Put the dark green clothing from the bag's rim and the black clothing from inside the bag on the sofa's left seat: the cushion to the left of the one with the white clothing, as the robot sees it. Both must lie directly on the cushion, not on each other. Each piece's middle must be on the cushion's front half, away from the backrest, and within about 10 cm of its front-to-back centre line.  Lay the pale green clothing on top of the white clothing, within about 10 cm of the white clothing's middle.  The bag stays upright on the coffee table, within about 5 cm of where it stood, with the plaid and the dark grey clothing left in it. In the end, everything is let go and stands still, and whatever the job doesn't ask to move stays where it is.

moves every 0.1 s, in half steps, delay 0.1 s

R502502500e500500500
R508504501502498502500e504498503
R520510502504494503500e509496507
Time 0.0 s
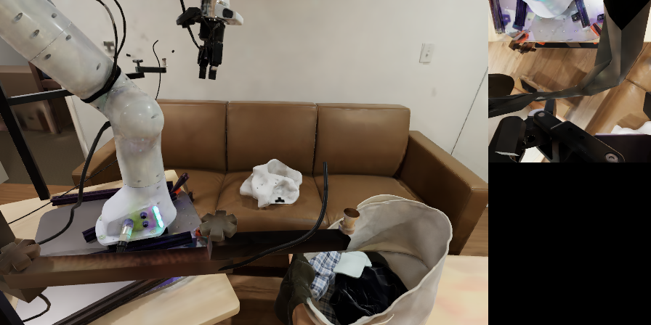C529 R470548467484596475455515588088e402475397

R534516502509490505500e513494510
R550522500513488508500e520490516
R564530498515484510500e527488519
R576538495517482510500e531486524
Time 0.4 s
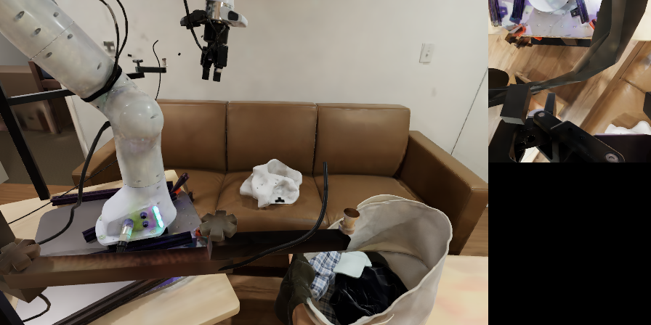C529 R475550468482596479450509586088e404474398

R584544492519480510500e537486526
R591550487521476509500e542484527
R598556480523474509500e546484529
R605560473525472507500e552486528
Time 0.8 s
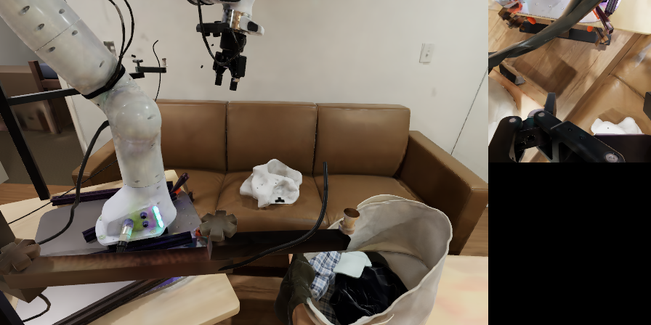C529 R488557467479597487441498580088e410472402

R610566464527470507500e556486527
R615572453527470503500e562486527
R616576443526470501500e563488524
R615582433526468499500e567490522
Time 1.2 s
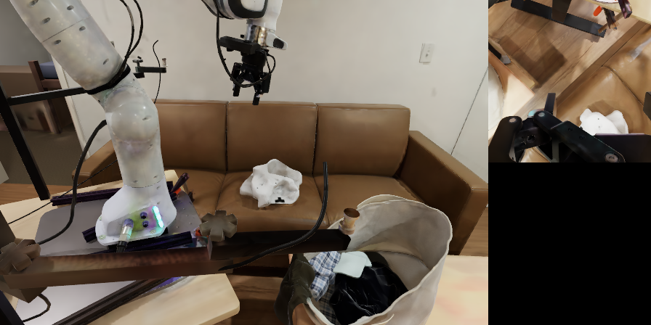C529 R505567460478598497430486570088e418470405

R613584421526468495500e569492520
R610588410523468493500e570494515
R604590398523468491500e572498511
R597592387521466487500e574500509
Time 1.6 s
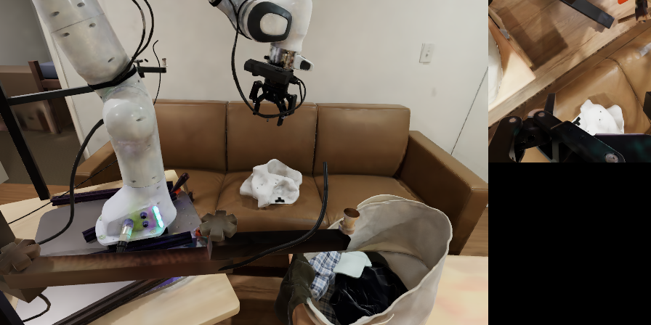C529 R521580447480598506420481556088e428469408

R587594376516466486500e573502505
R577594370514468484500e571504501
R566592363510468485500e570506497
R555590358508468483500e568508494
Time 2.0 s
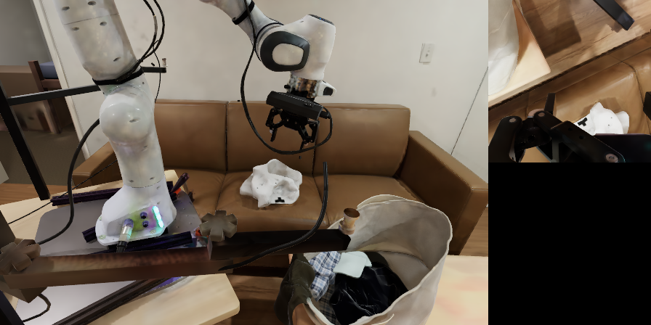C529 R534594427486598510411483541088e439469408

R544588353504470483500e565510492
R532584353502470484500e563512488
R520580354500470484500e559514487
R511574358496472486500e555514485
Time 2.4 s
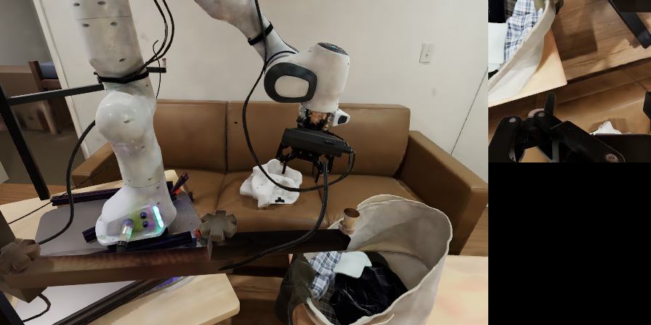C529 R539607404492599509404489527088e449471407

R501570363494472487500e550514484
R494562370495474489500e546514482
R487556379493476491500e540514483
R482548389493478491500e536514483
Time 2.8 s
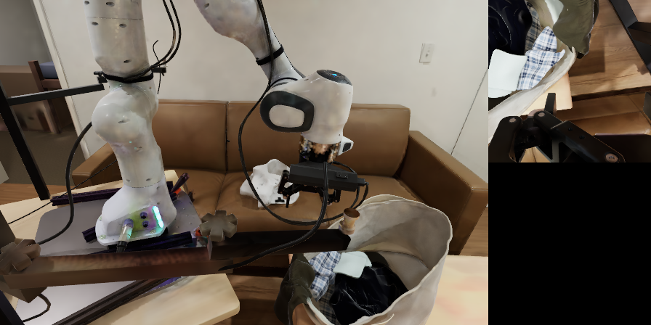C529 R539617384495600505401494515088e456473404

R482542402493480493500e530512484
R482534418493482493500e524510485
R483528432495484495500e519508488
R485520447495488495500e513506490
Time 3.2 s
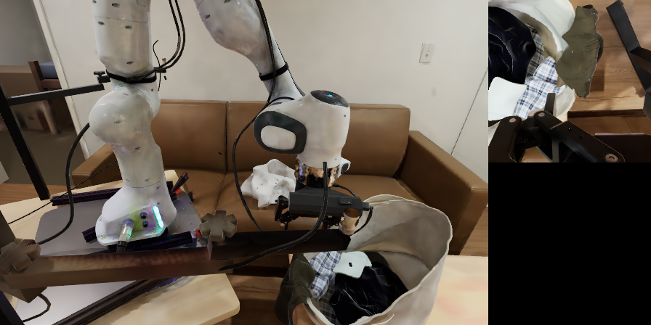C529 R535623370497600501400497506088e461475402

R490512465497492494500e507504493
R496504482500496496500e500500496
R499500492
R501498496
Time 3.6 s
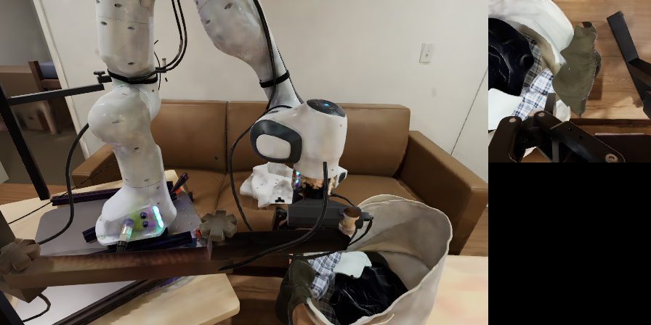C529 R534625366497600500400497504088e463476401

R502496498
R502496498
hold
hold
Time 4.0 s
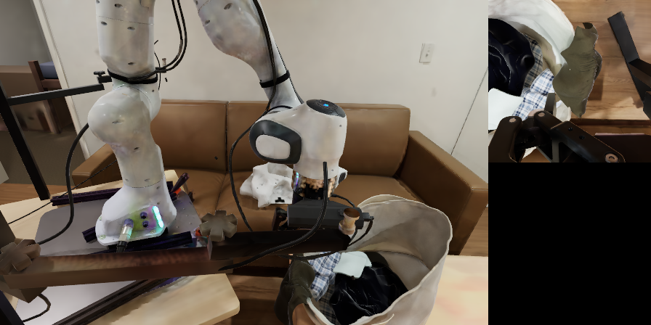C529 R534625365498600500400498503088e463476401

hold
R499498504
R499498504
R499498504
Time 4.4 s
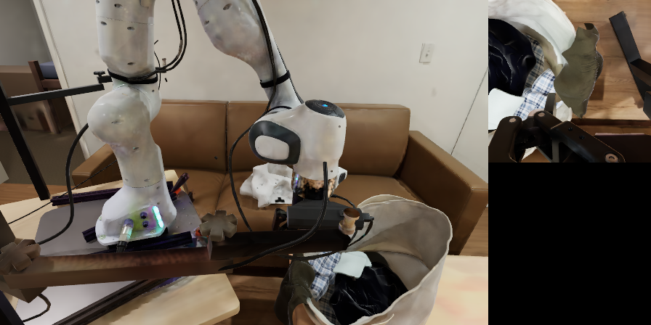C529 R534625365498600500400498503088e463476401

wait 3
R500496500
R502526500
R502556500
R504580498
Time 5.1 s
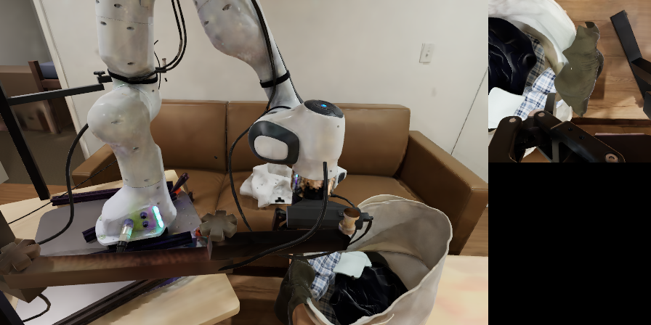C529 R535626366500600501400500504088e465476401

R505602493
R507616489
R511616489
R514618486
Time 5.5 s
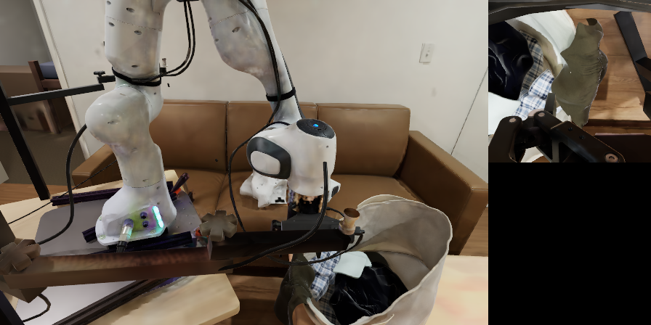C529 R533638367500600501400500504088e473481400

R519614488
R519608490
R517582490
R517572492
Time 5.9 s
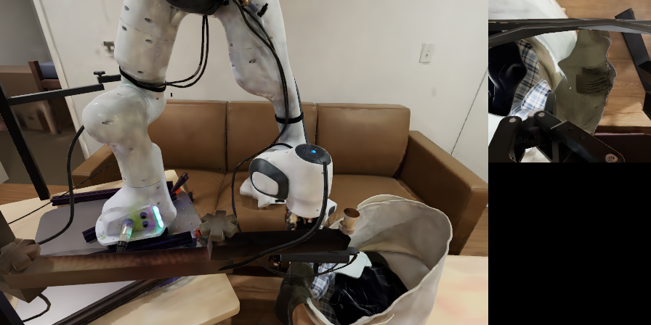C529 R533651366499600500400499504088e483489397

R515564494
R516560496
R514556496
R512552497
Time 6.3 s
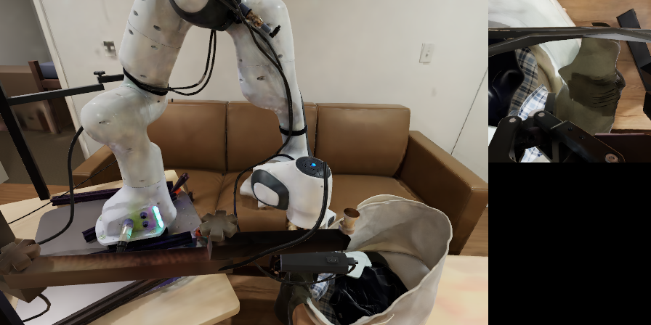C529 R534656366499600500400499504088e487493394

R512548497
R510546497
R510544497
R510544497
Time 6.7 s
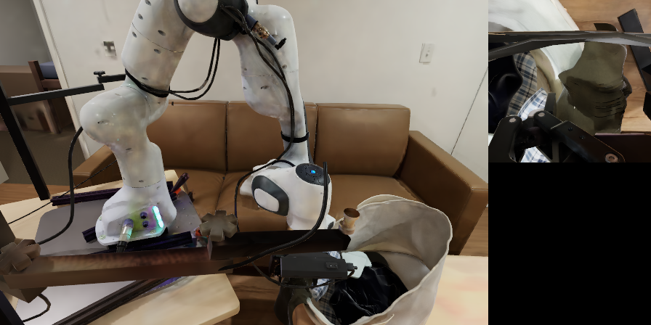C529 R534660366499600500400499504088e490496393

R510542497
R510536497
R508530499
R508526499
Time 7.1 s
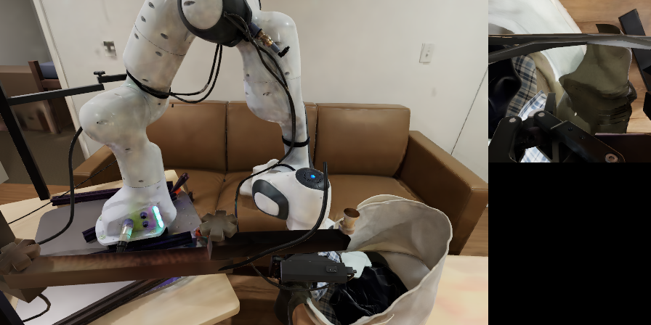C529 R535662365499600500400499504088e491498392

R508524499
R506522499
R504518500
R500512500
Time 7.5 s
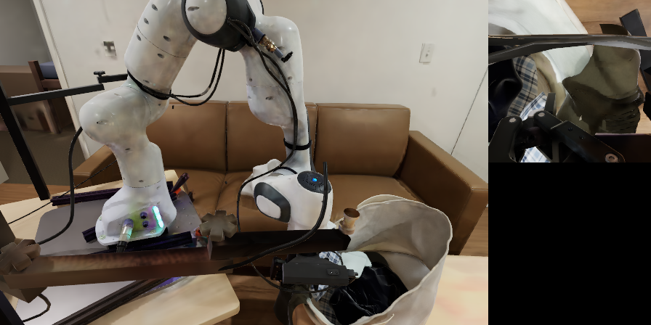C529 R536665365499600500400499503088e493500391

R498504500
hold
R496496500
R496496500
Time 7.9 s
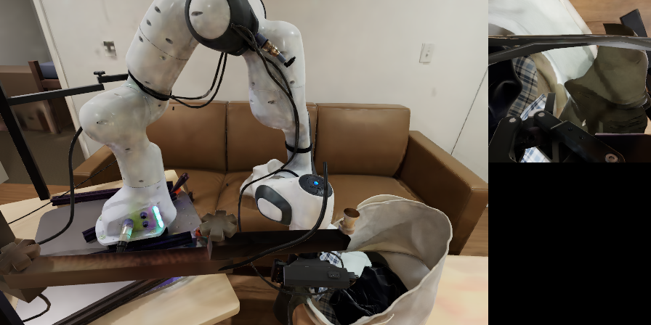C529 R536666365499600500400499503088e494501391

R496496500
R496496500
R496496500
R496496500
R496496500
R496496500
R496496500500500500460
R496496500500500500460
R496496500500500500460
R498498500500500500460
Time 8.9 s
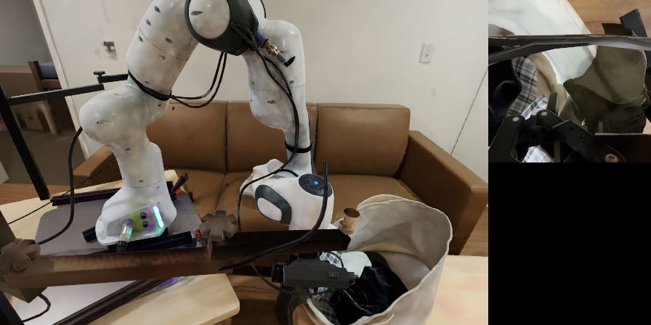C529 R536665365499600500400499503084e494501391

R498498500500500500460
R498498500500500500460
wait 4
R498474500
R498450500
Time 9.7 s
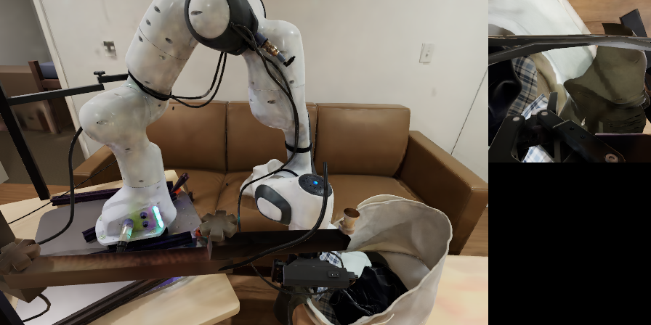C529 R536665365499600500400499503084e492500392

R498418500
R500390504
R503368508
R506356513
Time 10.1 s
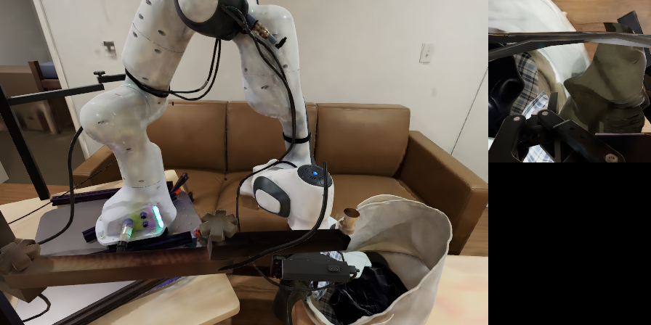C529 R535655363499600500400499503083e486493395

R506350513
R506350513
R505390511
R505428511
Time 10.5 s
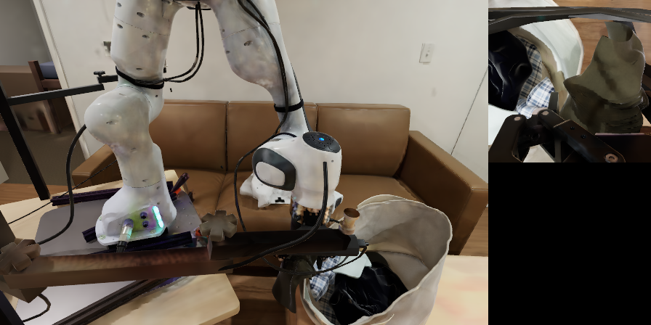C529 R535636364499600501400499502083e475482400

R505464507
R506484503
R508492501
R512492501
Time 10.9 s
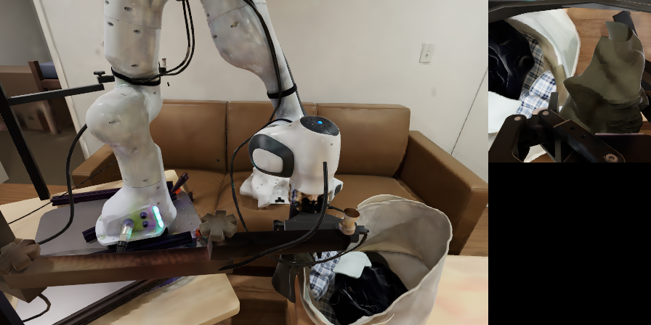C529 R534632365499600501400499502083e469479401

R514492500
R514492498
R512494497
R507496495
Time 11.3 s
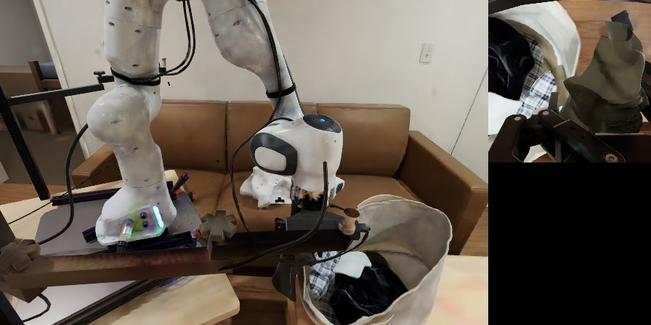C529 R535632366499600500400499503083e469479401

R503498496
R504500498
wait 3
R503492528
R503484556
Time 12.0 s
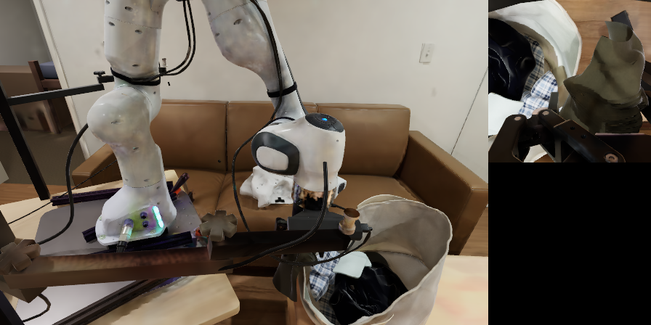C529 R535631365498600500400498503083e469478402

R502476584
R499476577
R494474583
R488472584
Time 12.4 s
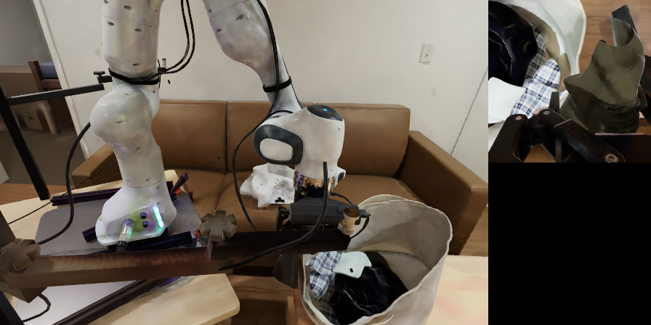C529 R538629376499600499400499503082e466477404

R483472591
R479478573
R479478577
R478480583
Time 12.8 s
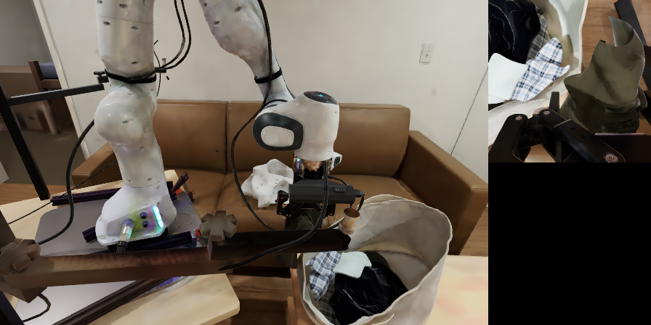C529 R538625387499600499400499504081e462475407

R477480594
R479484577
R478486581
R476490584
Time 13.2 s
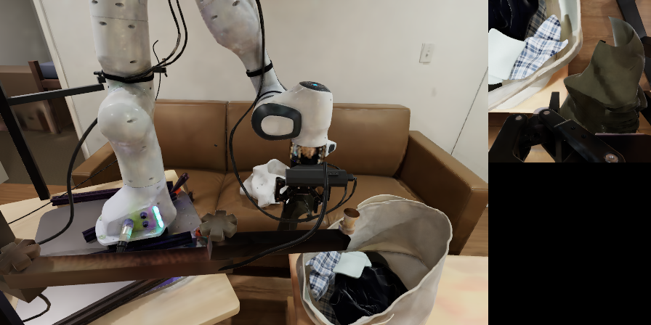C529 R538623399499600500400499504081e458474409

R475492594500500504490
R475494576
R475498578503502506490
R474500580503502510490
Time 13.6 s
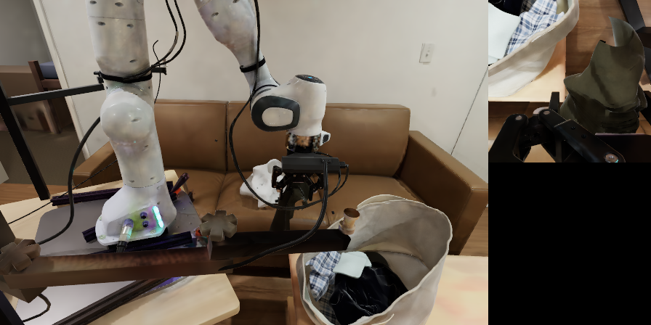C529 R537622411498600500400498504081e457473411

R473502590503504512490
R479502575503502510490
R484506579503504510490
R484510583505504511490
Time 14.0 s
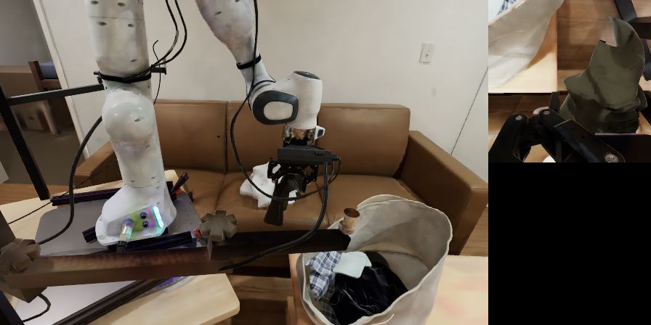C529 R534621422494600500400494505081e456473413

R482516595506506513490
R486518578505504509490
R486524582503504512490
R487528586504506514490
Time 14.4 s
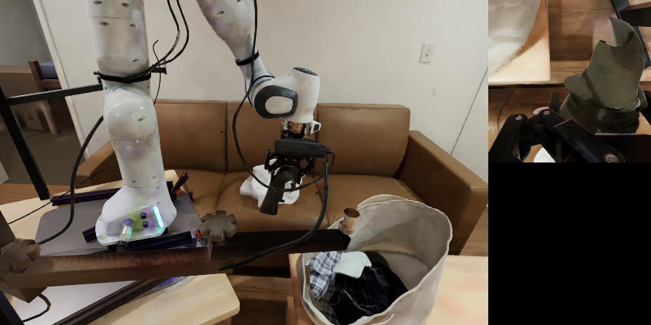C529 R532621433490600501401490506081e457473416

R484530597504506516490
R490528580503504512490
R488530582503504512490
R487530586504506514490
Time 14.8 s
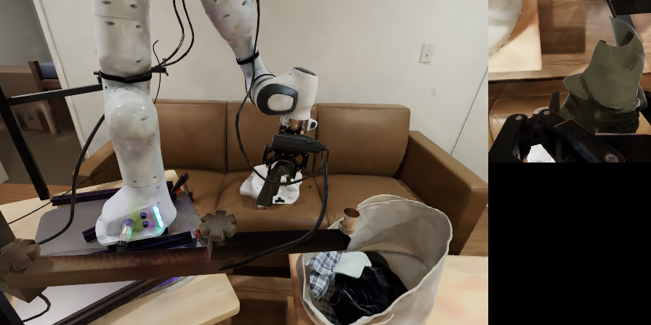C529 R531623445486599502401486508081e460475419

R484530597504506516490
R486528580506506513490
R486530584506504513490
R485530587504506514490
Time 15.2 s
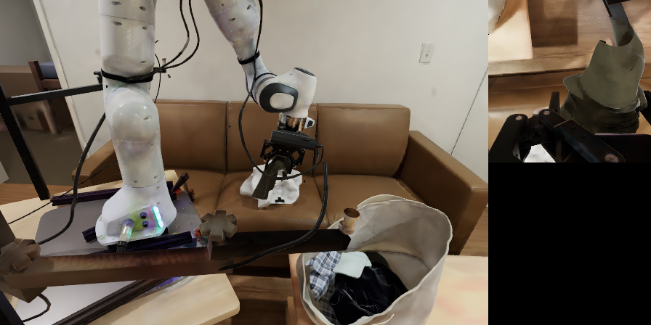C529 R529625456481598503402481509081e463477423

R484530597504506516490
R486528582504506514490
R481532587506504513490
R477534588506506513490
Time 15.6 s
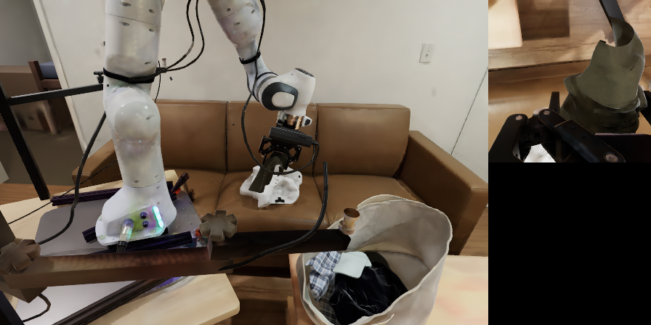C529 R527626467477597504403477511081e466479428

R472536596504506516490
R476532580504506514490
R470534582504504516490
R464538583504506518490
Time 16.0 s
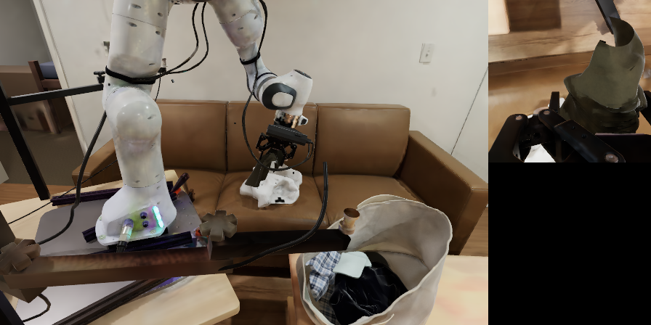C529 R524629478473596505405472512081e469482432

R457540590506506519490
R465536575506506515490
R457540574504504518490
R449540575504504518490
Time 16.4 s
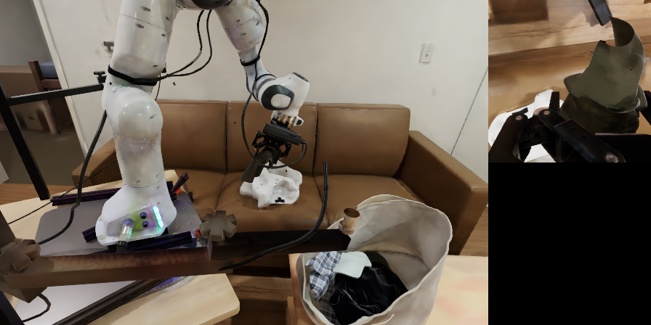C529 R520631489467594507407467513081e472485436

R440544582505506522490
R448538567504506518490
R444542565504504518490
R440542566504504520490
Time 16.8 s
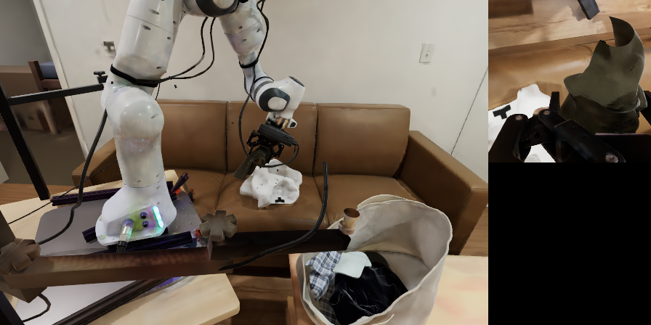C529 R513635498462592508409461514081e474489440

R430544571505506522490
R441540560504506518490
R439542562504506518490
R433542565504506520490
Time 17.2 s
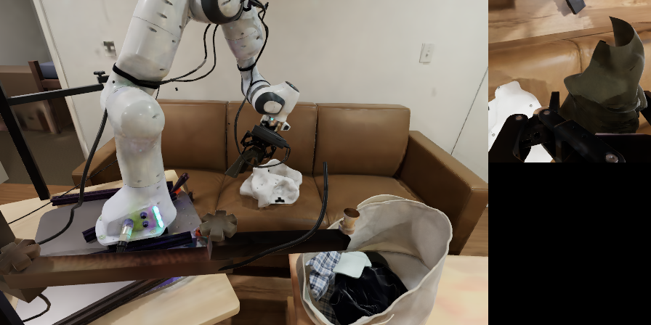C529 R505639505456589509412455515081e476492444

R426544572507506521490
R439538558506504517490
R437540560504504518490
R435542562504506520490
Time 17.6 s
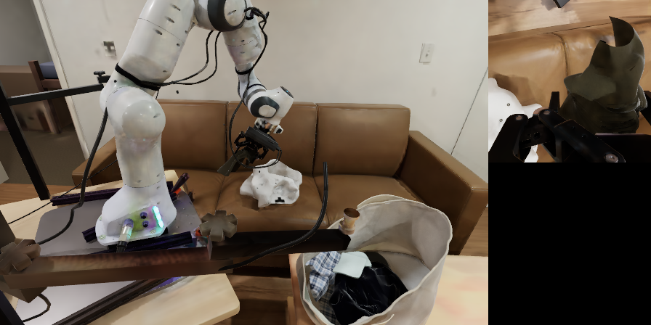C529 R497643513450586510415449514081e478496447

R428544571505506522490
R439538560504506518490
R437540560504506520490
R433540565504506520490
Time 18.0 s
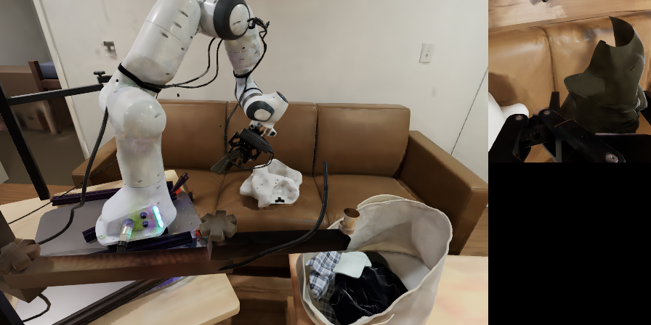C529 R489646521445583512419444515081e479501451

R426542572505508522490
R437538558504506518490
R433540559502506520490
R429542561502506520490
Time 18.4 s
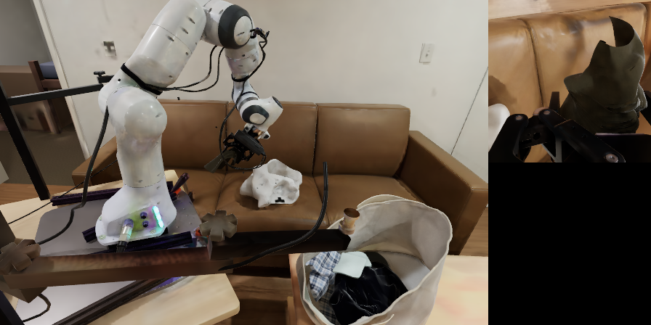C529 R481650528440579513423439515081e481506455

R422544568505508522490
R434538557504506520490
R430540553504506520490
R426542552504508518490
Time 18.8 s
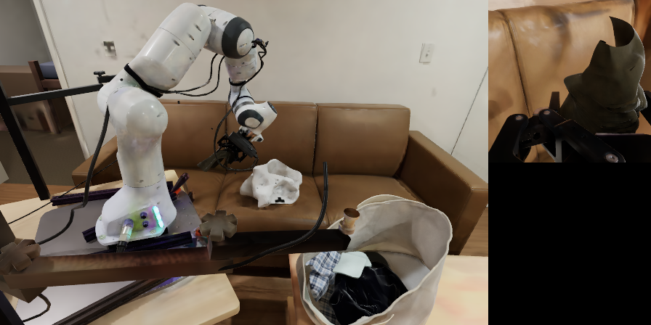C529 R472654536435575514427433515081e482512459

R416544557504508520490
R429538547502506516490
R427542545501506512490
R423546546503506510490
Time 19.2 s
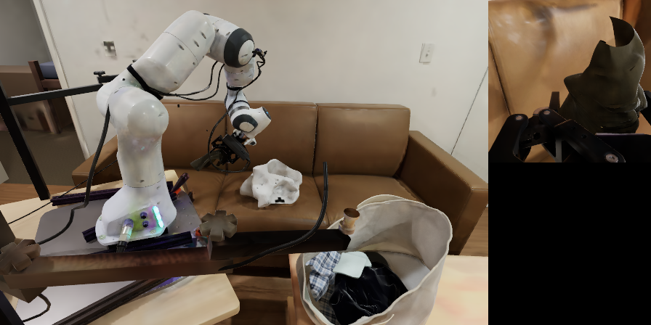C529 R463658541430570514431429515081e482518463

R413548549503508510490
R428544539503508508490
R424546536503508508490
R420548534503508508490
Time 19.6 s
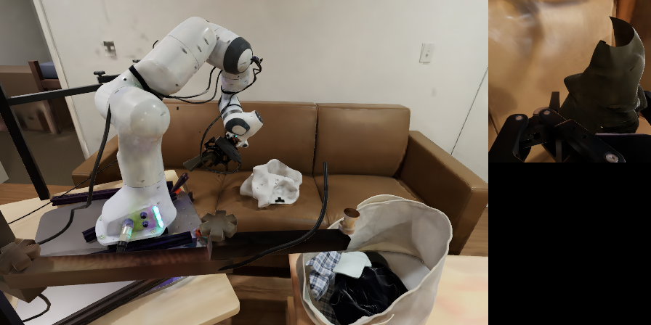C529 R453662546429568515433427514081e481522467

R410550535503508508490
R427544529503506506490
R423546530503506506490
R419546530503508506490
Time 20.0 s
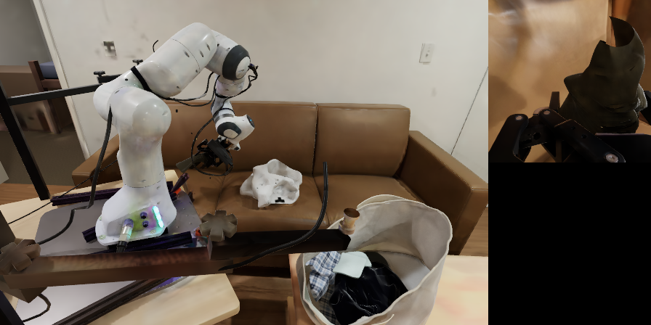C529 R442666550427567515435426514081e479527470

R409548533503508508490
R425544527501508506490
R423546528501506506490
R421548528501508506490
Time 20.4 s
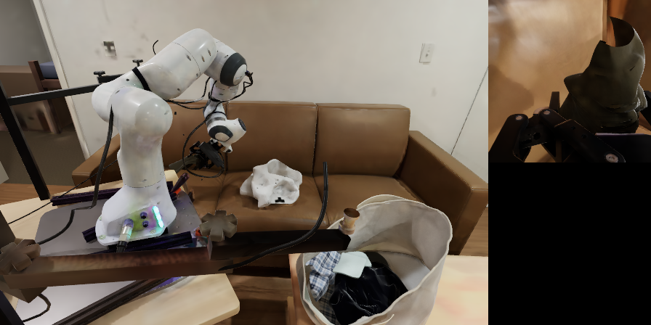C529 R432671553426565515436424513081e476532474

R411550531503508508490
R427544525501508506490
R423548526501508506490
R419548528501508506490
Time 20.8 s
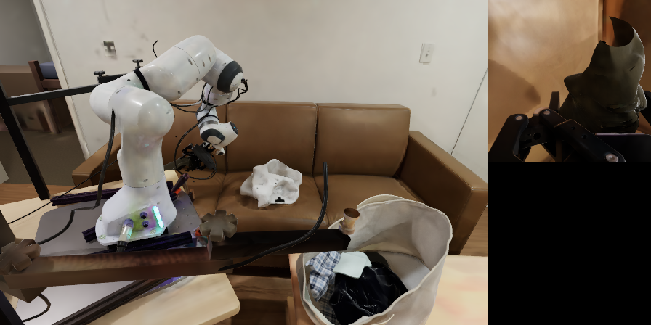C529 R421675556425564516437423513081e473538477

R409550531501508508490
R425544525501508506490
R423548526501508506490
R421550528501508506490
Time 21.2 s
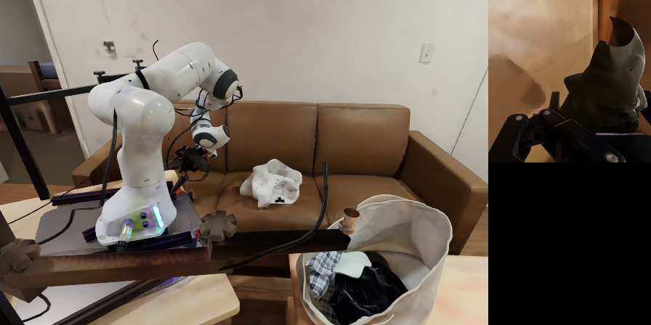C529 R411679560423562516439422512081e469544480

R411552531501510506490
R427546525501510506490
R422550524499510506490
R422554524499508506490
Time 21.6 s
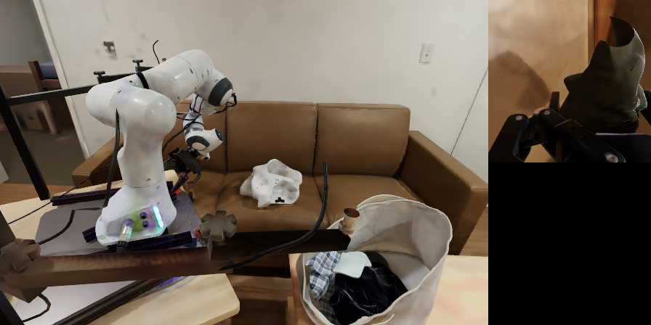C529 R400683563422561517440420511081e464550483

R415560527499508506490
R430552523501510506490
R432566521500510504490
R438576518499510504490
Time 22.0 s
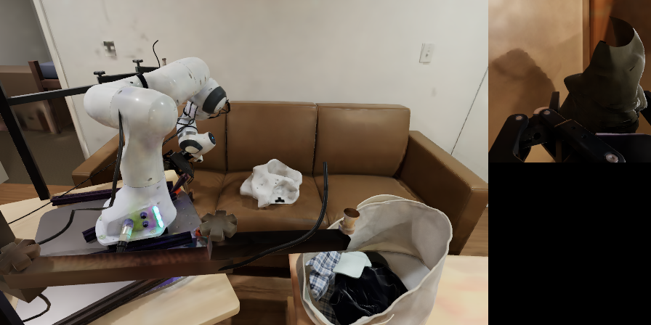C529 R390688566421559517442419511081e458558485

R445576515499510504490
R451580512498510502490e438578504
R459578509498508502490e438574502
R467574508498508502490
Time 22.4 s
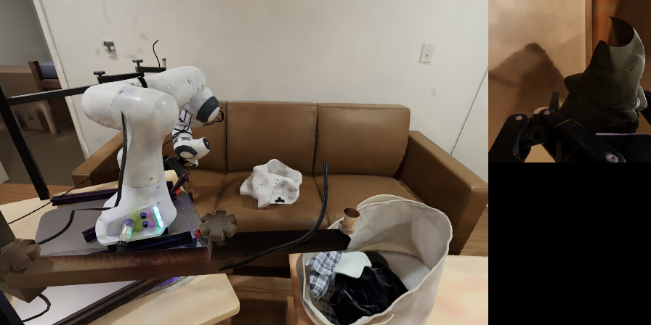C529 R384696568421559518442419512081e452566486

R470566506
R476554501
R486550498499506504490
R491546495499504504490
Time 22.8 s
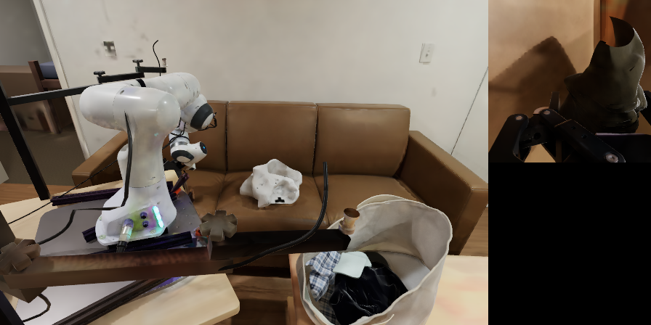C529 R380702570422559519442419512081e446572486

R493544493499504504490e465534496
R493544491e463532496
R491542489
R487540490
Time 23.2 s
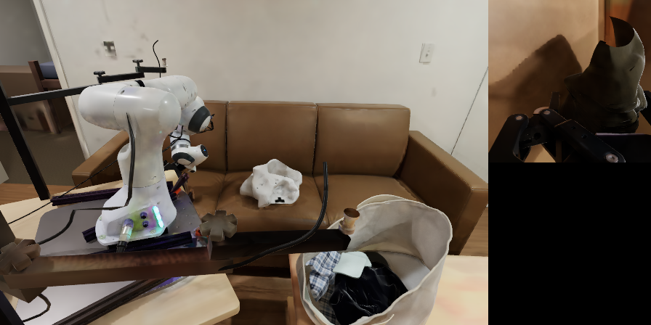C529 R381705570421559519443419513081e444575485

R488534487
R492530487
R496528486
R496524484
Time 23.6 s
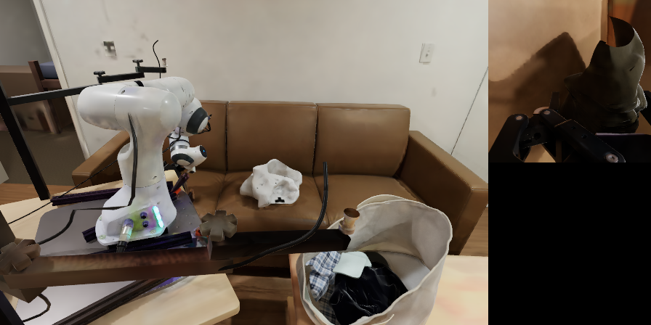C529 R380706571421559519442419512081e441576485

R494524485
R494524483
R494522485
R495516491
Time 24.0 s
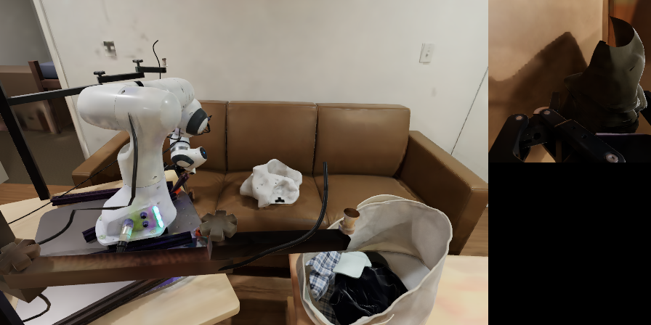C529 R380708569421558519443419513081e441577485

R498508496
hold
hold
R500498500498500498514
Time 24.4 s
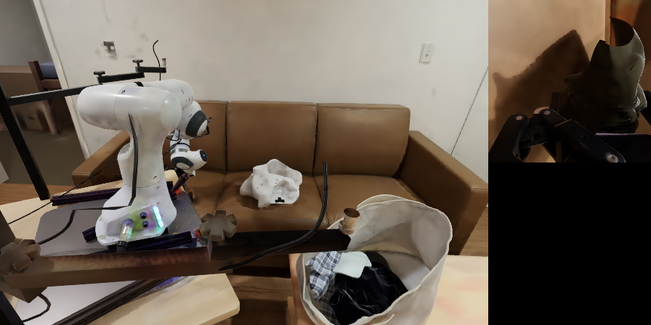C529 R379709569421558520444418513081e441579484

R500498500498500498508
R502500500498500498508
hold
hold
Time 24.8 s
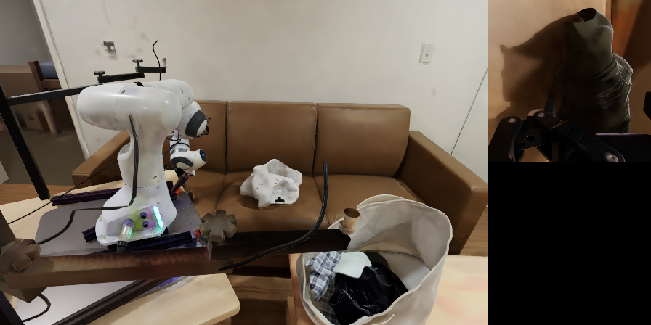C529 R379709569421558519443418512088e440579484

hold
hold
hold
hold
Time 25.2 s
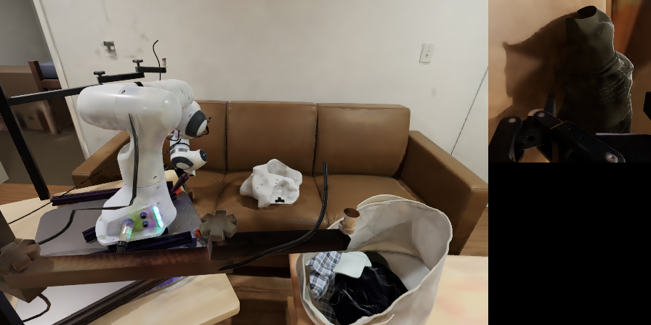C529 R379709569421558519443419513088e440579484

hold
hold
R529476492
R559454485
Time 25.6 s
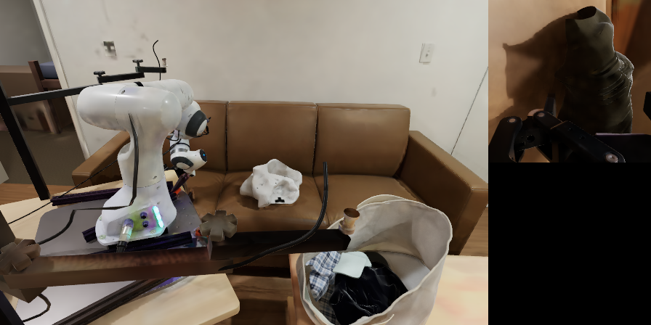C529 R380709569421558519443419514088e442577485

R586434475
R600418465
R601418457500500500500
R593422450500498496500
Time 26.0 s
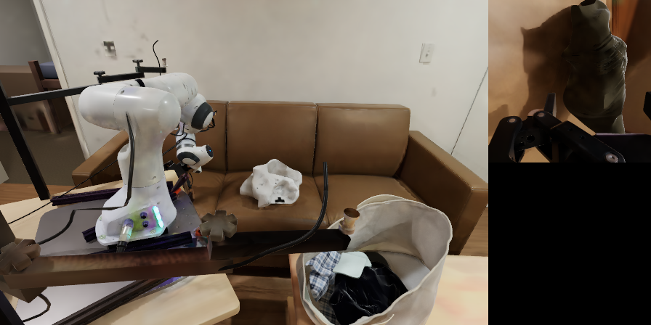C529 R393702569423560521442420516088e448569486

R580430448497496492500e555386501
R574434448497496490500e538388499
R570438449496494486500
R570438451496494486500
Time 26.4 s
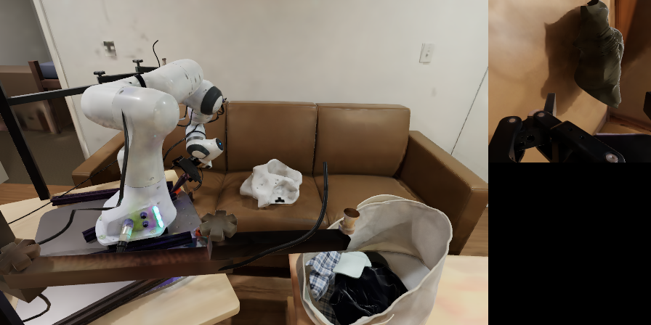C529 R408695566426564520438424518088e456556486

R572438451496496486500
R575440452497498488500
R571444455497498488500
R549456460497498492500
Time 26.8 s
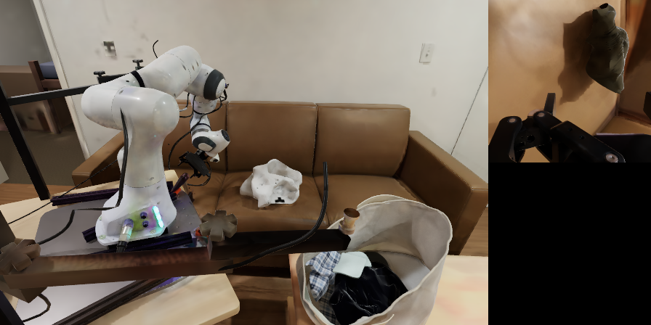C529 R421688562431570518432429519088e458545485

R538462463497498492500
R528466464495498495500
R522470467495498495500
R521474471497498494500
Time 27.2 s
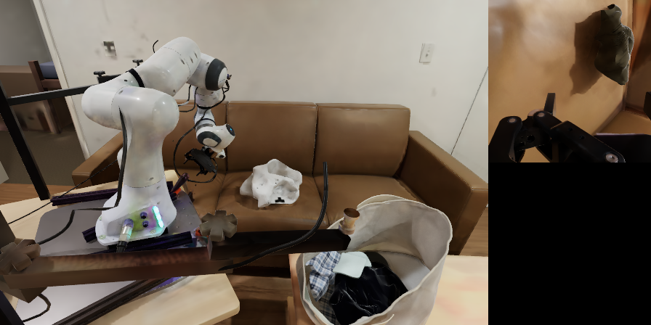C529 R428684560434573518430432521088e460539484

R515476474498496496500
R511480474498496496500
R509482477
R507484475498494496500
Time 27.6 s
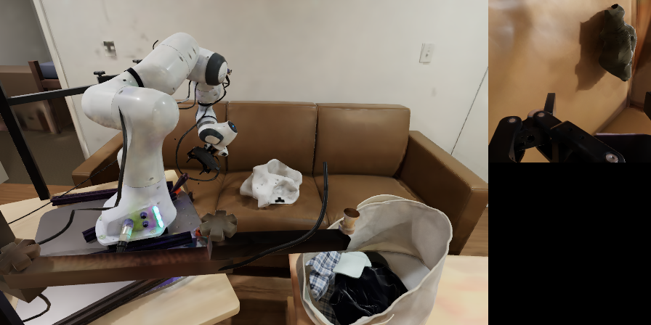C529 R432682559436575518429434522088e460535483

R507486477498494496500
R505486477498494498500
R499488478498494498500
R493490479500494500500
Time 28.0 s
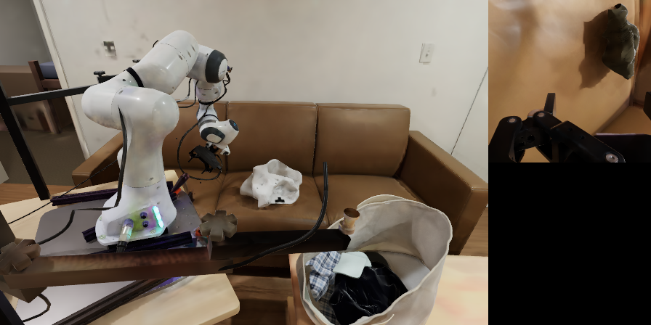C529 R435681558437576517428435523088e460534483

R489492479500494500500
R488492481500494500500
R488494483500494500500
R490494483500494500500
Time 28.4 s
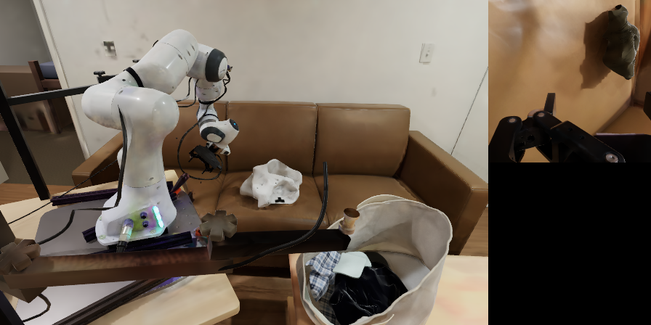C529 R435680557437576517427435523088e460533483

R490494487
R491494493
R496496499
hold
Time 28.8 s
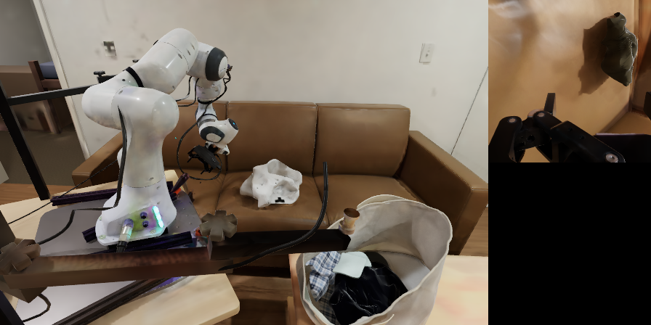C529 R433679556437576515427435521088e460532482

hold
hold
hold
hold
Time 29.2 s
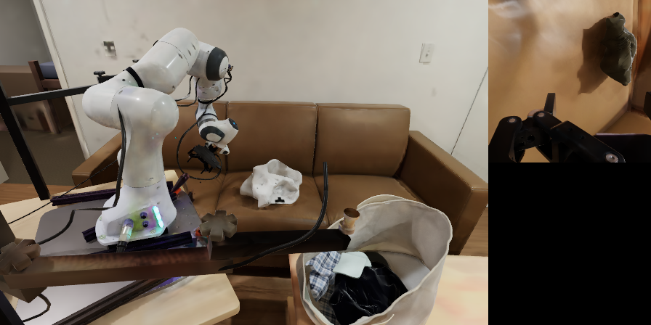C529 R433679556437576515427435521088e462531481

hold
R510500501e504500498
R538492501500506498500e517494492
R585478502498514498500e536484479
R639460499494524497500e558470463
R694440486492534497500e580454444
R742422466487544496500e593440424
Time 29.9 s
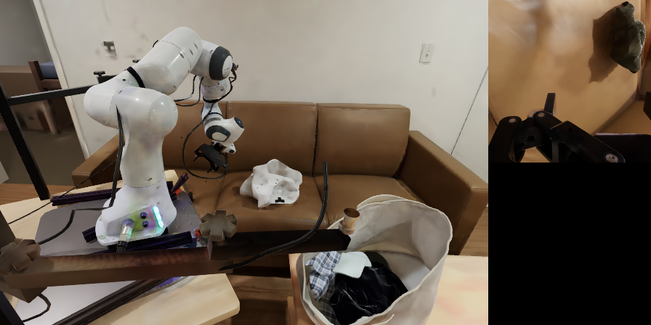C529 R450676556441578520427438529088e468529477

R776408435485552496500e601428403
R696426441488538499500e571442425
R705420414484542500500e568438413
R725414381480550498500e564432397
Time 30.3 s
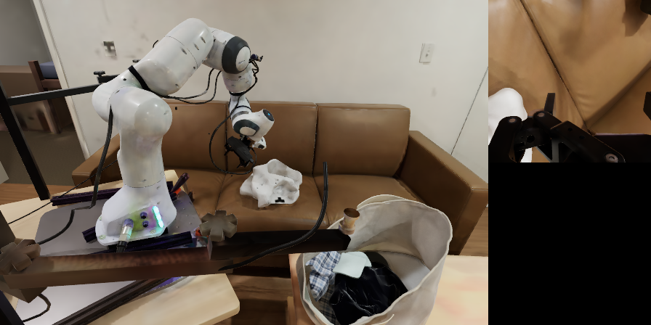C529 R490665548451582529433443548088e482521465

R666432405484538500500e543448422
R703418362482548498500e546436398
R729406312478558499500e543428376
R669426348480546500500e528444404
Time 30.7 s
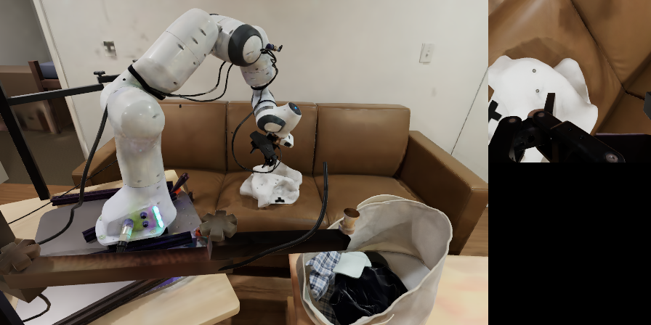C529 R524655530463587533446450568088e490513450

R688412297480554498500e521434380
R692404246476564499500e510428366
R635426302480550500500e502444401
R636412251476558501500e490436384
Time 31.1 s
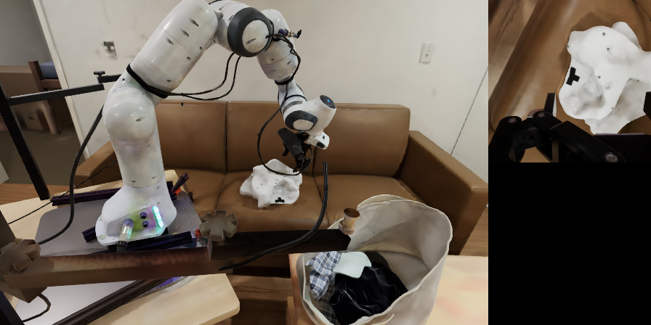C529 R557643496476591534466460585088e494505431

R627406208472566499500e475432378
R585426278478552501500e475448410
R574416235476560501500e462442402
R554410203474568501500e449440401
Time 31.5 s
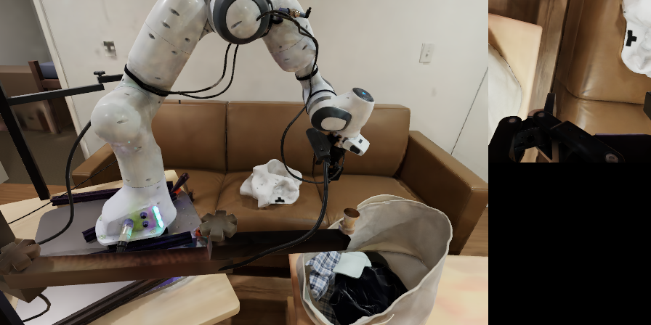C529 R576632456488595528492470595088e492497414

R529430279478552503500e457454429
R513422246478558503500e446452426
R493420231476562503500e439452429
R486438302482548504500e452464452
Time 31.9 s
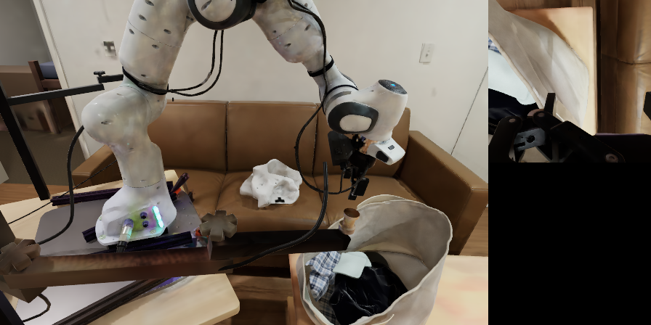C529 R583621415497598519520482596088e486490401

R469434286480550504500e444462453
R456432288480552504500e442464459
R445432281478556505500e439464461
R436434296480552504500e440468467
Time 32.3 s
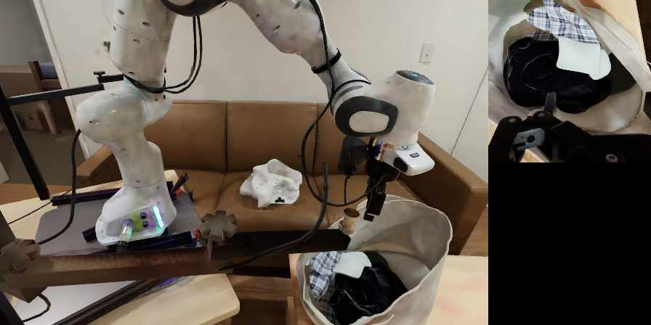C529 R579612380501600508544492589088e478486393

R438444340484542504500e449472478
R453460401491530505500e465480490
R471476459495518505500e482488500
R485488494499510504500
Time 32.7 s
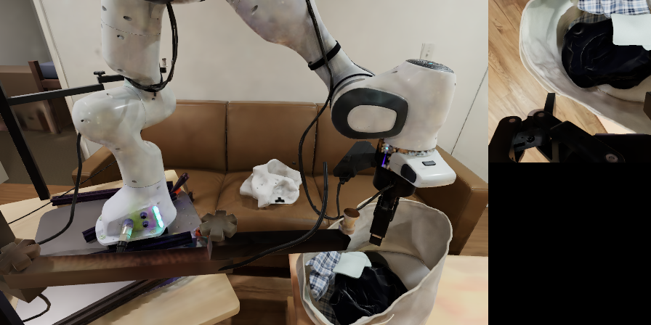C529 R572606358502600501559498581088e472482389

R493494507500506504500
R495494507500504504500
R497494504
R497492504
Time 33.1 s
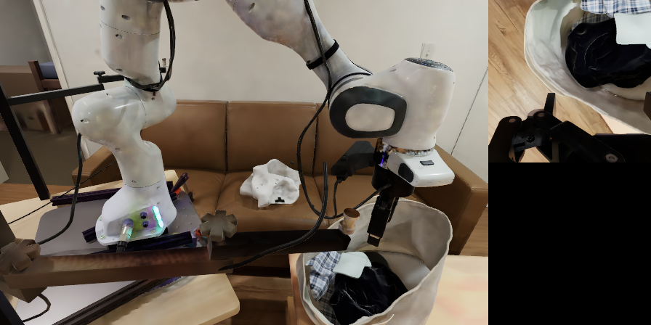C529 R571606358502600501560498580088e471482389

R497492504
R499494504
R502496502
hold
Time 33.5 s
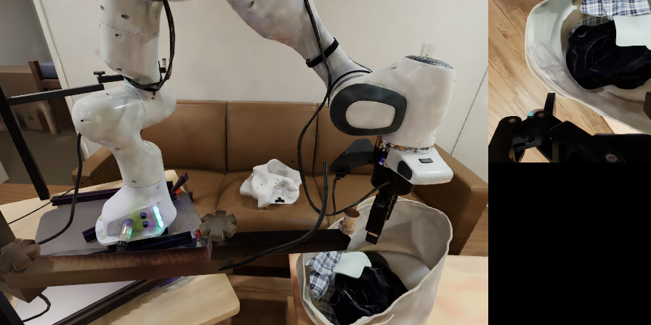C529 R571605359501600501561499579088e470482389

R504500498
R503500496
R503500496
R503502496
R504502498
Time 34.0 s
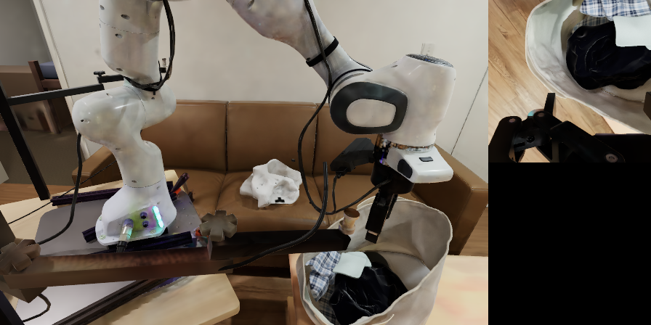C529 R571605359501600501561499579088e470481389

R502504500
R502504500
R502504500
R502534500502500500494
R504564501504500498494
R504590501505500495500
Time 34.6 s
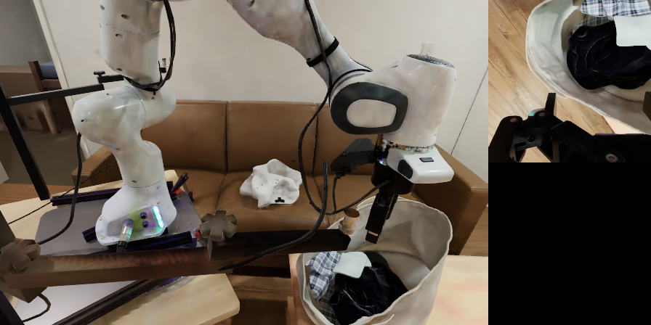C529 R570606359500600501561499579083e472483389

R508606503507500493495
R508612503509500491495
R506610503509498489500
R506606501509498489495
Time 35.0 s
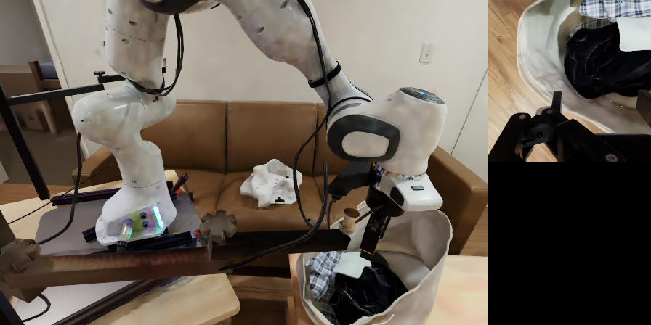C529 R571621359501600504562496579077e477488385

R506604501511498489495
R506600501511498489495
R506600501510500487494
R508600501510500487494
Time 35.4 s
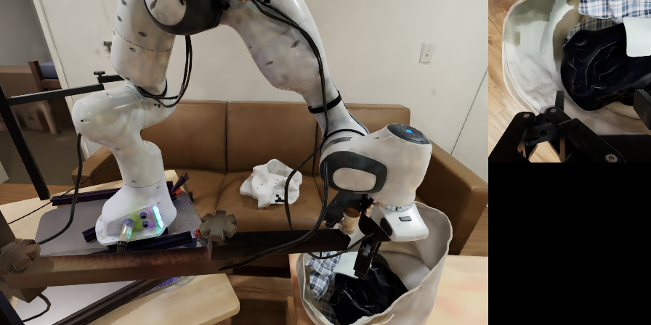C529 R570637359503600507561493579072e483495380

R510598503510500487495
R510600501511500489500
R512600499509500491500
R516592498507500491500
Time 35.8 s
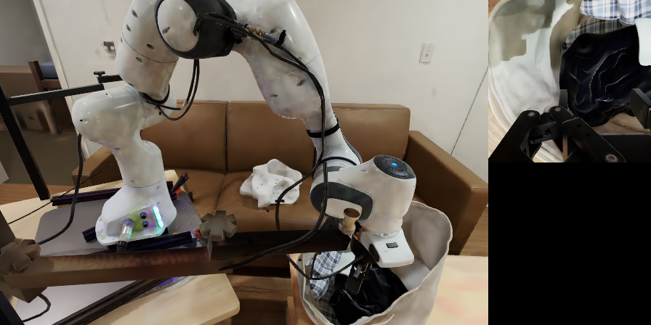C529 R569651360505599510561489579066e488503376

R516592496505500491500
R515590492503500492500
R513584490503500492500
R513566490501500494500
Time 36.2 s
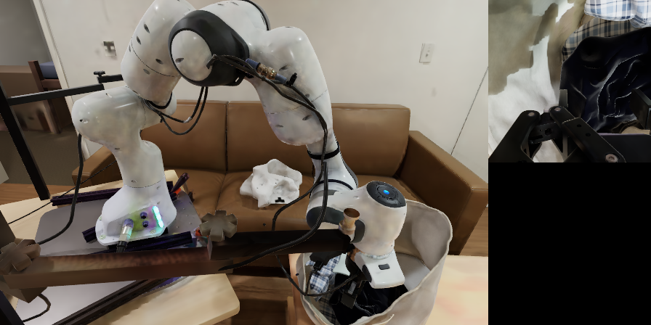C529 R569664360506599511561487578066e493511372

R513556492501500494500
R515546494499498494500
R515540494499498492500
R514534496499498492500
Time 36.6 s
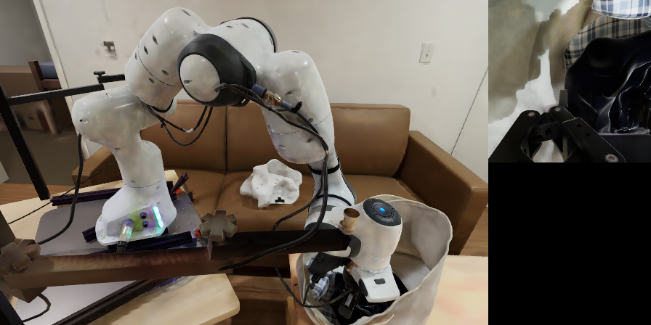C529 R569671359506599512561487578066e495518371

R512530497499498494500
R509526495499498494500
R511524495499498494500
R511524495499498494500
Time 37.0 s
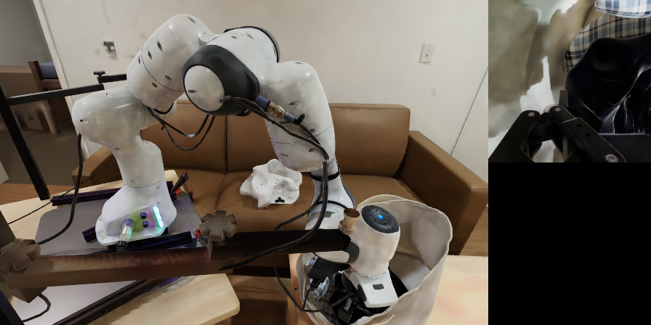C529 R570675359506599512561487578066e496521370

R509526495499498494500
R509522495499498494500
R507518495499498494500
R505514495499498494500
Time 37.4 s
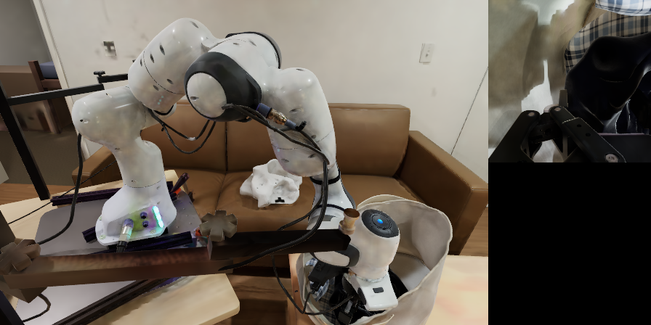C529 R570677359506599513561486578066e497523370

R505510495497498494500
R503508496497498494500
R503508496
R502506498
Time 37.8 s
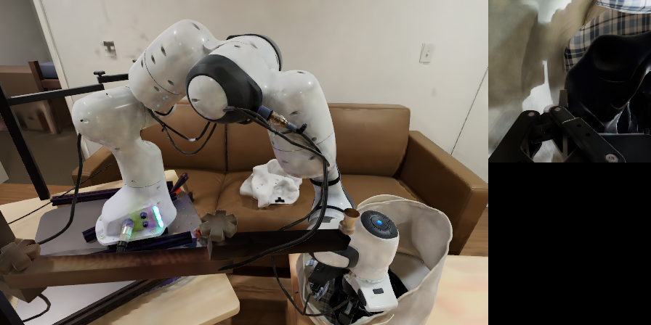C529 R571678359508599512561486578066e497523370

R500504498
hold
hold
hold
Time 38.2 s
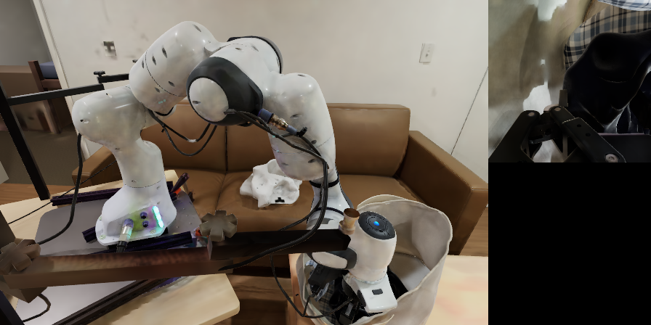C529 R571679359509599511560486579066e498524370

hold
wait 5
R496498499502502500460
R496498499502500500460
R496498500500500500460
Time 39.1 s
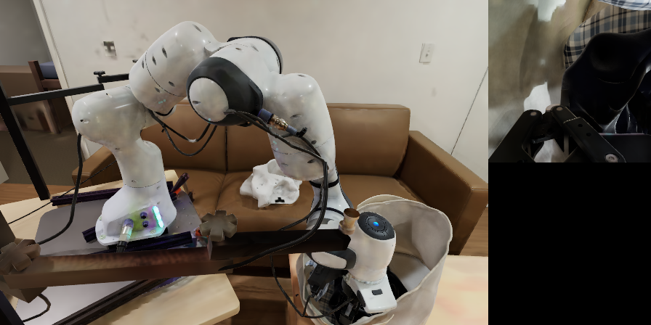C529 R571679359509599511560485579054e498524370

R496498502500500502460
R496500502502500502460
R496500502502500502460
R496500502502500502460
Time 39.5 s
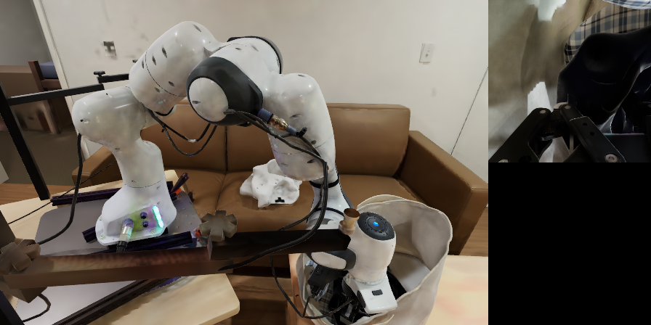C529 R571679358509599511560485579051e498524370

R496500502
R496500502
R497500504
R497500504
R507480509497500510490
R516462514492500517490
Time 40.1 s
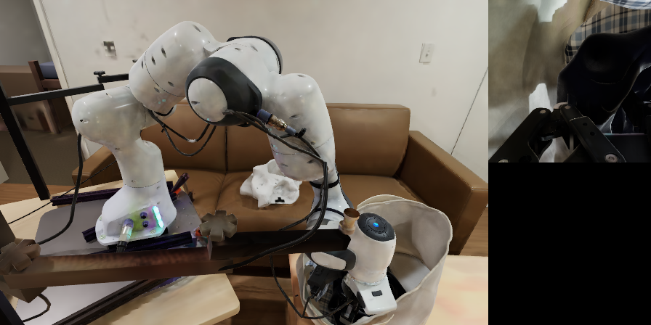C529 R571678358508599512560485578051e498523371

R530432518483500528490
R549406520476500535490
R557388523469500540490
R561380523467500542490
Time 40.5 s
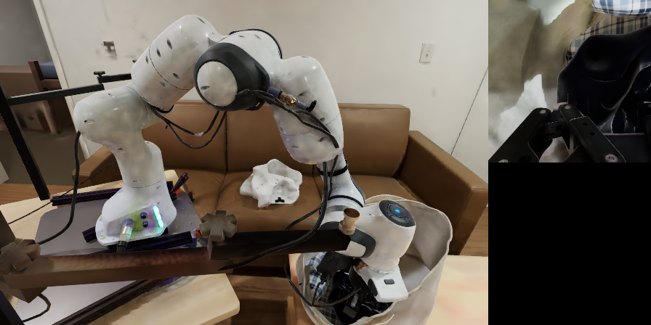C529 R572669362491599507561500579051e500520379

R559380517465500541490
R555382507465500541490
R548376498471502528490
R543370493478502515490
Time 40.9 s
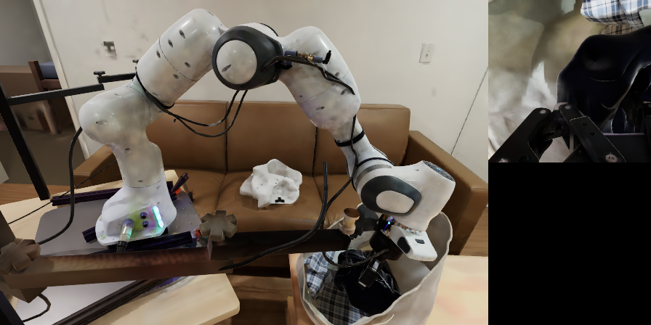C529 R576652366469595495557523579051e503516390

R533362486482502504490
R518350482486502500490
R504340481488502498490
R494336485490500497490
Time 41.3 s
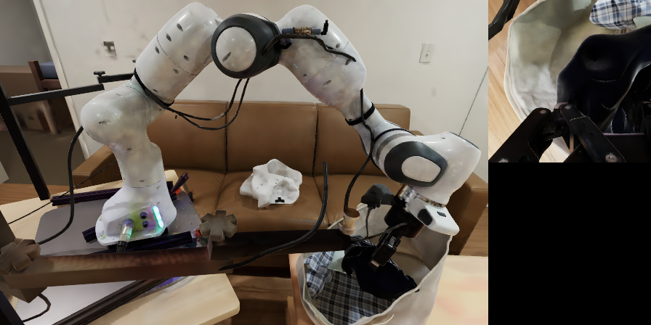C529 R578633364465593493557527578051e500510393

R482336488490500497490
R474340489492498497490
R470342490491496495490
R468344488493496495490
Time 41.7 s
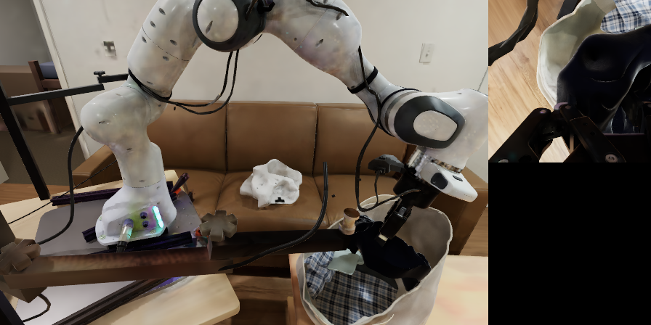C529 R575611363465593492558528577051e493499395

R466344488493496495490
R466344488493496495490
R479388491493498495490
R491430493491498495490
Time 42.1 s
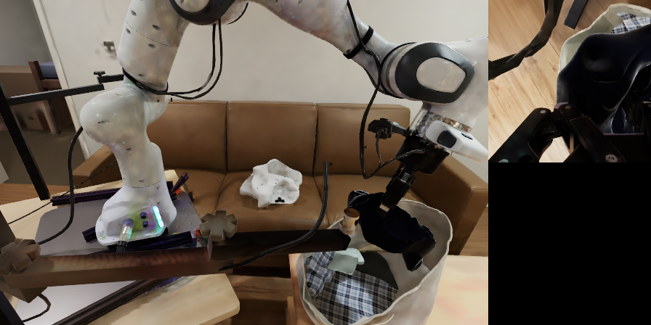C529 R570590361465593492558528577049e485490396

R500470496492498497460
R505492495494496497460
R511494495494496497460
R515490494493496495460
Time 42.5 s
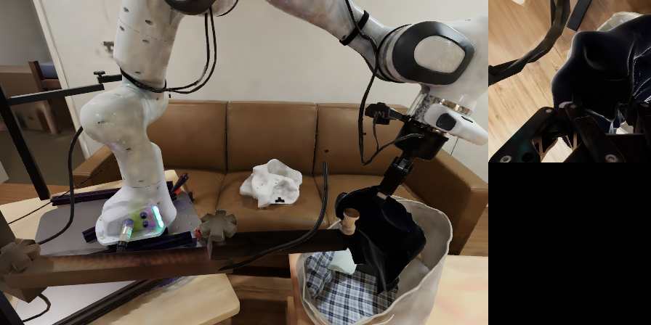C529 R568588362464593492557529577043e482488396

R518488496493498495460
R518490498493498495490
R514492500496500497490
R510494501
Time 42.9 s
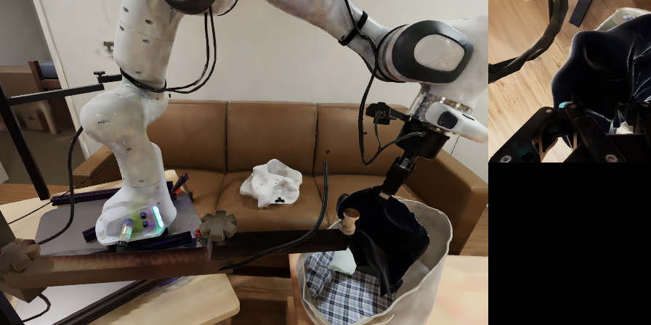C529 R569587361466593489556529577043e481487397

R506496501
hold
hold
hold
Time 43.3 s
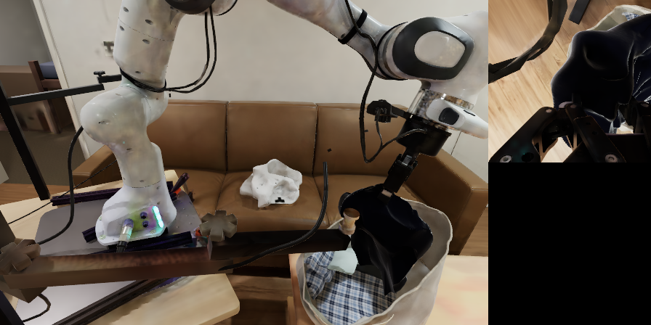C529 R570586361467594489557530577043e481487397

hold
hold
R493456507
R486410518
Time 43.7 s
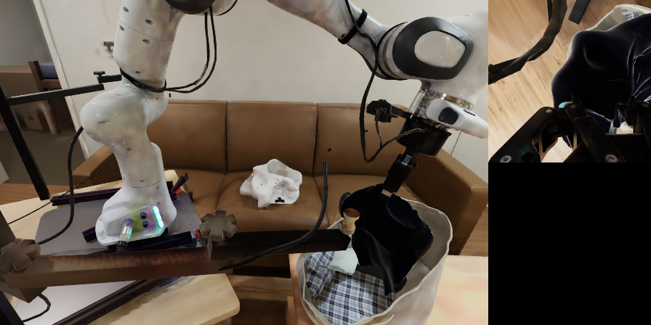C529 R570586361467594489557530576043e480487397

R476370533
R466346549
R458370568502494500490
R456406580502492502490
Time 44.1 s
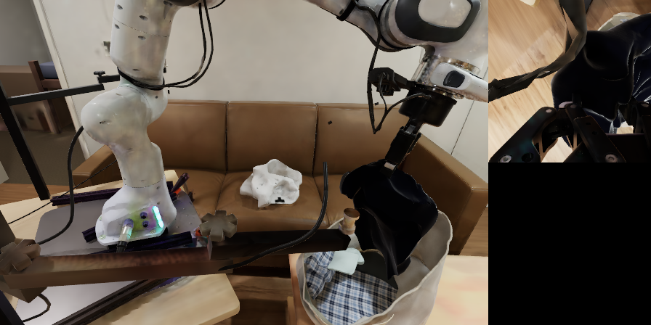C529 R568567366468594488557530576043e476483400

R453440589502490502490
R456474568502492504490
R452490570502492504490
R449496575502490504490
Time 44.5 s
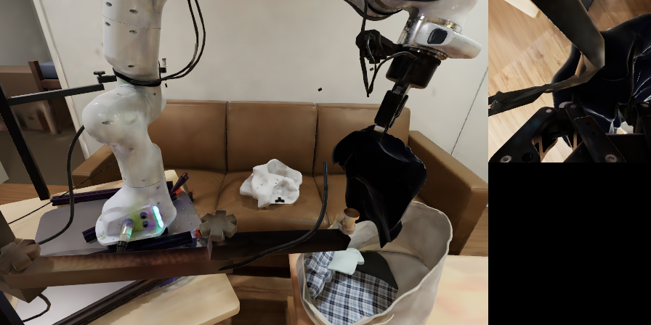C529 R565558377469594486554529579043e469478403

R446496585502490504490
R453496572502492502490
R451494577502490502490
R449492579502490502490
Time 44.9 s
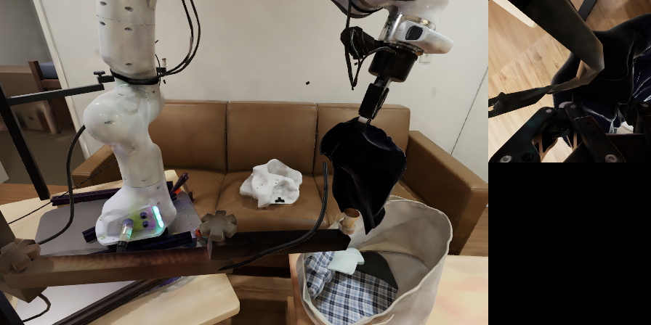C529 R560557388469594484549530582043e464476406

R446492587502490502490
R453494572502492502490
R453496576502492502490
R452496581504492501490
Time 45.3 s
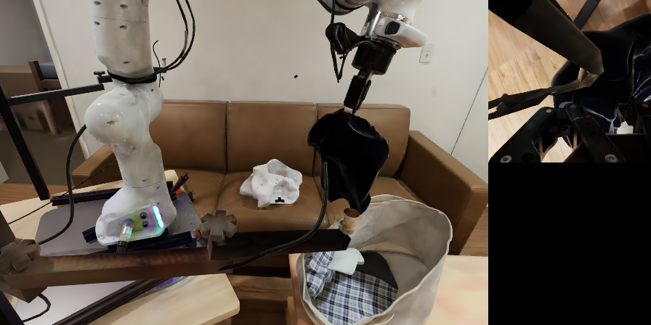C529 R556556399469593482545531584043e459474409

R451498591504490501490
R457498576504492501490
R458500582506488501490
R458502586506486501490
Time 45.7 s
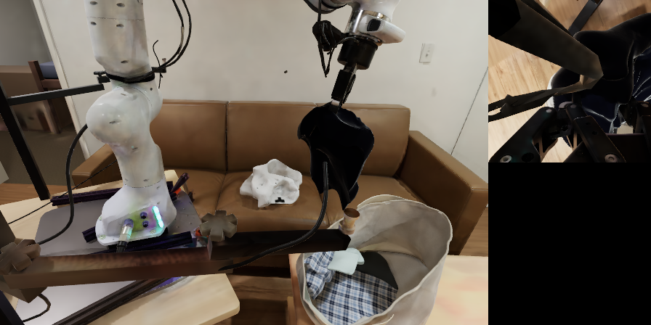C529 R552555410471593479540532586043e456473411

R460504586506484501490
R465506589506472501490
R467510591506462501490
R473512590506452501490
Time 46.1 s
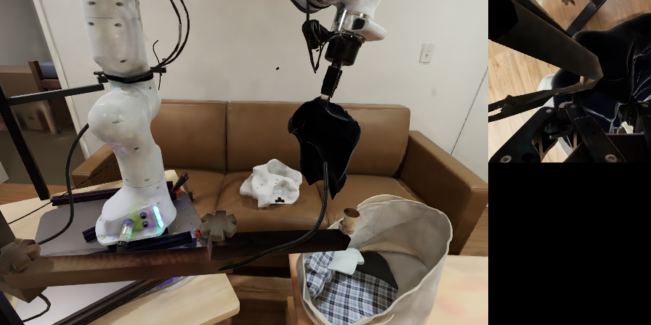C529 R549556422473593476529532590043e453472413

R477514588506444501490
R480516581504442501490
R483518577502440500490
R487518574502440500490
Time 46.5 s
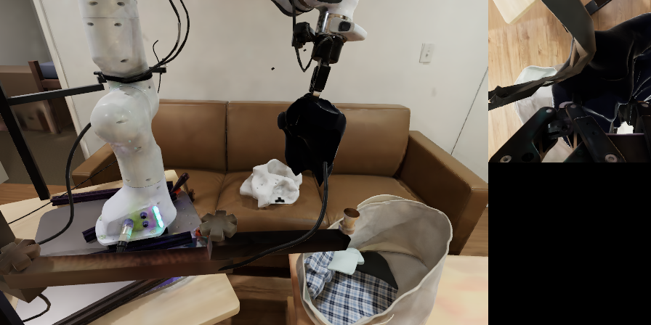C529 R546558437479593471505530595043e451472416

R489518576502438500490
R489518576502438502490
R489518576502438502490
R489522574502438502490
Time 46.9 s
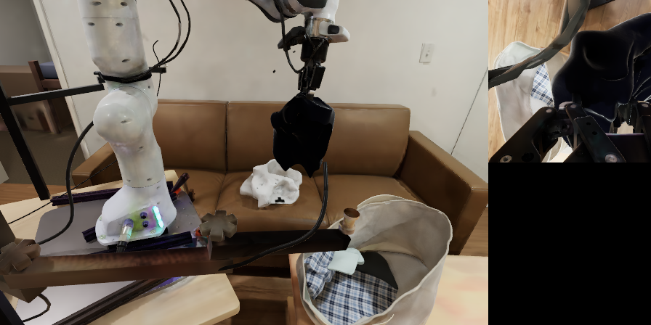C529 R545560449488594467478530593043e450471418

R489524574502438502490
R487528572500438502490
R487528572500438502490
R483534575500442502490
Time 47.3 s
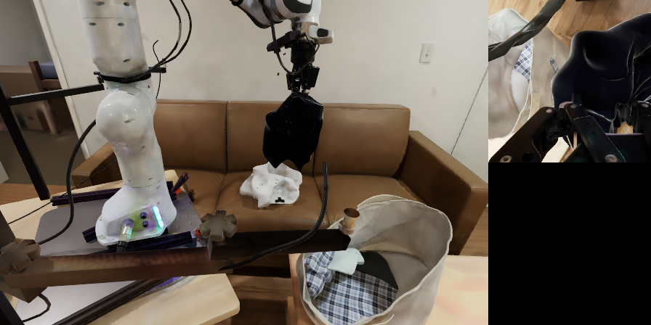C529 R544563462498594465453530583043e448472420

R482538579500446502490
R483538571500454502490
R481542571500458502490
R481548573500458504490
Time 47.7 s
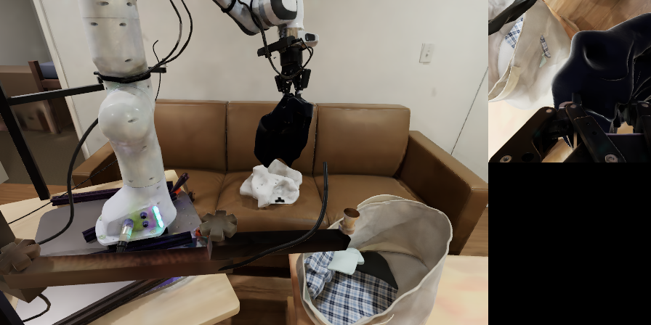C529 R540567473507593465435531570043e448472422

R479552577500458504490
R476556580500458504490
R474558580500458504490
R471558578500458504490
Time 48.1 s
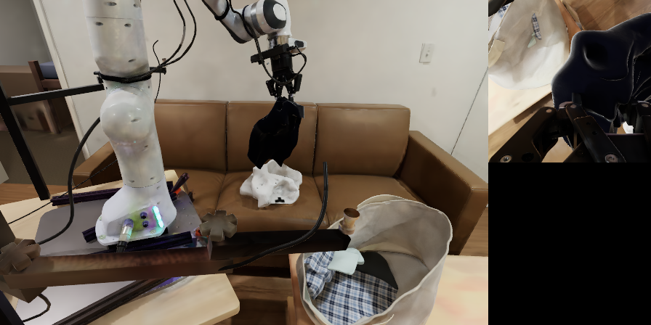C529 R536574485513593467423531557043e450473425

R481544555500468504490
R481544555500468504490
R481544559500466502490
R476550569500462502490
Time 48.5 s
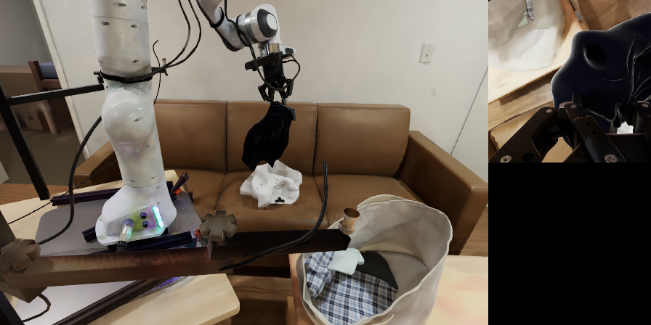C529 R533580494518593469416531544043e452474427

R479542555500470504490
R477544557500468504490
R477546561500466504490
R475552572500462504490
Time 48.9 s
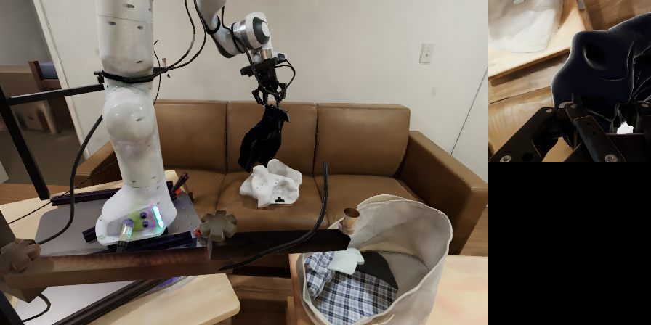C529 R529586503522593471410531532043e455475430

R479542557500470504490
R477544559500470504490
R480544565500466504490
R477550577500462504490
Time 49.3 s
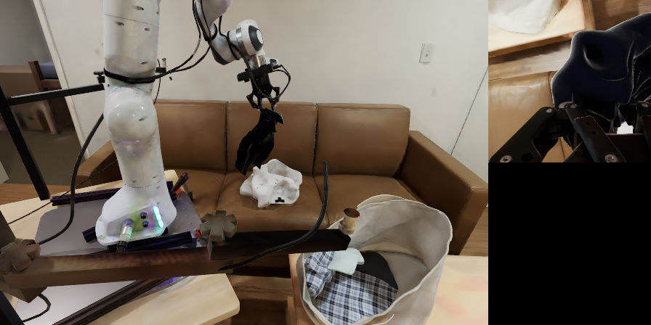C529 R525592512526593475407531519043e458477433

R482540563500470504490
R480542567501470506490
R481542573501468506490
R478548581500462504490
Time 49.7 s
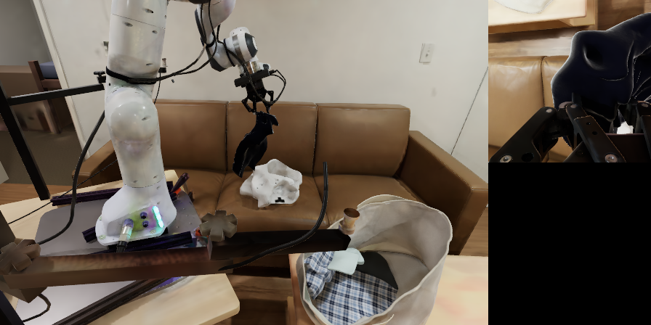C529 R521598520530593478405531505043e462480436

R482538567500472504490
R476542567501470506490
R474544570501468506490
R469550578500462504490
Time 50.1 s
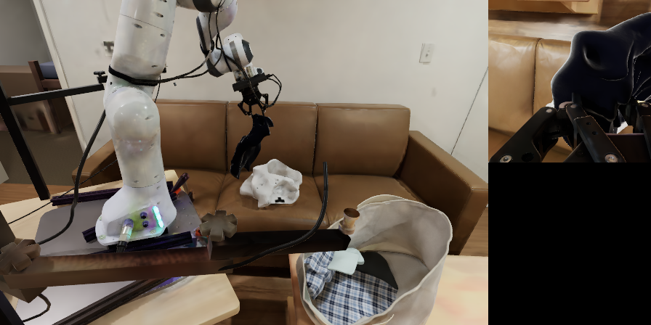C529 R517603529532593483405531491043e465484441

R462556581500462504490
R454558582501462506490
R452560581499462506490
R467544562499470506490
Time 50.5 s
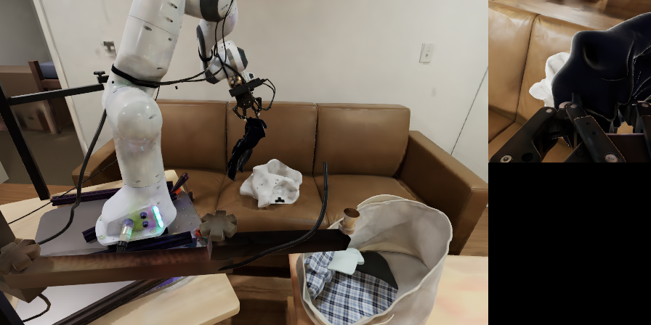C529 R510611540535593489408531474043e468488446

R465544559501472506490
R461546561501470506490
R454552564500468504490
R460544553499474504490
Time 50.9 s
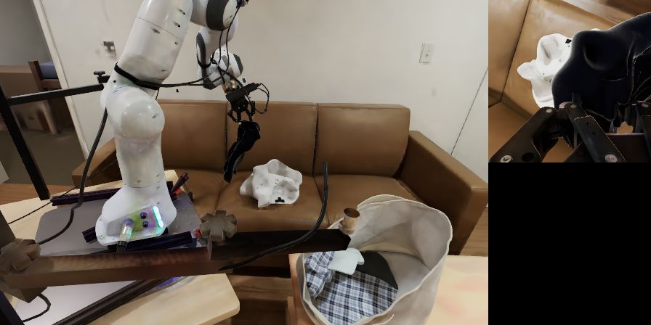C529 R504617547535593493412530463043e470493451

R454546554499472504490
R453548558499470504490
R447552563500468504490
R458544552501474506490
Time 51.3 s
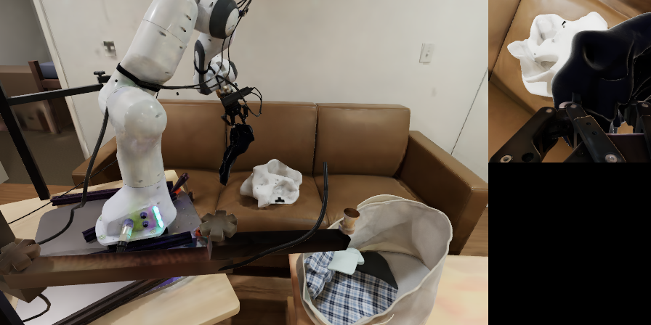C529 R496623554536593497418530451043e471497456

R456548552501474506490
R456550554499470504490
R451554560499468504490
R460546551499474504490
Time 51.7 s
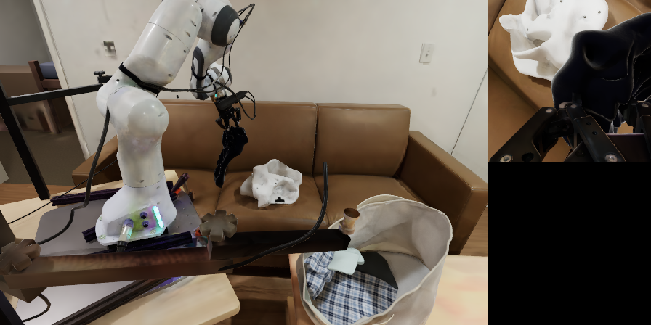C529 R488630560534594501424529441043e471502460

R456550554500474504490
R455552556500470504490
R449556561500468502490
R460548551498474502490
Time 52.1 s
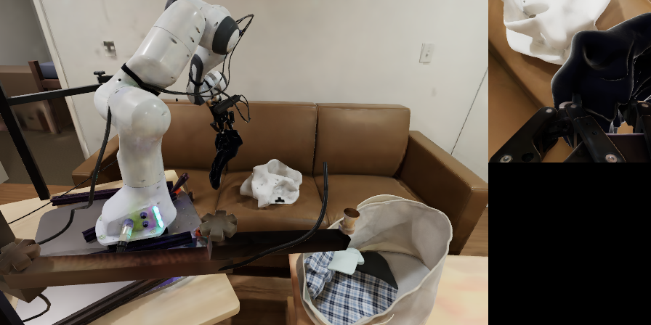C529 R480636567533594506432528432042e470508466

R456550554498474502490
R455550556500470504490
R451552560500468504490
R460548551500474504490
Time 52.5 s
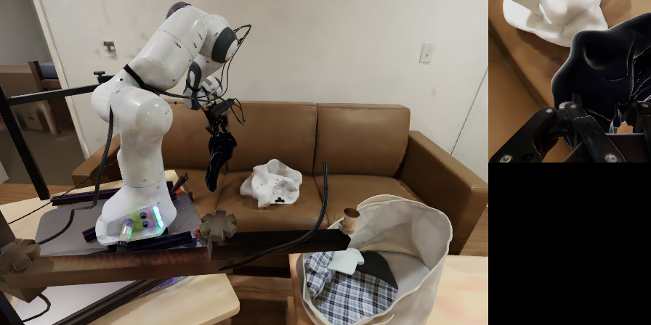C529 R472642573532594509441527424042e469514470

R463544547500476502490
R469540544500478502490
R475536539500480502490
R478530537500482502490
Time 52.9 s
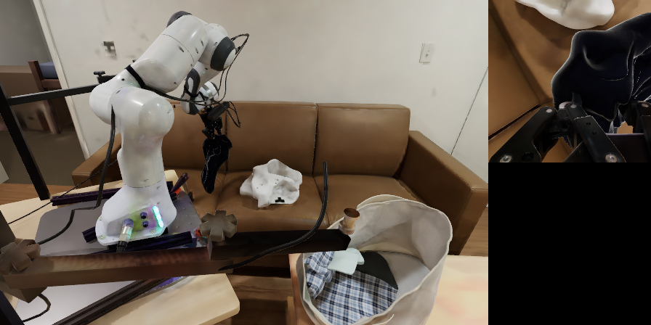C529 R466647578530595512449527418042e468519474

R484526532500484502490
R487524528500486502490
R489520524500488502490
R491520521500490502490
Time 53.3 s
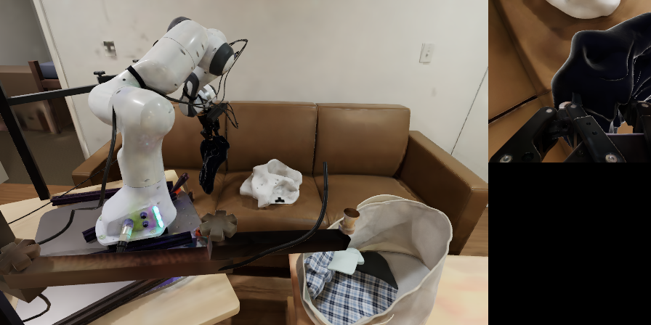C529 R463650581529595514453527416042e467523476

R491518521500490502490
R491518521500490502490
R492516519500490502490
R496514515500492502490
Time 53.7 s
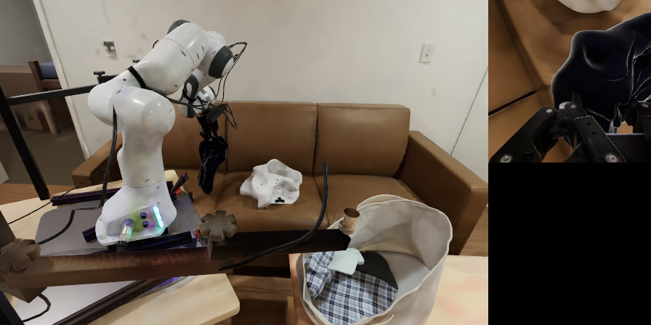C529 R461652583529595514456526414042e466525477

R499512512500494502490
R503508510
R503508510
R503506508
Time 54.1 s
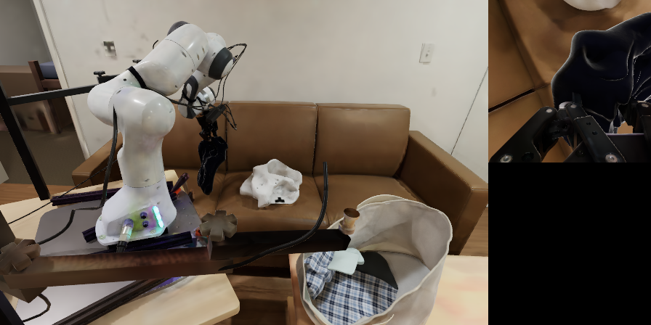C529 R461652584528595515456526414042e466526478

R501506506
R500506504
R498504502
hold
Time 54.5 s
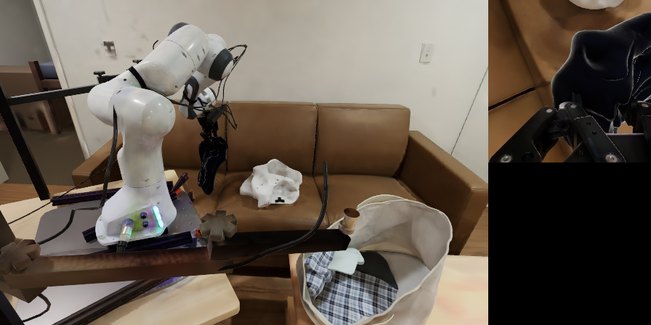C529 R461653585528595515458526413042e466526478

hold
hold
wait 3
R480518484495500507490
R458536471490500513490
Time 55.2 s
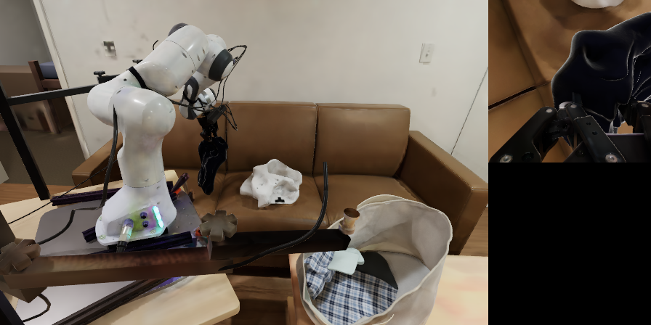C529 R461653585527595515458526413042e466527478

R441552461484500518490
R428560455482500520490
R423562451481500523490
R424560453481500523490
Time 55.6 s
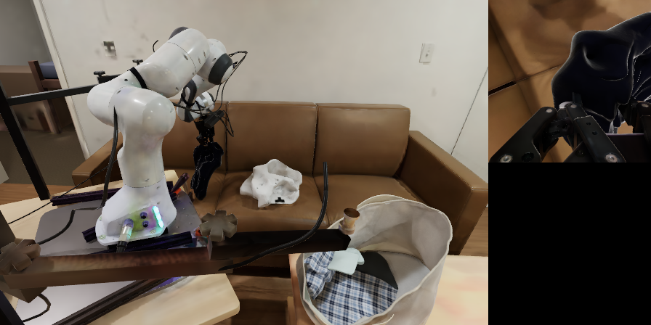C529 R452662579519598509456516412042e466531479

R430562454479500523490
R434564456479502523490
R433570448477502523490
R428594438471502528490
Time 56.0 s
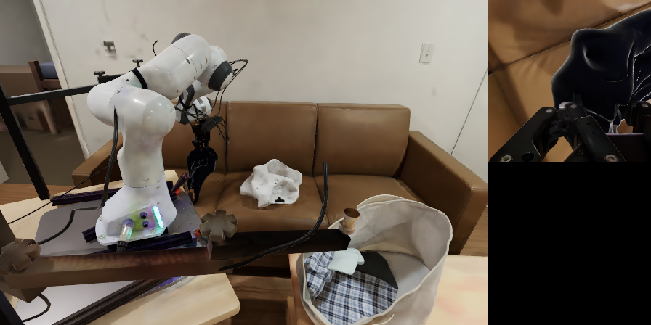C529 R447666579512599505456509411042e466536480

R420618423466502532490
R421616419467502530490
R420610411469504526490
R416602406470504522490
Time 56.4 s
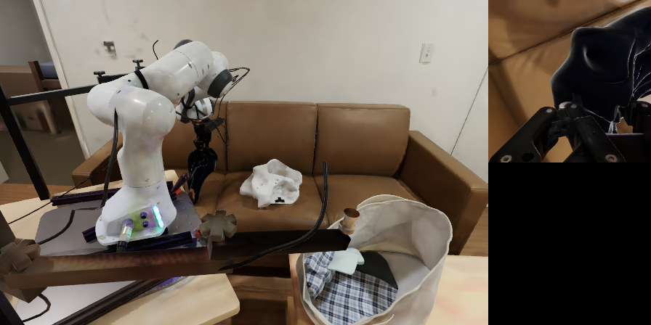C529 R448668582506600502456505410042e466540481

R411596400472502522490
R409592398472502520490
R409590396472502520490
R407588397472502520490
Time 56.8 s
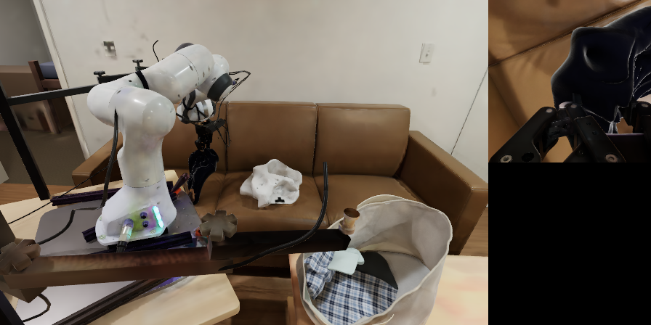C529 R448669582506600501455504411042e466543482

R409588396474500519490
R409586398474500519490
R409586398474500519490
R409586400474500519490
R411586400474502519490
R411584400474502519490
R500500500500500500490
hold
R502494500
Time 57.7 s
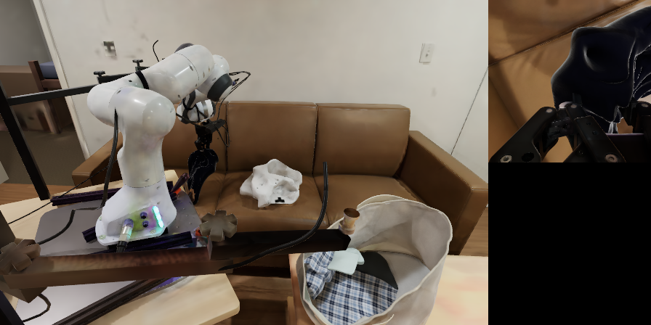C529 R448670582505600501455503411042e466542482

R502494500
R502494500
R495472495
R489452489
R464452472
R443456451496502502490
R449468444
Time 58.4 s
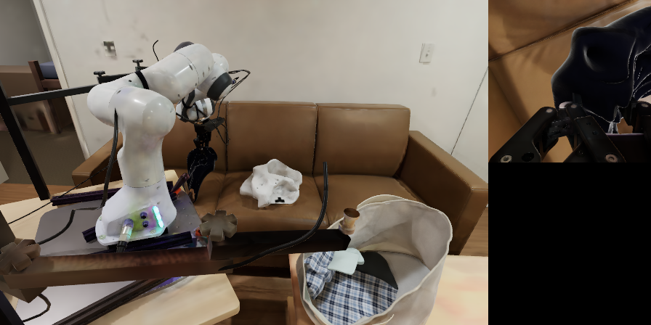C529 R444666583505600502456504410042e466541481

R441476433494504501490
R439482429494504501490
R450482438
R443484434
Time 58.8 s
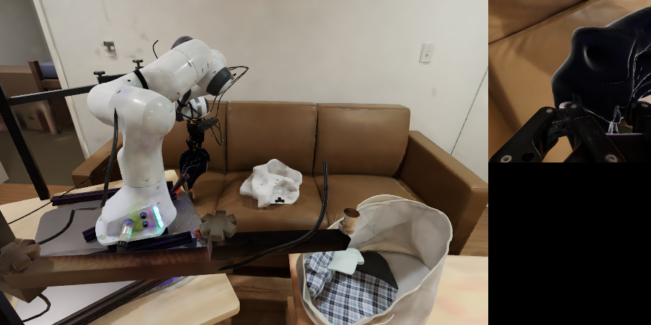C529 R435666576503600499456500410042e465537481

R439484433498504498490
R451484444
R457504447491504505490
R466526450483502512490
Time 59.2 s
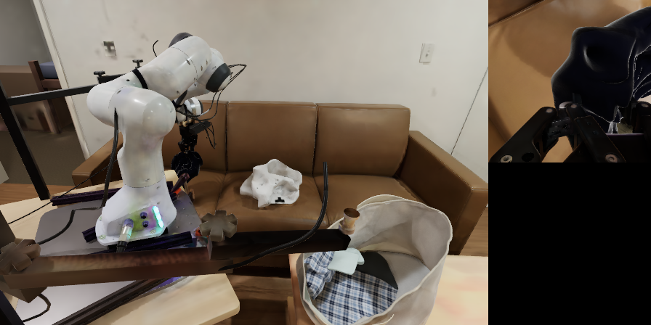C529 R426667569501600497456497410042e465536481

R474546455480504517490
R477564461476502519490
R485572476478502519490
R491574489480502519490
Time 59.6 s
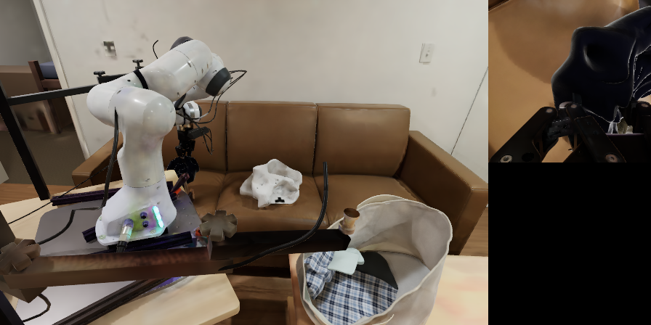C529 R424675564494599488456487411042e465541482

R496570502484502514490
R497570508485502512490
R500570516487500510490
R503570522489500509490
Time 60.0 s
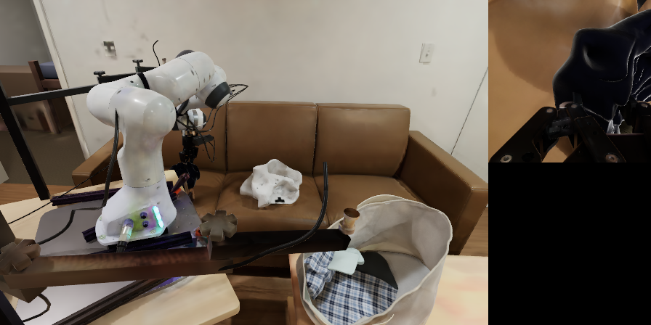C529 R426684565489598482457479412042e464551483

R503568524491502509490
R503564522491502507490
R498548514493502505490e457558509
R498542512493502505490e455552508
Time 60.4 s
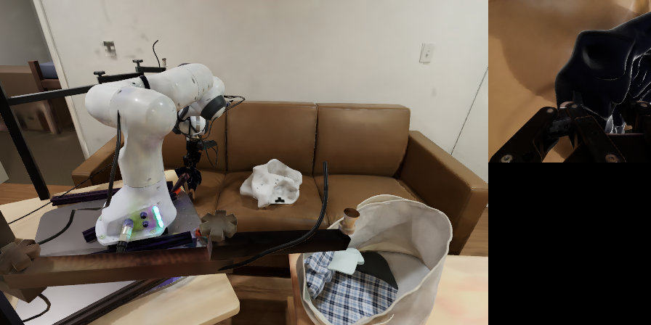C529 R428692568486597480458476413041e460561484

R499538510494502503490
R501534510494502503490
R503530506
R504530503
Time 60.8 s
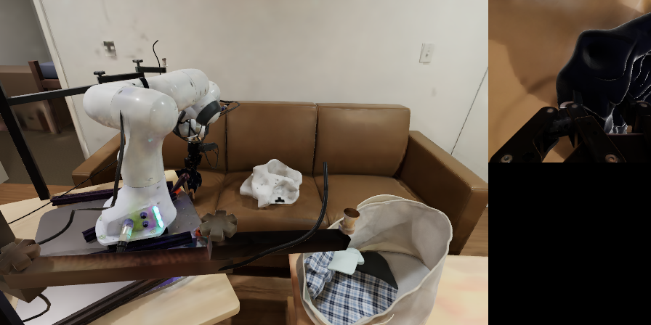C529 R428695570484596478459473413041e455566485

R506530503e468532502
R506532503e464532502
R504530503
R503530506496502500490
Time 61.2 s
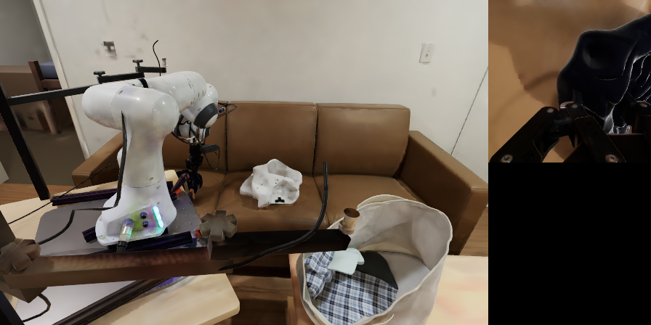C529 R429698571484596477458473413040e452569485

R500526502496502500461
R502520498496502500461
R501518494496504500461
R501514492
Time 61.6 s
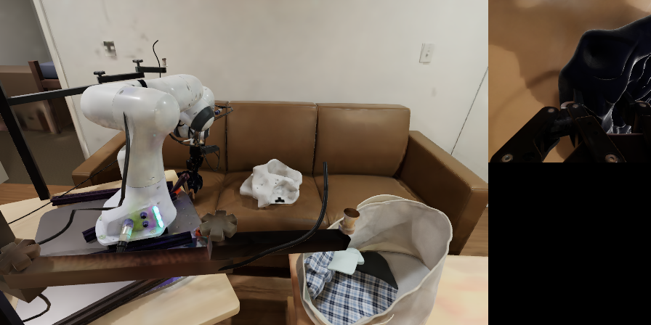C529 R429700572484596478459473413040e449572485

R501512492
R501510490
R499508492
R497508492
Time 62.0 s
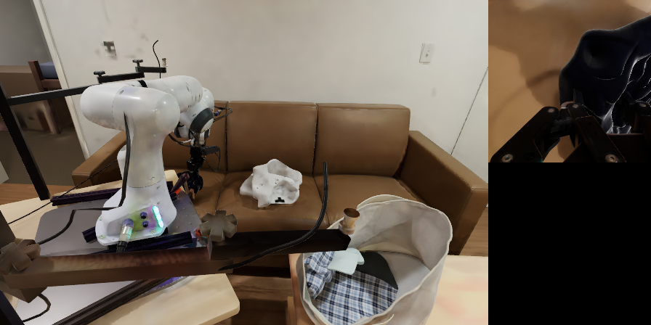C529 R430701572484596477458472414040e448573485

R497506492
R495504493
R495502493
R495502495
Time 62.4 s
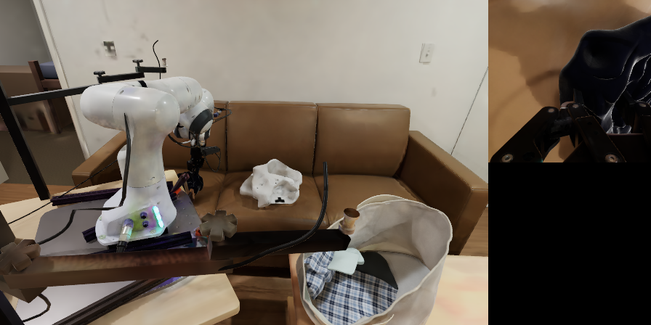C529 R430701571484596477457472414040e448574485

R495500495
R498500496
hold
hold
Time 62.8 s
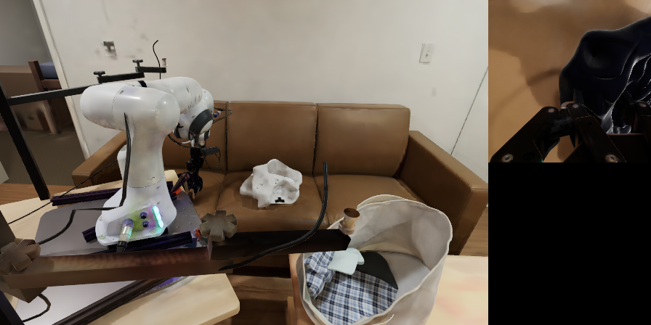C529 R430702571483596476457471414039e448574485

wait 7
R500496500500500500531
R500496500500500500531
R500496500500500500531
R502496502500500500523
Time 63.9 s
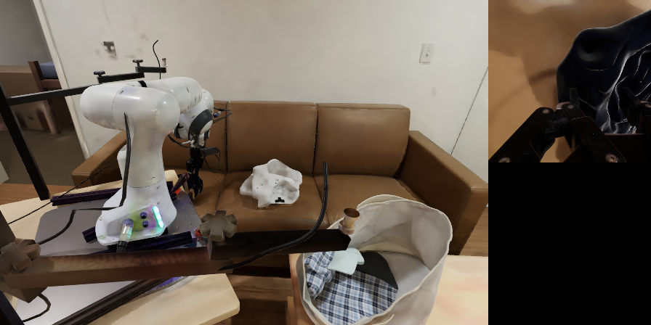C529 R429702570483596476458471414056e448574485

R504496501502500500514
R506496503502500500505
R506496503
R506496503
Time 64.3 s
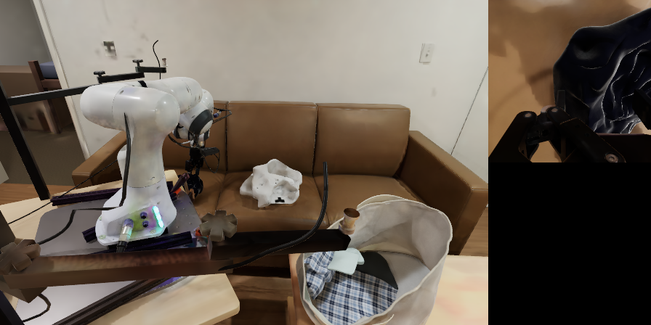C529 R429702570483595476458471414071e448574485

R504496503
R502496502
hold
hold
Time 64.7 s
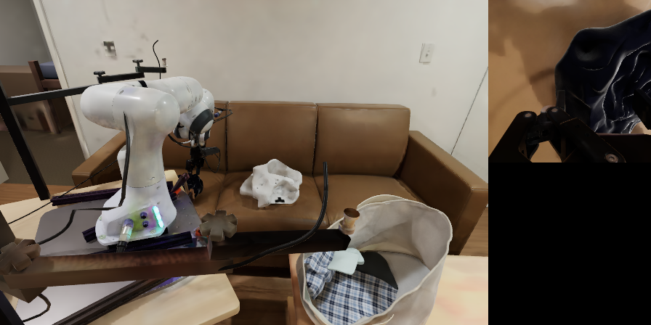C529 R429701571483596476458471414071e448574485

hold
R507470509
R514438516
R525400523
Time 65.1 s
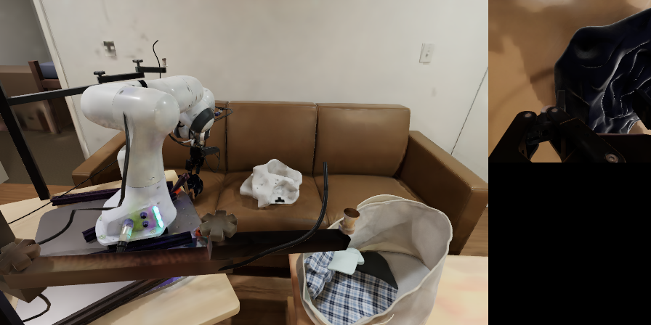C529 R430699572482596477458472414071e450570485

R533374524
R540358517496500499508
R546352510494500499508
R545352508494500499511e528396499
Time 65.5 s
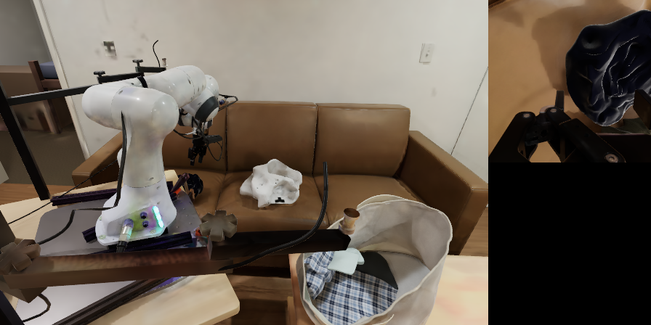C529 R435680578483596479457474413079e455559486

R541354507494500499505e520402496
R537354507492500501509
R537354507494498501505
R523398503494496503500
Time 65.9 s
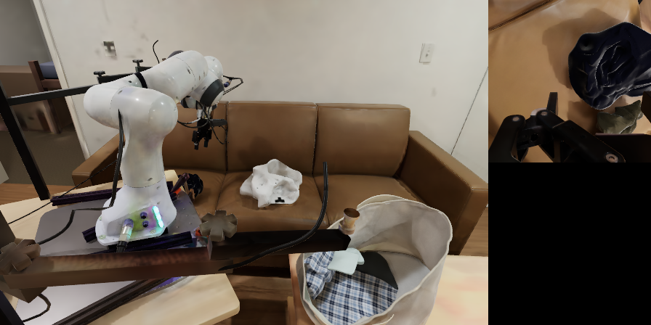C529 R443659581485596478455474414088e458547485

R506440497495496505500
R493478493495496507500
R485498492497496506500
R485502494497496506500
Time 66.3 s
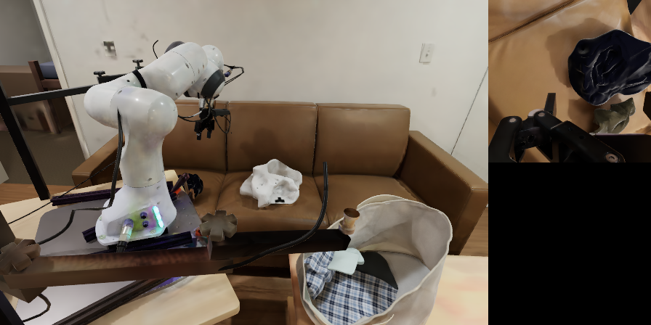C529 R446651581486596477456473414088e459541484

R488500498499496506500
R492496503499498506500
R496496502
R499498504
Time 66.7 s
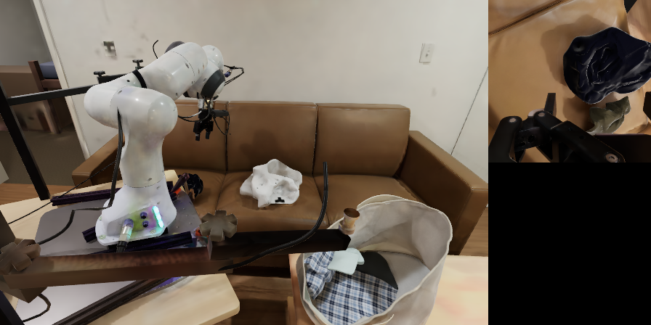C529 R444652580483596476457471414088e459541484

R503498506
R503500506
R501502506
R499504504
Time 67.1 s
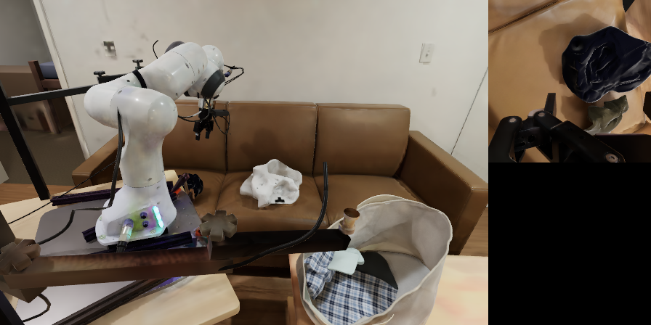C529 R444651580483596476458471414088e459541484

R499504504
R496506502
R498506502
R498504502
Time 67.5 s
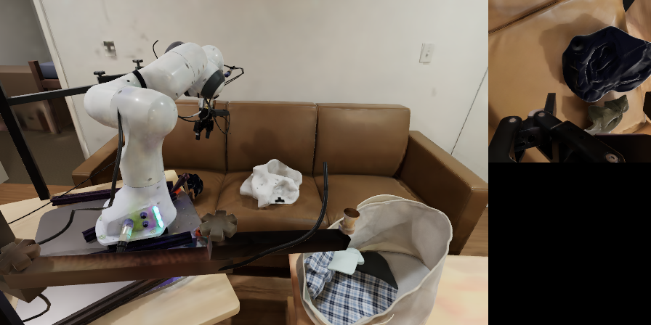C529 R444651581483596476458471414088e459541484

hold
hold
hold
hold
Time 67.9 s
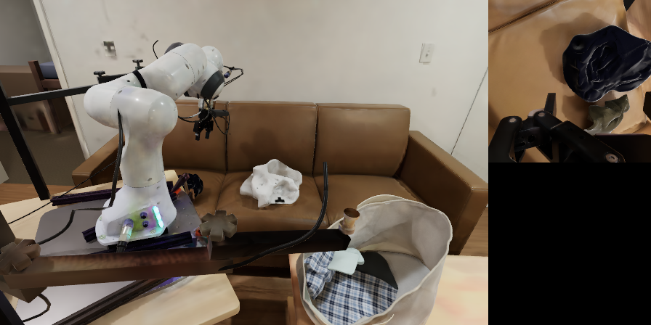C529 R444651581483596476457471414088e459542485

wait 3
R521500493500504498500e508496497
R582500480498514496500e529484486
R673496450493532495500e561466468
R779486407491552491500e600444443
R734478417493544495500e588444449
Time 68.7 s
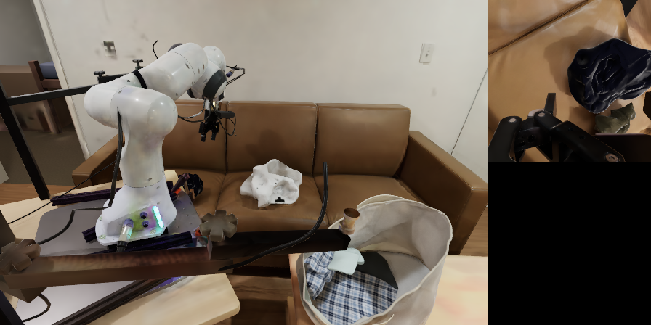C529 R463653577484596475447470421088e464541482

R788468366491558493500e609422422
R684472393494542497500e573432441
R754462325491562491500e586410415
R675470363493546493500e560422432
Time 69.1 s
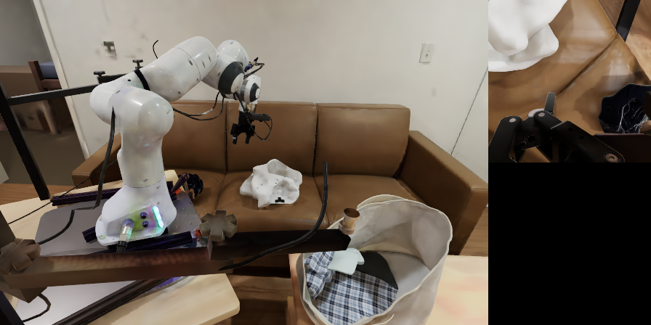C529 R504650560480595477427469439088e478536473

R760454274493572491500e578400396
R680462323495556495500e556416416
R750442221495584491500e567396377
R665456288497562494500e544414404
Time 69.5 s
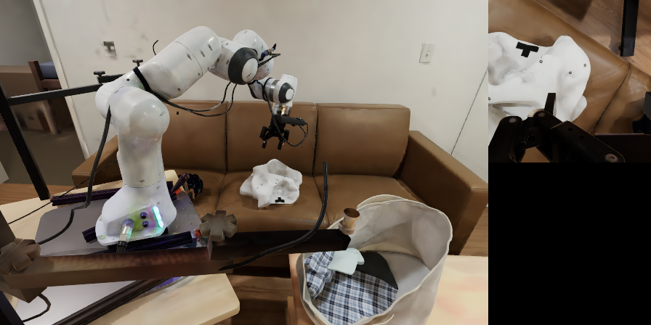C529 R542644532477595480410471466088e488527461

R710432182497590490500e546394367
R632448266499566492500e526414400
R658424162501592490500e522396366
R591444257501568492500e506416403
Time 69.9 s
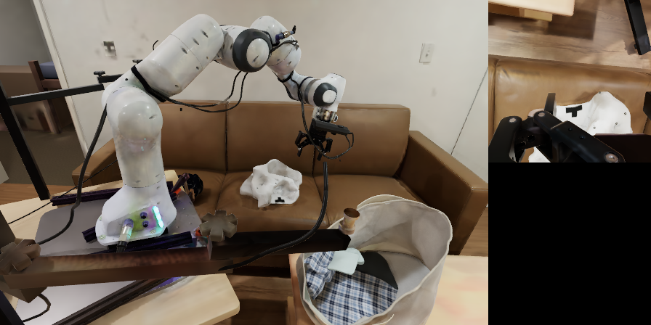C529 R575635490475596488403475503088e496518445

R601422159502592488500e498402371
R551444260503568492500e490422406
R545424178506588487500e480410384
R511448279505564491500e476430418
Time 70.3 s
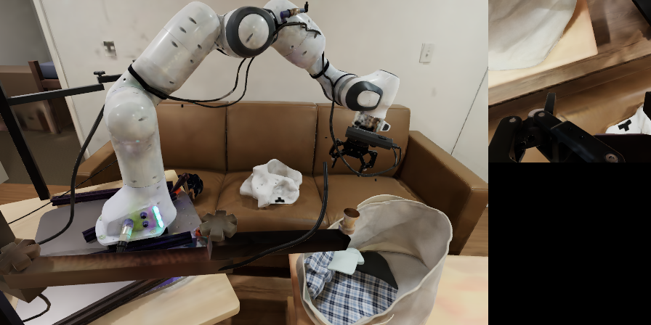C529 R592624444478597498411480540088e498509429

R499432218506578487500e466422401
R479426200508584485500e455420397
R472448276506566487500e460436422
R457452296507560489500e457440429
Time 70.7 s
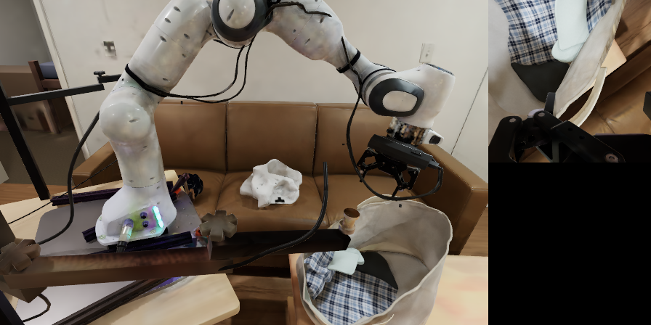C529 R596612399486599507431485570088e495501416

R456470370507544491500e462452452
R464490434503530494500e471466475
R471504479502518498500
R476512505502510500500
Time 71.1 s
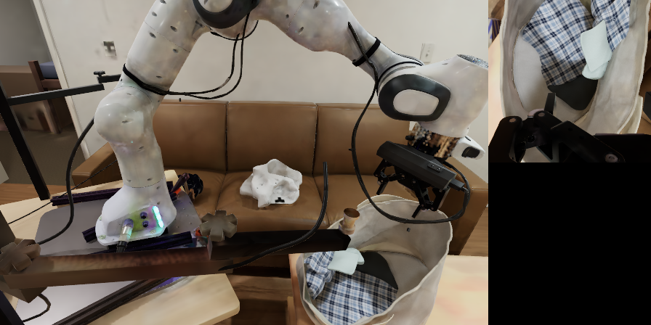C529 R593606381491599511442485580088e492497409

R479516511502508500500
R481516508500508500500
R481514506500508500500
R480512504
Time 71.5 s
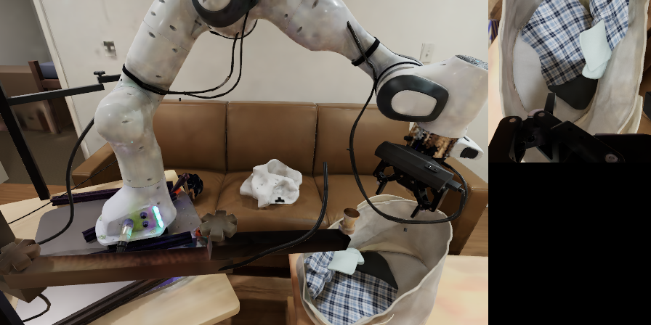C529 R593607382491599512443485581088e492496409

R482506502
R488502498
R493498495
R497498494
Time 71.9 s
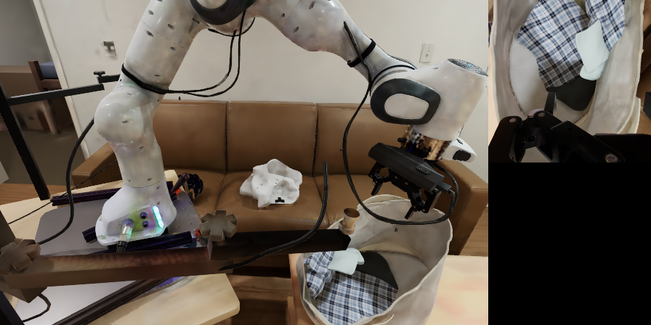C529 R590608383491599513445485582088e491495409

R499500494
R501502494
R501502496
R502502498
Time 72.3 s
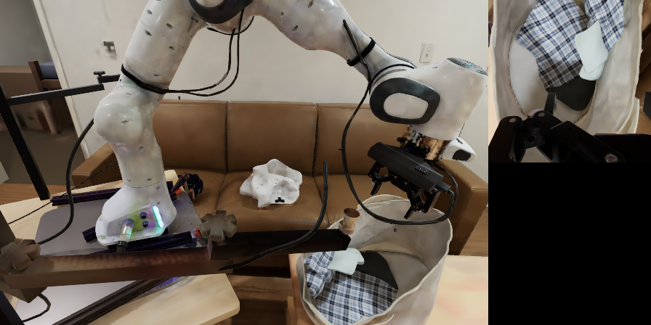C529 R590608383491599513445485582088e490494408

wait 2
R504502498
R504502498
R504502498
R504502498
R504502498
R498530502504498503500
R495560507511496507500
R489588511515494510500
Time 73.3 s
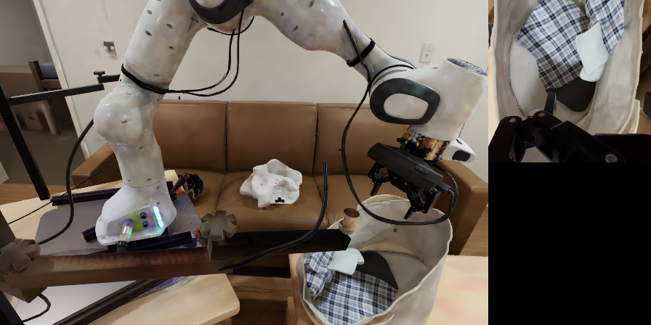C529 R589610383490599513445484582088e491496408

R493578511515494508500
R498582514517492508500
R502582518519490508500
R501590522523490509500
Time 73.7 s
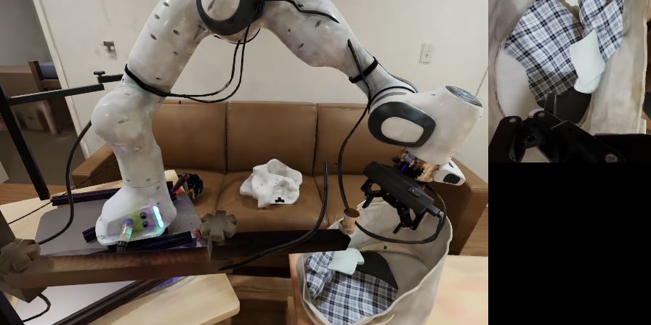C529 R586622384485597517445477580088e496501406

R502570518521492507500
R502574518519492506500
R500578520517492506500
R497586525517492506500
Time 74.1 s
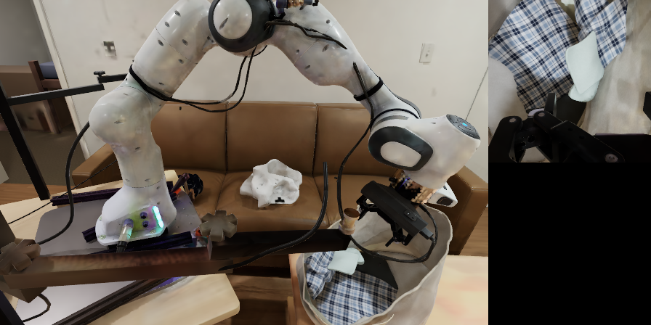C529 R585634385481596522444471577088e500508404

R501568522515494504500
R500574520512496502500
R502580520510496499500
R503590522508498497500
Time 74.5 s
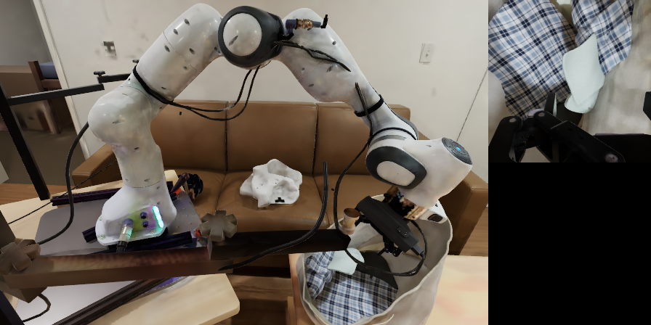C529 R583644387477594525444466576088e504514403

R504574518508498497500
R502578520508498497500
R500582520507498495500
R500582520505498495500
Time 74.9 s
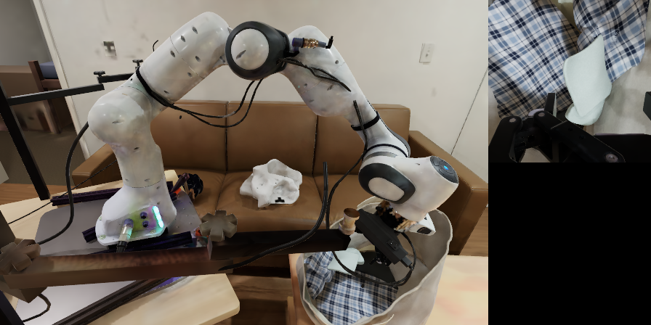C529 R582656390477594526444466576088e506520404

R497590523505496495500
R493594525506496497500
R497576523506498497500
R498570520506498497500
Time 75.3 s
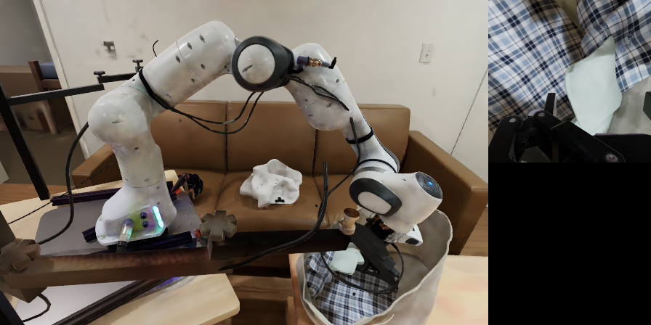C529 R579668393477594526444466575088e508526404

R502562518505498495500
R504550518505498495500
R502546516505498495500
R502542516506498497500
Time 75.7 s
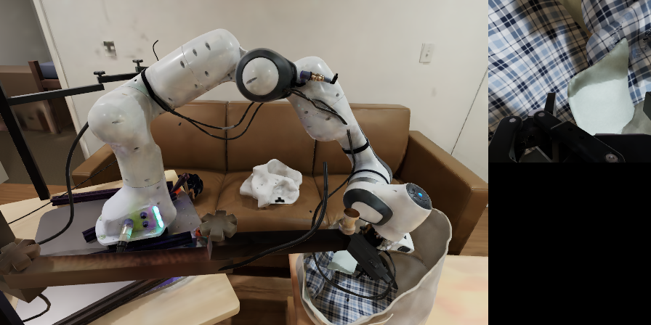C529 R578675394477594525444466575088e510531404

R502540514506498497500
R504534514506498497500
R505532511506498497500
R505530511506498497500
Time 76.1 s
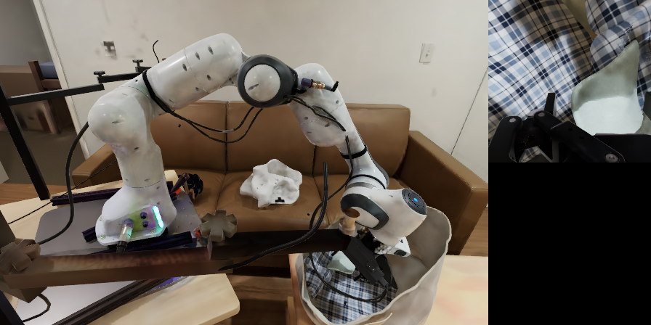C529 R578679395477594525444466575088e510533404

R505530511506498497500
R505532509506498497500
R505530509507498495500
R505524509507498495500
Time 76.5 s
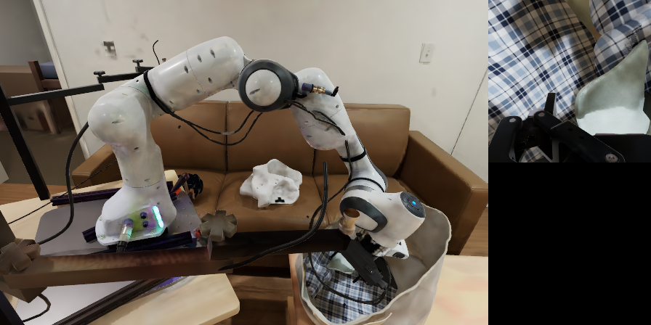C529 R578681395477594525444466575088e511535404

R505522507505498495500
R505520507506498497500
R505520507506498497500
R505520505
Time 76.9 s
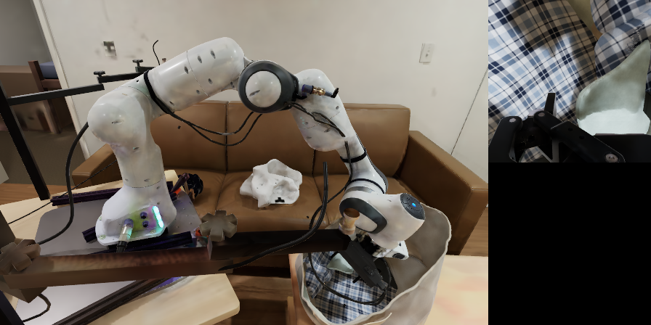C529 R578681396478594527443465574088e511536404

R502518504
R502516504
R500514502
R500512502
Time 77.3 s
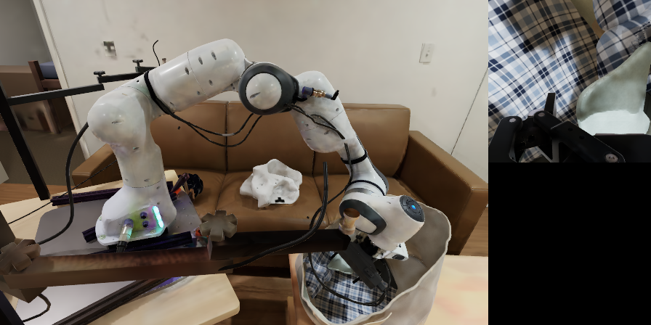C529 R578682396478594528443465574088e511537404

R500510502
R500508502
R500506500
R500506500
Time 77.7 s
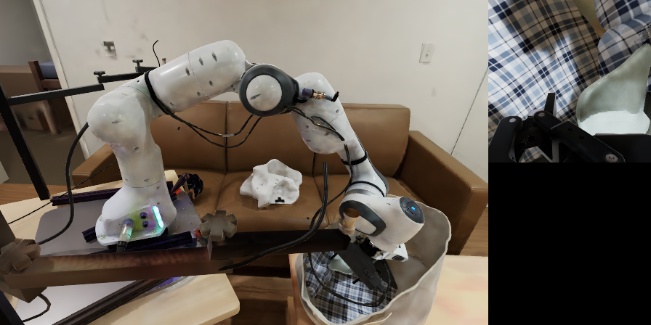C529 R579683396478594528443465574088e511537404

R500506500
R498506500
R498504500
R498504500
R498504500
R498504500
R498504500
R498504500
R498504500500500500460
R498504500500500500460
R498504500500500500460
R499506494498500500460
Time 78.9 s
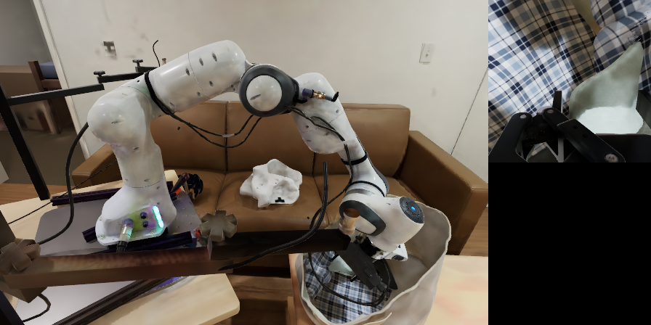C529 R579683397478593529443464574066e511537404

R499506490498500500460
R497506490498500500460
R497506492498500500460
R495508493498500500460
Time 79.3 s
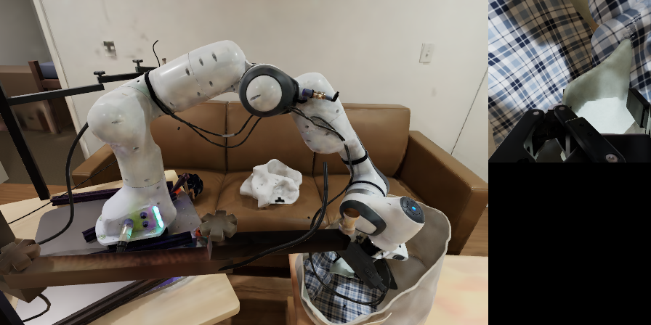C529 R579683397479593529443464574059e511537404

R493508493498500500460
R493508493498498500460
R493508495
R493508495
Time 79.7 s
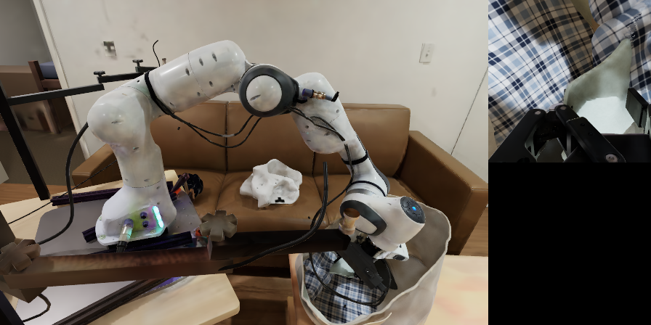C529 R579683397479593529443464574057e511537404

R493508495
R493508495
R497482488
R500456484
R509416473
R512380464498498502460
R511350460496498502460
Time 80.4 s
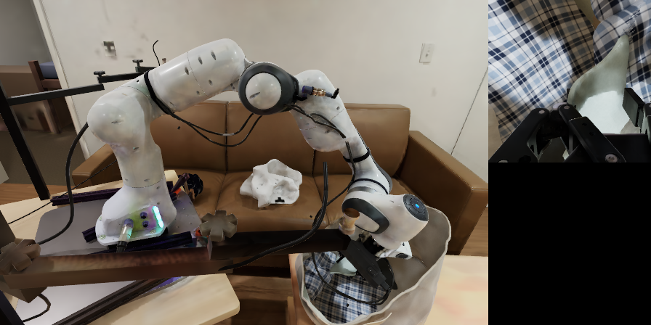C529 R582678395480594529442465574048e510534403

R505330463499498504460
R494320470499498506460
R478362483497498508466
R500500500500500500475
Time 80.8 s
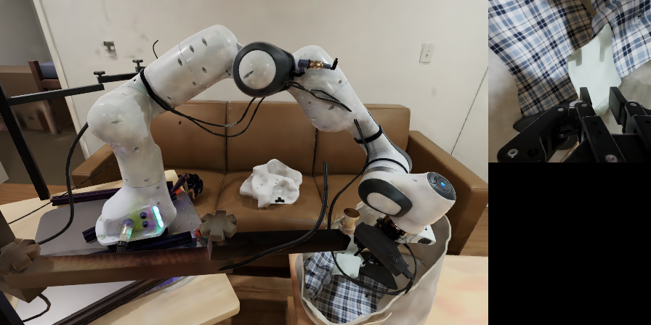C529 R589657390482594529441466573016e509527403

R500500500500500500485
R496516500500500502494
R500498496
R503484494
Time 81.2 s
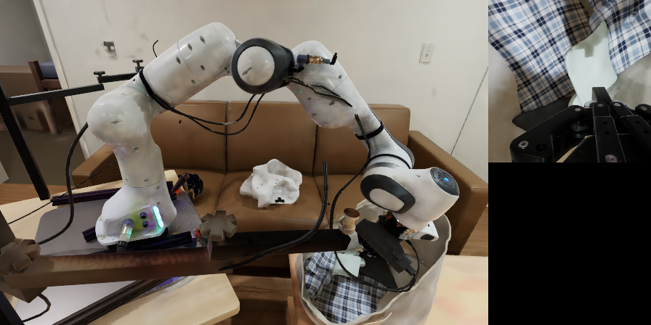C529 R588660391482594529441466573001e508526402

R501478494
R499480494
R496482497
R492484499
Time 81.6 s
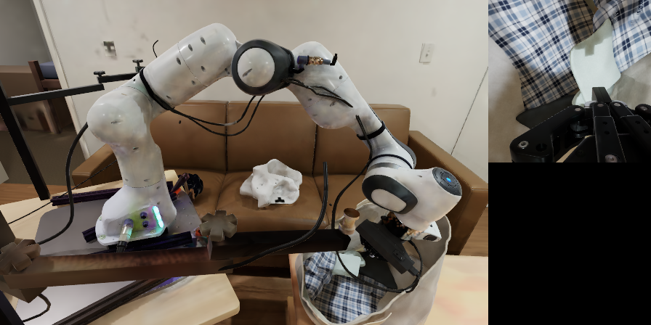C529 R590659390483594529441467573001e508526402

R490486503
R488488503
R490492501
R490496499
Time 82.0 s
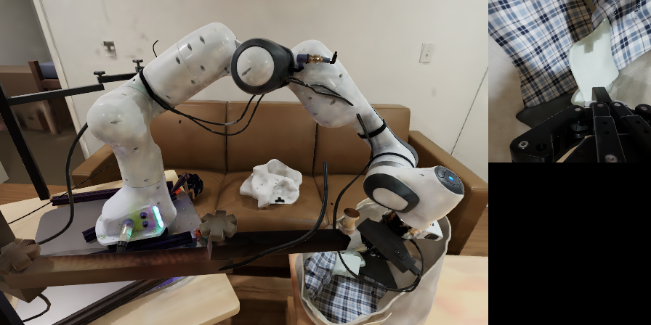C529 R590657391483594530441466573001e508525402

R490500499
R492500499
R494500501
hold
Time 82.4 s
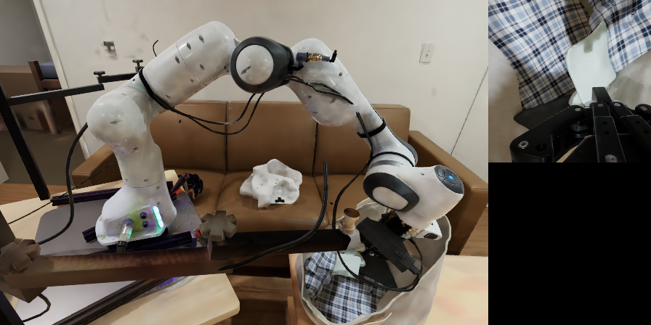C529 R589657390482594530441465573001e508525402

hold
hold
hold
hold
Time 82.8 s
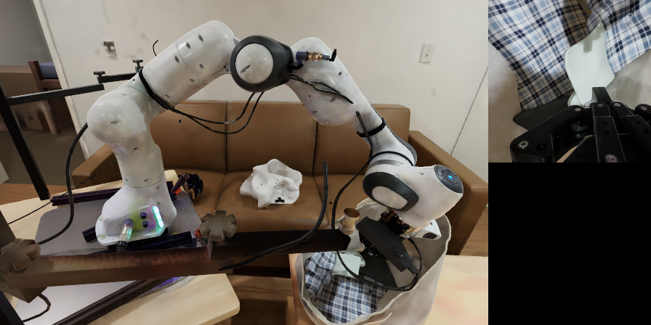C529 R588657391482594530441465573001e508524402

R502502498
R498518500496492497529
R492532501491482495529
R492530503491484495527
R491536505491480495540
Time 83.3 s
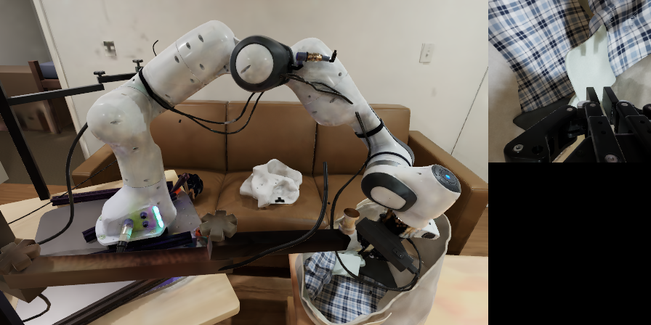C529 R587659391481594527438467572022e508524403

R492538503491478495537
R494538501491476495528
R498532498493482495519
R500532496493484495539
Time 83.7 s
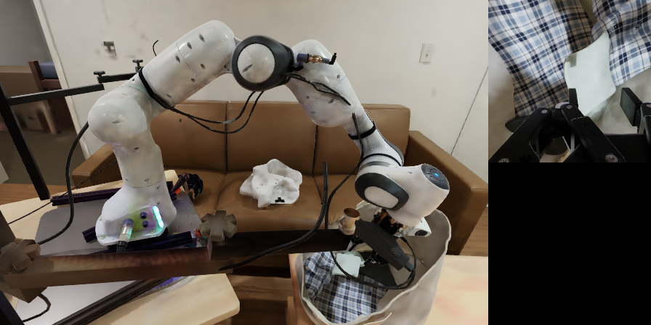C529 R585662392480595522433470568058e508524404

R501534494493484495531
R501536494493482495529
R501536494494482497521
R501538496494482497512
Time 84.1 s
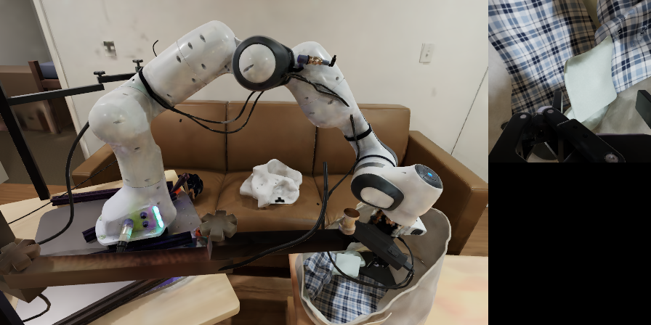C529 R584664392480596520429472565085e508525406

R503532496494484497500
R505528493496488497500
R507522493496492497500
R507518491496492497500
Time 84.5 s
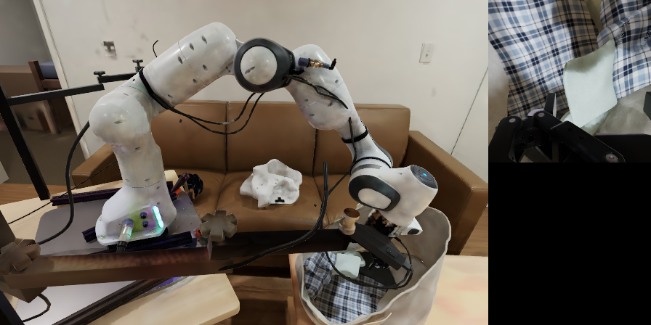C529 R584666393479596518427473563088e509526407

R507518489496494497500
R507518491498494496500
R505516491498494498500
R505512493
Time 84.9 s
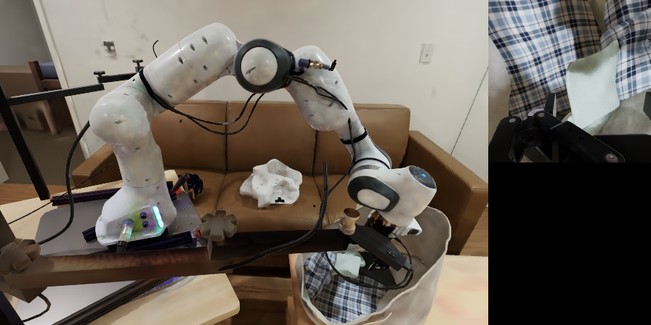C529 R584668392480597516425474561088e509526407

R508506497
R510502501
R510500503
R506500503
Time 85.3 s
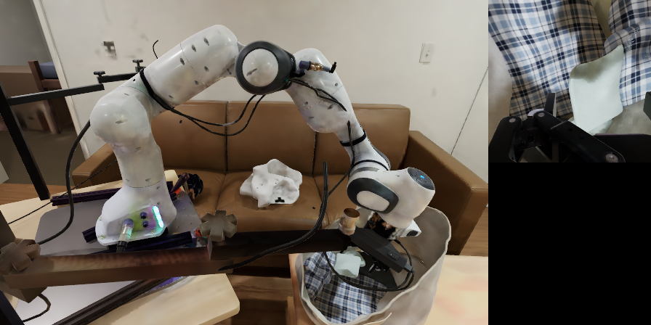C529 R584668391480597515424475560088e509527408

R504500501
hold
hold
R496498502
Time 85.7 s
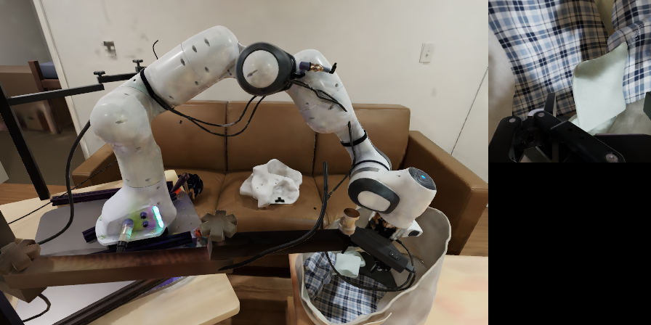C529 R585669391481597515424476561088e509528408

R496498502
R496498502
R496498502
R496498502
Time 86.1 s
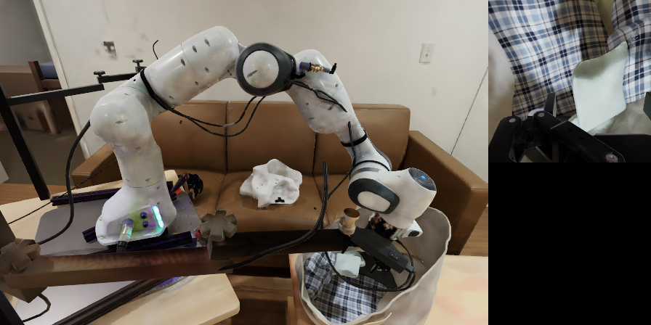C529 R585669391481597515424475561088e509528408

hold
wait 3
R495516505
R491534509
R486550514
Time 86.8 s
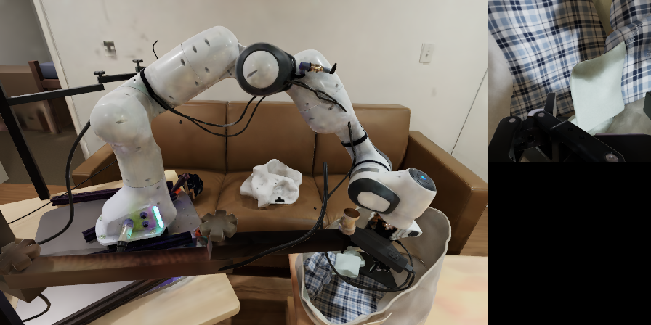C529 R584669392480597516425474560088e509529408

R486562518
R494552513
R499548510
R503542508497500494500
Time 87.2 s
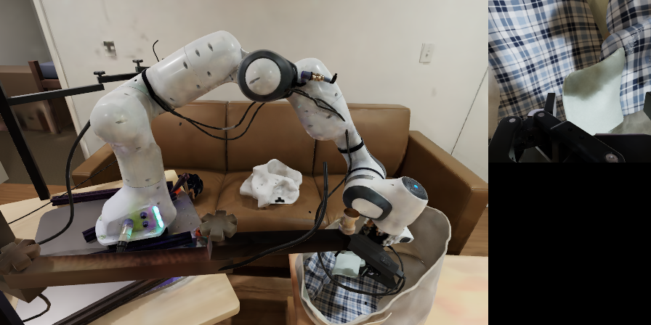C529 R581676394478596517425472560088e510532408

R507532507497500494500
R507530507497500494500
R509528505497500494500
R509528505497500494500
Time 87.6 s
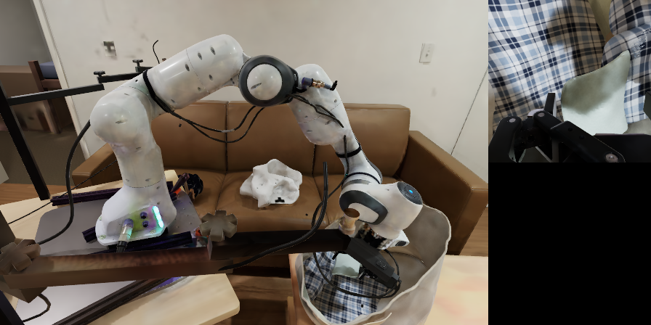C529 R580680395478596516425473560088e511534408

R507528505
R507530505
R507530505
R507526505
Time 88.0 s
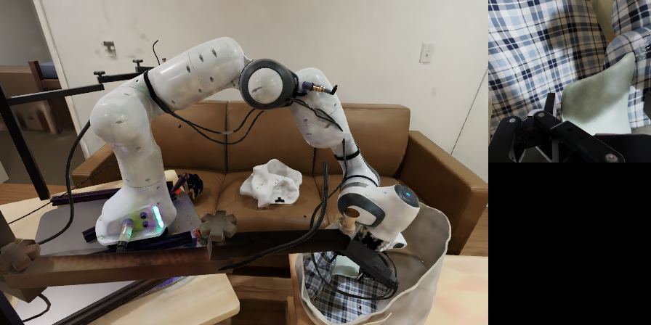C529 R579683395478596516425473560088e511536408

R509520505
R510514503
R510510503
R510508503
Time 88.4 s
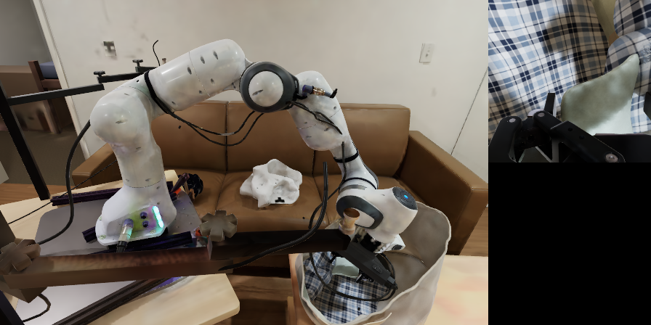C529 R579684395478596516425473560088e511537408

R510510503
R506508503
R504508501
R502504500
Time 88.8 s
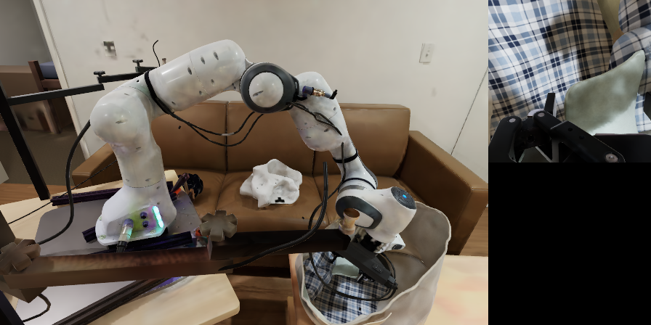C529 R580685396480597515424475560088e511537408

hold
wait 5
R496506500
R496512502
R494514503
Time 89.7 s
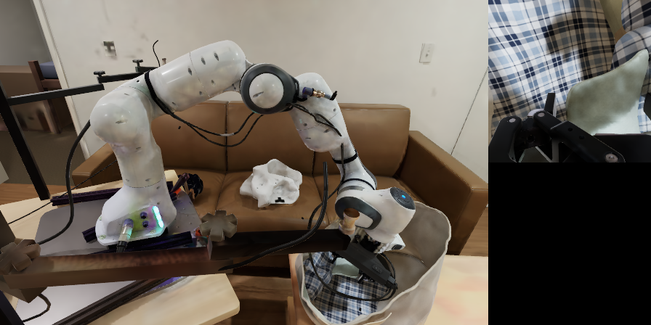C529 R580685395481597515424475560088e511538408

R496518502
R499520504
R499520504
R500516504
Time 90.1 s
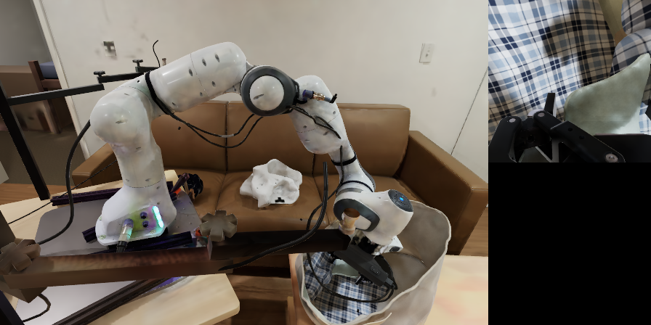C529 R580687396480597515424475560088e512539408

R500514502
R500514502
R500514502
R500514502
R500514502
R500514502
R500514502
R500512502
R500512502
R500512502
R500512502
R500512502
R500512502500500500460
R500512502500500500460
R500512502500500500460
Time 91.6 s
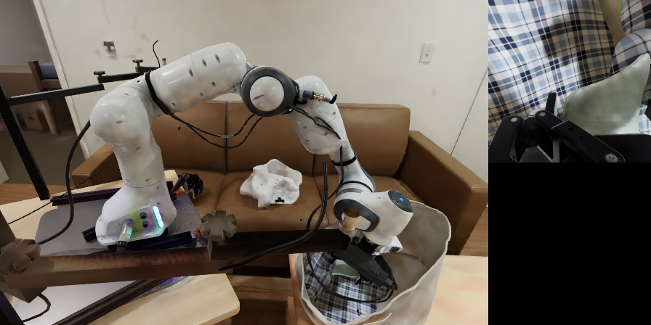C529 R579687396479596516425474560076e512539408

R506518497498500496460
R503518494498500496460
R499524494498500496460
R499524494498500496460
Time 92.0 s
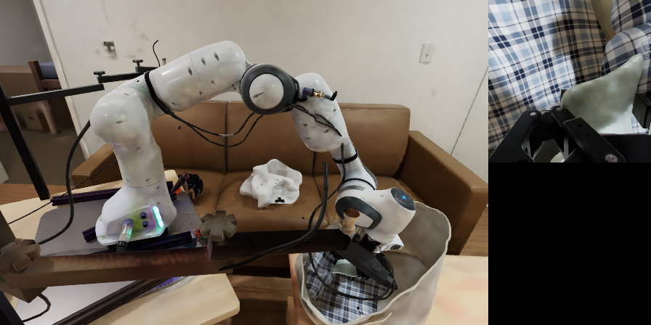C529 R580685397479596517425473560064e511538408

R499524494498500496460
R499524494
R499524494
R499524494
R499524494
R499524494
R499524494
R499524494
R499524494
R499524494
R499524494
R499524494
R499524494
R499524494
R499524494
R499524494
R499524494
R499524494
R499516494
R499510494
R499504494
R499498494
R499498494
R499498494
R497498494
R497498494
R497498494
R497498494
R497498494
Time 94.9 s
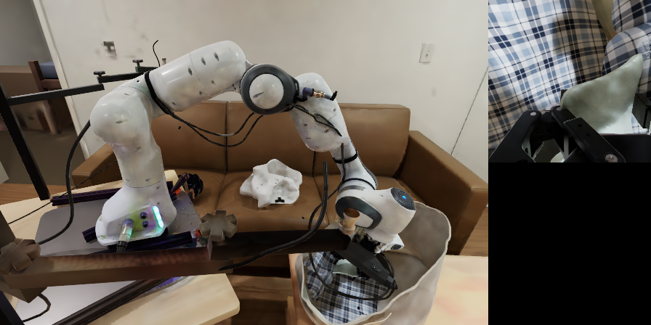C529 R580685397479596516425474560064e511538408

R497498494
R495498495
R495498495
R495498495
R495498495
R495498495
R499490492
R503484490
R506474487
R508466483
R512452480
R513438478
R515424476
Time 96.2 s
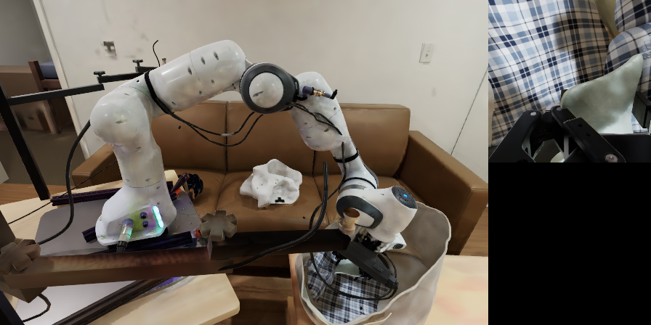C529 R582683395481597516424476561064e511537408

R513412478
R512392480
R508376481501498506490
R503362479501498508490
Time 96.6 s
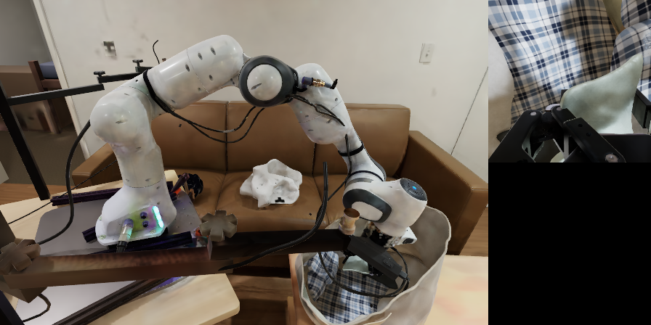C529 R587674392484597515424478561064e510532408

R500354480501498508490
R492340481499498508490
R486330482499498510490
R478320485497498510490
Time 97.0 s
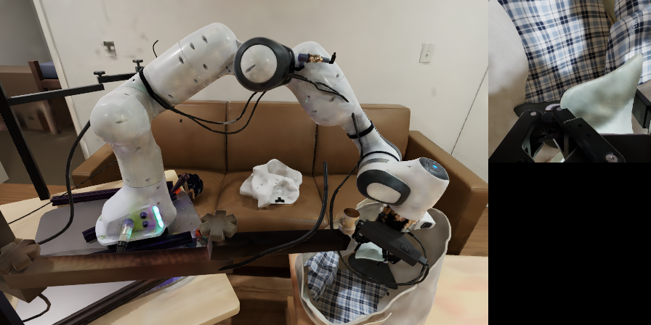C529 R592656390485597517423478560064e508523407

R470362490497500510490
R467360490497500510490
R465358490497502510490
R468342488495502511490
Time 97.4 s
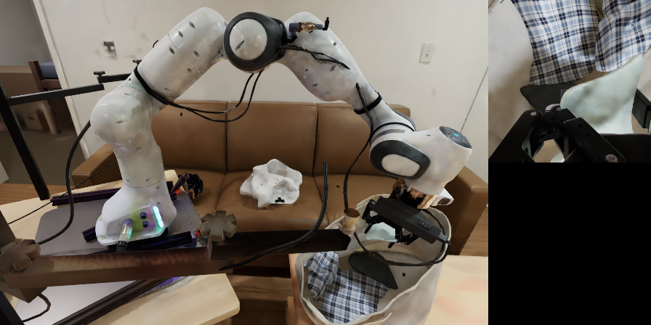C529 R594638389484597517423477559064e503513407

R466370488495502511490
R465408490495502509490
R463448493495502509490
R461474493495502511490
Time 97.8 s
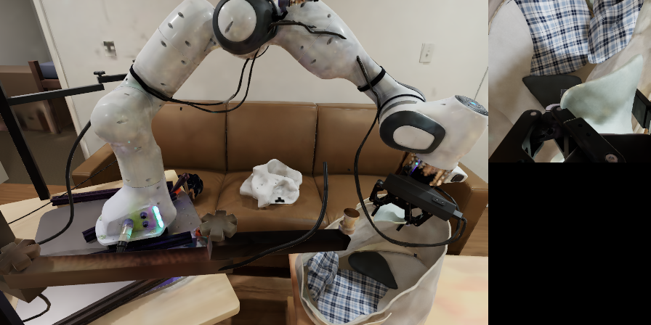C529 R595624389485597517422478559064e500507407

R461482493495502511490
R465480492495502511490
R473476493495502509490
R481476496
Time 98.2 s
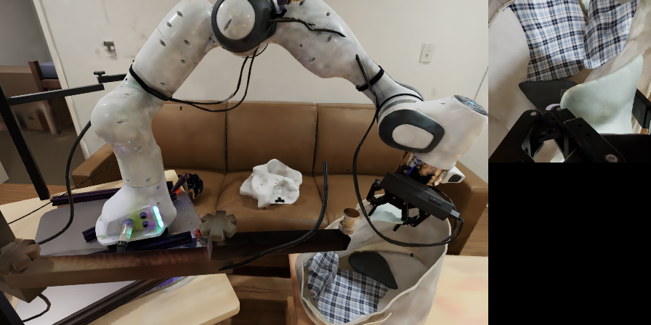C529 R591624388481597516424475560064e499506407

R490482499
R494492501
hold
R500506500
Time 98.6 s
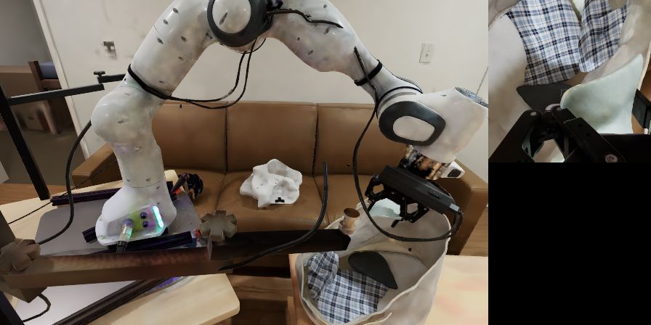C529 R590621388480597515424475560064e498504407

R504506500
R506504499
R506504499
R506504499
R506504499
R508504499
R506504499
R508504497
R493470527
R481436559
R470422580
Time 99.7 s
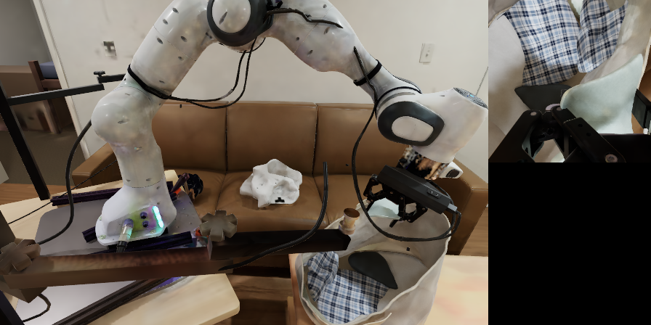C529 R590620390480597515424475560064e497502409

R455418592
R443424590
R445446561
R445466559
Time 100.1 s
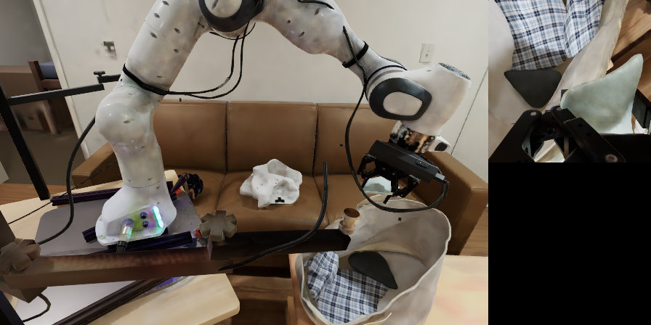C529 R588610404481597514423476560064e492496413

R443480563
R443486578
R456488564
R458490570
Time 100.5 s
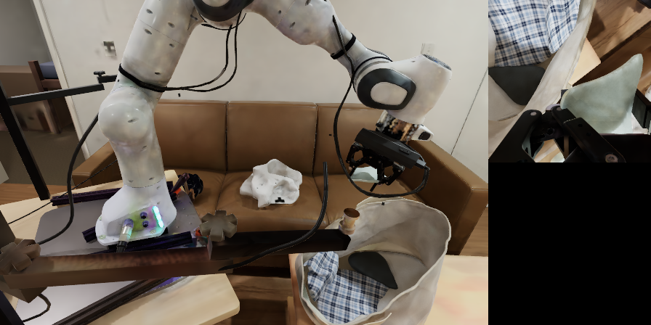C529 R582608414479597515424474560064e487492416

R457492574
R454494582
R460492565
R460494567501504496490
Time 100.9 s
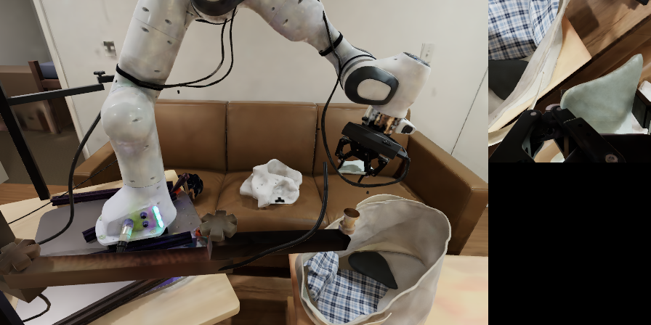C529 R577609425479597514424474560064e484490419

R458498570501508496490
R455502578501512496490
R461500563501510496490
R460504569501512496490
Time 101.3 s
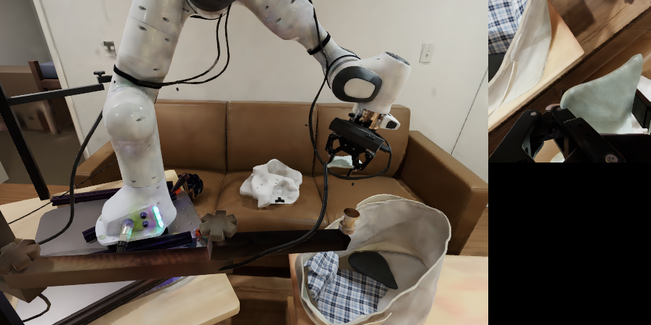C529 R573610435480597514426475562064e481488422

R459506572501516496490
R456510582501518496490
R462506567504516498490
R460508571504516498490
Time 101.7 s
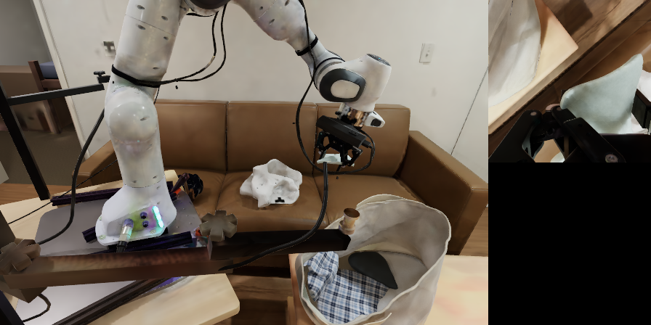C529 R569613445481597513429477567064e479486425

R461510573506518497490
R460512582505520495490
R464508567506518497490
R462508571504518498490
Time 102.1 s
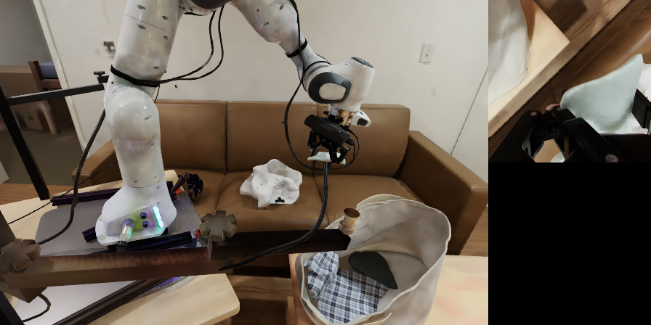C529 R565617456483598514434478572064e477486428

R463508573504520498490
R460512584504520498490
R466508567506516497490
R464510569506518497490
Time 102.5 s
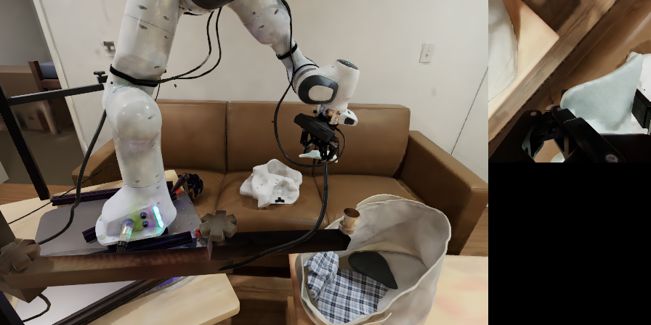C529 R560619467485598514439479576064e476486431

R464514571504520498490
R461518579504522498490
R468514564504516498490
R468518568504516498490
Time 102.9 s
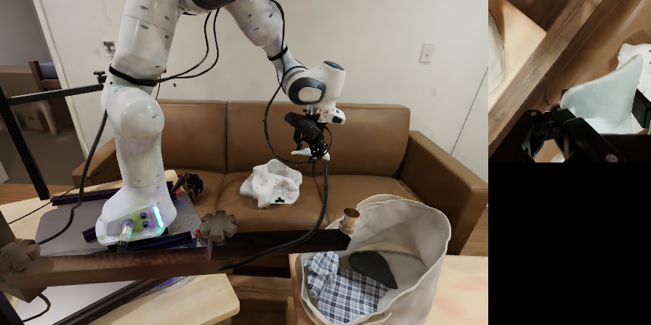C529 R555622477487598515444480581064e474486434

R470522570504518498490
R470526580504522498490
R474524566502518500490
R472526568502518500490
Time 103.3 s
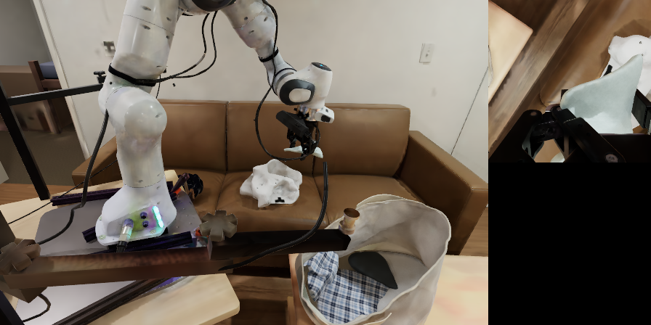C529 R551624487489598516450481584064e473487438

R473528572502518500490
R472528582502520500490
R480524567504516500490
R481524573504518500490
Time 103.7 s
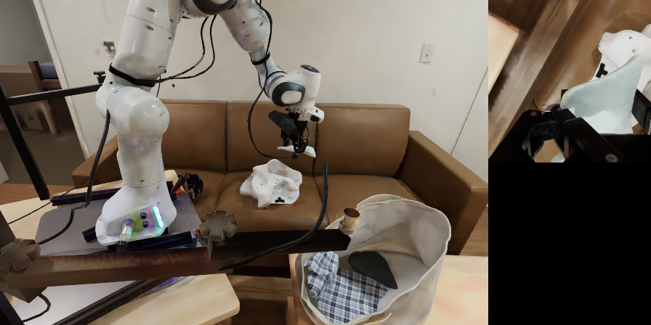C529 R545628497490598515456482588064e472489443

R481526577504520500490
R478530585502522500490
R485526570502516500490
R483532575502518500490
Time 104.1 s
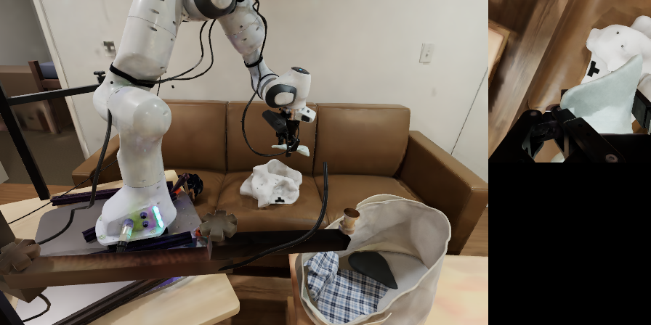C529 R541631507492598516462482591064e471491448

R483536577502518498490
R482542585502522498490
R486536568504518500490
R487544570504514500490
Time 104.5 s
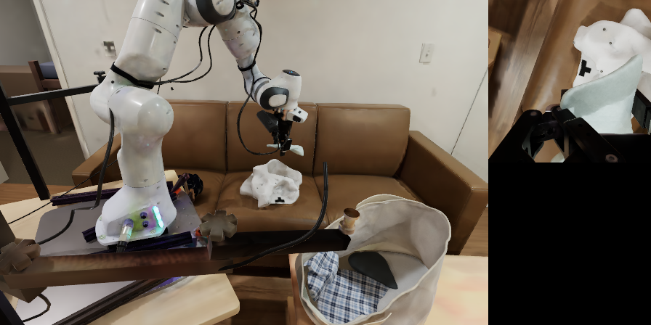C529 R537636517494599516468483593064e470495453

R488550568504512500490
R487556576502512500490
R490548564502510502490
R490556566504508501490
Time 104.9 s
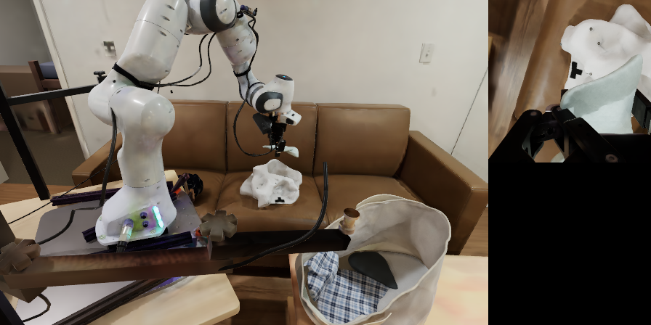C529 R534642526495599515472484595064e470500459

R490562566504506501490
R491570570504506501490
R493558557504504501490
R493564559504504500490
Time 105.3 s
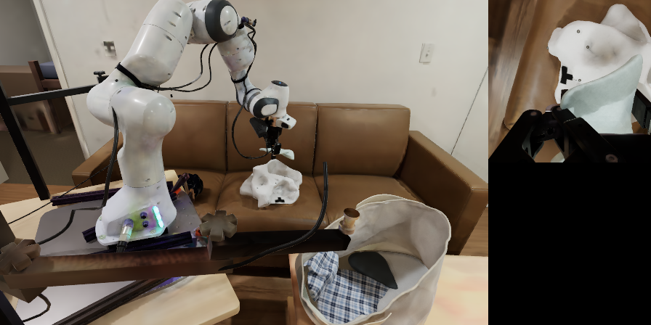C529 R531650534495599515472484595064e471507465

R492570562504506500490
R490576566504506501490
R493564555504506501490
R493568557504504501490
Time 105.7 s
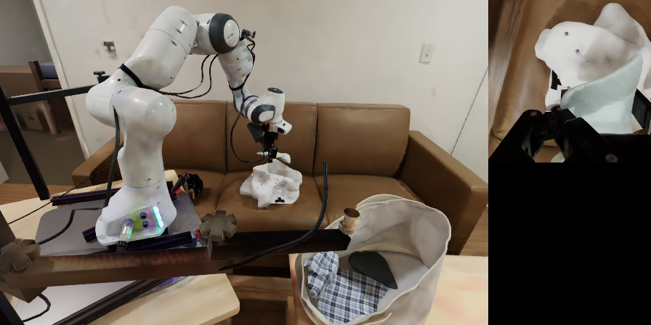C529 R528659541495599515472484595064e471516470

R493570561504504501490
R492578567504506501490
R493564557504506501490
R494572553504506501490
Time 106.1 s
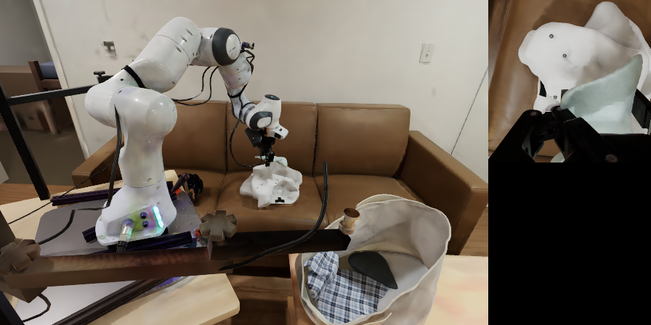C529 R526668548495599515472484595064e472525474

R494580549504504501490
R496586549504504501490
R499598538504504501490
R502600530504506501490
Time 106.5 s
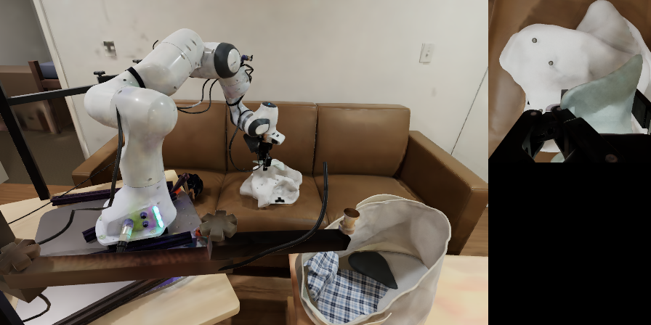C529 R524678553495599515472484595063e472536477

R505594522504506501490
R508572519504506501490
R508558517504504501490
R508548517506504501490
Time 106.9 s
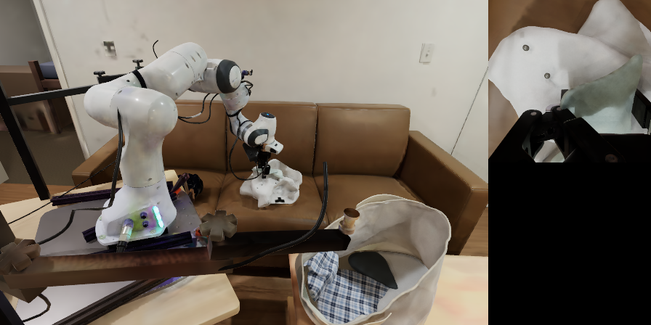C529 R524690554495599515472484595063e472547479

R508542513504504501490
R507536511504506501490
R507532509504506501490
R507530507504506501490
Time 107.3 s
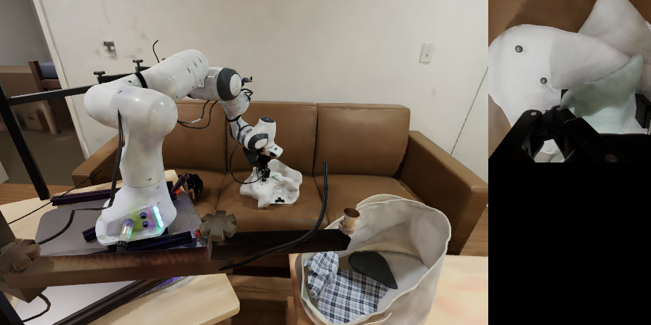C529 R524695555496599515472484595063e472552479

R507528505504506501490
R507528505504504501490
R507528505504504501490
R506522503504504501490
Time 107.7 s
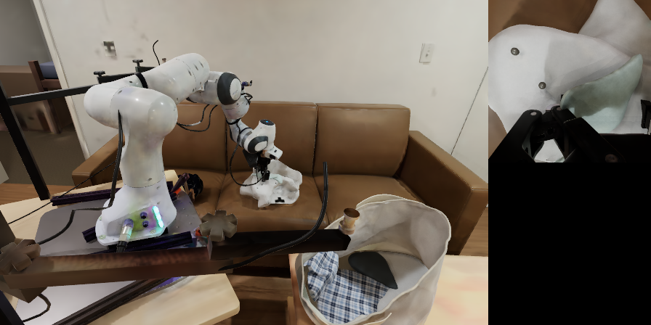C529 R524698555496599515472484595063e472555479

R506516503504506501490
R506512503504506501490
R506508503504506503490
R506506503502506504490
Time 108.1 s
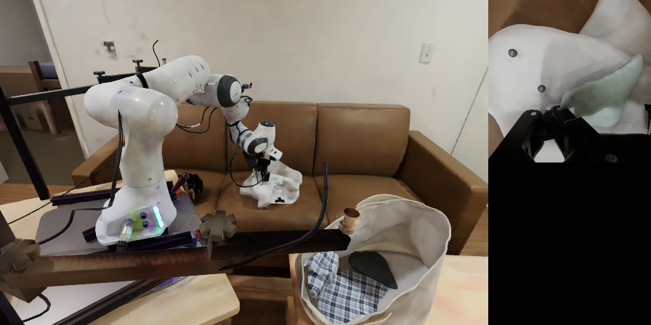C529 R524699555496599516472484595063e472557479

R506506501502506504490
R504506501
R502506500
R498504500
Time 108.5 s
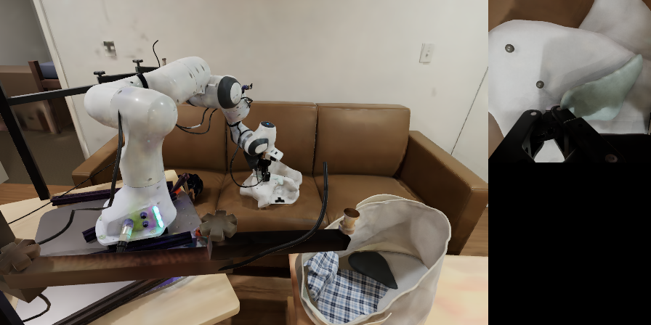C529 R525699555496598517474483595063e472558478

R496502500
R496500500
R496500500
hold
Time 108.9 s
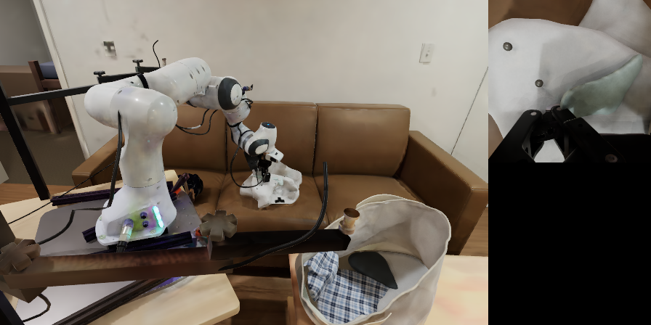C529 R525700556495598517475482595063e472559478

hold
hold
hold
R500500498500498500525
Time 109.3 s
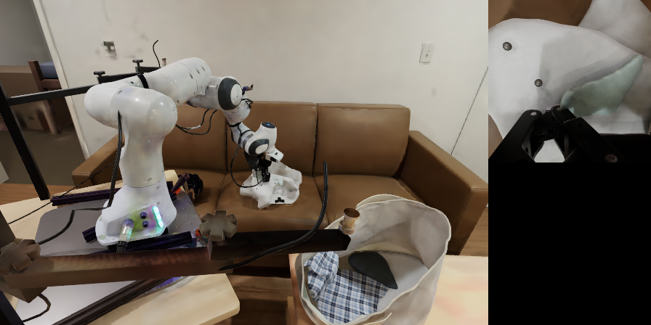C529 R525700556495598517475482595063e472559478

R500500498500498500525
R500500498500498500525
R500500498500498500518
R500500498500498500509
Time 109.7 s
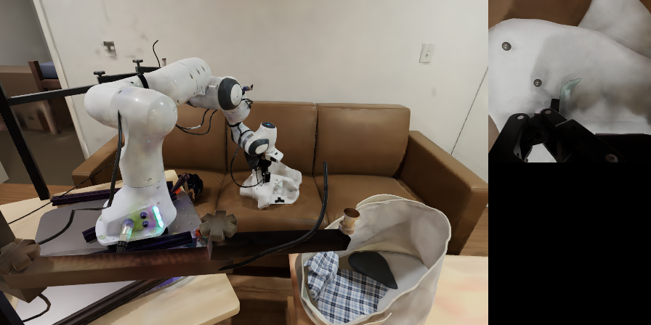C529 R525700556495598517475482595088e473559478

hold
hold
hold
hold
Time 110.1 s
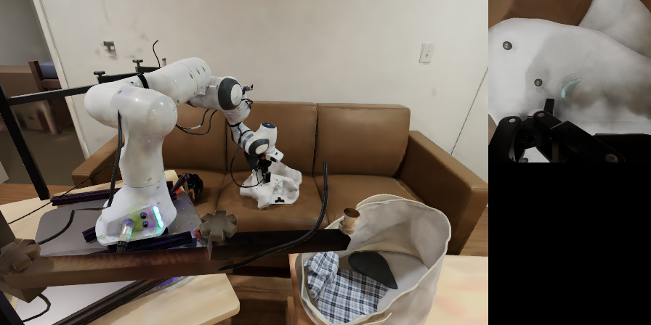C529 R525700556495598517474482595088e473558478

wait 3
R501466492
R502432488
R504398481
R503372475
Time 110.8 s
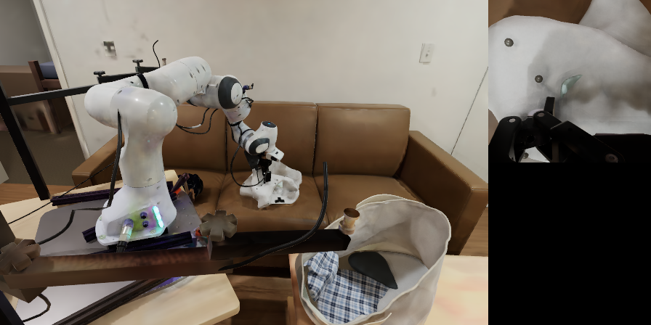C529 R526696556495598517474482595088e473554478

R502350466
R499340458
R496334450
R495332444
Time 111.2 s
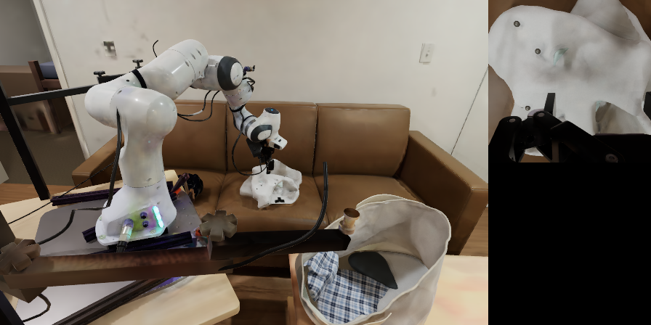C529 R529676556496598519473480594088e473537476

R493332442
R493332442
R490378449
R485424458
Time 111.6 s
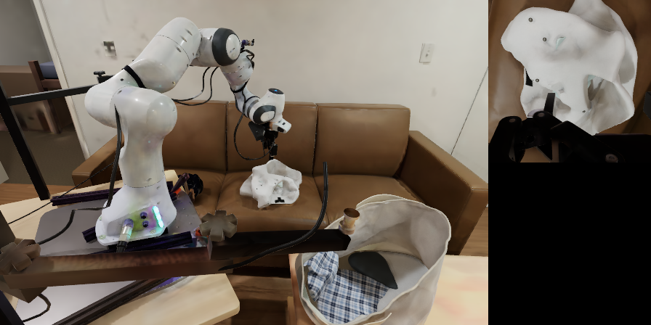C529 R531654552494598519474480594088e471521473

R484466466
R486490471496500497500
R489498479496500497500
R496494486
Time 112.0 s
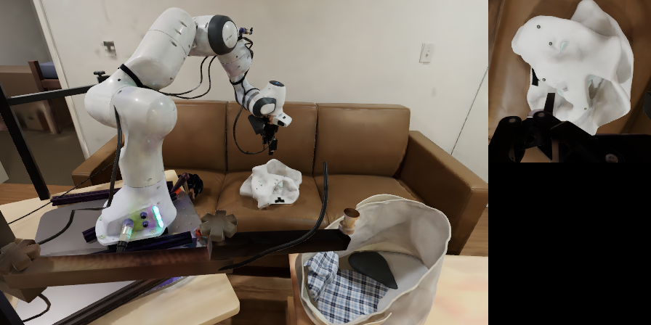C529 R529651548493598517474481595088e470514470

R503488496
R506488501
R506490503
R504496501
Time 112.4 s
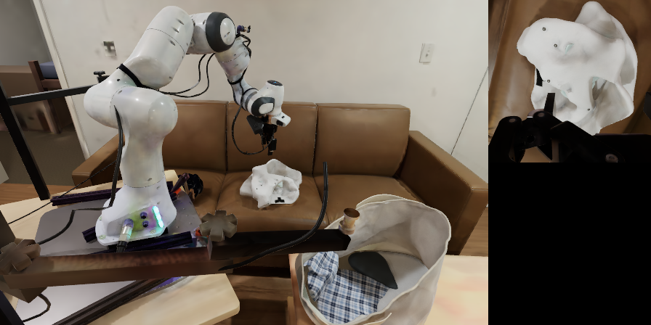C529 R529650547495598517473482595088e468513470

hold
R500504502
R500504502
R500504504
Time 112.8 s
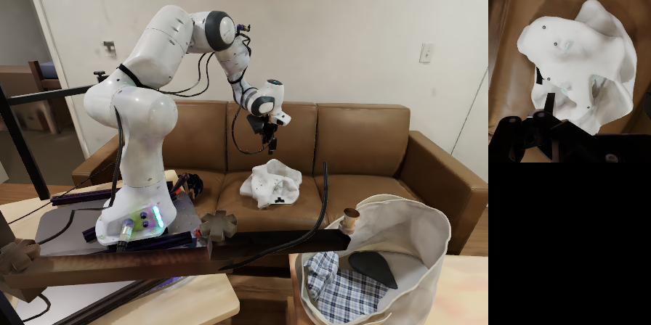C529 R529649547495598517474482595088e468512470

R500504504
R500504504
R500504504
R500504504
R500504504
R502504504
R502504504
R502504502
R502504502
R502504502
R502502504
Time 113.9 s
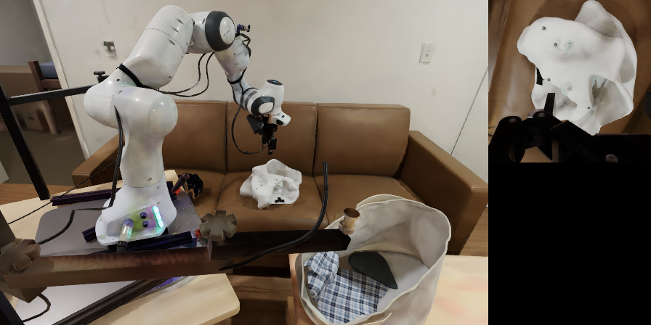C529 R529650547495598517474482595088e468513470

R502502504
R502500504
R502500504
hold
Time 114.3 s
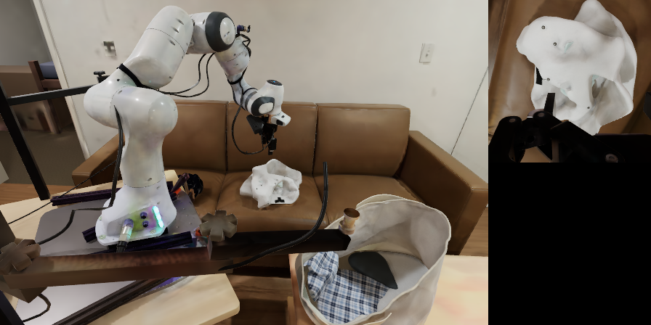C529 R529650548495598517474482595088e468513470

done
